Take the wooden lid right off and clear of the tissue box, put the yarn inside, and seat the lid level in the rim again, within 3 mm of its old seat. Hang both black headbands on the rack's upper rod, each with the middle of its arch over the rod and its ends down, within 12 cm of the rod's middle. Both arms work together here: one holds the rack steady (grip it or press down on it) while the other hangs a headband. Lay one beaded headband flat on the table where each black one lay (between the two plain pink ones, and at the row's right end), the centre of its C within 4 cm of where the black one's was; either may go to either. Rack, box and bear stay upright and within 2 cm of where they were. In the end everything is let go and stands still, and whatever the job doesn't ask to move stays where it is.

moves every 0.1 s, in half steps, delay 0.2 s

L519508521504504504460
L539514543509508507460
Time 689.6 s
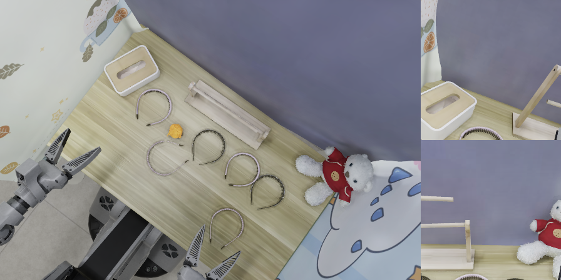C586 R509777198556537574580497440119e395736081 L404782275555541573583468455118e320736137

L548518555513510507474e472588590
L535508540510508505500e465554575
L539506537508510505500
L545512547510510505500
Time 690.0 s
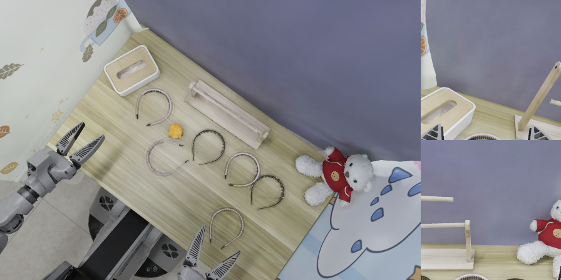C586 R509777198556537574580497440119e395736081 L410785282556540573583474450073e318747147

L550516557513510507500
L535510540508506505500
L537508540508506505500
L543516549511508507500e505540578
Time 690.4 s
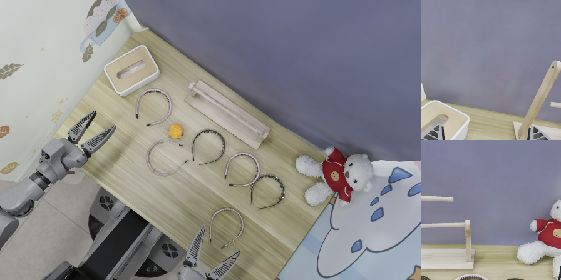C586 R509777198556537574580497440119e395736081 L418788291560537571580481443073e317757161

L548518555511510509500e506540588
L535508540509508507500
L535508540508508505500
L543516547511508507500
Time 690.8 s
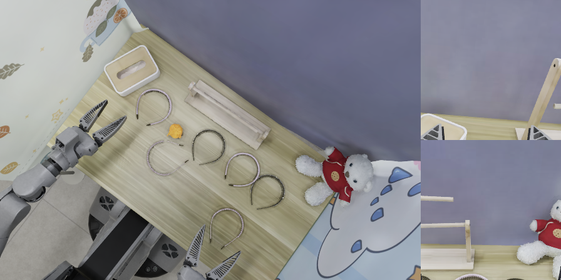C586 R509777198556537574580497440119e395736081 L426791300562536570578489438073e318765175

L550514555513510509500
L535504542510508505500
L535504542510508505500
L543510549511510507500
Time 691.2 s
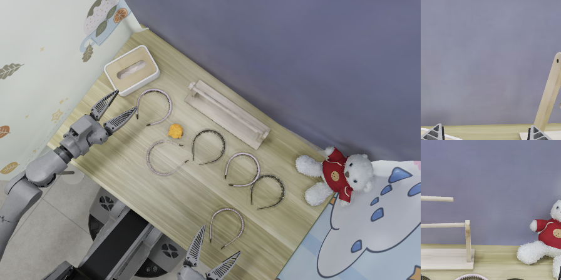C586 R509777198556537574580497440119e395736081 L434795308564535569574496433073e321769188

L548510557513510509500
L535504542510506505500
L535504542507510510500
L543510549507514514500
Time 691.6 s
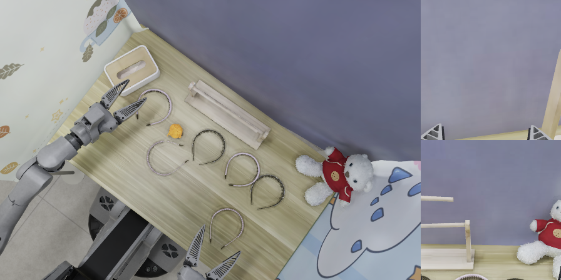C586 R509777198556537574580497440119e395736081 L441798317566534567570505429073e324771201

L546512559509514517500
L529506540507508512500
L527504542503512518500
L539514547502518530500
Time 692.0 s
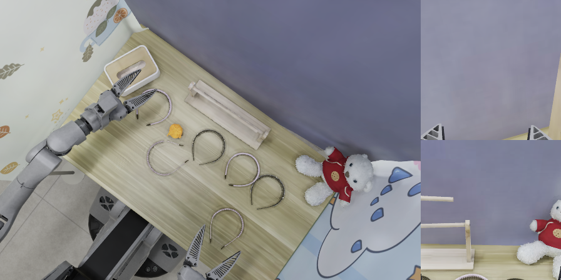C586 R509777198556537574580497440119e395736081 L450800325569537563563514423073e328770215

L523500545503510522500
L513490537501510520500
L514502527496514530500
L508494536494514536500
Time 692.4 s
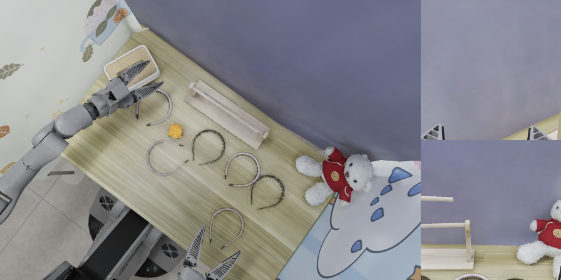C586 R509777198556537574580497440119e395736081 L456803332568547556552523418073e333765232

L504486536494514536500
L501482538494512534500
L499480538494512534500
L501478540494512534500
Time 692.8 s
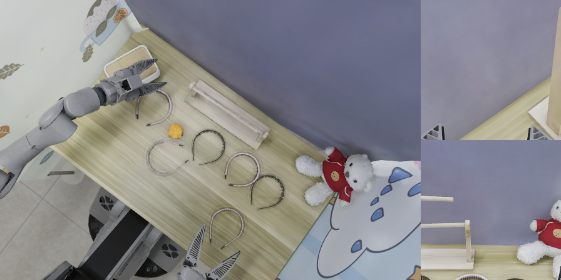C586 R509777198556537574580497440119e395736081 L459806333560567544535528410073e340753251

L501472544496512534500
L503468546496512532500
L505466546496512532500
L507464542496510528500
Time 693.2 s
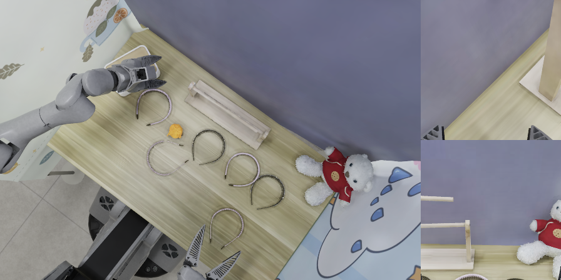C586 R509777198556537574580497440119e395736081 L460808335544584532516528405073e353734268

L516462535497510522500
L516470527499510518500
L517476521497510518500
L515482519497510520500
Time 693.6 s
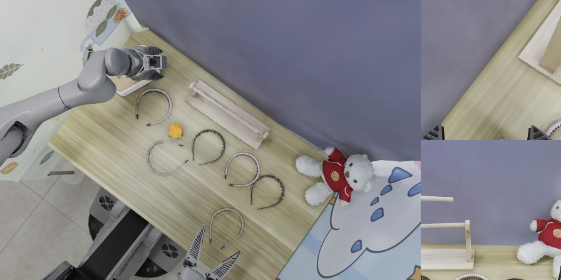C586 R509777198556537574580497440119e395736081 L460806340527593525503525403073e370716275

L517480519497510520500
L515482511499506512500
L514482505
L504492504e508486497
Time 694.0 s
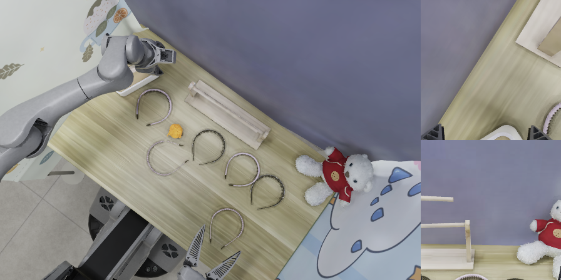C586 R509777198556537574580497440119e395736081 L461805343515597520493521403073e387705274

Le504488500
L502494504
hold
hold
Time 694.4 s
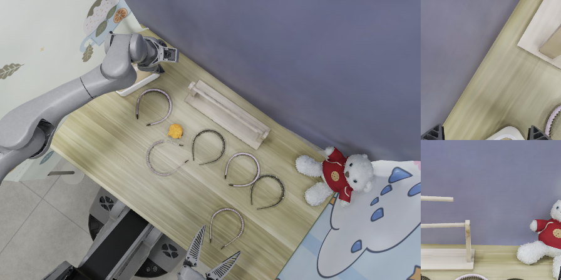C586 R509777198556537574580497440119e395736081 L462804343514597521492522403073e390703273

hold
hold
L502500502500502500500e502496500
L504500504504508502500e504494500
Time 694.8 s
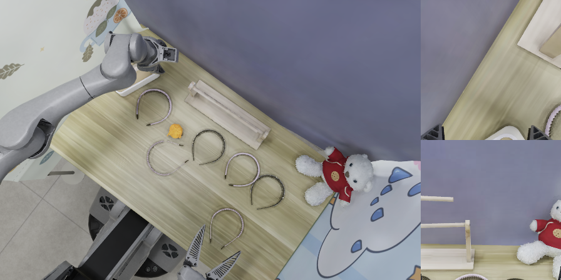C586 R509777198556537574580497440119e395736081 L462804343514597520492522403073e390702273

L507502510508516505500e506492498
L511502513511524507500e510490497
L513506513513530509500e512488495
L511510513513534511500e512486495
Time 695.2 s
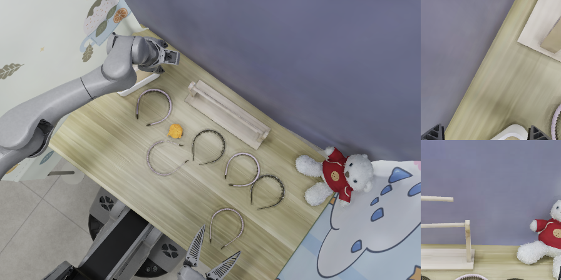C586 R509777198556537574580497440119e395736081 L462805344513596523484525405073e390701272

L509514513513538513500e512484495
L505520512513540513500e510484495
L497524508511540513500e506482498
L486526505509540513500e504482498
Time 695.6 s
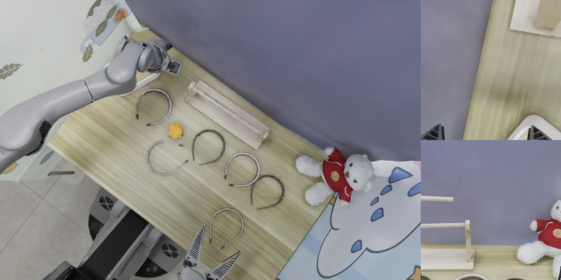C586 R509777198556537574580497440119e395736081 L463810346510595529458530415073e392699272

L476530504505538514500e502484500
L464534502501536514500e502486500
L452538499499534514500e498486500
L442532500497528512500e494484502
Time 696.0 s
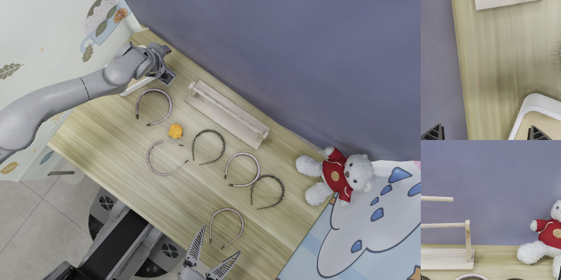C586 R509777198556537574580497440119e395736081 L457818346508595531432528432073e393696271

L437528494495524510500e490484505
L435524494495522508500e488484505
L435520492492516507500e490486505
L443512494492512505500e490488503
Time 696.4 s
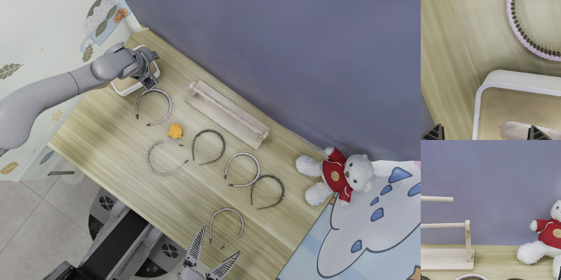C586 R509777198556537574580497440119e395736081 L443827346504596527418518446073e392694272

L454508495494510502500e492490503
L464506494494506502500e494492502
L482500495e496496502
L494498500e498496500
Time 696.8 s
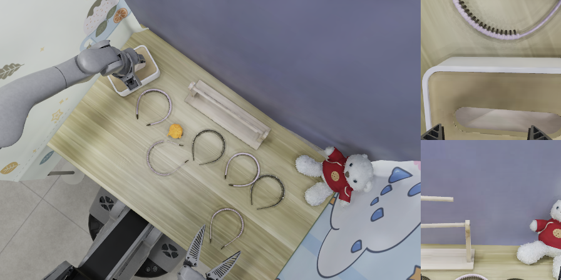C586 R509777198556537574580497440119e395736081 L431831344502598522413513452073e390693272

hold
hold
hold
hold
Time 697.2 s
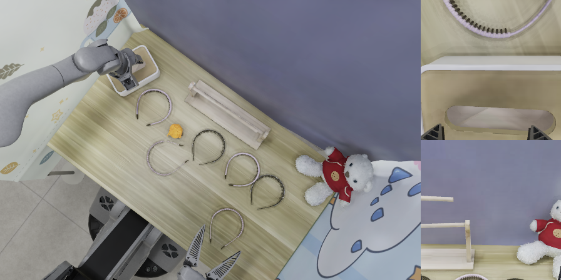C586 R509777198556537574580497440119e395736081 L429831344502598521413512453073e390693272

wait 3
L500504498500500502500
L500510494498500504500
L498520494
L498528496
L496530496
L498530496
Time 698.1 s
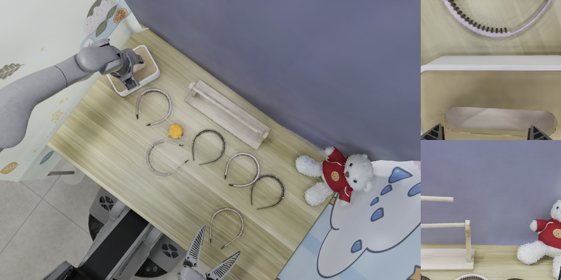C586 R509777198556537574580497440119e395736081 L429832344500598521413510452073e392695272

L500522496
L500520496
L500520498
L498520496
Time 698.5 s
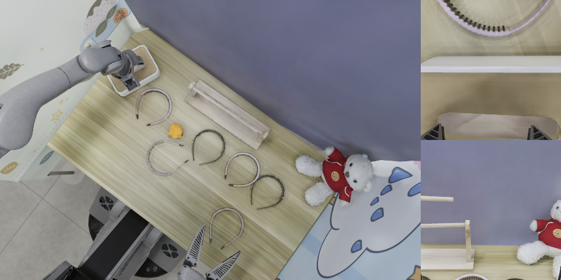C586 R509777198556537574580497440119e395736081 L429836345500598521413510452073e393699271

L500514494
L500512496
L500514498
L500516498
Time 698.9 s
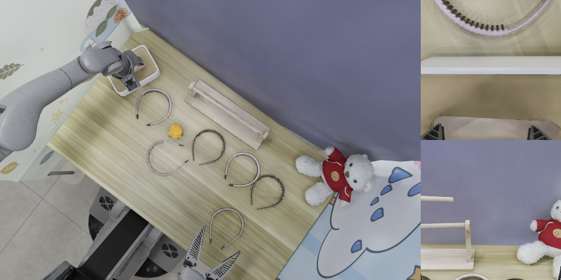C586 R509777198556537574580497440119e395736081 L428839345500598520413510452073e394702271

L500518496
L500514496
L500510496
L502506496
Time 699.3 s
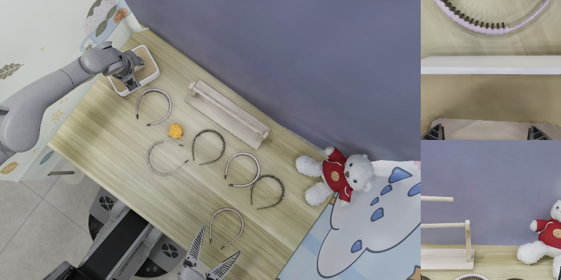C586 R509777198556537574580497440119e395736081 L428841345500598521413510452073e394704270

L500504494
L500504494
L500504496
hold
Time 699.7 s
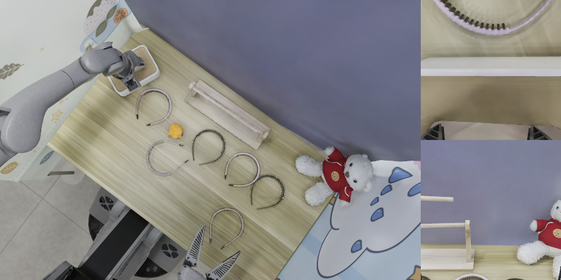C586 R509777198556537574580497440119e395736081 L428842345500598520413510453073e395705270

hold
L500502500500500500540
L500500500500500500540
L500500500500500500521
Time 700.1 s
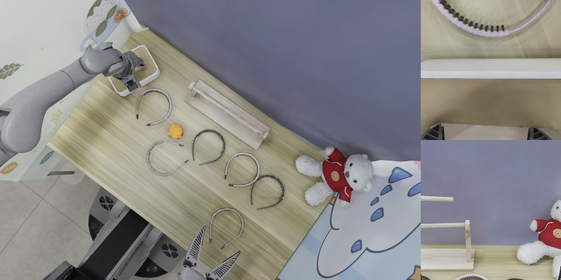C586 R509777198556537574580497440119e395736081 L429842345500598520413510452082e395705270

L500500500500500500512
L500500500500500500512
L500500500500500500512
L500496500500500500512
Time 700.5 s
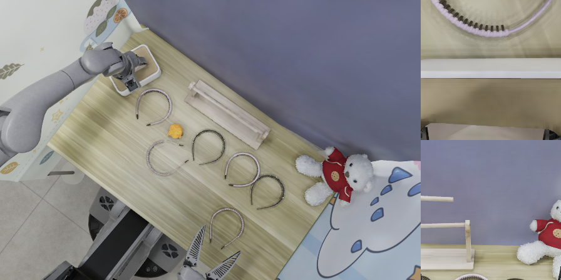C586 R509777198556537574580497440119e395736081 L428842345500598520413510452100e395705270

L500492502500500500512
L498488504500500500512
L498486504500500500512
L498486504500500500512
L498486504500500500512
L498458502500500500512
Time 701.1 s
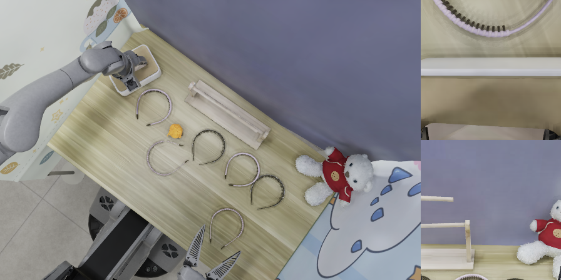C586 R509777198556537574580497440119e395736081 L429840345500598520413510452100e394703271

L498430500500500500512
L501444508502500500512
L499476510504500500512
L494496504502500502512
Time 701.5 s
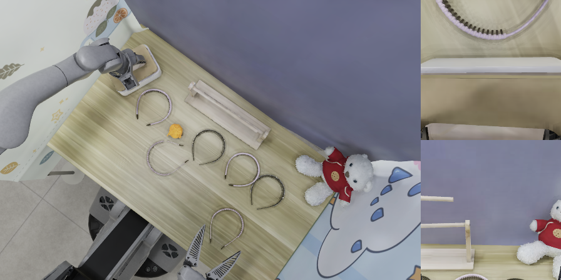C586 R509777198556537574580497440119e395736081 L429832344501598519412510453100e392696272

L496496506502500500512
L496496506502500500512
L496496506502500502512
L498498504500500502512
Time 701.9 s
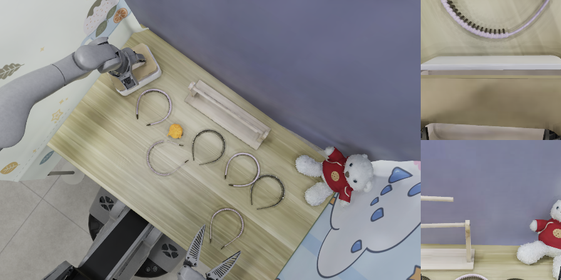C586 R509777198556537574580497440119e395736081 L429831344501598520413510453100e391694272

L498500502500500500512
L500502498500500500512
L500502496500500500512
L500498502500500500512
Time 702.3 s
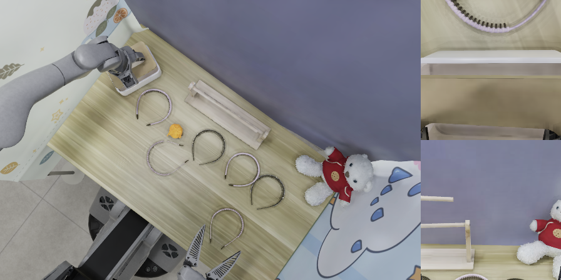C586 R509777198556537574580497440119e395736081 L429831345500598520413510453100e391694272

L500498504500500500512
L500500502500500500512
L500504496498500500512
L500502496498500500512
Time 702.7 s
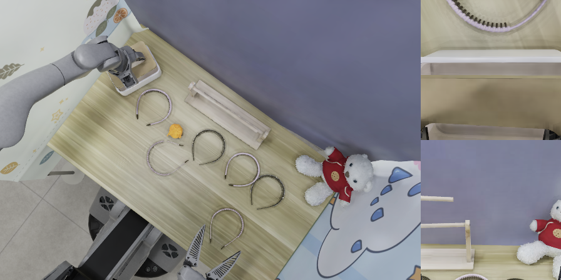C586 R509777198556537574580497440119e395736081 L429830345500598521413510452100e391694272

L502500498500500500512
L502500498500500500512
L500500500500500500512
L500498504500500500512
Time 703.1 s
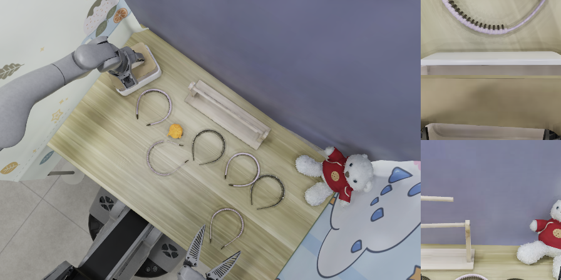C586 R509777198556537574580497440119e395736081 L428831345500598520412510453100e391694272

L500498502500500500512
L500502498500500500512
L500502498500500500512
L500500500500500500512
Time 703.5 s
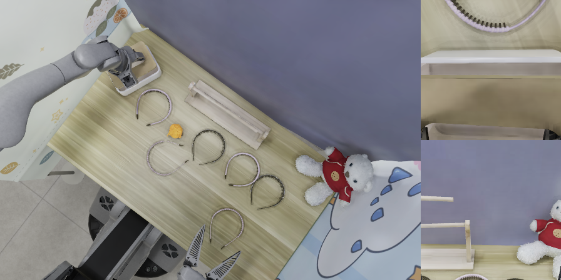C586 R509777198556537574580497440119e395736081 L428831345500598520412510453100e391694272

L500500502500500500512
L500500502500500500512
L500500500500500500512
L500500498500500500512
L500500498500500500512
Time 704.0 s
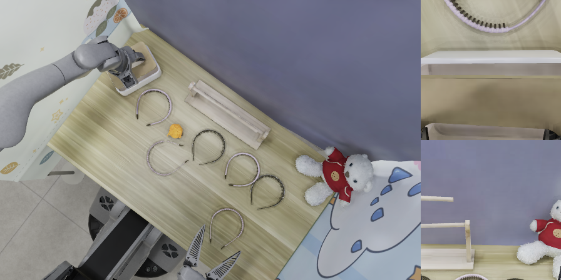C586 R509777198556537574580497440119e395736081 L428831345500598520413510453100e391694272

L500498500500500500512
L500498504500500500512
L500498504500500500512
L500500498500500500512
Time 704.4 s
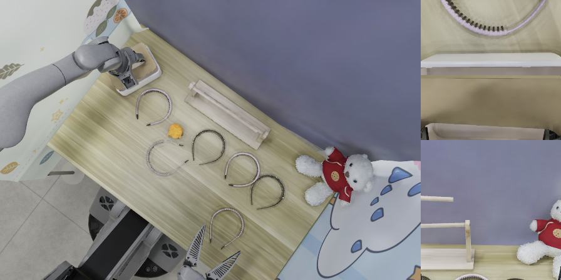C586 R509777198556537574580497440119e395736081 L428831345500598520412510453100e391694272

L492500468500500500512
L484494447500498500512
L482488439500496500512
L484490439500494500512
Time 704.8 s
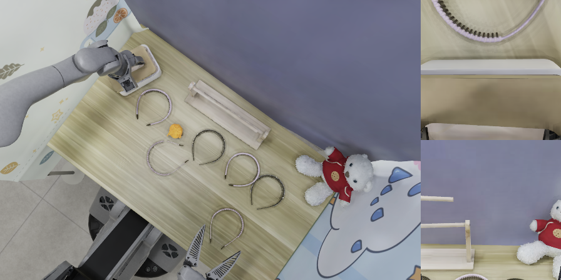C586 R509777198556537574580497440119e395736081 L427831340500598519412509453100e389691273

L485496449500494500512
L485498449500492500512
L482500439500492502512
L482500445500494502512
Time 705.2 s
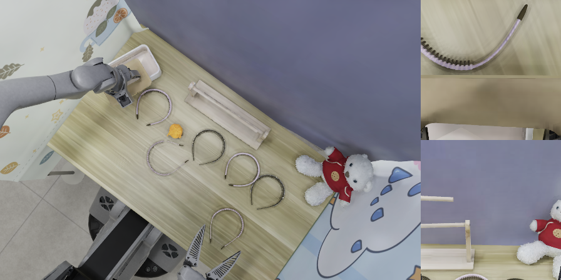C586 R509777198556537574580497440119e395736081 L424831328499598519414509450100e384681273

L482500445498492500512
L480500439498490500512
L482500445500492502512
L480500445500494502512
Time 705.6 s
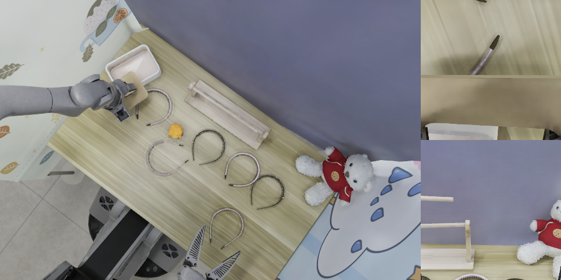C586 R509777198556537574580497440119e395736081 L420831315497598518417508445100e382677273

L480502437498494502512
L482502443498494502512
L484502445500492502512e486498503
L482502437500492500512e484500505
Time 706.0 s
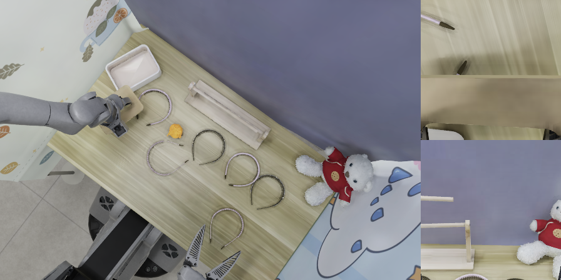C586 R509777198556537574580497440119e395736081 L416832303495598517419506442100e380674273

L476506439498492502512
L478512441498492502512
L482518437498494502512
L478520445496494504512
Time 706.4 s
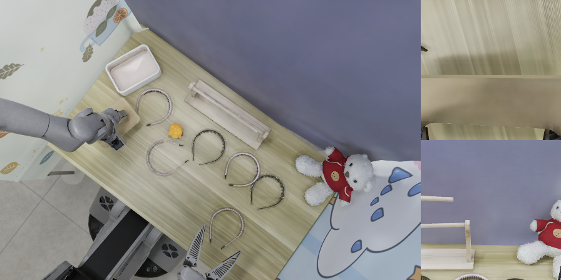C586 R509777198556537574580497440119e395736081 L414832291494598517422505438100e378674273

L483536461498496502512
L486548471500496500512
L484542473498498502512
L489536485498498502512
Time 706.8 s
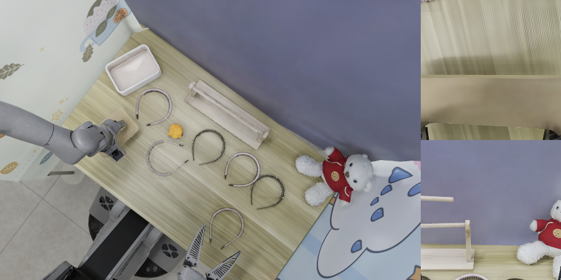C586 R509777198556537574580497440119e395736081 L411837283493598516424505435100e379678274

L496534494500498502512
L496532496500498502512
L496528498498500502512
L496522498498500500512
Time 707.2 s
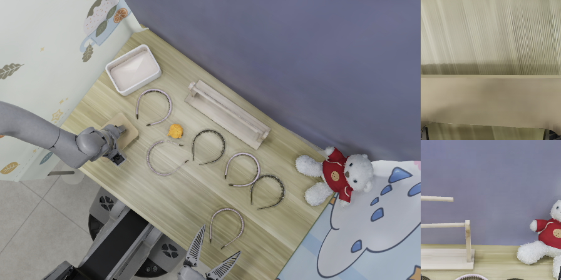C586 R509777198556537574580497440119e395736081 L410844280492598515424504435100e381684275

L498518498500500500512
L498516500500500500512
L500514502500500500512
L502512502500500500512
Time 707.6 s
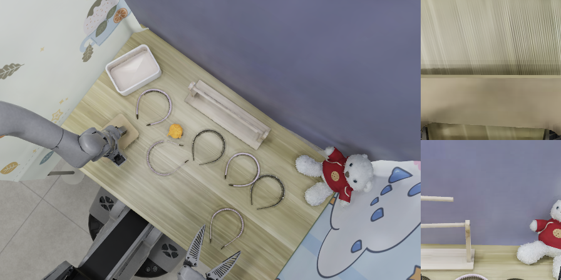C586 R509777198556537574580497440119e395736081 L409848279491599515424503435100e382687275

L504514500500500500512
L504514500500500498512
L504510500500500498512
L502504502500500500512
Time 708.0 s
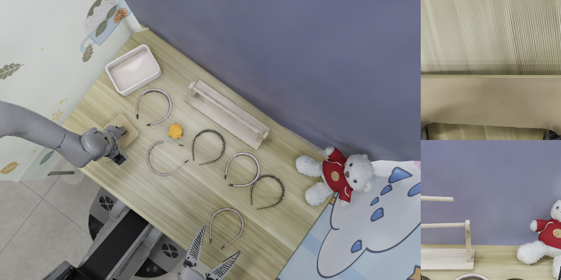C586 R509777198556537574580497440119e395736081 L409851279491598515425503434100e383689275

L502502502500502500512
L502502500500502500512
L502502500500500500512
L500502500500500500512
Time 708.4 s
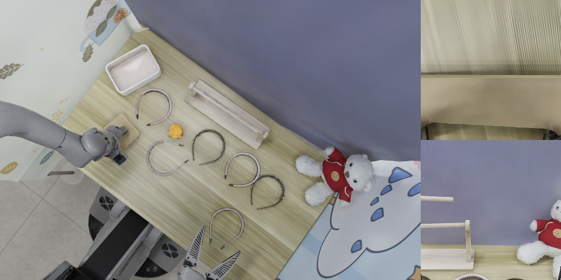C586 R509777198556537574580497440119e395736081 L410851280491598515425503434100e383690275

L500502500500500500512
L500500500500500500512
L500500500500500500492
L500500500500500500492
L500500500500500500494
hold
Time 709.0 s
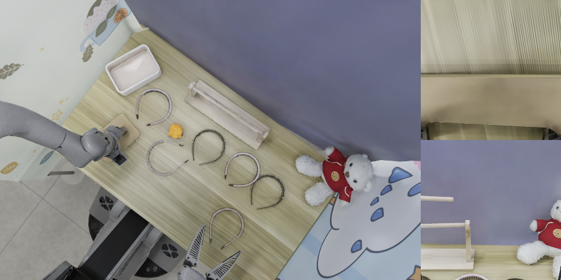C586 R509777198556537574580497440119e395736081 L410851280491598515425503434093e383690275

hold
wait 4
L500486500
L502472498
L502440500
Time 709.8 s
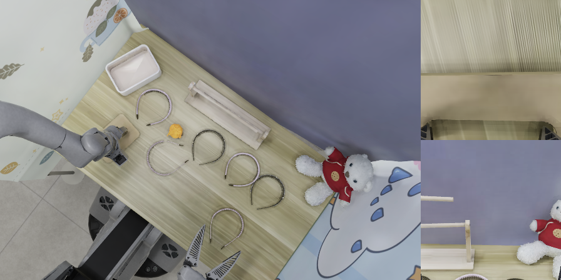C586 R509777198556537574580497440119e395736081 L410851280491599515424503435093e383689275

L498416502
L531420510502508498500
L561432514502518496500
L577460511502522496500
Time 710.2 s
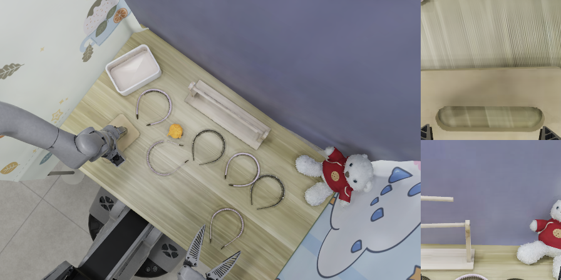C586 R509777198556537574580497440119e395736081 L411840279491599515424503436093e381681274

L579482511502522496500
L575492511502522496500
L575494509502522496500
L575496507500522496500
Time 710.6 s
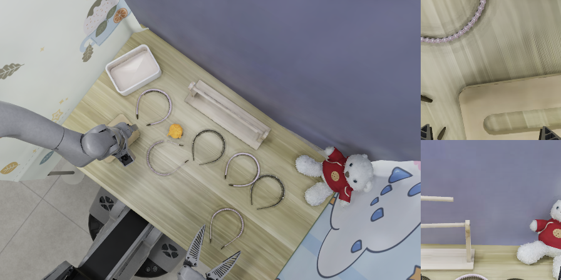C586 R509777198556537574580497440119e395736081 L425832281496599516415505447093e386675271

L573498505500522496500
L573498505500522496500
L573496505500522498500
L573496505500522498500
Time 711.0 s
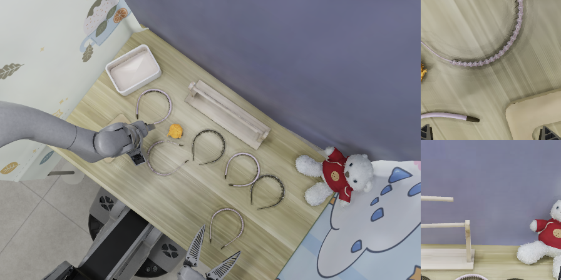C586 R509777198556537574580497440119e395736081 L440831283502599517408508461093e393675268

L575498505500522496500
L568498503500520496500
L556498502500516498500
L544500501500514498500
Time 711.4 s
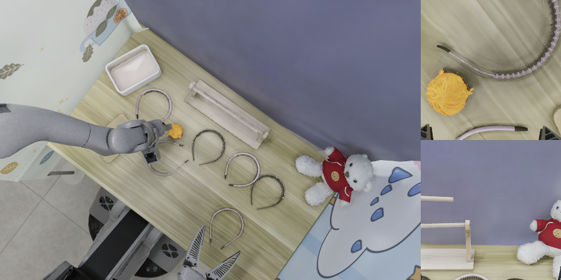C586 R509777198556537574580497440119e395736081 L457830285507598517403511478093e400677265

L534510502500510498500
L524516500500506500500
L518518499500506500500
L514514497
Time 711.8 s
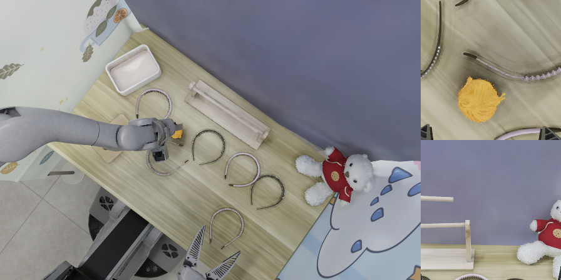C586 R509777198556537574580497440119e395736081 L464831286509598516402512484093e403679263

L512512497500504500500
L512510499
L510508497500504500500
L508508497
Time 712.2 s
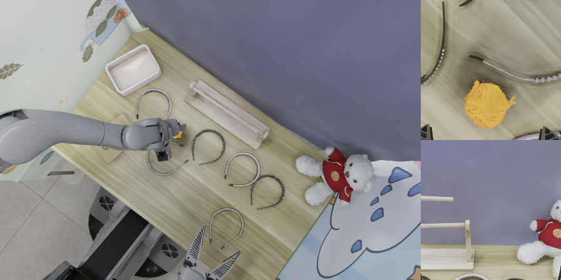C586 R509777198556537574580497440119e395736081 L466834286510598516402512487093e405682262

L508508499500502498500
L508508499
L506504498
L504500498
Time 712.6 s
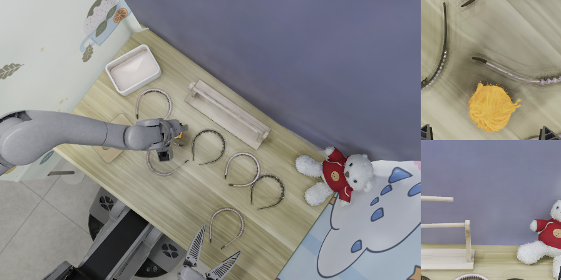C586 R509777198556537574580497440119e395736081 L468835286510598516401512489093e406684262

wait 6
L500518498
L500536496
L498530496
L496528496
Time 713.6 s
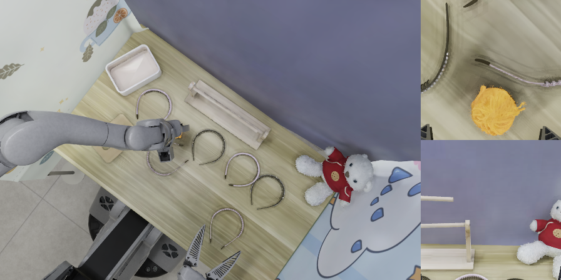C586 R509777198556537574580497440119e395736081 L469839286511598516402513489093e407686262

L498530498
L496530496
L494518498
L494516502
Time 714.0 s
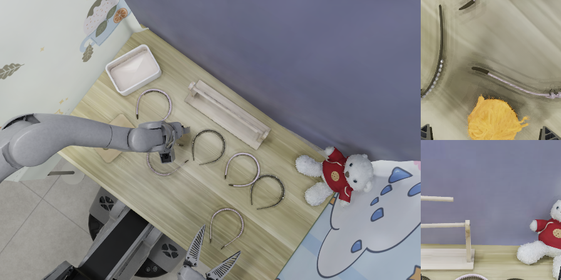C586 R509777198556537574580497440119e395736081 L469843285511598516401513489093e408690261

L496516504
L496516500
L496516500
L496516502
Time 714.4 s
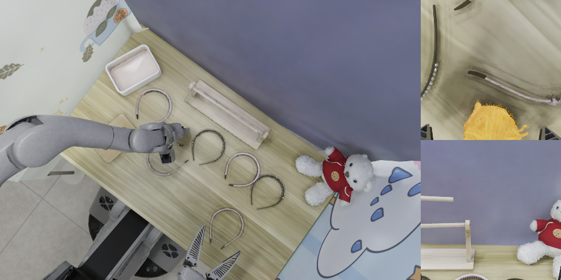C586 R509777198556537574580497440119e395736081 L469846284511598516401513489093e409693261

L496514502
L496514500
L496510500
L496506500
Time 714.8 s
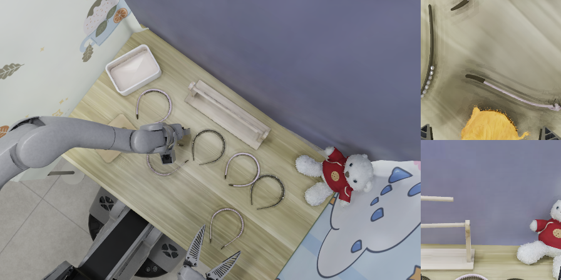C586 R509777198556537574580497440119e395736081 L469848284511598516402513489093e409694261

L496502502
L496502504
L498502502
hold
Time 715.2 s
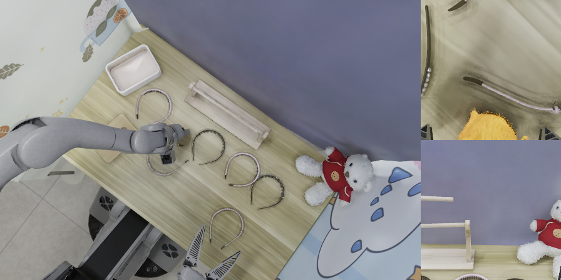C586 R509777198556537574580497440119e395736081 L469849284511598516401513489093e409695260

hold
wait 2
L500500502500502500460
L500500502500502500460
L500500498498500500460
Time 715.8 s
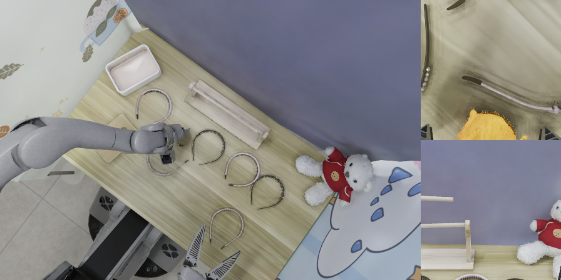C586 R509777198556537574580497440119e395736081 L468849284511598516401513489082e409695260

L500500500500500500460
L500500500500500500461
L500500500500500500462
L498500498500500500462
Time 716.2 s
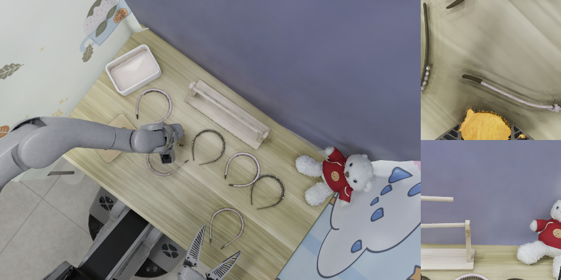C586 R509777198556537574580497440119e395736081 L469849284511598516401513490039e409695260

L500454498
L500410500
L497386518500496500490
L490386529502494500490
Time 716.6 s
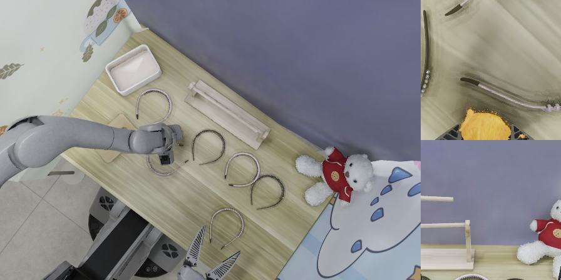C586 R509777198556537574580497440119e395736081 L468842283511598515401512490039e407689261

L479424546502490498490
L470460558502488498490
L460478561500486498490
L462486555500486498490
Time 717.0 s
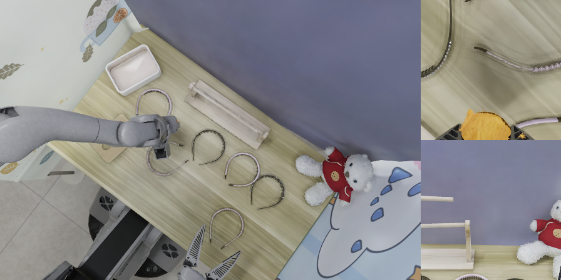C586 R509777198556537574580497440119e395736081 L465827290511598517402513486039e402677264

L460494557500486498490
L462496559500486498490
L462496563502486498490
L462496563502486498490
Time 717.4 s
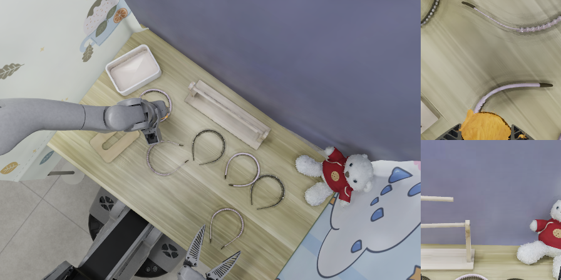C586 R509777198556537574580497440119e395736081 L456826302509598518404514477039e396676267

L464496563500488498490
L464496563500488498490
L458500561502486498490
L456502559502486498490
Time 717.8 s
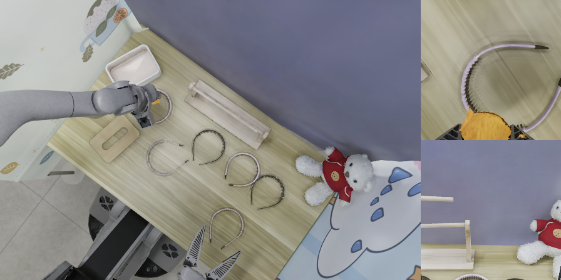C586 R509777198556537574580497440119e395736081 L449825315509598520406515468039e391677270

L458502559500486498490
L458502561500488498490
L456502559500488500490
L456508559500486500490
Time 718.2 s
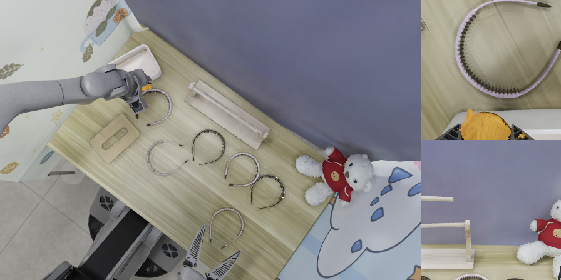C586 R509777198556537574580497440119e395736081 L441825327509597522410517460039e387679272

L458514557502486500490
L461518547500488498490
L472540532498492498490
L481560521498494500490
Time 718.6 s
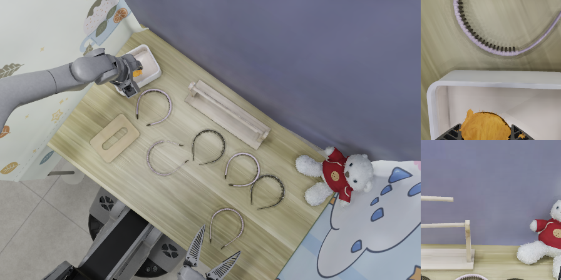C586 R509777198556537574580497440119e395736081 L432826340507597524414518453039e385684274

L492548507
L498544496
L504542496
L503542492
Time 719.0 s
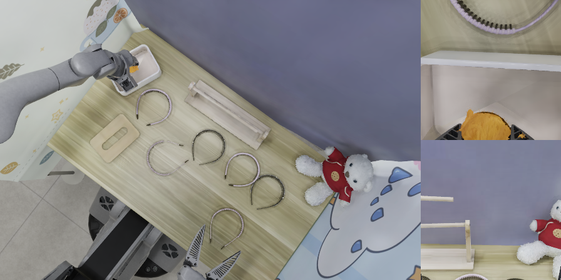C586 R509777198556537574580497440119e395736081 L428836345506597525415518450039e387694274

L504532494
L504526494
L506522496
L506520494
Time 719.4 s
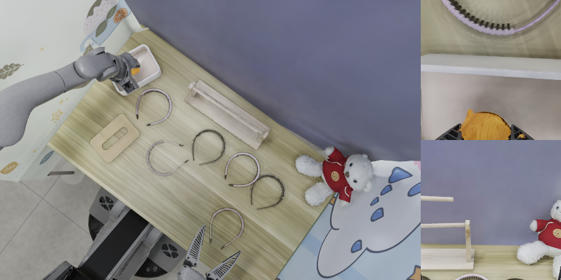C586 R509777198556537574580497440119e395736081 L428842345505597524415517450039e389699273

L506512494
L506508496
L508510497
L506512496
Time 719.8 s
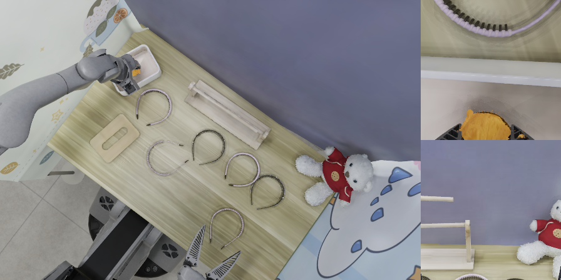C586 R509777198556537574580497440119e395736081 L428845345505597524415517450038e390703273

L506512494
L506510496
L506506496
L506502496
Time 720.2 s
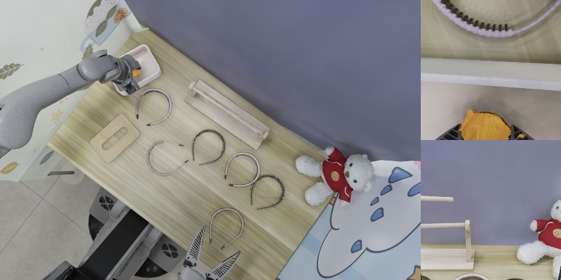C586 R509777198556537574580497440119e395736081 L428847345505597524415517450038e390705272

L506500498
L506500498
L506500496
L504500498
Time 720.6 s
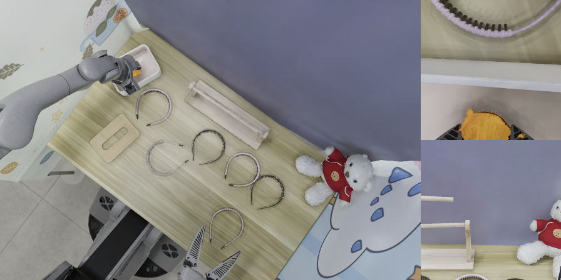C586 R509777198556537574580497440119e395736081 L428848345505597524415517450038e390705272

hold
hold
hold
L500500500500500500535
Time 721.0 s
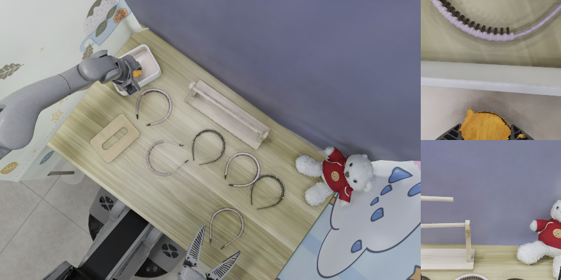C586 R509777198556537574580497440119e395736081 L429848344506597524416518449038e390705272

L500500500500500500535
L500500500500500500530
L500500500500500500507
hold
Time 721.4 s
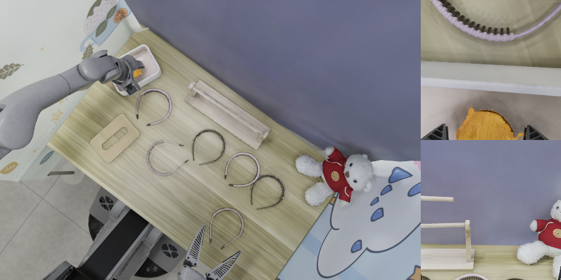C586 R509777198556537574580497440119e395736081 L429848344506597524416518449068e390705272

hold
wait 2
L500462500
L500422500
L496398500
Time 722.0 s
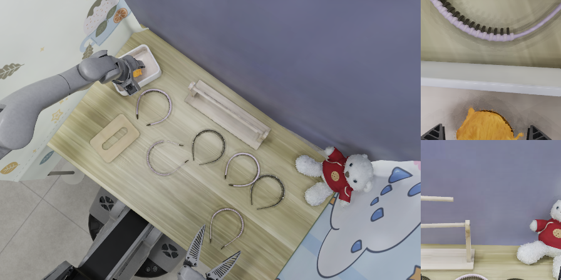C586 R509777198556537574580497440119e395736081 L429847344506597523415517450072e390703272

L493398490502496500500
L488434467500494502500
L483470449498492504500
L478490437498492506500
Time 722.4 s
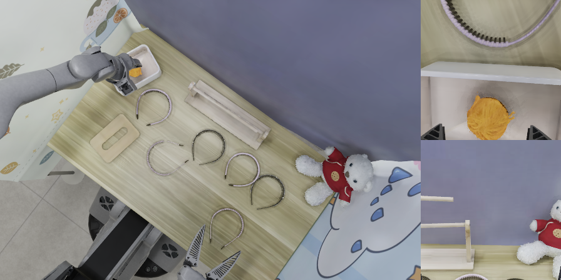C586 R509777198556537574580497440119e395736081 L428831340506597523416517449072e384688274

L483492461500496504500
L485494461500496504500
L478496447498492504500
L478498435496492504500
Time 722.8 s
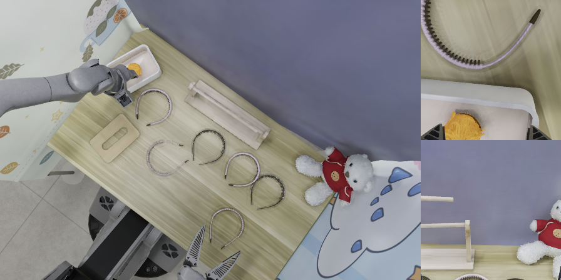C586 R509777198556537574580497440119e395736081 L425829328502598521417513445072e381680274

L483496461
L483498459500496504500
L478500445498494506500
L475500434498494506500
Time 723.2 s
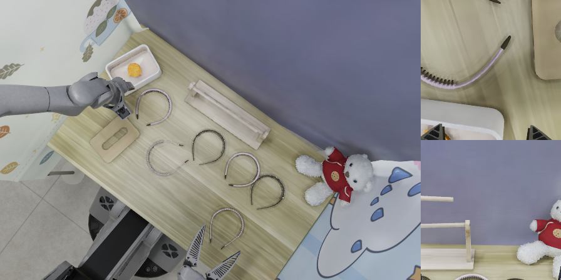C586 R509777198556537574580497440119e395736081 L422829316498598519420510441072e379676274

L485496459
L487496457498496504500
L482498445498494506500
L480500435498494506500
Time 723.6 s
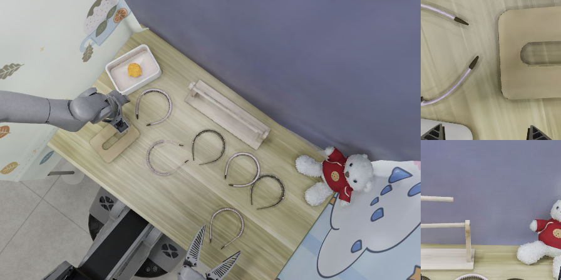C586 R509777198556537574580497440119e395736081 L418830304494598516422506438072e379674273

L485498459
L485508461500496502500
L483518449498496504500
L476522445498496504500
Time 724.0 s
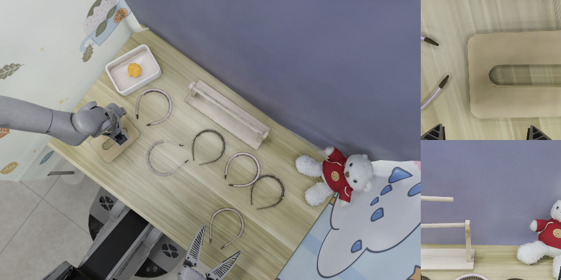C586 R509777198556537574580497440119e395736081 L415831295491598515424503436072e380674273

L481532455
L481538463
L482536469498500504500
L487522481
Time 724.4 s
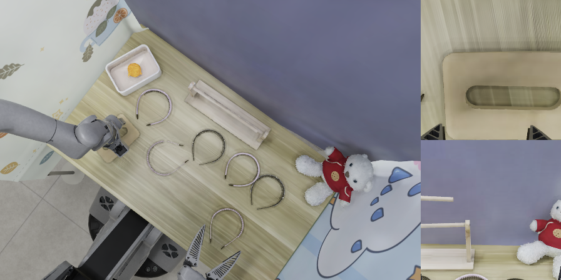C586 R509777198556537574580497440119e395736081 L413836285490598514425502434072e381677273

L491518489
L493518490
L491518491
L491516493
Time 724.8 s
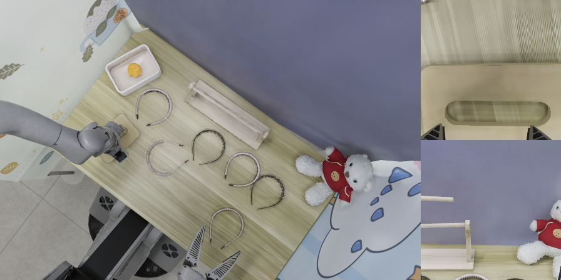C586 R509777198556537574580497440119e395736081 L411841281489599513425501434072e382681274

L494512494
L494510496
L494510498
L494510498
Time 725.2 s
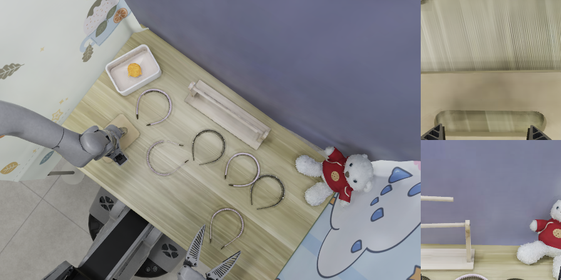C586 R509777198556537574580497440119e395736081 L411843279489599513425500434072e383684274

L494510498
L496506500
L496502502
L496500504
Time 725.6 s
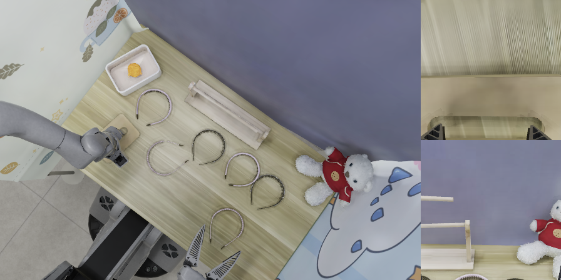C586 R509777198556537574580497440119e395736081 L410846277489599513425500434072e383685274

L496498506
L496498504
L496500504
L498500502
hold
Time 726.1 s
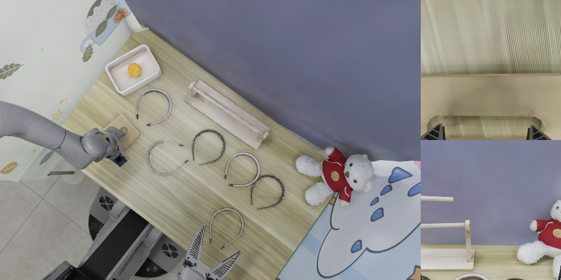C586 R509777198556537574580497440119e395736081 L410846278489598513425500434072e383686274

hold
L500504502500500500510
L500508502500500500510
L498514502500500500505
L500516500
L500516500
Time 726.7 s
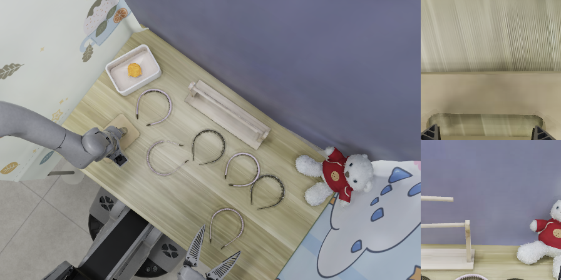C586 R509777198556537574580497440119e395736081 L410846278488598514425500433080e384686274

L502514500
L504514500
L504510500
L504510500
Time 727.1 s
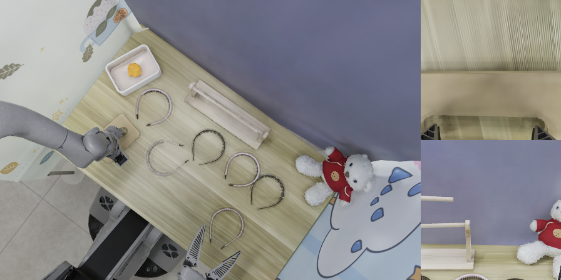C586 R509777198556537574580497440119e395736081 L409849279488598514426500433080e384688274

L504512500
L504510500
L504504500
L504502500
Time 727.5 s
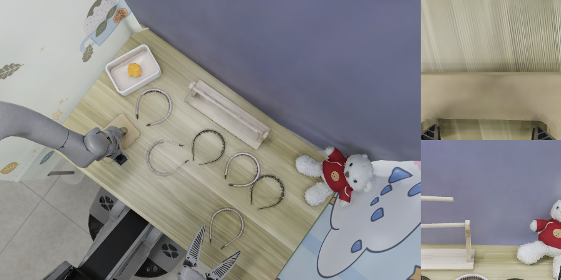C586 R509777198556537574580497440119e395736081 L409851279488598514426500433080e385690274

L504502500
L504502500
L504502500
hold
hold
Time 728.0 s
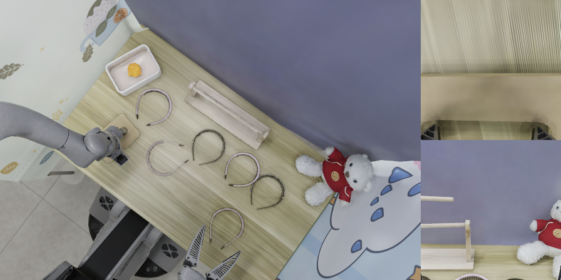C586 R509777198556537574580497440119e395736081 L409851279488598514425501433080e385690274

hold
L500500500500500500533
L500500500500500500533
L500500500500500500516
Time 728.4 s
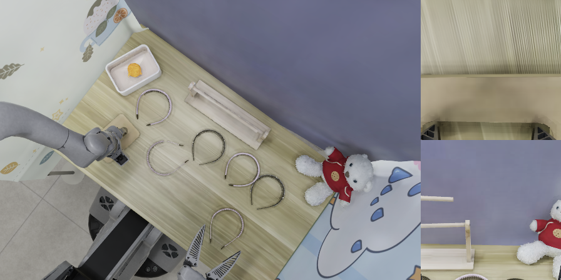C586 R509777198556537574580497440119e395736081 L409851279489598514425501434088e385690274

L500500498500500500509
L500500498500500500509
L500500500500500500509
L498492500500500500509
L498484502500500500509
L500468504500500500509
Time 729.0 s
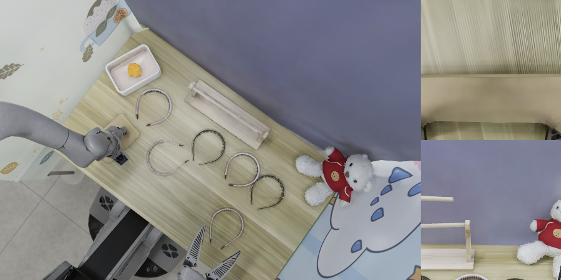C586 R509777198556537574580497440119e395736081 L409851279489598514425501434103e384690274

L500454502500500500509
L500450502500498500509
L498450504502498500509
L496468504502498500509
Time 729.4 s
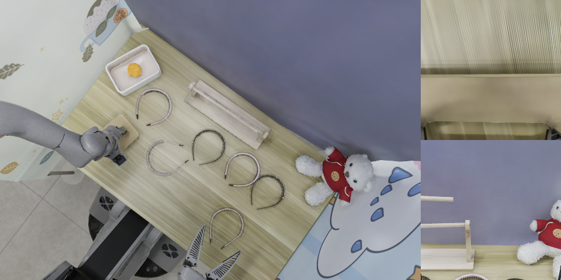C586 R509777198556537574580497440119e395736081 L410845279489599513425501434103e383685274

L496486502500498500509
L494494500500498502509
L496496498500498502509
L496496498500498502509
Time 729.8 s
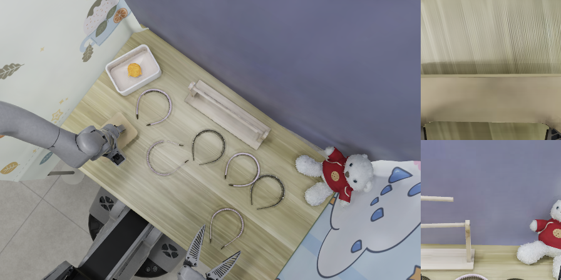C586 R509777198556537574580497440119e395736081 L410841279490598514425501434103e381681274

L498498500500500500509
L500498500500500500509
L500498500500500500509
L500498500500500500509
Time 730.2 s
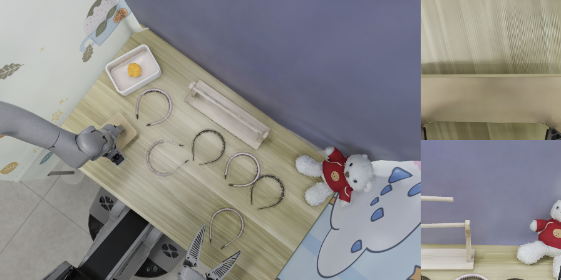C586 R509777198556537574580497440119e395736081 L409840279489598514425501434103e381680274

L500470500500500500509
L500442500500500500509
L506436526502502500509
L513440549502504500509
L527464566504506498509
L531484578506508496509
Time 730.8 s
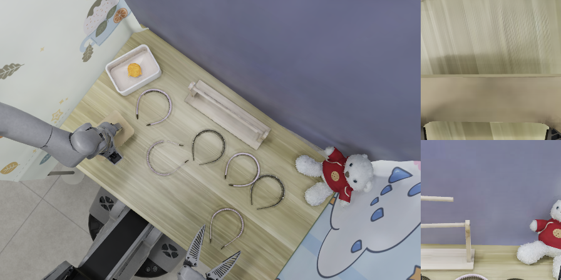C586 R509777198556537574580497440119e395736081 L409829282488598513424499435103e379673273

L522494563504506498509
L522496563504506498509
L523496571506508498509
L520498561504508500509
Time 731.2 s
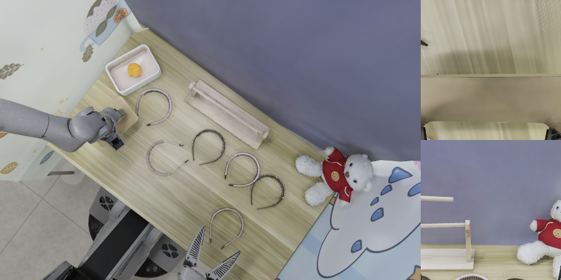C586 R509777198556537574580497440119e395736081 L413827294490598516422502437103e379670272

L520498561504508500509
L521500567504508500509
L516502559502506500509
L516502559502506500509
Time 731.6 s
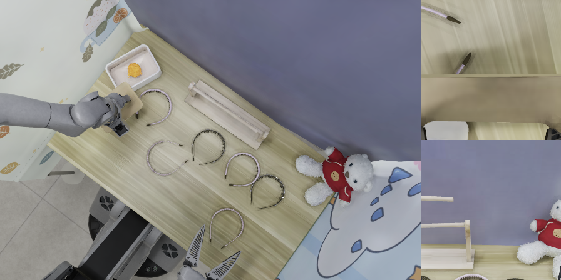C586 R509777198556537574580497440119e395736081 L417826307491598520419505441103e381671272

L516502565504508500509
L516502559504508500509
L516502557502508500509
L516502565504508500509
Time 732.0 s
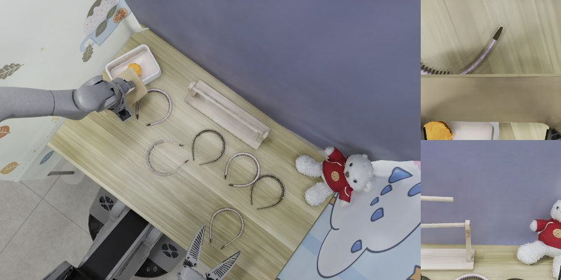C586 R509777198556537574580497440119e395736081 L421825320493597523417507445103e383674272

L516502557504506500509
L515504551502506500509
L515504551502506500509
L513506545502504500509
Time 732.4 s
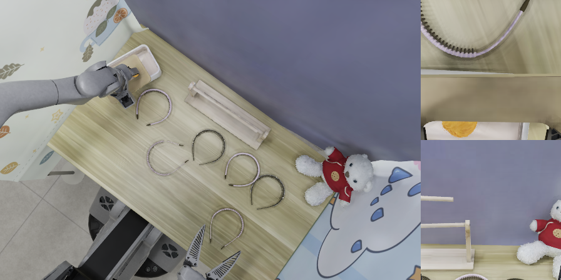C586 R509777198556537574580497440119e395736081 L424825332494597525415508449103e386678272

L508506530500504502509
L506506524500504502509
L507506522500502500509
L505508520500502500509
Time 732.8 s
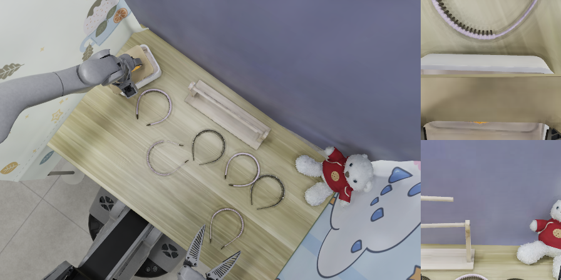C586 R509777198556537574580497440119e395736081 L427825340495596526414508450103e389683272

L503508516500502500509
L503506512500502502509
L503504512500502502509
L503506512500502500509
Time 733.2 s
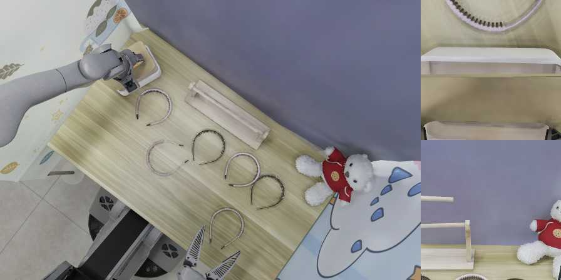C586 R509777198556537574580497440119e395736081 L428826344495596526413509451103e391687272

L503506510500502500509
L503504510500502502509
L500504506500502502509
L500504502500502500509
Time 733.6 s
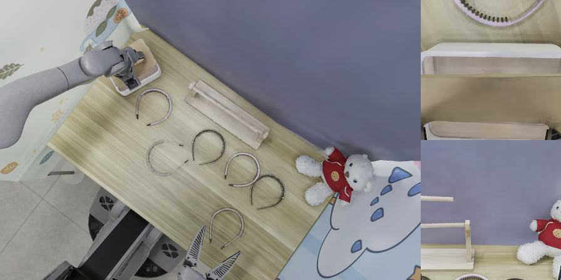C586 R509777198556537574580497440119e395736081 L429826346495596526413509451103e392689271

L500502500500502500509
L498502502500500500509
L500502502502500500509
L500502500502502500509
L498500502500502500509
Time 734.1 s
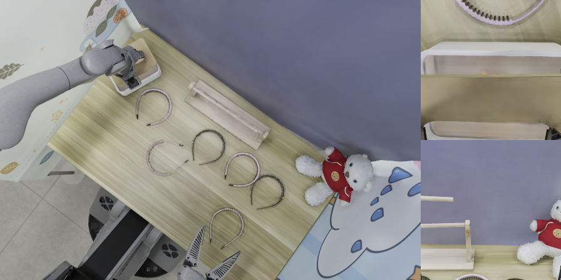C586 R509777198556537574580497440119e395736081 L429826346495597526413508451103e393690271

L498498506500500500509
L498500502500500500509
L500504496500500500509
L500502498500500500509
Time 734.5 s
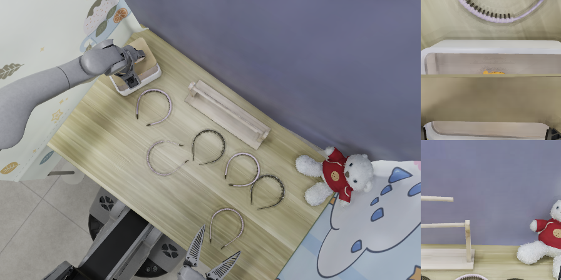C586 R509777198556537574580497440119e395736081 L429826347495596526413509451103e393690271

L502522498500500500509
L504544496500500500509
L503536492500500500509
L501528492500500500509
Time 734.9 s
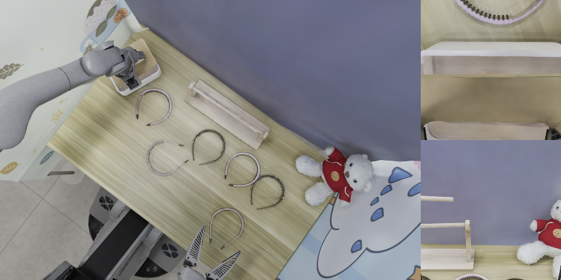C586 R509777198556537574580497440119e395736081 L429829346495596526413509451103e393692271

L502526498500500500509
L502520494498500500509
L503510486498500500509
L505506484496500496509
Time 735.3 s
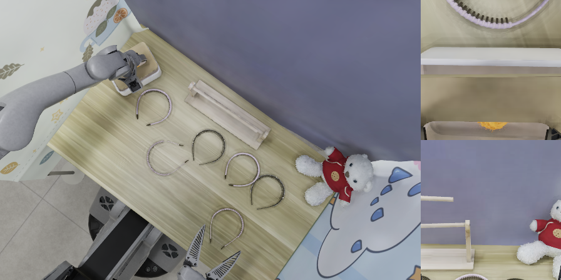C586 R509777198556537574580497440119e395736081 L429835345495596526413508451103e394696271

L505506488492500495509
L505506492489500493509
L501512490489500493509
L496510494492500497509
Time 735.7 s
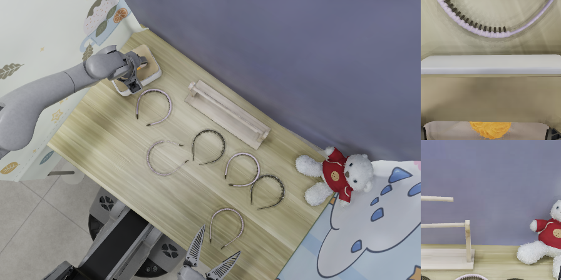C586 R509777198556537574580497440119e395736081 L430836344497597523413509452103e394698271

L494506498496498500509
L494504502500498500509
L496504502500500498509
L496502500500498498509
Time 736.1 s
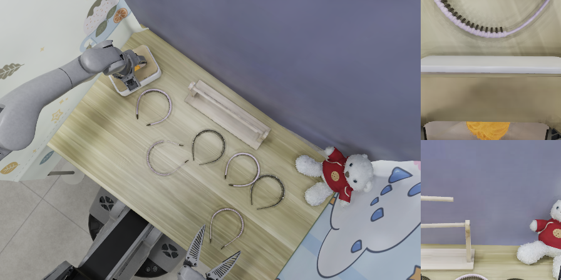C586 R509777198556537574580497440119e395736081 L428837344498598520413508451103e393700271

L496502496498500500509
L498500496500500500509
L498500496500500500509
L498500498498498500509
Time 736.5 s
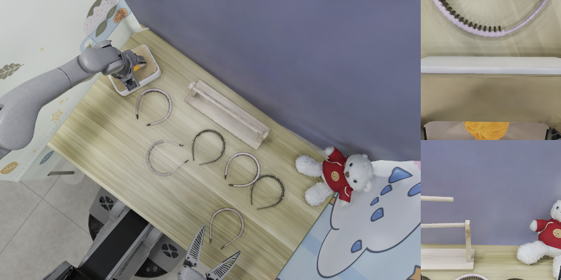C586 R509777198556537574580497440119e395736081 L428837344499598519413508451103e393700271

L498500502498498502509
L502504498498500502509
L505508492496500502509
L503506492496500502509
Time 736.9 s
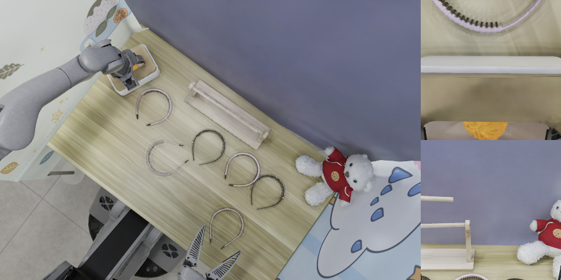C586 R509777198556537574580497440119e395736081 L427837344497598519413507451103e393701271

L503504492498500500509
L504502494498500498509
L504500496500500498509
L504500498500498498509
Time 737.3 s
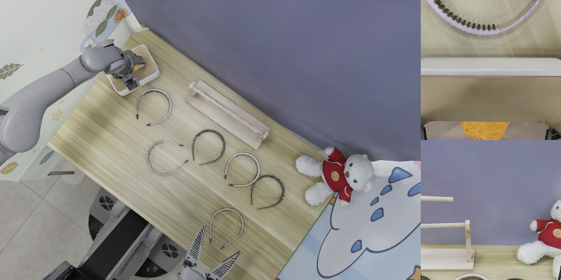C586 R509777198556537574580497440119e395736081 L427838343496598518413505451103e395703270

L502498500500498500509
L502498502500500500509
L502502498500500500509
L500504496500500500509
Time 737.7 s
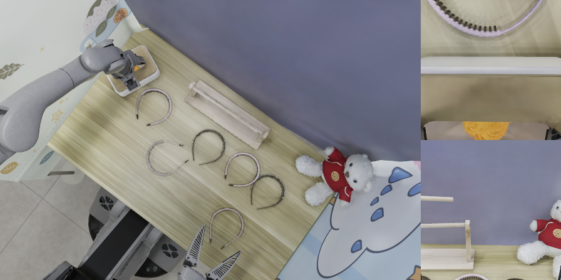C586 R509777198556537574580497440119e395736081 L427838344496598519413506451103e395703270

L500502498500500500509
L500498502500500500509
L500498502500500500509
L500500500500500500509
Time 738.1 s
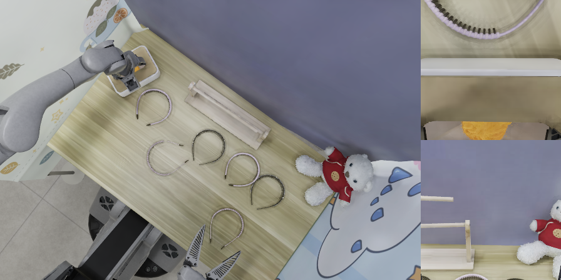C586 R509777198556537574580497440119e395736081 L427838343496598518413506451103e395703270

L500500498500500500493
L500500498500500500493
L500500502500500500495
hold
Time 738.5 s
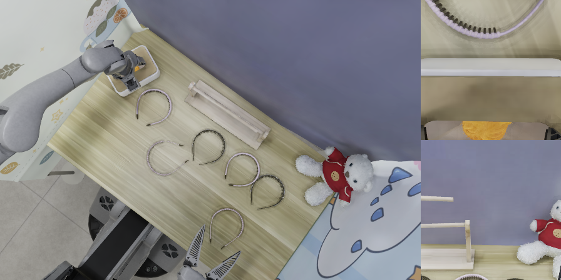C586 R509777198556537574580497440119e395736081 L427838343496598518413506451100e395703270

hold
L500500500
hold
hold
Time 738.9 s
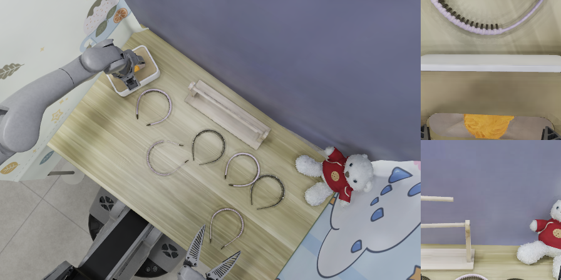C586 R509777198556537574580497440119e395736081 L427838344496598519413506451097e395703270

hold
hold
R498518524500488504460 L502490498500500500460
R495536550501476508460 L502478498500500500460
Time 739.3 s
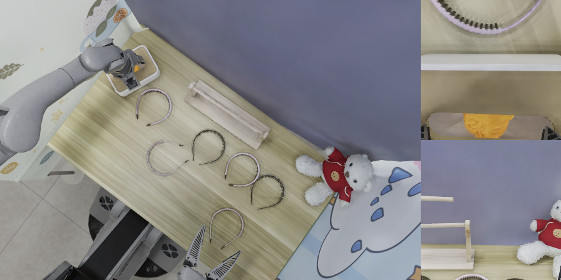C586 R509777198556537574580497440119e396737081 L427838344496598518413506451097e395703270

R498534554501476508460 L500472504502498500472
R500530556498478506462 L498456506502498500495
R500536560498478506472 L498440506
R500538564498476506495 L499432508
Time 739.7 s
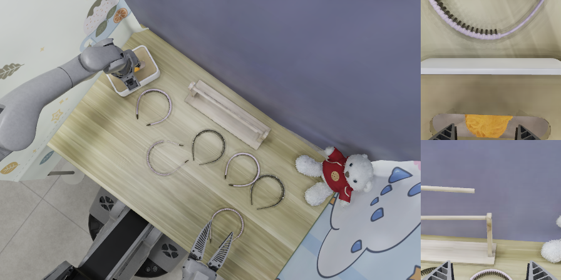C586 R508784206544540581588501452053e406749084 L428834343496598518413505451049e394699271

R502540562496478506500 L512438495500498498500
R506540562492480505500 L527444482496500494500
R506540562492480505500 L532448476494500494500
R503522542496486502500 L521464485
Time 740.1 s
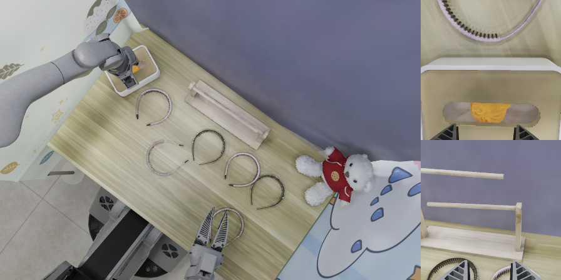C586 R508793218528544585594505466035e422762089 L429823341497599517413506451048e391689272

R505524540494488500500 L528474476494502494500
R502540552490486503500 L540474463489502493500
R508544560488486503500 L547470455487502493500
R509524540492492501500 L530478474494500496500
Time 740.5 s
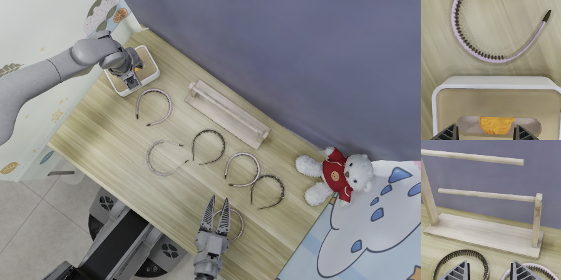C586 R508802228517551585597506477035e438770096 L436816334501599510413506451048e390684272

R511524537490492499500 L532478476494500494500
R509540547486490499500 L542474463489500493500
R518542555484490497500 L547472457489502493500
R517524537490494499500 L530480474494502496500
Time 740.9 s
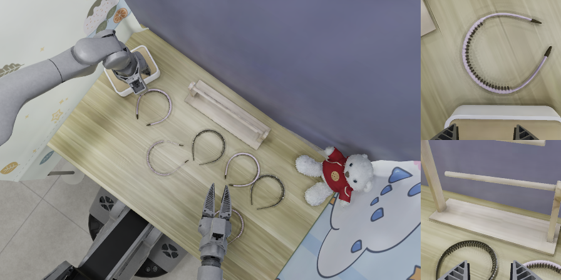C586 R509808236511556582598505483035e449773103 L443812327505600504413506451048e390682271

R520524535490496497500 L530478472494502494500
R511540545484494497500 L541474461489500493500
R522542553482494495500 L547470455487500493500
R525520536490498497500 L530482476494502496500
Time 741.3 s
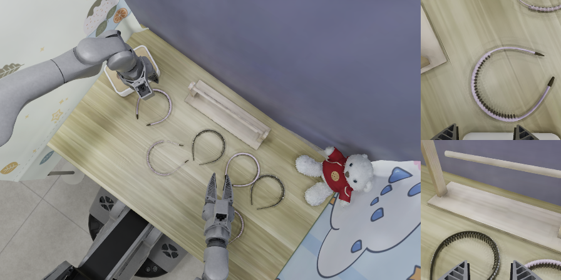C586 R509816245507564576599503488035e460775113 L450808320509600497413506451048e391681271

R524520532492498497500 L528484474496502494500
R515540539490496497500 L541478461491500491500
R519544545490498497500 L551470456489498489500
R518522529494500496500 L529482478496498494500
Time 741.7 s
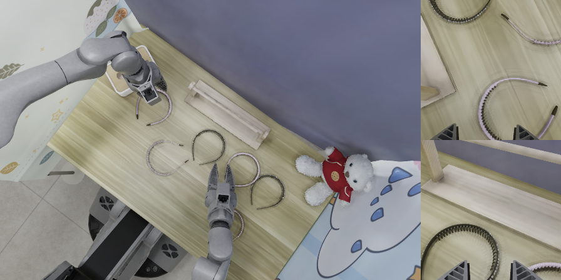C586 R511825253505572570600501492035e468775125 L460803311515598489413508451048e391679270

R514518529e520494525 L529480480499496492500e498476494
R510534531498498498500e516496525 L546472471499494486500e488466495
R512540533496498498500 L556462468499494482500
R508520524 L531476484499496490500
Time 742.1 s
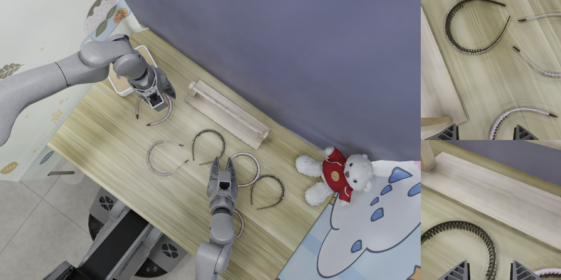C586 R513831258505574567600500493035e471774131 L466800305521597486415511449048e391676270

R504526530 L530478494505492486500
R505548538 L548470493510484475500
R506536528 L530474494509488483500
R507508514 L520478505511488483500
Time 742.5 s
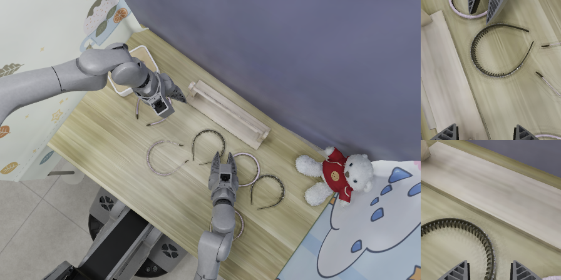C586 R514839264505575566600499493035e472774136 L476795300534594489419523445048e386671270

R504498506 L529478512516482477500
R502498504 L527478512518480475500
R504498504 L525476514520480475500
R504498504 L523480514518480475500
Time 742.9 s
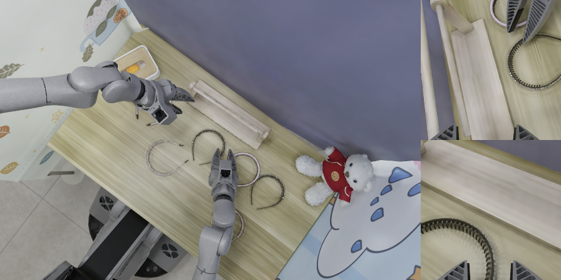C586 R514842266505575566600500493035e472774138 L483790301549587502430540440048e378665270

R502498504 L523480512518480475500
L527494520514486475500
L532510524510492473500
L524528524503500482500
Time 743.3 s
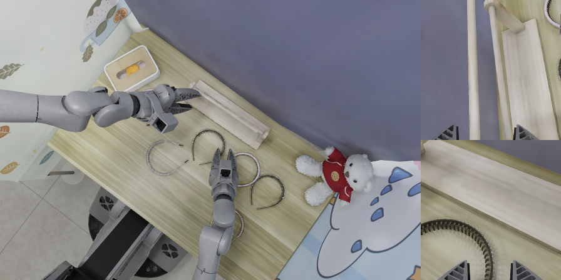C586 R514842266505575566600499493035e472774138 L490785304563575521449560439048e373665271

L513532517495506490500
L509526519495506492500
L507522516496506494500
L507518512498506496500
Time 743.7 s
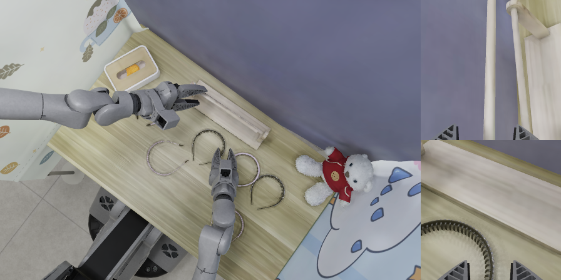C586 R514842266505575566600499493035e472774138 L495789308572566521457566439048e372673274

L507512510
L505512508500504498500
L504508506
L502510506500502498500
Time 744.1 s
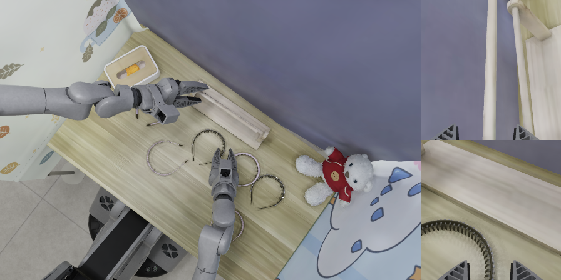C586 R514842266505575566600499493035e472774138 L496792311574565518457566439048e373678275

L504508506
L505510508500504498500
L502506504
L498504502
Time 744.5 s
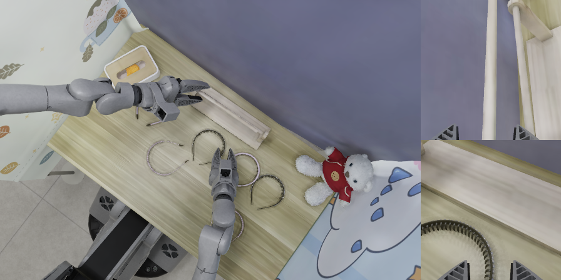C586 R514842266505575566600499493035e472774138 L497794312575564516457566439048e374680276

hold
hold
hold
R502512506 L498502500502500502495
R503520510500504500500 L498502500500500500495
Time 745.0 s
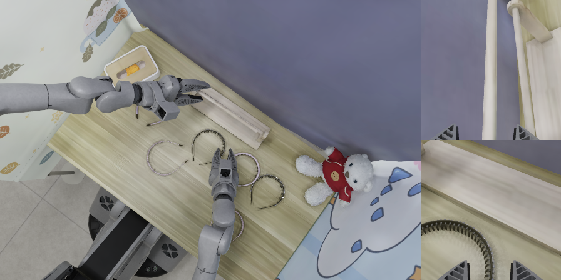C586 R514842266505575566600499493035e471774139 L497795312576563515457566439048e374681276

R503520510 L498502500500500500494
R497516508 L500502498500500500494
R500512506500502500500 L500502498500500500494
R500510506 L498502498500500500494
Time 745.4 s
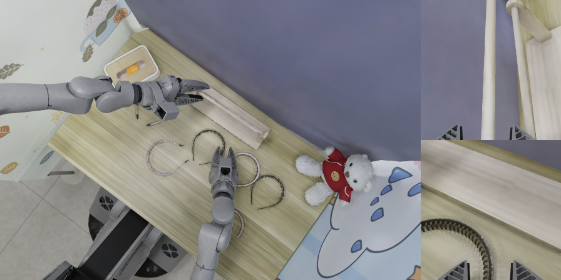C586 R515846268506575566600499492035e470774140 L497795312576563515457566439040e374681276

R500506504 L498502498500500500494
R500504504 L500500498500500500494
R500506504 L500500498500500500494
R500508506 L500500500500500500494
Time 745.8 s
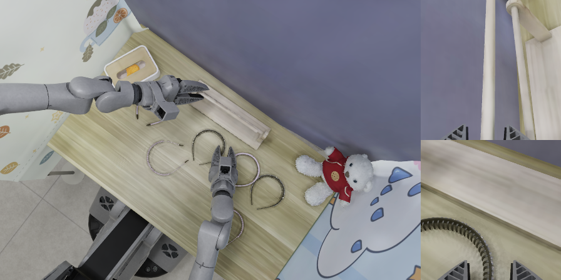C586 R515848269507575566600499491035e470774141 L497795312576563515457566439030e374681276

R500508506 L500500500500500500494
R500502504 L500500500500500500494
L500500500500500500494
L500500500500500500494
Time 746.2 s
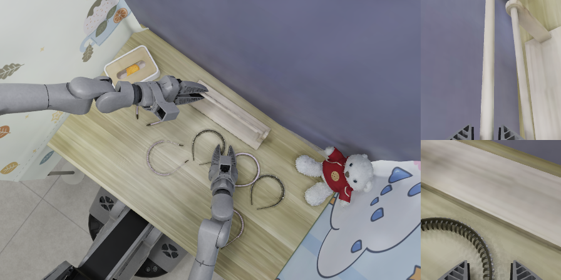C586 R515849270507575566600499491036e469774142 L497795312576563515457566439020e374681276

L500500500500500500494
L500500500500500500495
L500500500500500500495
L500500500500500500495
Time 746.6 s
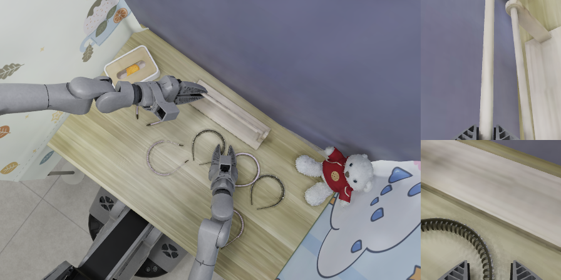C586 R515849270507575566600499491036e469774142 L497795312576563515457566439013e374681276

R500500498500502500465 L500500500500500500495
R500500498500502500465 L500500500500500500507
R500502498500500502486
R502506496
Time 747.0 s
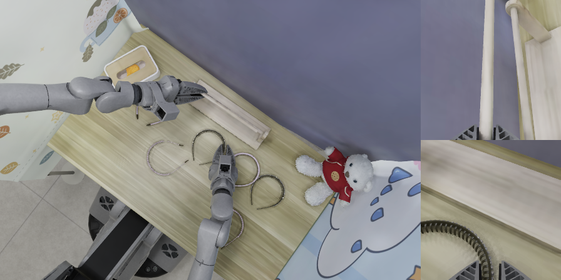C586 R515848270507575566600499490010e469774143 L497795312576563515457566439012e374681276

R500504496
R500504496
R498488498
R498472498
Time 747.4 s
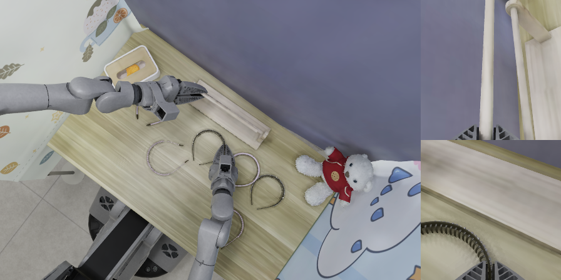C586 R515848270507574566600499490004e470774142 L497795312576563515457566439012e374681276

R496446500
R494430502
R494454504
R498480506
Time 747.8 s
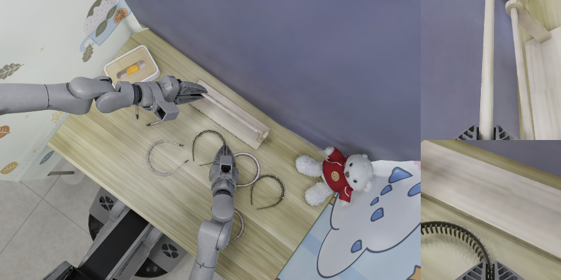C586 R515842269507575566599499490004e470774142 L497795312576563515457566439012e374681276

R498492504
R498492504
R498492504
R500494504
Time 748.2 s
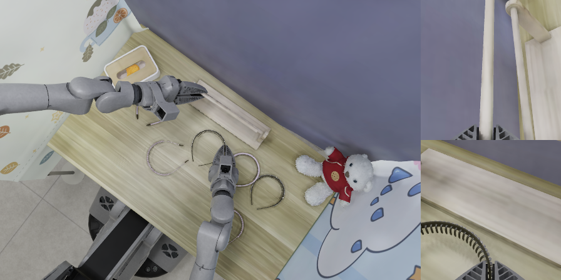C586 R515838269507575566599499490004e471774142 L497795312576563515457566439012e374681276

R500496504
hold
hold
hold
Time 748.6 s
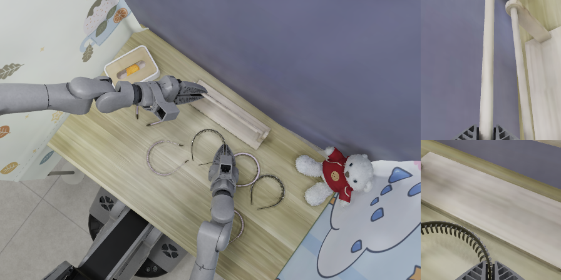C586 R515838270507575566600499490004e472773142 L497795312576563515457566439012e374681276

R498494506500486500497
R497488512500470498497
R509480515502466496497
R515478517502466496497
R513482519502466498497
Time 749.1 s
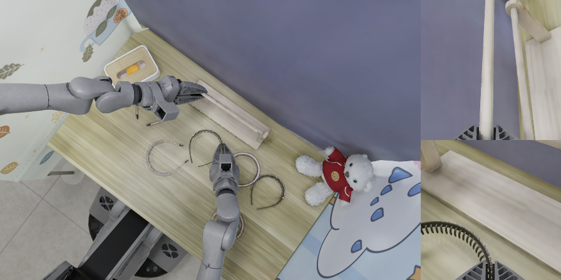C586 R512837271497575566600500504004e478771143 L497795312576563515457566439012e374681276

R513484521502468498497
R512492523502468498497
R506496528500466500497
R502516530498470502497
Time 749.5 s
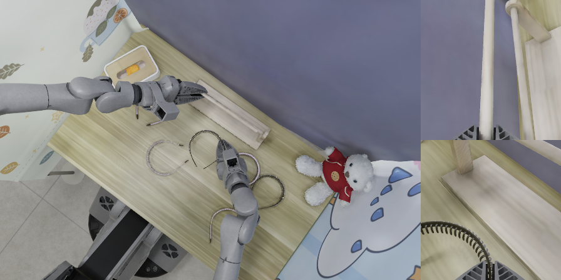C586 R512835275480574564596501529004e489764148 L497795312576563515457566439012e374681276

R500526534498476504497
R496522526500484504497
R499516518502494500497
R498526504
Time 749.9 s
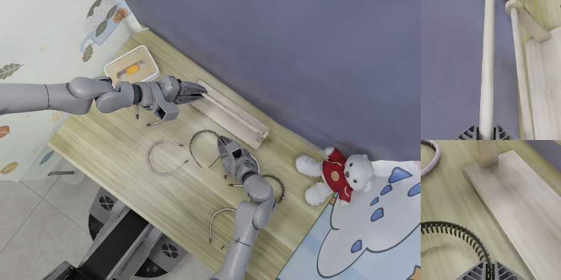C586 R511840279466575557588505547004e492757162 L497795312576563515457566439012e374681276

R498528498
R500524500
R502520502e492492523
R502514502e495492518
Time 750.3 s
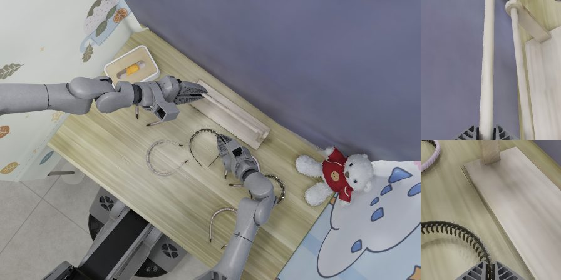C586 R510844280464574557587505548004e490755167 L497795312576563515457566439012e374681276

R498508502
R500510502
R500514502e493488522
R500512502e494488524
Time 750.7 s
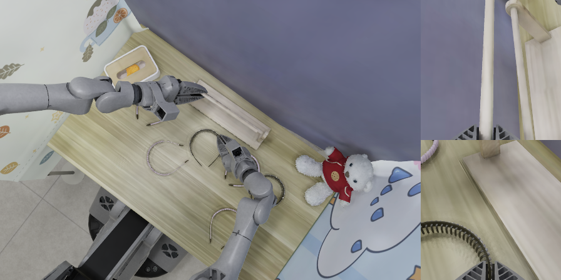C586 R511847279465575556587505548004e489755169 L497795312576563515457566439012e374681276

R496510502e495488522
R494510498e501488516
R496506498e505490510
Re505490508
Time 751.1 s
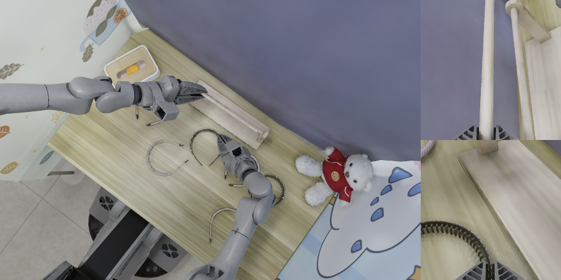C586 R511848280465574557588504548004e487754172 L497795312576563515457566439012e374681276

Re505490508
Re505490508
Re505490508
Re505490508
R502502498500498500533e499490514
R502502498500498500533e499490514
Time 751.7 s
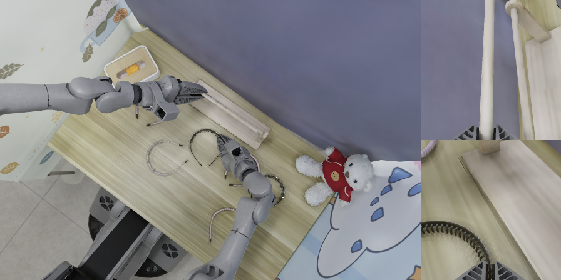C586 R510849280465574557587504549004e487754172 L497795312576563515457566439012e374681276

R498498502500500502522
R498496504500500502505
R500496502
hold
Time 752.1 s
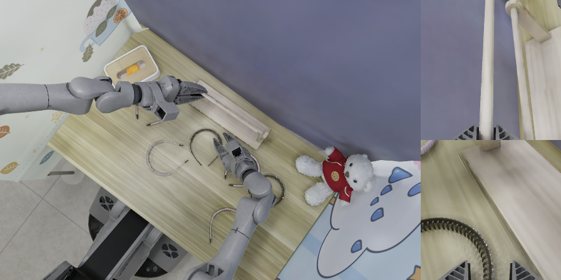C586 R511849279464575556587505549035e487753174 L497795312576563515457566439012e374681276

hold
R511468483
R522436466
R521446450495492490500
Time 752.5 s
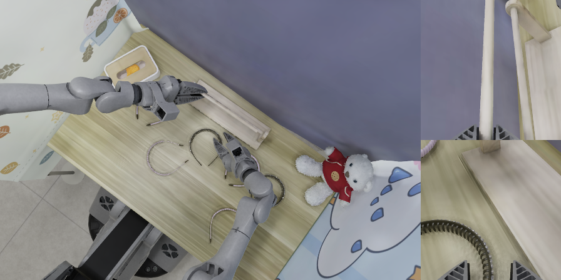C586 R511847280464574557587505549035e488753173 L497795312576563515457566439012e374681276

R517460449495484484500
R510478463495478478500
R504498472494476474500
R501494482494474474500e529482482
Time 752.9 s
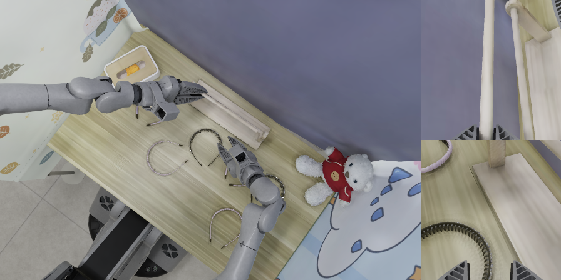C586 R514835273465577553583498556035e494756160 L497795312576563515457566439012e374681276

R503490486496472472500e533478486
R516480493498474472500
R509484491498474472500
R503486488496472474500
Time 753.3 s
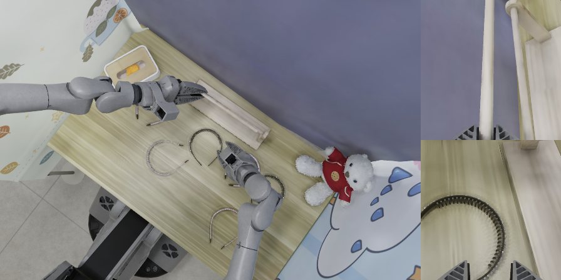C586 R514834269471585543569487571035e499754156 L497795312576563515457566439012e374681276

R501490486496472474500
R503488490496474472500e527476490
R501488488496472474500e529472490
R512480497498474474500
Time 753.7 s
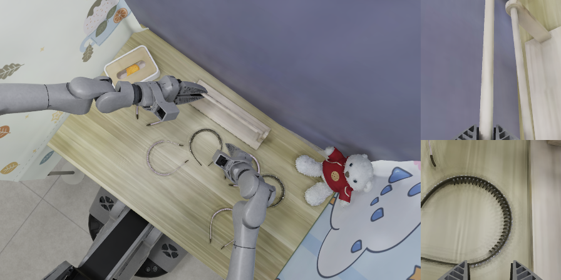C586 R513833266480591536549478584035e502751155 L497795312576563515457566439012e374681276

R504486500498472472500
R490492501496470474500
R486494503496470476500
R481494511497470478500e513472521
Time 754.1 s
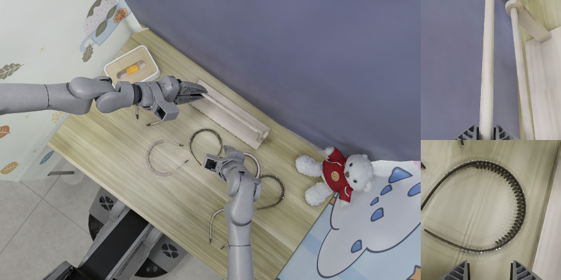C586 R513831264491595530527473592035e506747155 L497795312576563515457566439012e374681276

R475496514495470478500e514468527
R480484531497470478500
R472492534497468478500
R464500530495468480500
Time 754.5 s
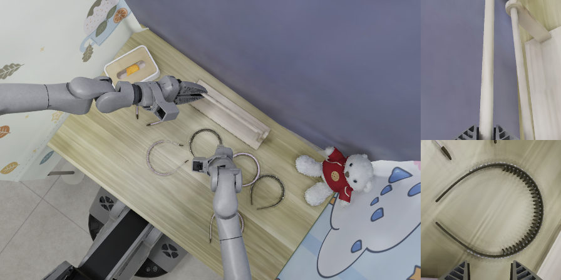C586 R509832265501597525502475597035e507743158 L497795312576563515457566439012e374681276

R460504531493468482500e490474553
R460504533493468480500e488470557
R465492546497468480500
R461496543497466480500
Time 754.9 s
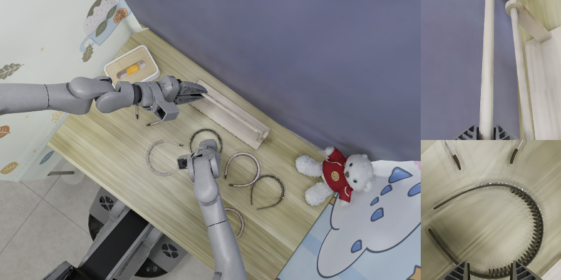C586 R501834270509597521476482595035e505740168 L497795312576563515457566439012e374681276

R458504535493466480500
R458508535493468480500e464474561
R462506535495470482500e466472556
R476494534499480488500
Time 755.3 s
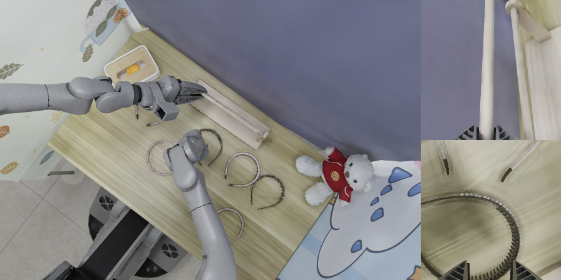C586 R493835276518596519452491587035e499737178 L497795312576563515457566439012e374681276

R489508521500490494500
R497520514498494496500
R499524510498496496500e483494517
R496524506500496496500e489492515
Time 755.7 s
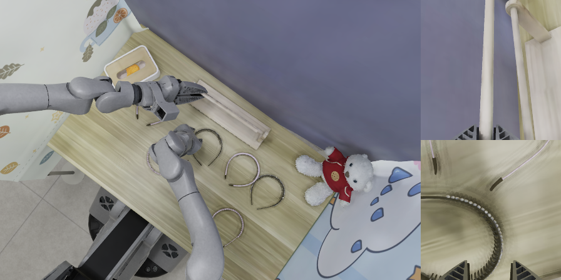C586 R488836281522595520441497581035e494734185 L497795312576563515457566439012e374681276

R501508514
R503506512502498498500
R503510508
R500512504
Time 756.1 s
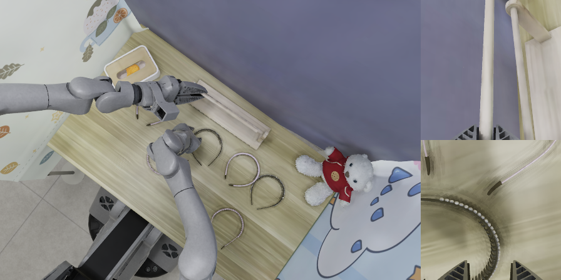C586 R487840282524595520439499579035e491734188 L497795312576563515457566439012e374681276

R500516502498498498500
R500516500e491494511
R498510500e496492506
R503494510
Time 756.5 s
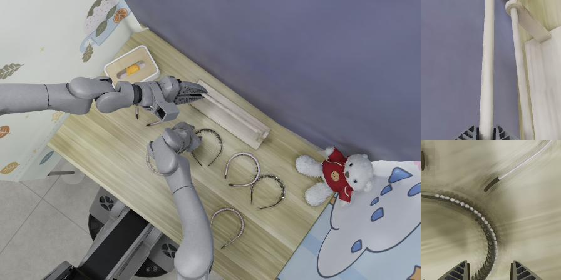C586 R487842283524595519438500579035e489734189 L497795312576563515457566439012e374681276

R504496506
R504498506
R504498506
hold
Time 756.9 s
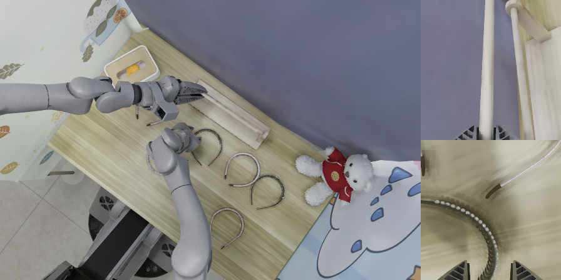C586 R487843283524595519438500578035e489733190 L497795312576563515457566439012e374681276

hold
hold
R504512502
R506520504500504500500
R502524500500504500500
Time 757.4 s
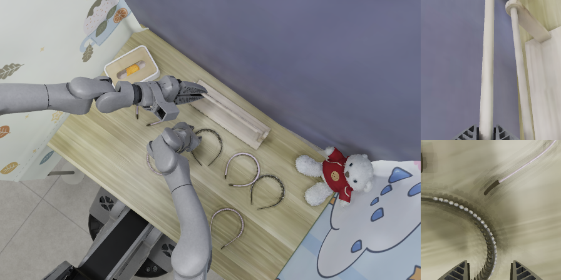C586 R488843284525595520438500579035e488733190 L497795312576563515457566439012e374681276

R496524496498504500500
R498522496
R496520496
R496516494498500502500
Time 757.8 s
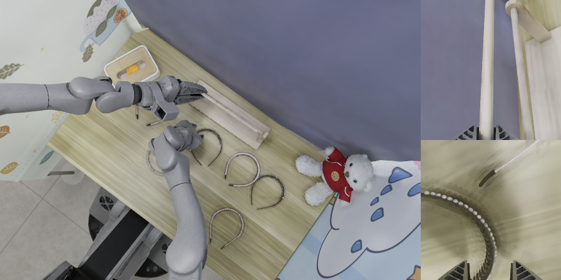C586 R489845286526595520441499581035e485735191 L497795312576563515457566439012e374681276

R496516494
R496516494
R494516494
R496512494
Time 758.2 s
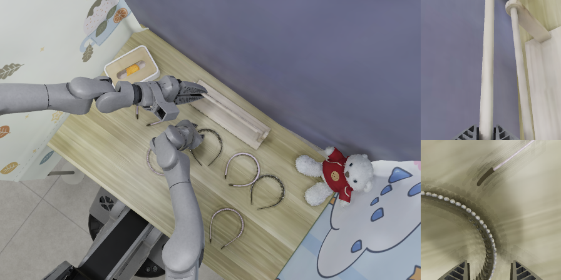C586 R490847286526595519442499581035e483736192 L497795312576563515457566439012e374681276

R496510494
R495508492
R493508492
R495508492
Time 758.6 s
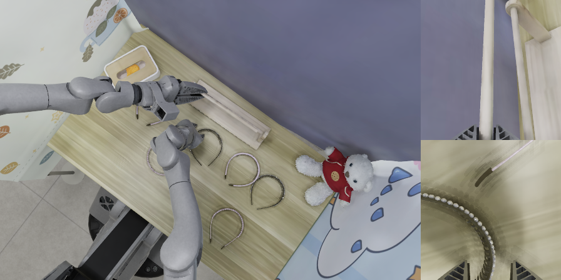C586 R490848286525595519442499581035e482737192 L497795312576563515457566439012e374681276

R497508492
R498504496
R498502498
hold
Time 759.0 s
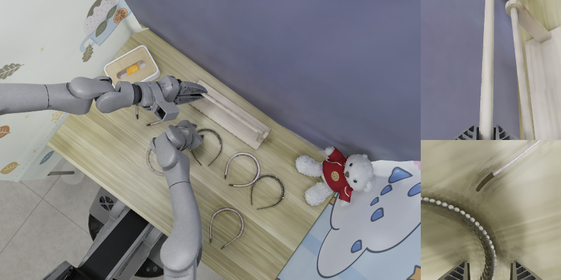C586 R489849286525595519442499581035e482737192 L497795312576563515457566439012e374681276

hold
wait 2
R500500500500500500465
R500500500500500500465
R500500500500500500486
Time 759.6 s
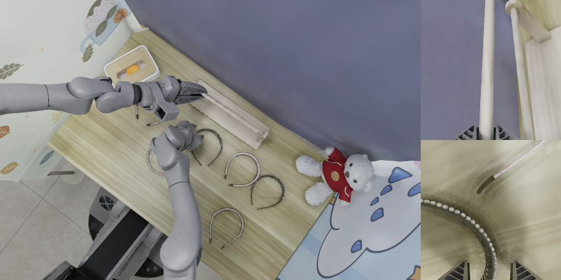C586 R489849285525595519442499581025e482737192 L497795312576563515457566439012e374681276

hold
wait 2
R502482496
R502464494
R508436495
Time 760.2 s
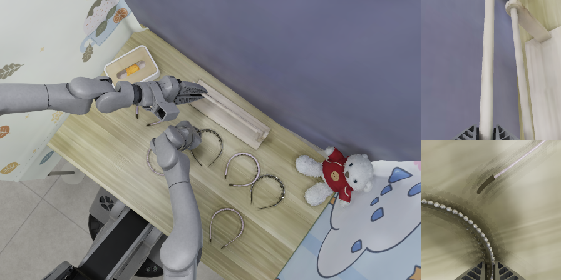C586 R489849285525595518441500581005e483737191 L497795312576563515457566439012e374681276

R510418495
R510444499
R510476505
R504492504
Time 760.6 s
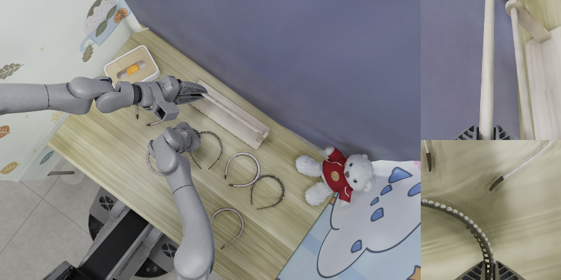C586 R489839282525595518441500580005e490732190 L497795312576563515457566439012e374681276

R502492504
R502492504
R502492504
R500494502
hold
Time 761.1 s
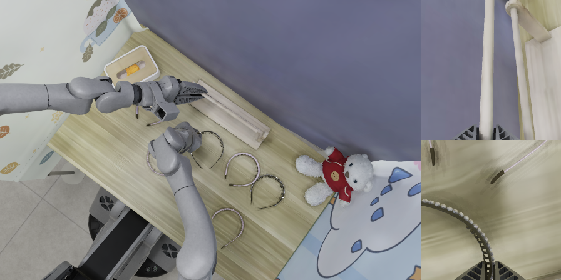C586 R490837283525595518441500581005e492731189 L497795312576563515457566439012e374681276

hold
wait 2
R510468497510488495496
R518434495522478493496
R528420492526474492496
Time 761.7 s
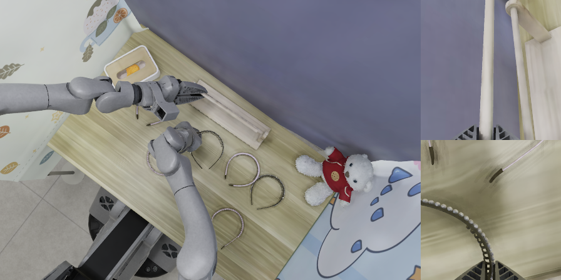C586 R490836283525595520440499580005e494729188 L497795312576563515457566439012e374681276

R529418490526472492496
R527418490526472492496
R527418490524474492496
R527418490524474492496
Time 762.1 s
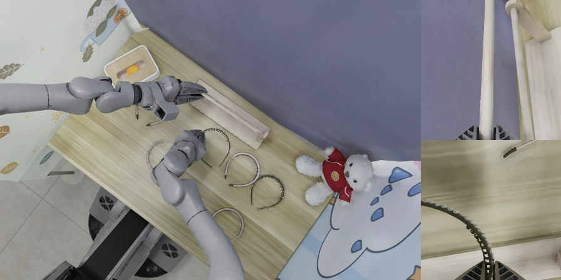C586 R493820281524588541425490566005e511721174 L497795312576563515457566439012e374681276

R523418490523472490496
R523420488523472490496
R523420486524472492496
R533426486526474494496
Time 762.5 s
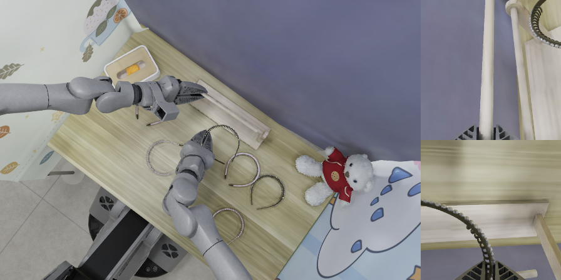C586 R498803280520577560413485547005e520713157 L497795312576563515457566439012e374681276

R543430485526474496496
R557454482522482503496
R571472483521488509496
R571486485519492509496
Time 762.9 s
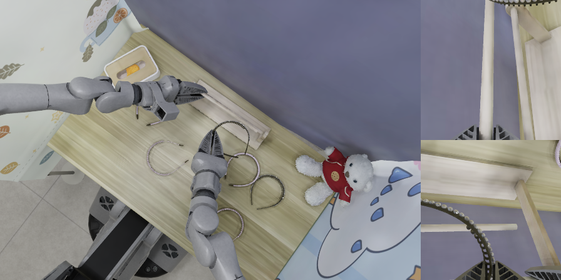C586 R504788279508563577405481526005e524709137 L497795312576563515457566439012e374681276

R575500485515496511496
R573512487515498515496
R579516487515498515496
R549518487507500510496
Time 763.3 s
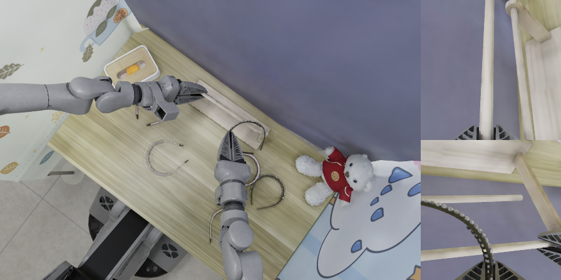C586 R517782277499552586406470516005e522710124 L497795312576563515457566439012e374681276

R538518495513494511496
R532514506523486516496
R503524516521482515496
R454526527519476511496
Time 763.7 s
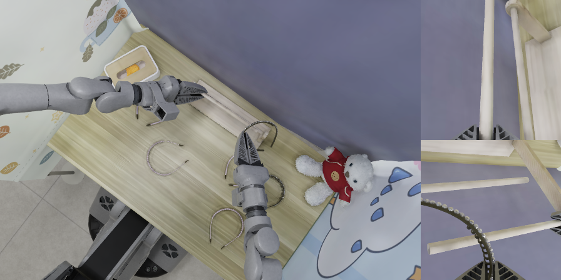C586 R527783277490541591409460508005e522714123 L497795312576563515457566439012e374681276

R453520521512484505496
R453520519510486503496e492540529
R438514526514480505496e489548539
R439532516508482505496
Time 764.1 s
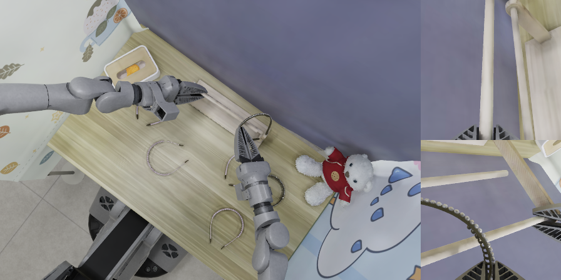C586 R523784283477527593411455491005e521720130 L497795312576563515457566439012e374681276

R445526516508484503496
R449514519510484503497
R453516515508486503497
R461514513506490504497
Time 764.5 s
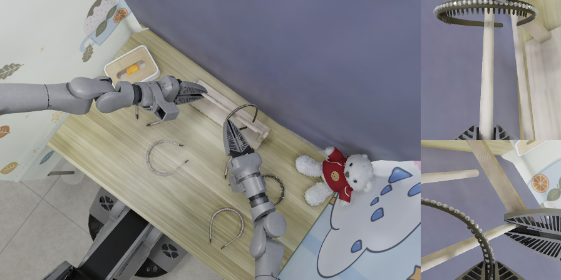C586 R511786288464517592415454475004e519728138 L497795312576563515457566439012e374681276

R474512506504494502497
R478512503
R480512505500496502497
R482512505
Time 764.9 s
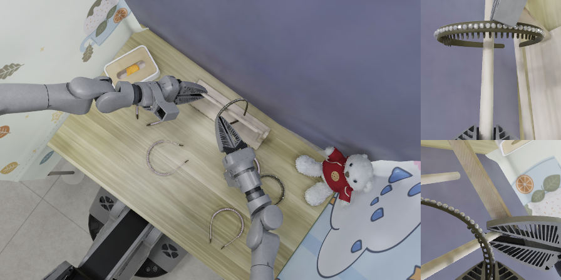C586 R507787290460514590416454470004e517732143 L497795312576563515457566439012e374681276

R482512501500496502497
R484512501
R484510501
R484508501502498500497
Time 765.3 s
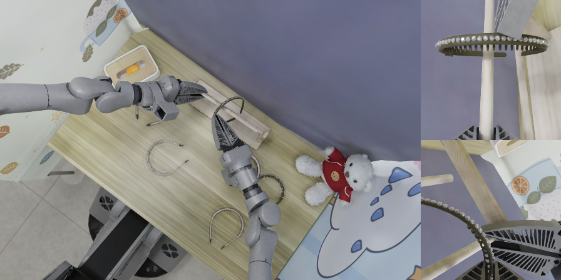C586 R504788291458513590417454468004e516733144 L497795312576563515457566439012e374681276

R486510501e492516503
R490510499
R492518495
R496516494
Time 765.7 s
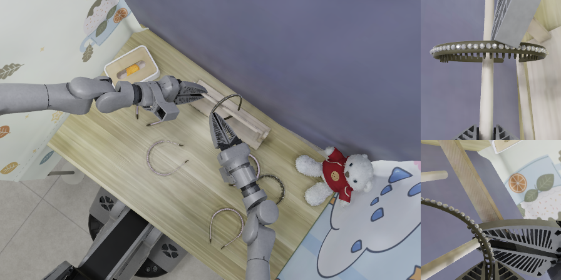C586 R502787293457511590417455466004e516735145 L497795312576563515457566439012e374681276

R496512494
R496512494
R496512494
R496508496
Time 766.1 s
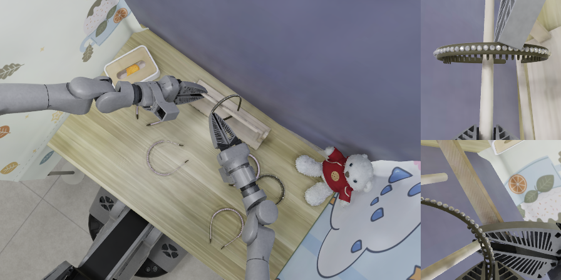C586 R502787293457511590417455466004e515735145 L497795312576563515457566439012e374681276

R498504498
hold
hold
hold
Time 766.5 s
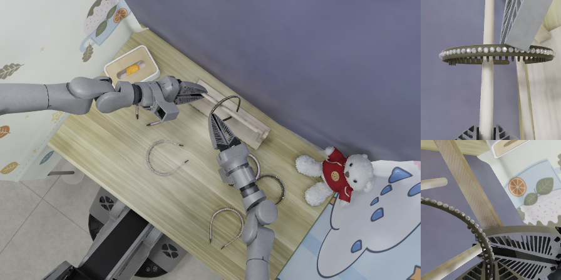C586 R501788292457512590418454467004e515736146 L497795312576563515457566439012e374681276

hold
R500512500502494504497
R502524500507490508497
R500520500504494506497
R496522500505498508497
R500514502507498512497
R496518500505498508497
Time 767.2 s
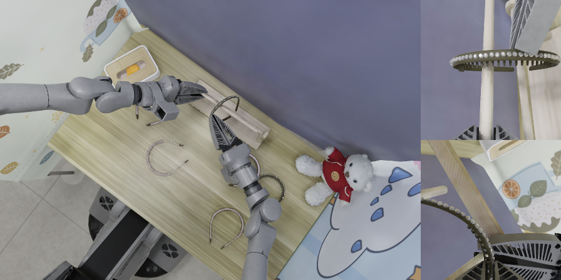C586 R502792292453507588421453461004e510741151 L497795312576563515457566439012e374681276

R492508505503504516497
R494496506506512526497
R490500503506512528497
R488502503506512528497
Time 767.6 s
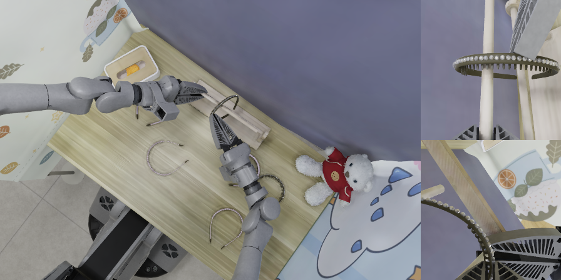C586 R503793293454499589425446461004e504748155 L497795312576563515457566439012e374681276

R490500505506514528497e467538486
R490498505506514528497e465540484
R486514497504514530497
R486512501504514530497
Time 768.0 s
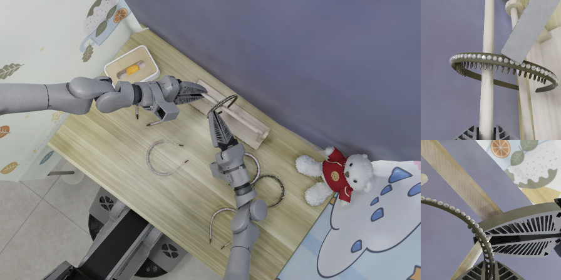C586 R502791295465486593433435465004e499754153 L497795312576563515457566439012e374681276

R492504503503508518497
R496502500
hold
hold
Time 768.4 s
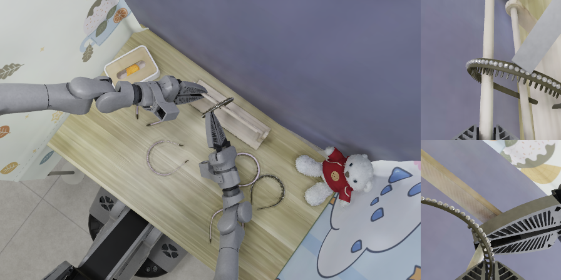C586 R500793295474480594442425468004e494759151 L497795312576563515457566439012e374681276

R502496500
R502496500
hold
R502498500500500500533
R500498500500500500533
R500498500500500500522
hold
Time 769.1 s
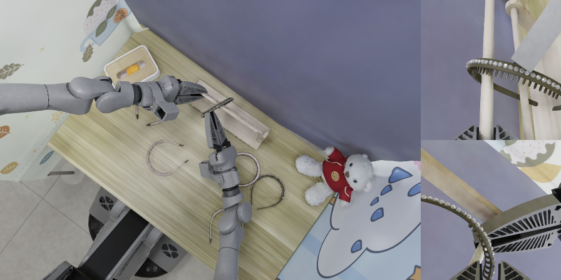C586 R500793295474480595442425468023e494760151 L497795312576563515457566439012e374681276

hold
hold
hold
R508506473
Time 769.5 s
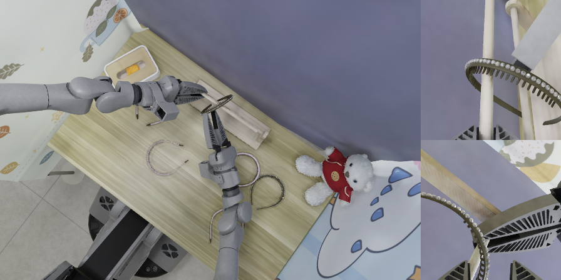C586 R500793294474480594442425468035e494759150 L497795312576563515457566439012e374681276

R516512445
R518518437
R516522443484500501500
R516528447470500504500
R521522460464500504500e553446418
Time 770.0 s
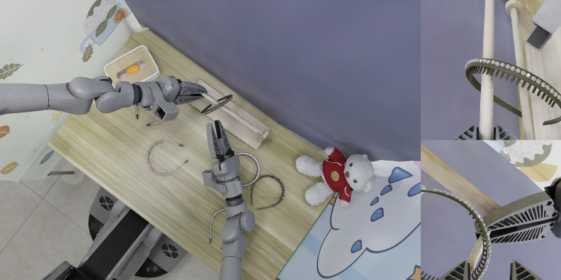C586 R503795286475482595442424470035e498758142 L497795312576563515457566439012e374681276

R518516477462500505500e544446437
R512520477460500507500
R513516479460500507500
R515514483462500507500
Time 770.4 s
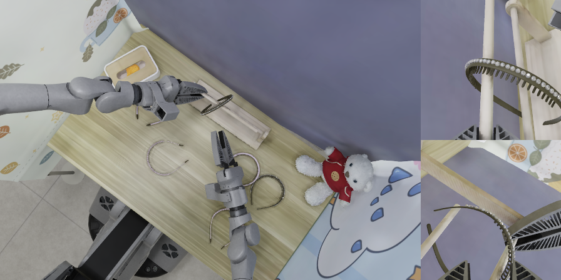C586 R507800279476506597445417492035e508748128 L497795312576563515457566439012e374681276

R513514483462500505500
R511514483460500505500
R511512483462500507500
R513510485462500505500
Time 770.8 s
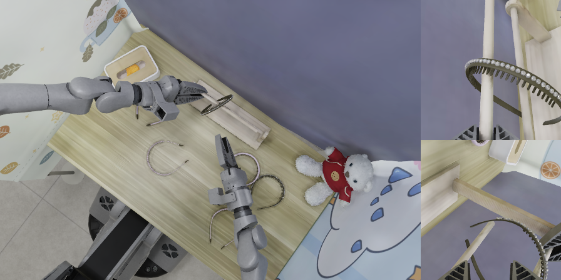C586 R510805276477533592449416517035e514738124 L497795312576563515457566439012e374681276

R515510485462502505500
R521506485464506502500
R527508482464508500500
R533508480466512498500
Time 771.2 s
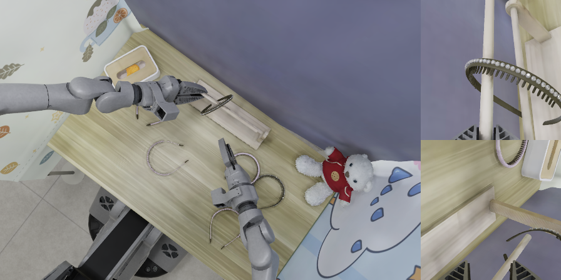C586 R514811271478560577455424546035e518731128 L497795312576563515457566439012e374681276

R537508477468514496500
R538508475468518496500
R544508475470520494500e501500522
R546510471471522490500e499504518
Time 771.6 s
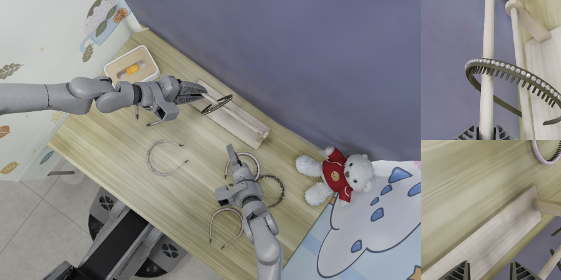C586 R520814265485576563460437566035e519728132 L497795312576563515457566439012e374681276

R542522463471524492500
R542518465471524492500
R548510471473524490500
R550512471473526488500
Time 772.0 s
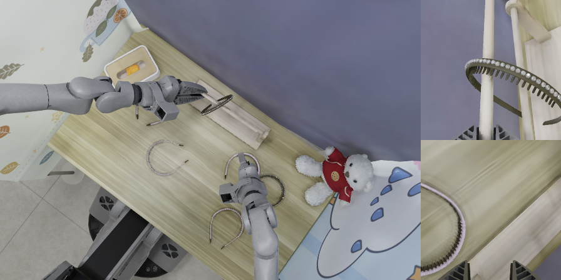C586 R530817258500589546470456585035e520728137 L497795312576563515457566439012e374681276

R550512471473526488500
R548510473473526490500
R550510471473526490500
R550520473473524490500
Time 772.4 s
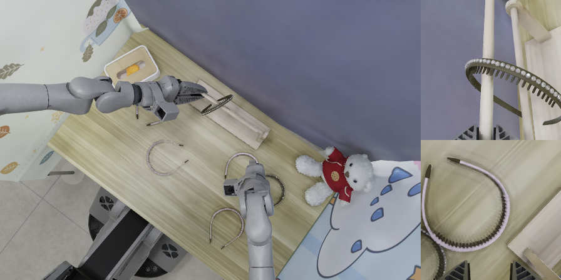C586 R541821250514596525484477596035e519728145 L497795312576563515457566439012e374681276

R550530473473524490500
R531518488485514493500
R518530501494506496500e492492531
R522546497496504496500e492496527
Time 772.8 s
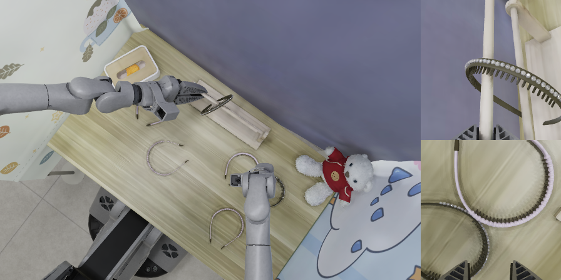C586 R550826243522597504500496600035e516729157 L497795312576563515457566439012e374681276

R525532508500504496500
R512522505
R504528500
R502532500
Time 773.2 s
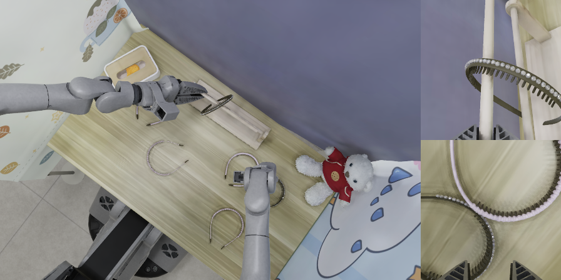C586 R554833243524597500504499600035e514730162 L497795312576563515457566439012e374681276

R502530498e493500515
R500526500e497496512
R507508512
R505506510
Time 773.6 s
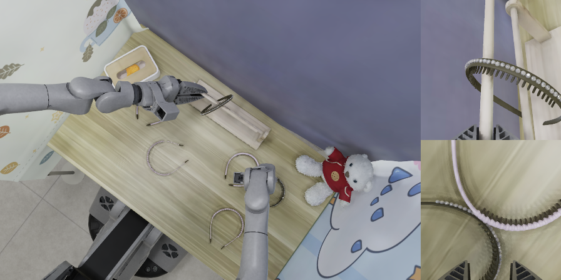C586 R554840241524597499504500600035e512731164 L497795312576563515457566439012e374681276

R502510504
R500514502
R500516498
R500514498
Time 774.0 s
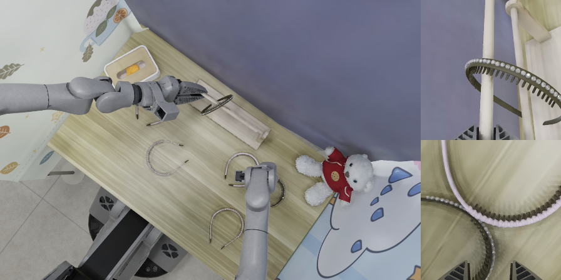C586 R556841243524597500504499600035e512731165 L497795312576563515457566439012e374681276

R498510498e499494508
R498506500e500492506
R505492512
R505496508
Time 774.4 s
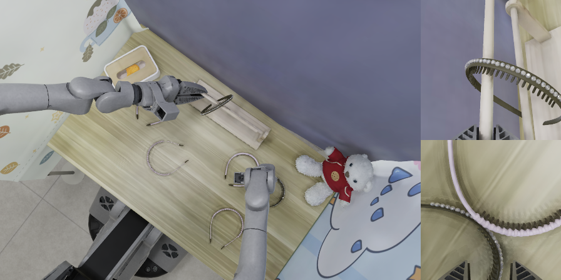C586 R555844241524597499504500600035e511731165 L497795312576563515457566439012e374681276

R502498506
R502498504
hold
hold
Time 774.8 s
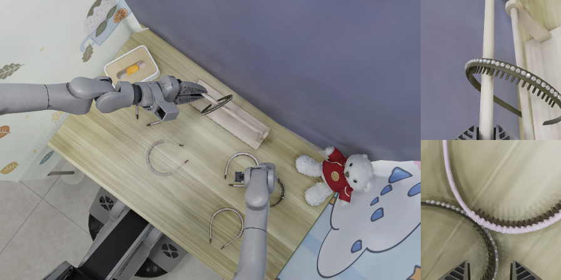C586 R555843242524597500504499600035e511731166 L497795312576563515457566439012e374681276

hold
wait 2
R502512500
R504520500
R500524496
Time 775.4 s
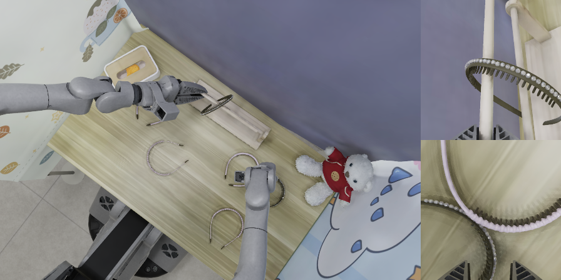C586 R556843243524597500504499600035e511731166 L497795312576563515457566439012e374681276

R497524492
R498522494
R498520494
R496514494
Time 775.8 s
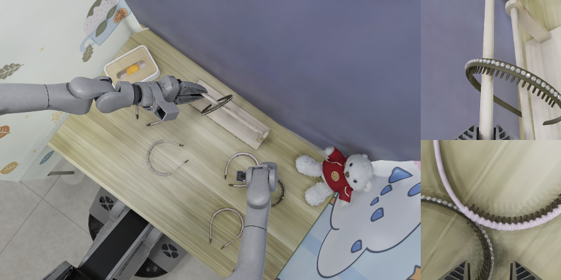C586 R557846243524597501504498600035e509732168 L497795312576563515457566439012e374681276

R496514494
R498518494
R496518494
R496512494
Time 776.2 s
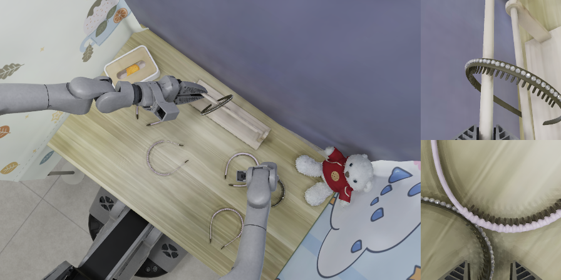C586 R557848243524597501504498600035e508733169 L497795312576563515457566439012e374681276

R496508496
R496506496
R496506494
R496506494
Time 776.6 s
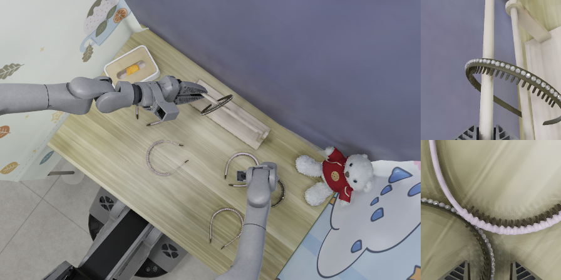C586 R558849243524597500504499600035e508734169 L497795312576563515457566439012e374681276

R498506496
R498504498
hold
hold
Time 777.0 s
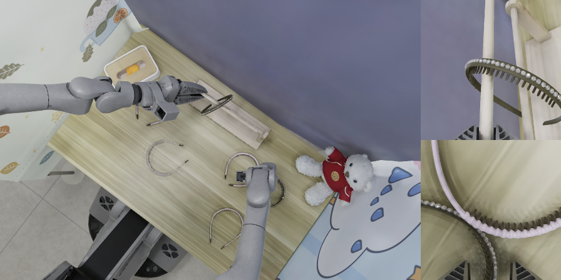C586 R557849243524597500504499600035e507735169 L497795312576563515457566439012e374681276

hold
R500500500498500500465
R500500500498500500465
R498500498500502500486
R500500496500502500495
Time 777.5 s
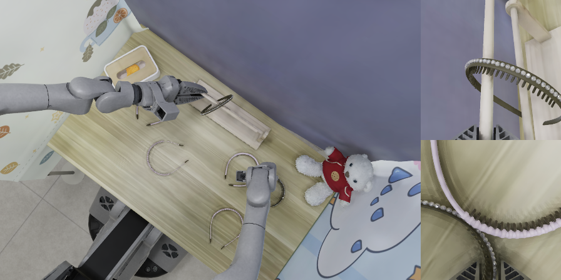C586 R557849243524597500503499600006e507735170 L497795312576563515457566439012e374681276

R500500498500500500495
R500500498498500500495
R510482497
R516466497
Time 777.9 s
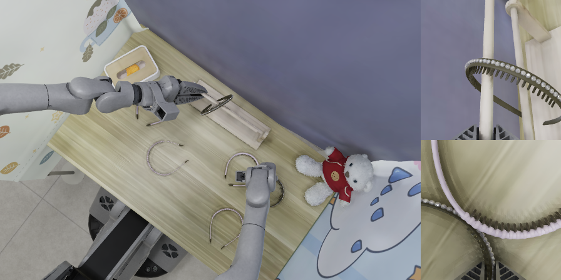C586 R557849243524597500504499600006e508734169 L497795312576563515457566439012e374681276

R532442498
R544426499
R532448504
R513476507
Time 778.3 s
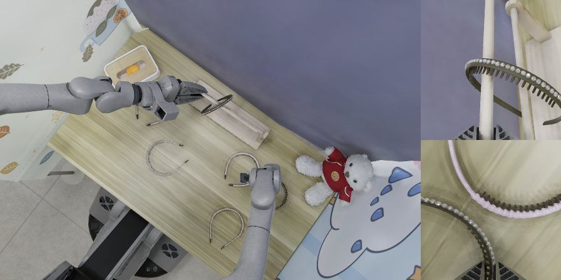C586 R561843240524597498504501600006e510732168 L497795312576563515457566439012e374681276

R500492506
R500492506
R500492506
R500492506
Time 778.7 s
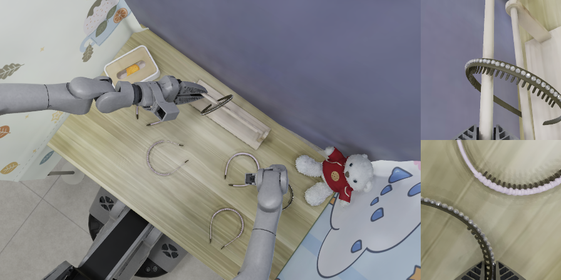C586 R564839240524597499504501600006e511729168 L497795312576563515457566439012e374681276

R500494506
R500496504
hold
hold
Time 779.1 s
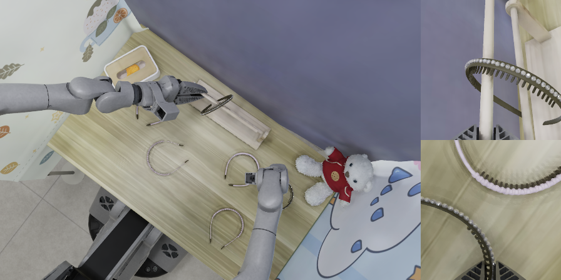C586 R564838241524597499504500600006e512729167 L497795312576563515457566439012e374681276

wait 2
R491482513508486503495
R482462525516474505495
R486452529520468505495
R486452529520468505495
R484452529520468505495
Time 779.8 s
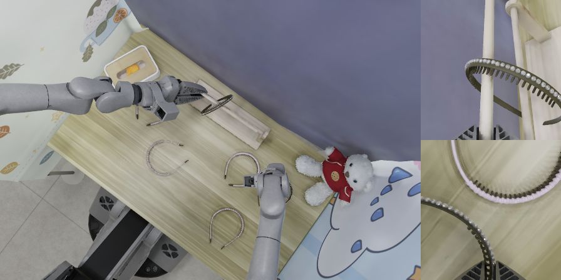C586 R560834245521597509492493599006e516725161 L497795312576563515457566439012e374681276

R482452529520468505495
R482452529520468505495
R482452529520468505495
R480452529518468505495
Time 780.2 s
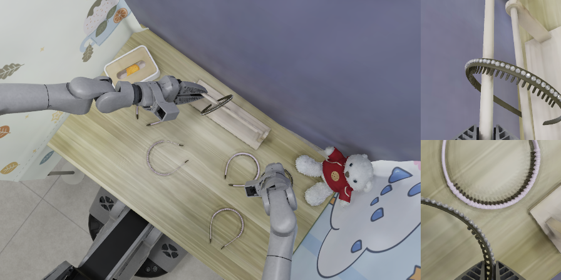C586 R556824251513595527469478593006e520720152 L497795312576563515457566439012e374681276

R480452529518468505495
R482452527520468503495
R480456525520470503495
R480458523522470501495
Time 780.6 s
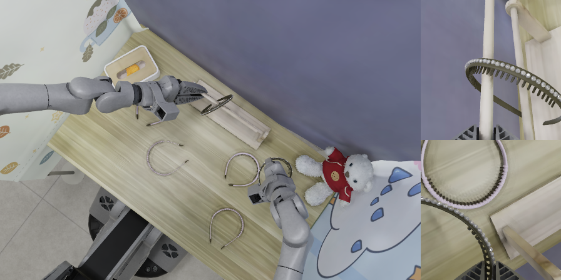C586 R551814258502591542450464579006e522717149 L497795312576563515457566439012e374681276

R482460523522470499495
R477462522522472497495
R477462522524472496495
R477466518526472494495e500510472
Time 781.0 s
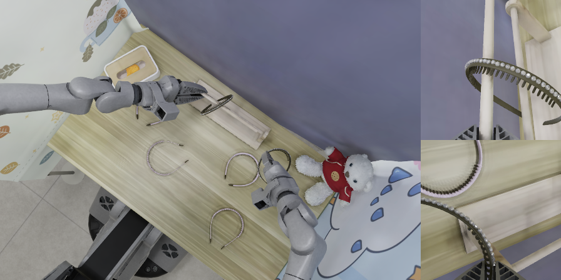C586 R547806263491583555434454559006e523715147 L497795312576563515457566439012e374681276

R479468517526474492495e500514468
R472484508524476492495
R475482510525476490495
R477478512527476490495
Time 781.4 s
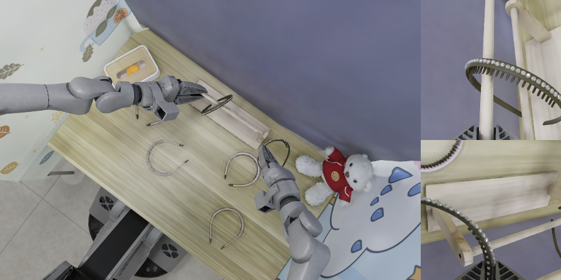C586 R543798267483573567421449535006e523716142 L497795312576563515457566439012e374681276

R477478512527476490495
R477480510525476490495
R475480510525476490495
R473484510525476490495
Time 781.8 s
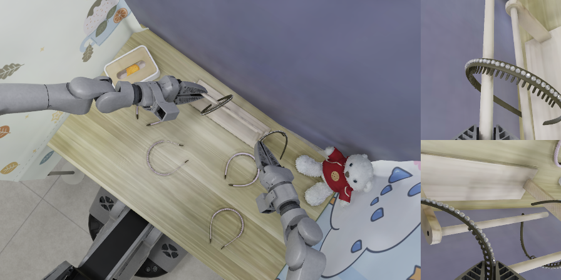C586 R539791270476560576413451511006e522718136 L497795312576563515457566439012e374681276

R473486510527476490496
R461494517530478494496
R445504524530480498496
R441516524526486502496
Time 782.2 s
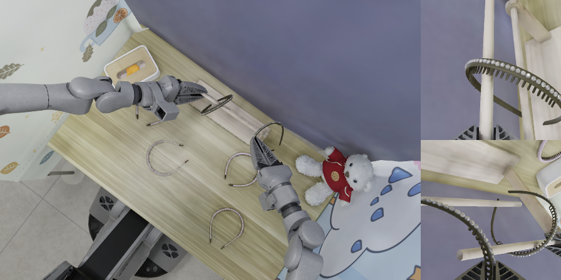C586 R534786274466546582410458486005e521721135 L497795312576563515457566439012e374681276

R447518520520490507496
R453518515517492507496
R461516513512494505496
R474512506506496504496
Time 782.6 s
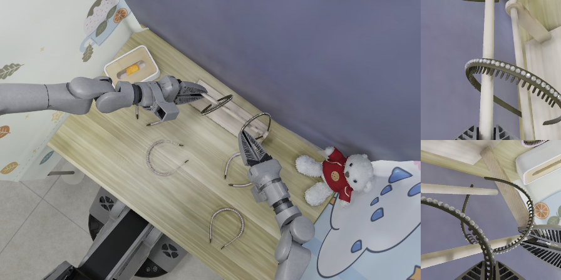C586 R524786279458531586413461471005e519729138 L497795312576563515457566439012e374681276

R480510503504498502496
R480506505
R480508503504498502496
R480506503e490520503
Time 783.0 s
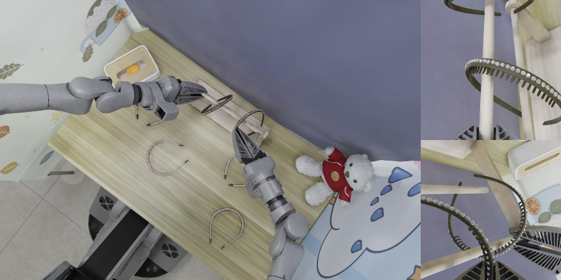C586 R520788281456526586414461468005e517733139 L497795312576563515457566439012e374681276

R482508501
R480522495500498502496
R482518499
R484510501
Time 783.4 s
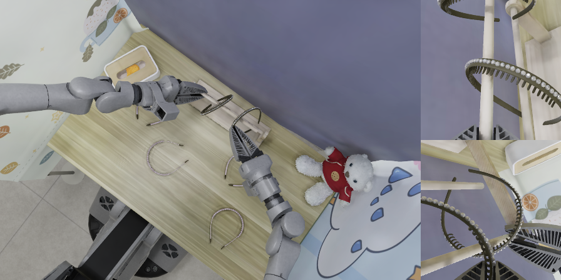C586 R517788282456523587414461467005e516735140 L497795312576563515457566439012e374681276

R488506499
R492506499
R496506496
R496504496
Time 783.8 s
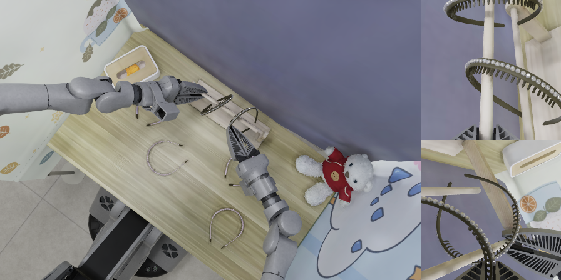C586 R516789282455523587415461466005e515736140 L497795312576563515457566439012e374681276

R496504496
R496506496
R496504498
hold
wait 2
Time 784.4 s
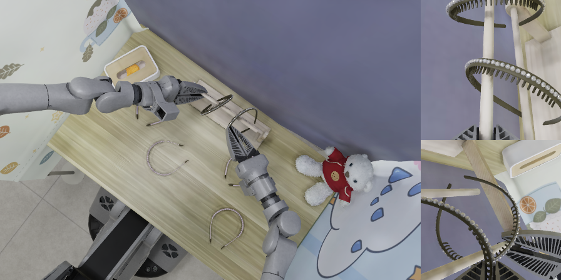C586 R515790282455523586415461466005e515737140 L497795312576563515457566439012e374681276

R498502498
R496502496
R498514500
R504522504
R502518504
R502516504498500502496
R502516504498502504496
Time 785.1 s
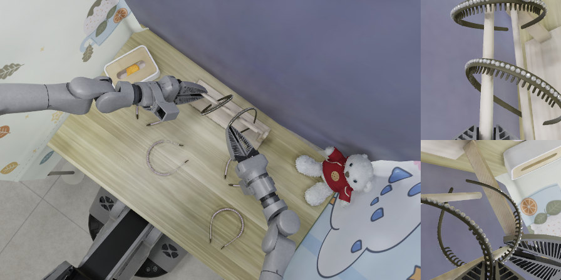C586 R515792283455523587415461466005e515738141 L497795312576563515457566439012e374681276

R502514504
R500510504498502504496
R500502506497504516496
R500496506494508526496
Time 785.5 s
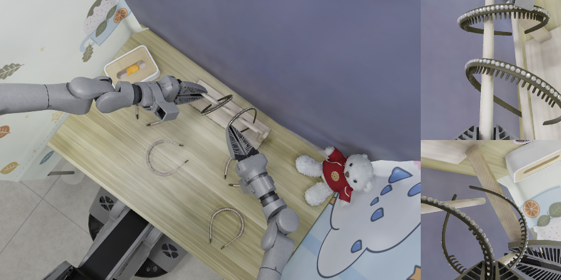C586 R516795283456523587415459467005e513740143 L497795312576563515457566439012e374681276

R498500506492510531496
R498498506492510531496
R498502502495506516496
R500504500
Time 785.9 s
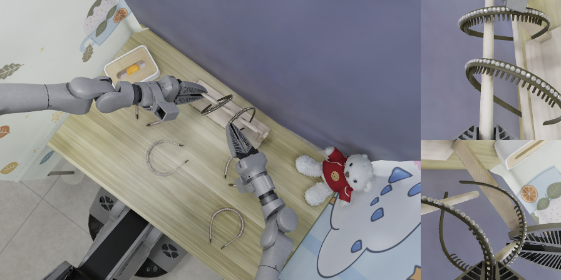C586 R516793285457518589422444473005e512741144 L497795312576563515457566439012e374681276

hold
hold
hold
R502500500498500502532
R502500500498500502532
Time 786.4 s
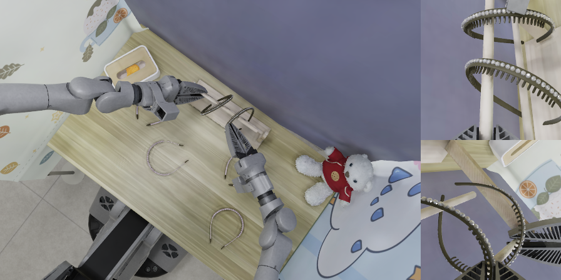C586 R515794285458517589424440475005e512741144 L497795312576563515457566439012e374681276

R502498500500500500522
hold
hold
hold
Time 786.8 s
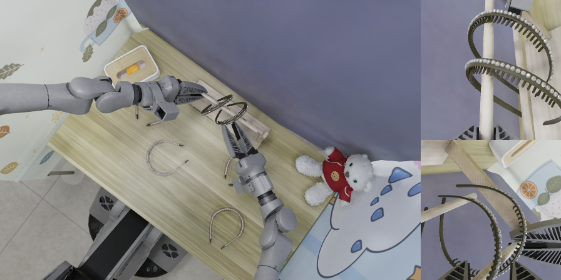C586 R516795285458518589424439476035e512741144 L497795312576563515457566439012e374681276

hold
R512492473
R524488446
R528492442
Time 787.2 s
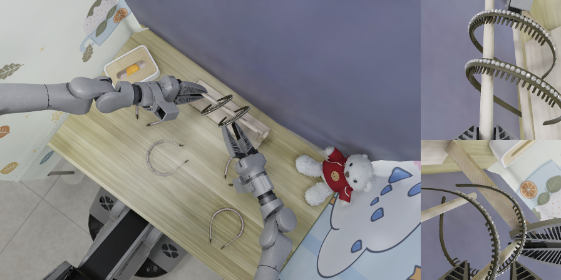C586 R516794284457517589424440476035e512741143 L497795312576563515457566439012e374681276

R494508446493492488500
R462524444487484479500
R472514466491490485500
R466516478491490485500
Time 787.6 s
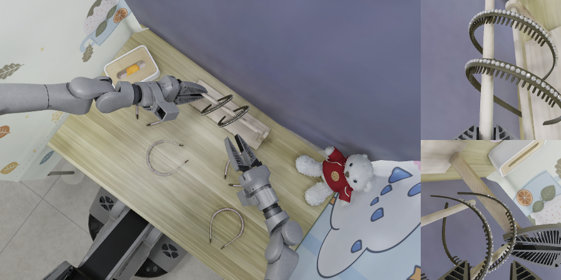C586 R516794273455522586422443474035e515737135 L497795312576563515457566439012e374681276

R446532476487484479500
R455520483489486483500
R455520483489486481500
R444530478486482477500
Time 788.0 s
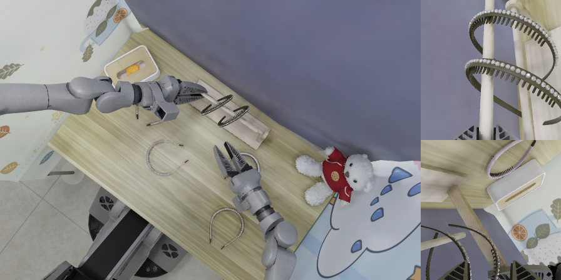C586 R508797268450534580418451470035e517732131 L497795312576563515457566439012e374681276

R455520481489486483500
R455520483489488481500e502494496
R444530476486484477500e502494498
R446532474489486485500
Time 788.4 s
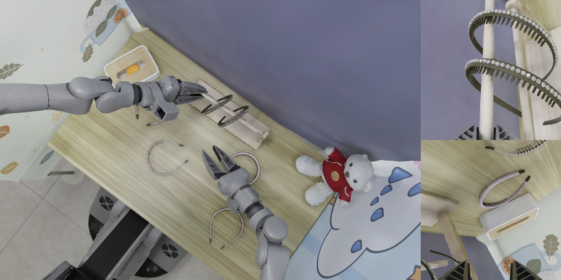C586 R498801265448547571415461464035e519728130 L497795312576563515457566439012e374681276

R452528475489486483500
R446530476488482477500
R453522481491486481500
R450522479491486481500
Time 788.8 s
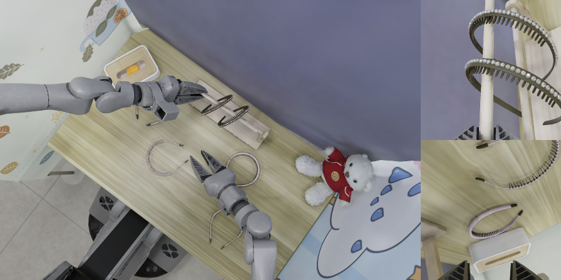C586 R486808260449562560415471457035e520727131 L497795312576563515457566439012e374681276

R444530474488482475500
R450522479491484481500
R450520479493484480500
R444530474490482477500
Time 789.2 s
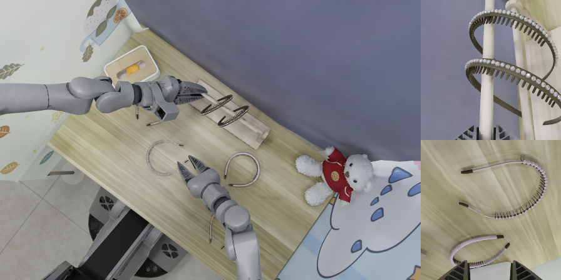C586 R477812256452571551416479450035e520725134 L497795312576563515457566439012e374681276

R448524475491484481500
R450522477493484478500
R446528474492482474500
R448524475493484480500e491514545
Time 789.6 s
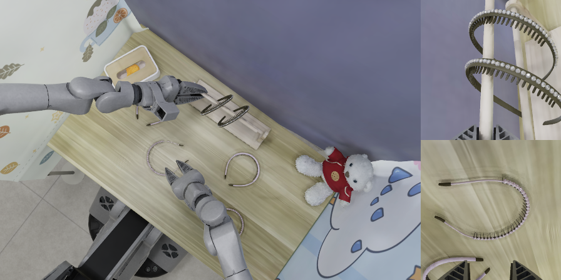C586 R467816252458580542419487442035e520725140 L497795312576563515457566439012e374681276

R450528479493484482500e485520549
R446544476491484481500
R446542478491486481500
R453552485493490488500
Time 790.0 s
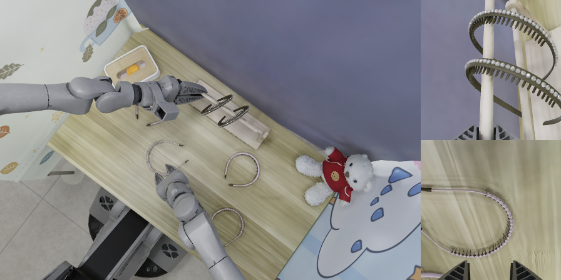C586 R456822248467589533426497433035e518727151 L497795312576563515457566439012e374681276

R466558494496492494500
R478556497498496494500
R484534501
R488532501
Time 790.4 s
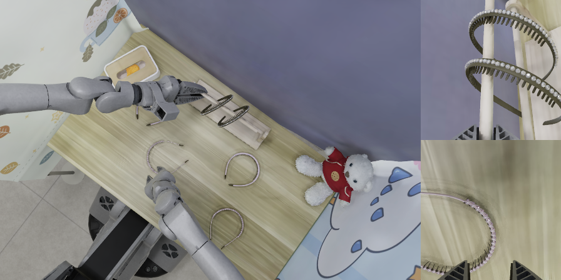C586 R449831246471592528429499430035e514731158 L497795312576563515457566439012e374681276

R494532502
R494530502
R496526502
R494522500
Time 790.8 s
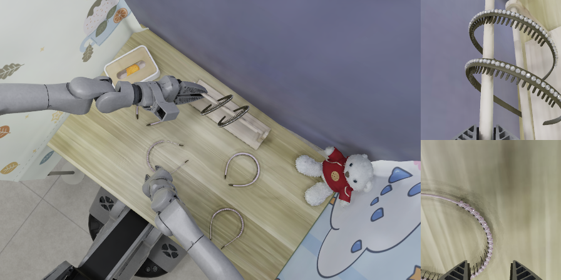C586 R447836247472592528429500429035e512734160 L497795312576563515457566439012e374681276

R494518498
R494518498
R496518498
R494518498
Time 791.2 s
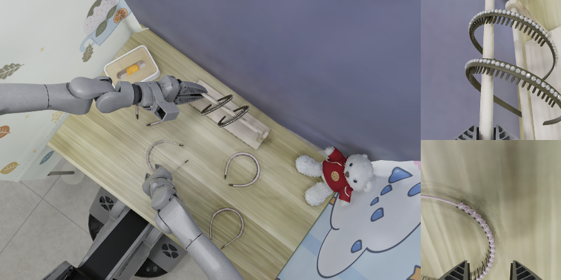C586 R447839248472592528429500429035e511736161 L497795312576563515457566439012e374681276

R494516496
R496510496
R498506496
R498506496
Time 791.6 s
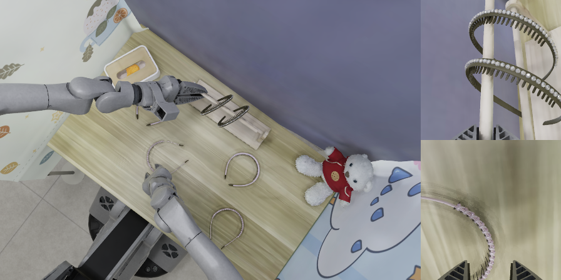C586 R446841248472592528429500429035e510737162 L497795312576563515457566439012e374681276

R498506496
R498506496
R500504498
hold
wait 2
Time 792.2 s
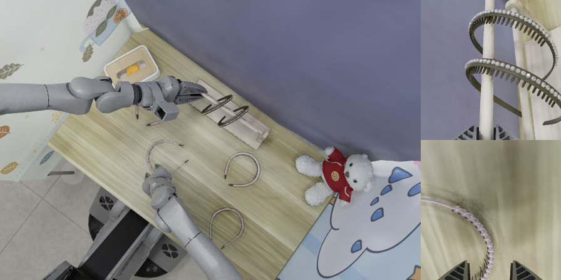C586 R446842248472592528429500429035e510737162 L497795312576563515457566439012e374681276

R498512500
R496520502500498500500
R494520500
R496516502
R496514500
R496512502
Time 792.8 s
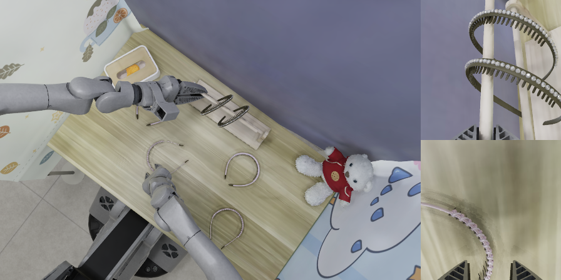C586 R446845248472592528430500429035e509738162 L497795312576563515457566439012e374681276

R498508502
R498506500
R498508500
R498510502
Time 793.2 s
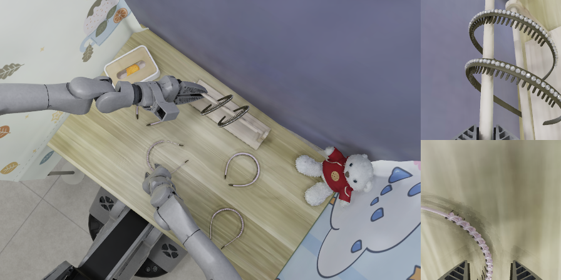C586 R445848249472592528430500429035e508740162 L497795312576563515457566439012e374681276

R498506502
hold
hold
hold
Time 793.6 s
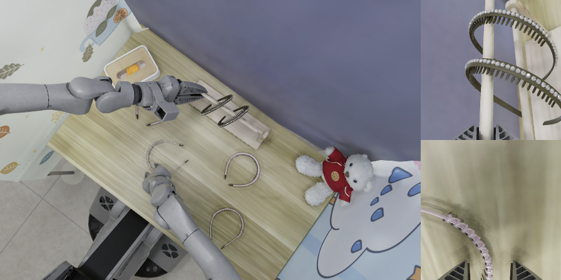C586 R445849249472592528430500429035e507740162 L497795312576563515457566439012e374681276

R500500500500498500465
R500500500500498500465
R502498502500500500486
R502498502
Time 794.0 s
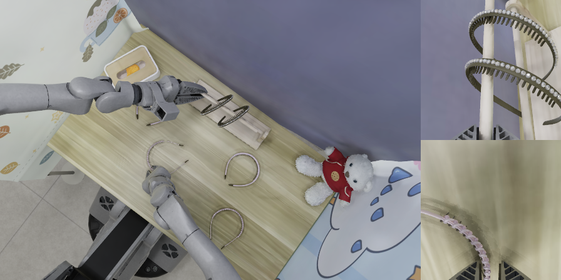C586 R445849249472592527430500428010e507740163 L497795312576563515457566439012e374681276

R502498502
R502498502
R502480504
R500464504
R498442504
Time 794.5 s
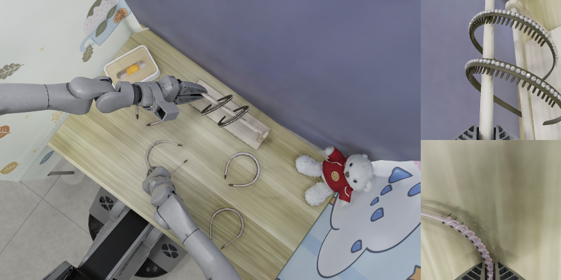C586 R445849249472592527430500428005e508740163 L497795312576563515457566439012e374681276

R500428504
R504454504
R506486502
R504498500
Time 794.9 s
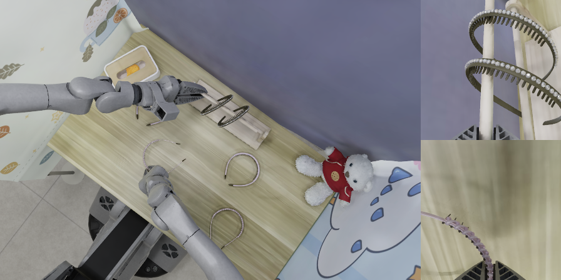C586 R444838250471592527430499428005e509736164 L497795312576563515457566439012e374681276

hold
hold
hold
hold
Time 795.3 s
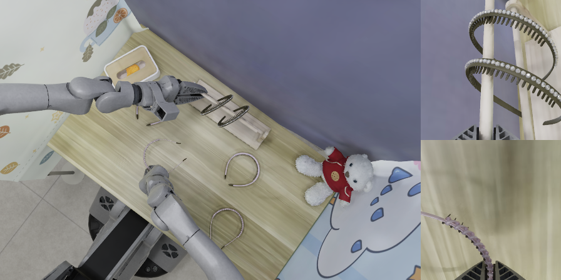C586 R444837250471592527430500428005e510735164 L497795312576563515457566439012e374681276

R529496510 L500500500500500500532
R557494518 L500500500500500500532
R570494525 L500500500500500500517
R572494523500498498496 L495490492502498504500
R574496521 L489480487504494506500
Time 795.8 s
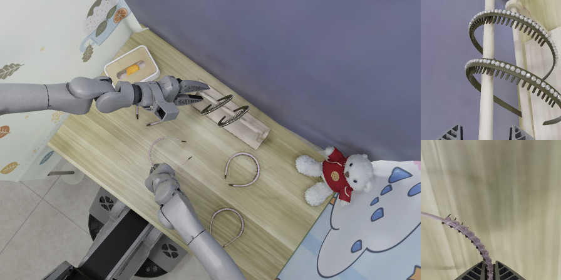C586 R451836252471592527431500428005e512733163 L497795312576563515457566439041e374681276

R572496521 L489470487504492506500
R571502517500498500496 L487466483507490508500
R573506511500496500496 L485462481509490507500
R573504511502496500496 L484462477509490507500
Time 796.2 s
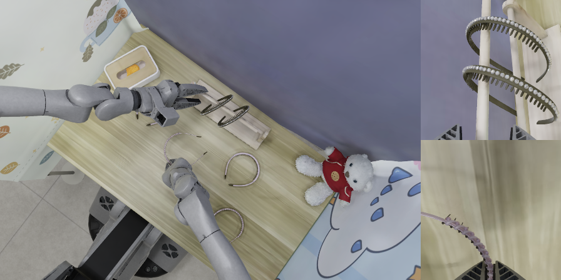C586 R465836255472592526432500427005e514728162 L495792308572566520456566439042e373675275

R571512505502494500496 L482460477509490509500
R566520500500494502496 L484458475509490509500
R556522498 L487460479507492508500
R536516500500496500496 L491474487504494506500
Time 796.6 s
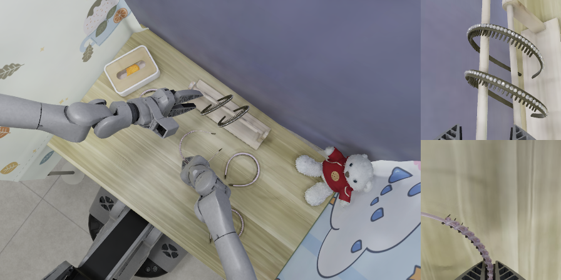C586 R480837257471592526434500425005e516726160 L491785304566569529457566439042e372667272

R514526497 L498486496
R500534498 L500496498
R496536494
R495530492
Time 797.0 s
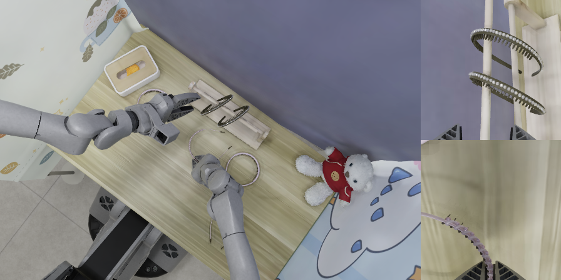C586 R487840258471592526435501424005e515727160 L489781301563571533457567439042e372662270

R495526492
R495520492
R495518492
R495518492
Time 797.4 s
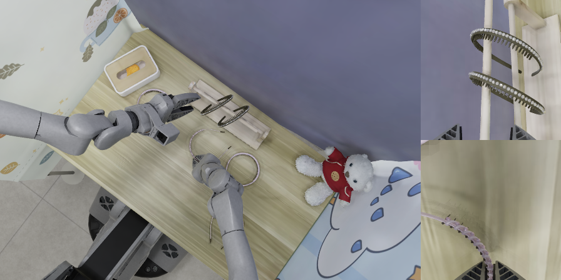C586 R487845259470592526435501424005e514730161 L489781301563571533457567439042e373662270

R493520490
R493520490
R495520492
R497514492
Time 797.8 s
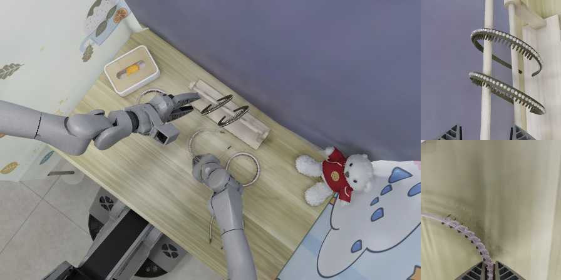C586 R487847259470592526435500424005e513731162 L489781301563571533457567439042e373662270

R495510492
R495508492
R497508492
R497508492
R497508492
R496506494
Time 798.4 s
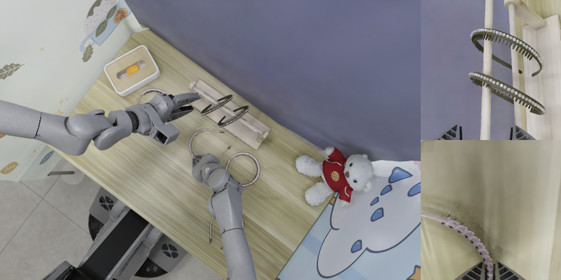C586 R487848259470592526435500424005e513731162 L489781301563571533457567439042e373662270

R498504496
hold
hold
hold
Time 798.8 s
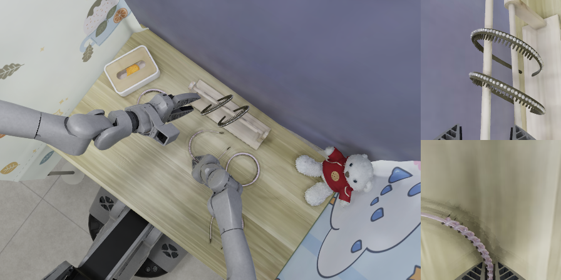C586 R487849258470592525436500423005e513732162 L489781301563571533457567439042e373662270

R500500500500500502532
R500500500500500502532
R500500500500500500522
hold
hold
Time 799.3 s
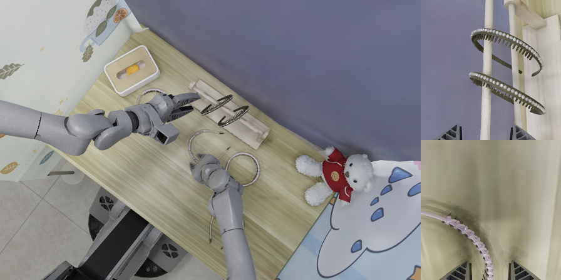C586 R487849258469592525436500423033e513732162 L489781301563571533457567439042e373662270

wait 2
R510462493
R519424485
R538416463496506498500
R546428441490512499500
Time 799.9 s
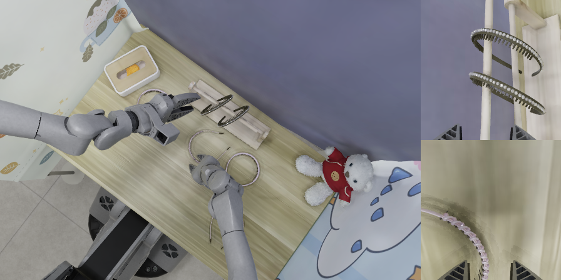C586 R487845256469592525436499423035e514730160 L489781301563571533457567439042e373662270

R546454433488514499500
R544472439490514497500
R540482437490514497500
R527486460492510499500
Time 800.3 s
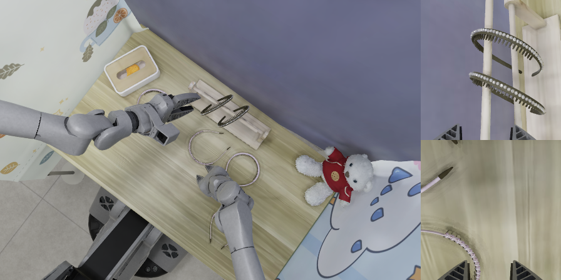C586 R494833245472594520431495428035e520721152 L489781301563571533457567439042e373662270

R532486462494512498500
R535484450492514497500
R544486441492514495500
R532488462496510496500
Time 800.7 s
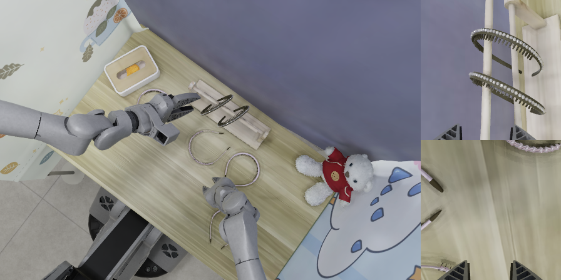C586 R500831234475595517425492434035e522718145 L489781301563571533457567439042e373662270

R534488464496512496500
R541486453496514496500
R546484445496516494500
R534488464498512496500
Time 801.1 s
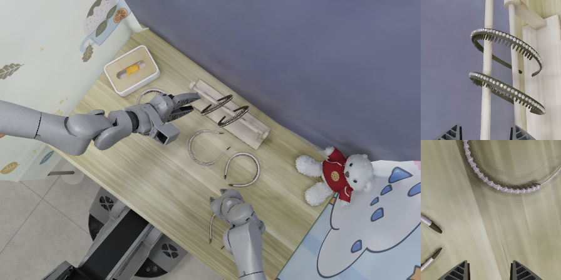C586 R508829223479597514419491442035e523715138 L489781301563571533457567439042e373662270

R536488464498510496500
R545488455498514494500
R553484448497516492500e495500450
R538488465498510494500
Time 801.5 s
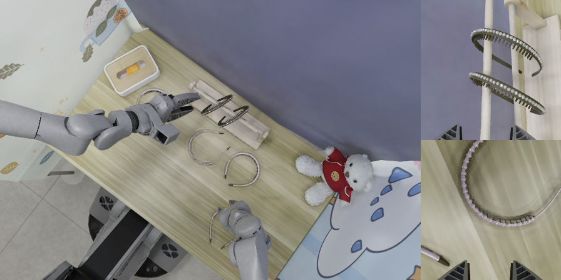C586 R515827215483598513415492448035e523713131 L489781301563571533457567439042e373662270

R531502458498510496500
R543504453500514494500
R555506446499516492500
R539530461498512494500
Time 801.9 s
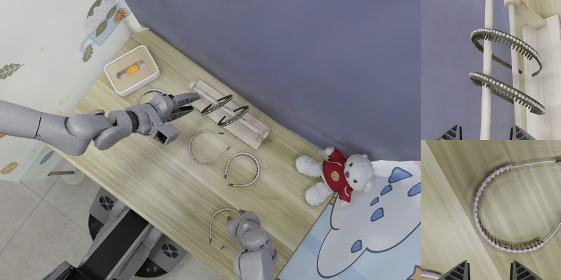C586 R523825207488598514411496455035e522713123 L489781301563571533457567439042e373662270

R523548478498508496500
R509552487500506498500
R502532494
R498528498
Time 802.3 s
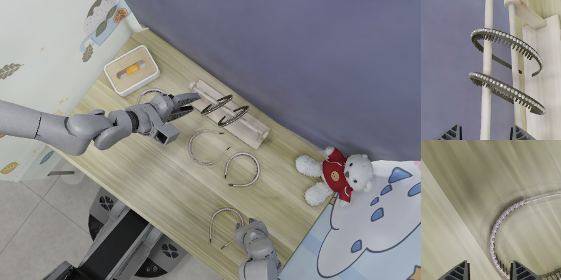C586 R531831201494599514407500462035e521714119 L489781301563571533457567439042e373662270

R496528504
R494528502
R496522502
R496518500
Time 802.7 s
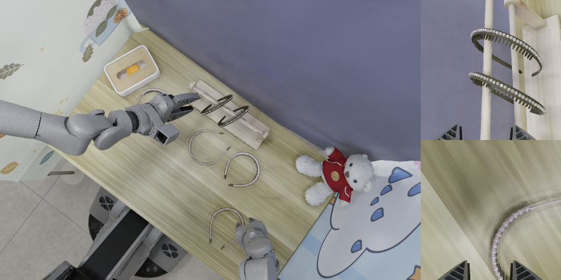C586 R531837201494599514407500463035e520716119 L489781301563571533457567439042e373662270

R496516502
R498516502
R498514502
R496514500
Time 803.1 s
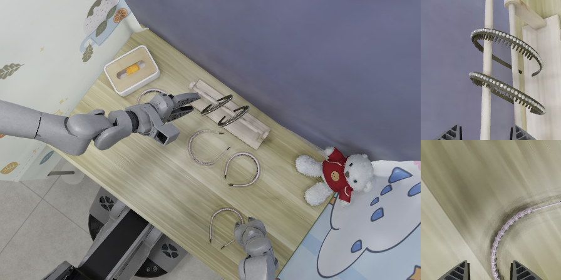C586 R531840201494599514407500463035e520718120 L489781301563571533457567439042e373662270

R496512502
R498508502
hold
hold
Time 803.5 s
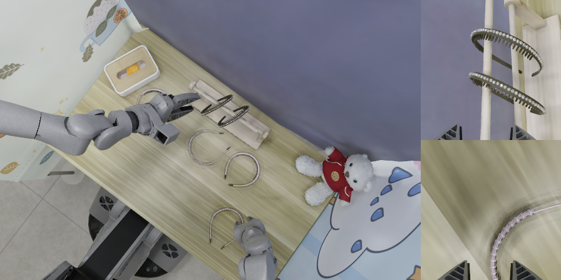C586 R531842201494599514407500463035e520719121 L489781301563571533457567439042e373662270

hold
R496512502
R494520504500498500500
R494522504
R496518504
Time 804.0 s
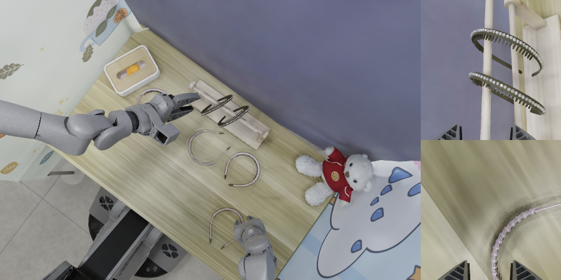C586 R531844201494599514407500463035e520719122 L489781301563571533457567439042e373662270

R498514504
R498512504
R498508502500498500500
R498508502
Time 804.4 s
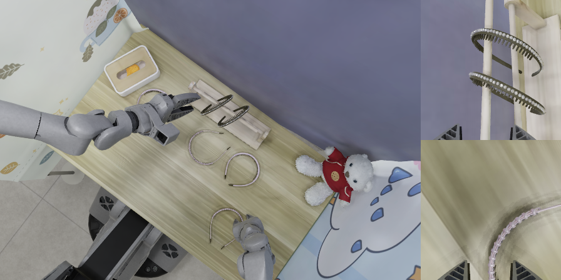C586 R530847202494599514407500462035e520721123 L489781301563571533457567439042e373662270

R500510502
R500510500
R500506500
hold
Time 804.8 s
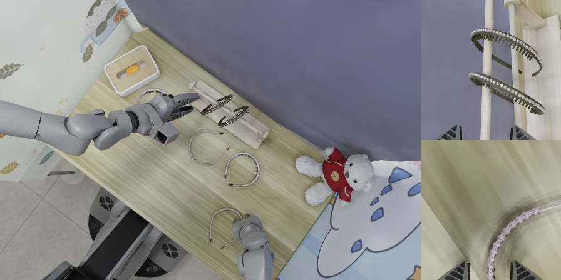C586 R530849203494599514408499462035e520721124 L489781301563571533457567439042e373662270

hold
hold
R502500500500500500465
R502500500500500500465
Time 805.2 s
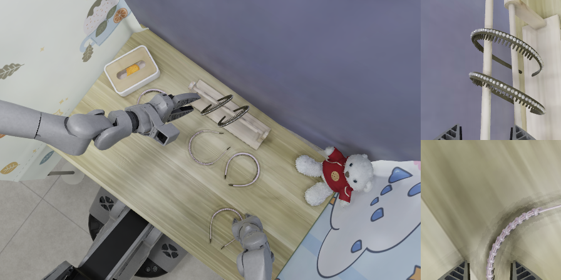C586 R529850203494599514408499462035e520722124 L489781301563571533457567439042e373662270

R500500500500500500486
hold
hold
hold
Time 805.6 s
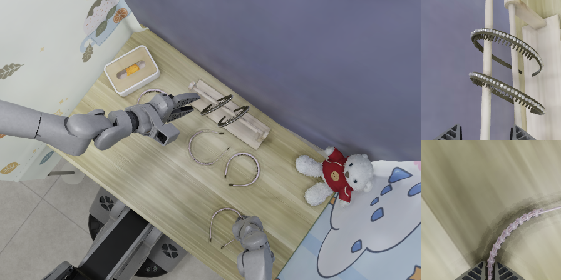C586 R530850203494599514408500462004e520721124 L489781301563571533457567439042e373662270

R498482502
R496466502
R496440504
R497422508
R501446510
R502476506
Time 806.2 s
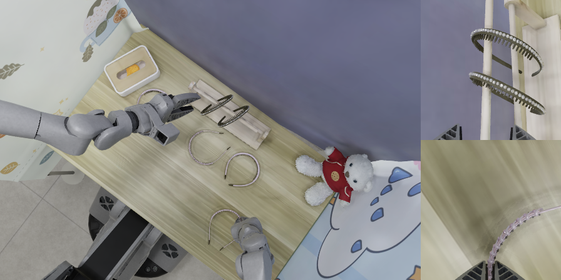C586 R528840202494599513408499461004e521719123 L489781301563571533457567439042e373662270

R500492502
R500494502
R500494502
R500494502
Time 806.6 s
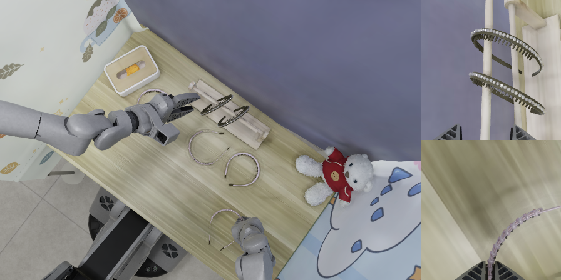C586 R528838203494599513408500461004e521717122 L489781301563571533457567439042e373662270

R500496502
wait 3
R530494504498512500497
R559490506498526500497
R556492504498522498497
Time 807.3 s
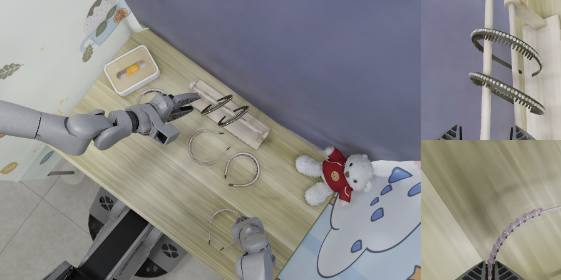C586 R530837203494599513406499465004e521717123 L489781301563571533457567439042e373662270

R558498504498524498497
R569498509498532500497
R550502503498522498497
R546508503498522498497
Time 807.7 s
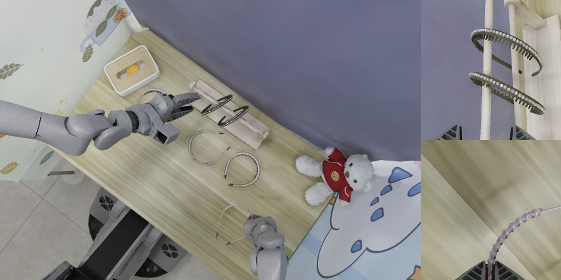C586 R543835206496599514401498484004e522717127 L489781301563571533457567439042e373662270

R557508508498530500497
R567512512498536498497
R563516514498536498497
R559522512498534498497
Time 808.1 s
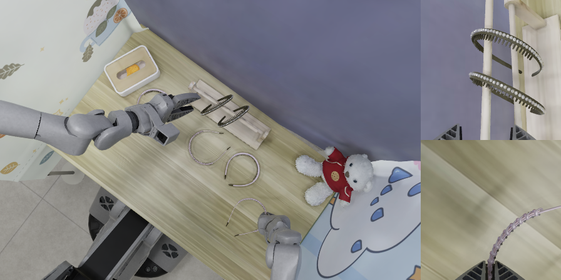C586 R552834208498599514400498501004e522719133 L489781301563571533457567439042e373662270

R557524514500536498497
R551530515500534498497
R545534513498530498497
R529528508498520498497
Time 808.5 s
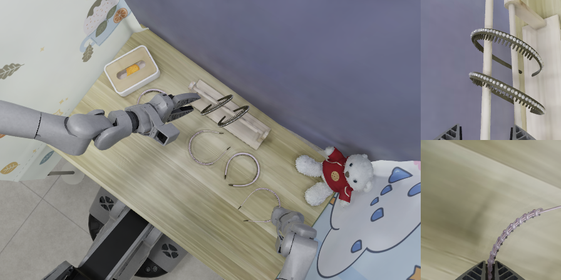C586 R565837213503599515404499527004e521723143 L489781301563571533457567439042e373662270

R514530505498508500497
R510534501
R508534503500502498497
R504528504
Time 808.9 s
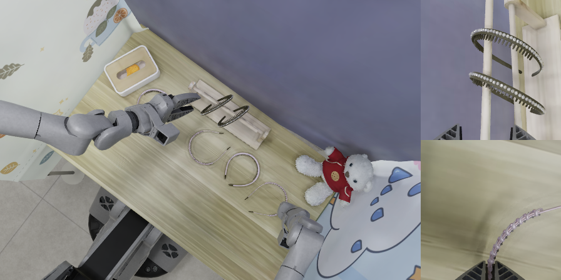C586 R570841216505599514408499539004e518727151 L489781301563571533457567439042e373662270

R504524502
R504516502
R504516496
R502518494
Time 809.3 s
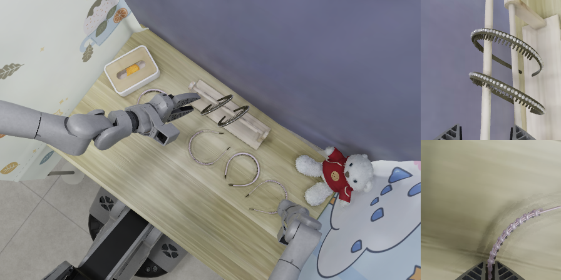C586 R571845217505599515408499540004e516729155 L489781301563571533457567439042e373662270

R501520492
R501520492
R502518494
R502514494
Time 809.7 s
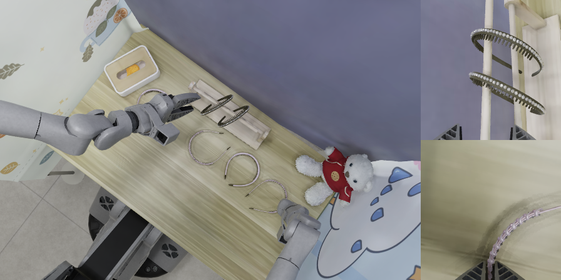C586 R571847218505599515408499540004e515731156 L489781301563571533457567439042e373662270

R502510494
R501508492
R501508492
R502508494
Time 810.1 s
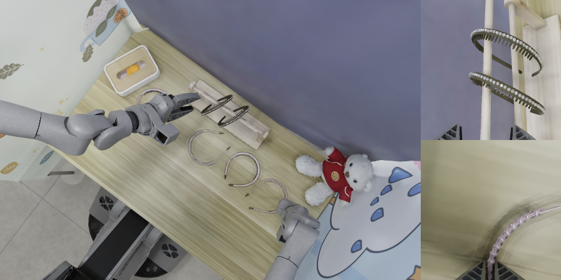C586 R571849218505599515408499540004e515731157 L489781301563571533457567439042e373662270

R504504496
R502502496
hold
hold
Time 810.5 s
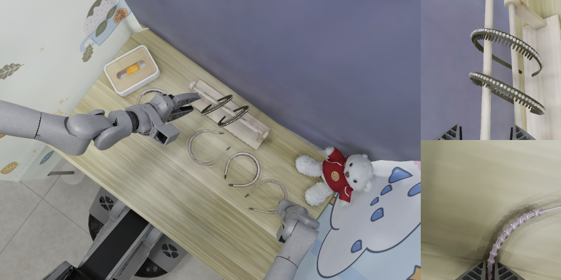C586 R571849217505599514408499539004e515732157 L489781301563571533457567439042e373662270

hold
hold
R500500500500500500527
R500500500500500500527
R500500500500500500519
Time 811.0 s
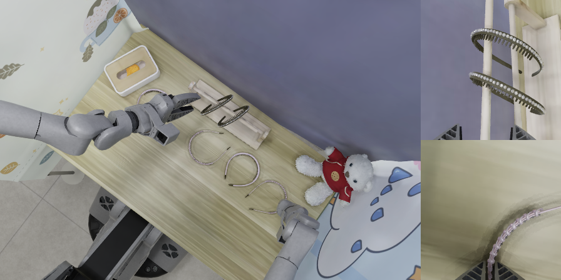C586 R571849217506599514408499539008e515732157 L489781301563571533457567439042e373662270

hold
hold
hold
hold
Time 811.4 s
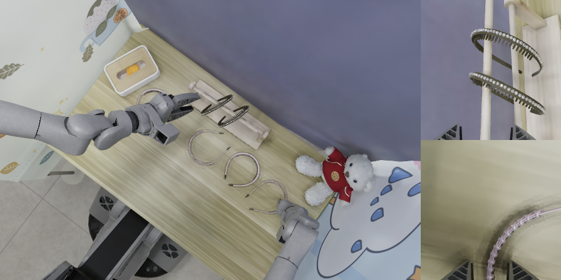C586 R571850217506599514408500539029e515731156 L489781301563571533457567439042e373662270

R500468498
R498438496
R502418496
R504414494
R505412492
R505410492
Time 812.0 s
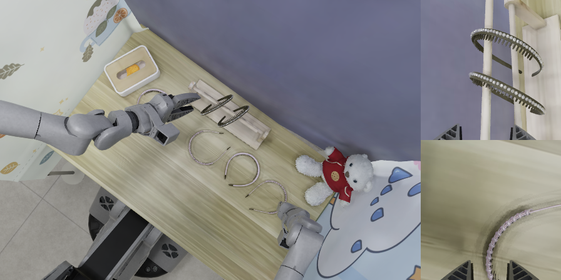C586 R570839215505599513408500539029e519726150 L489781301563571533457567439042e373662270

R506442496
R504476502
R500492504
R500494504
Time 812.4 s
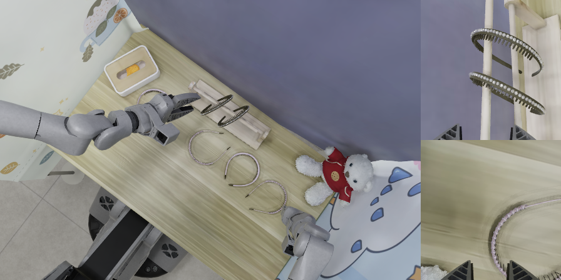C586 R571827213506599514408500539029e522720145 L489781301563571533457567439042e373662270

R500494504
R500494504
R500494504
R500496502
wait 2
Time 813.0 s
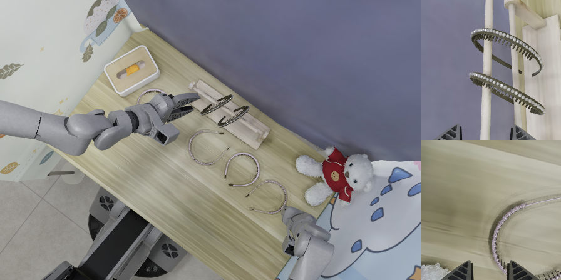C586 R571826213506599514408500539029e522719145 L489781301563571533457567439042e373662270

hold
hold
hold
hold
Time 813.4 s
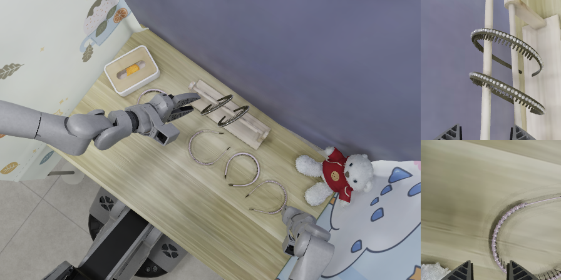C586 R571826213506599514408500539029e522719145 L489781301563571533457567439042e373662270

hold
hold
hold
hold
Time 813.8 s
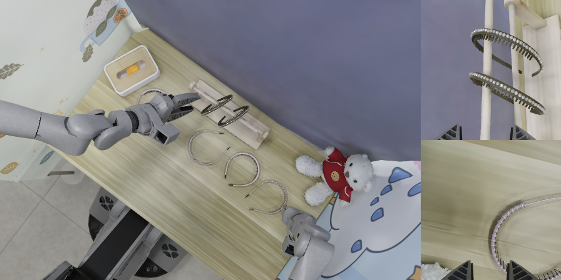C586 R571826213506599514408500539029e522719145 L489781301563571533457567439042e373662270

hold
hold
hold
hold
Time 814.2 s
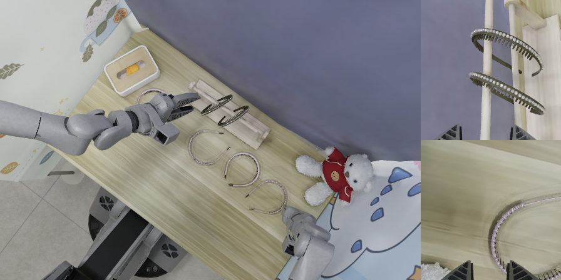C586 R571826213506599514408500539029e522719145 L489781301563571533457567439042e373662270

done
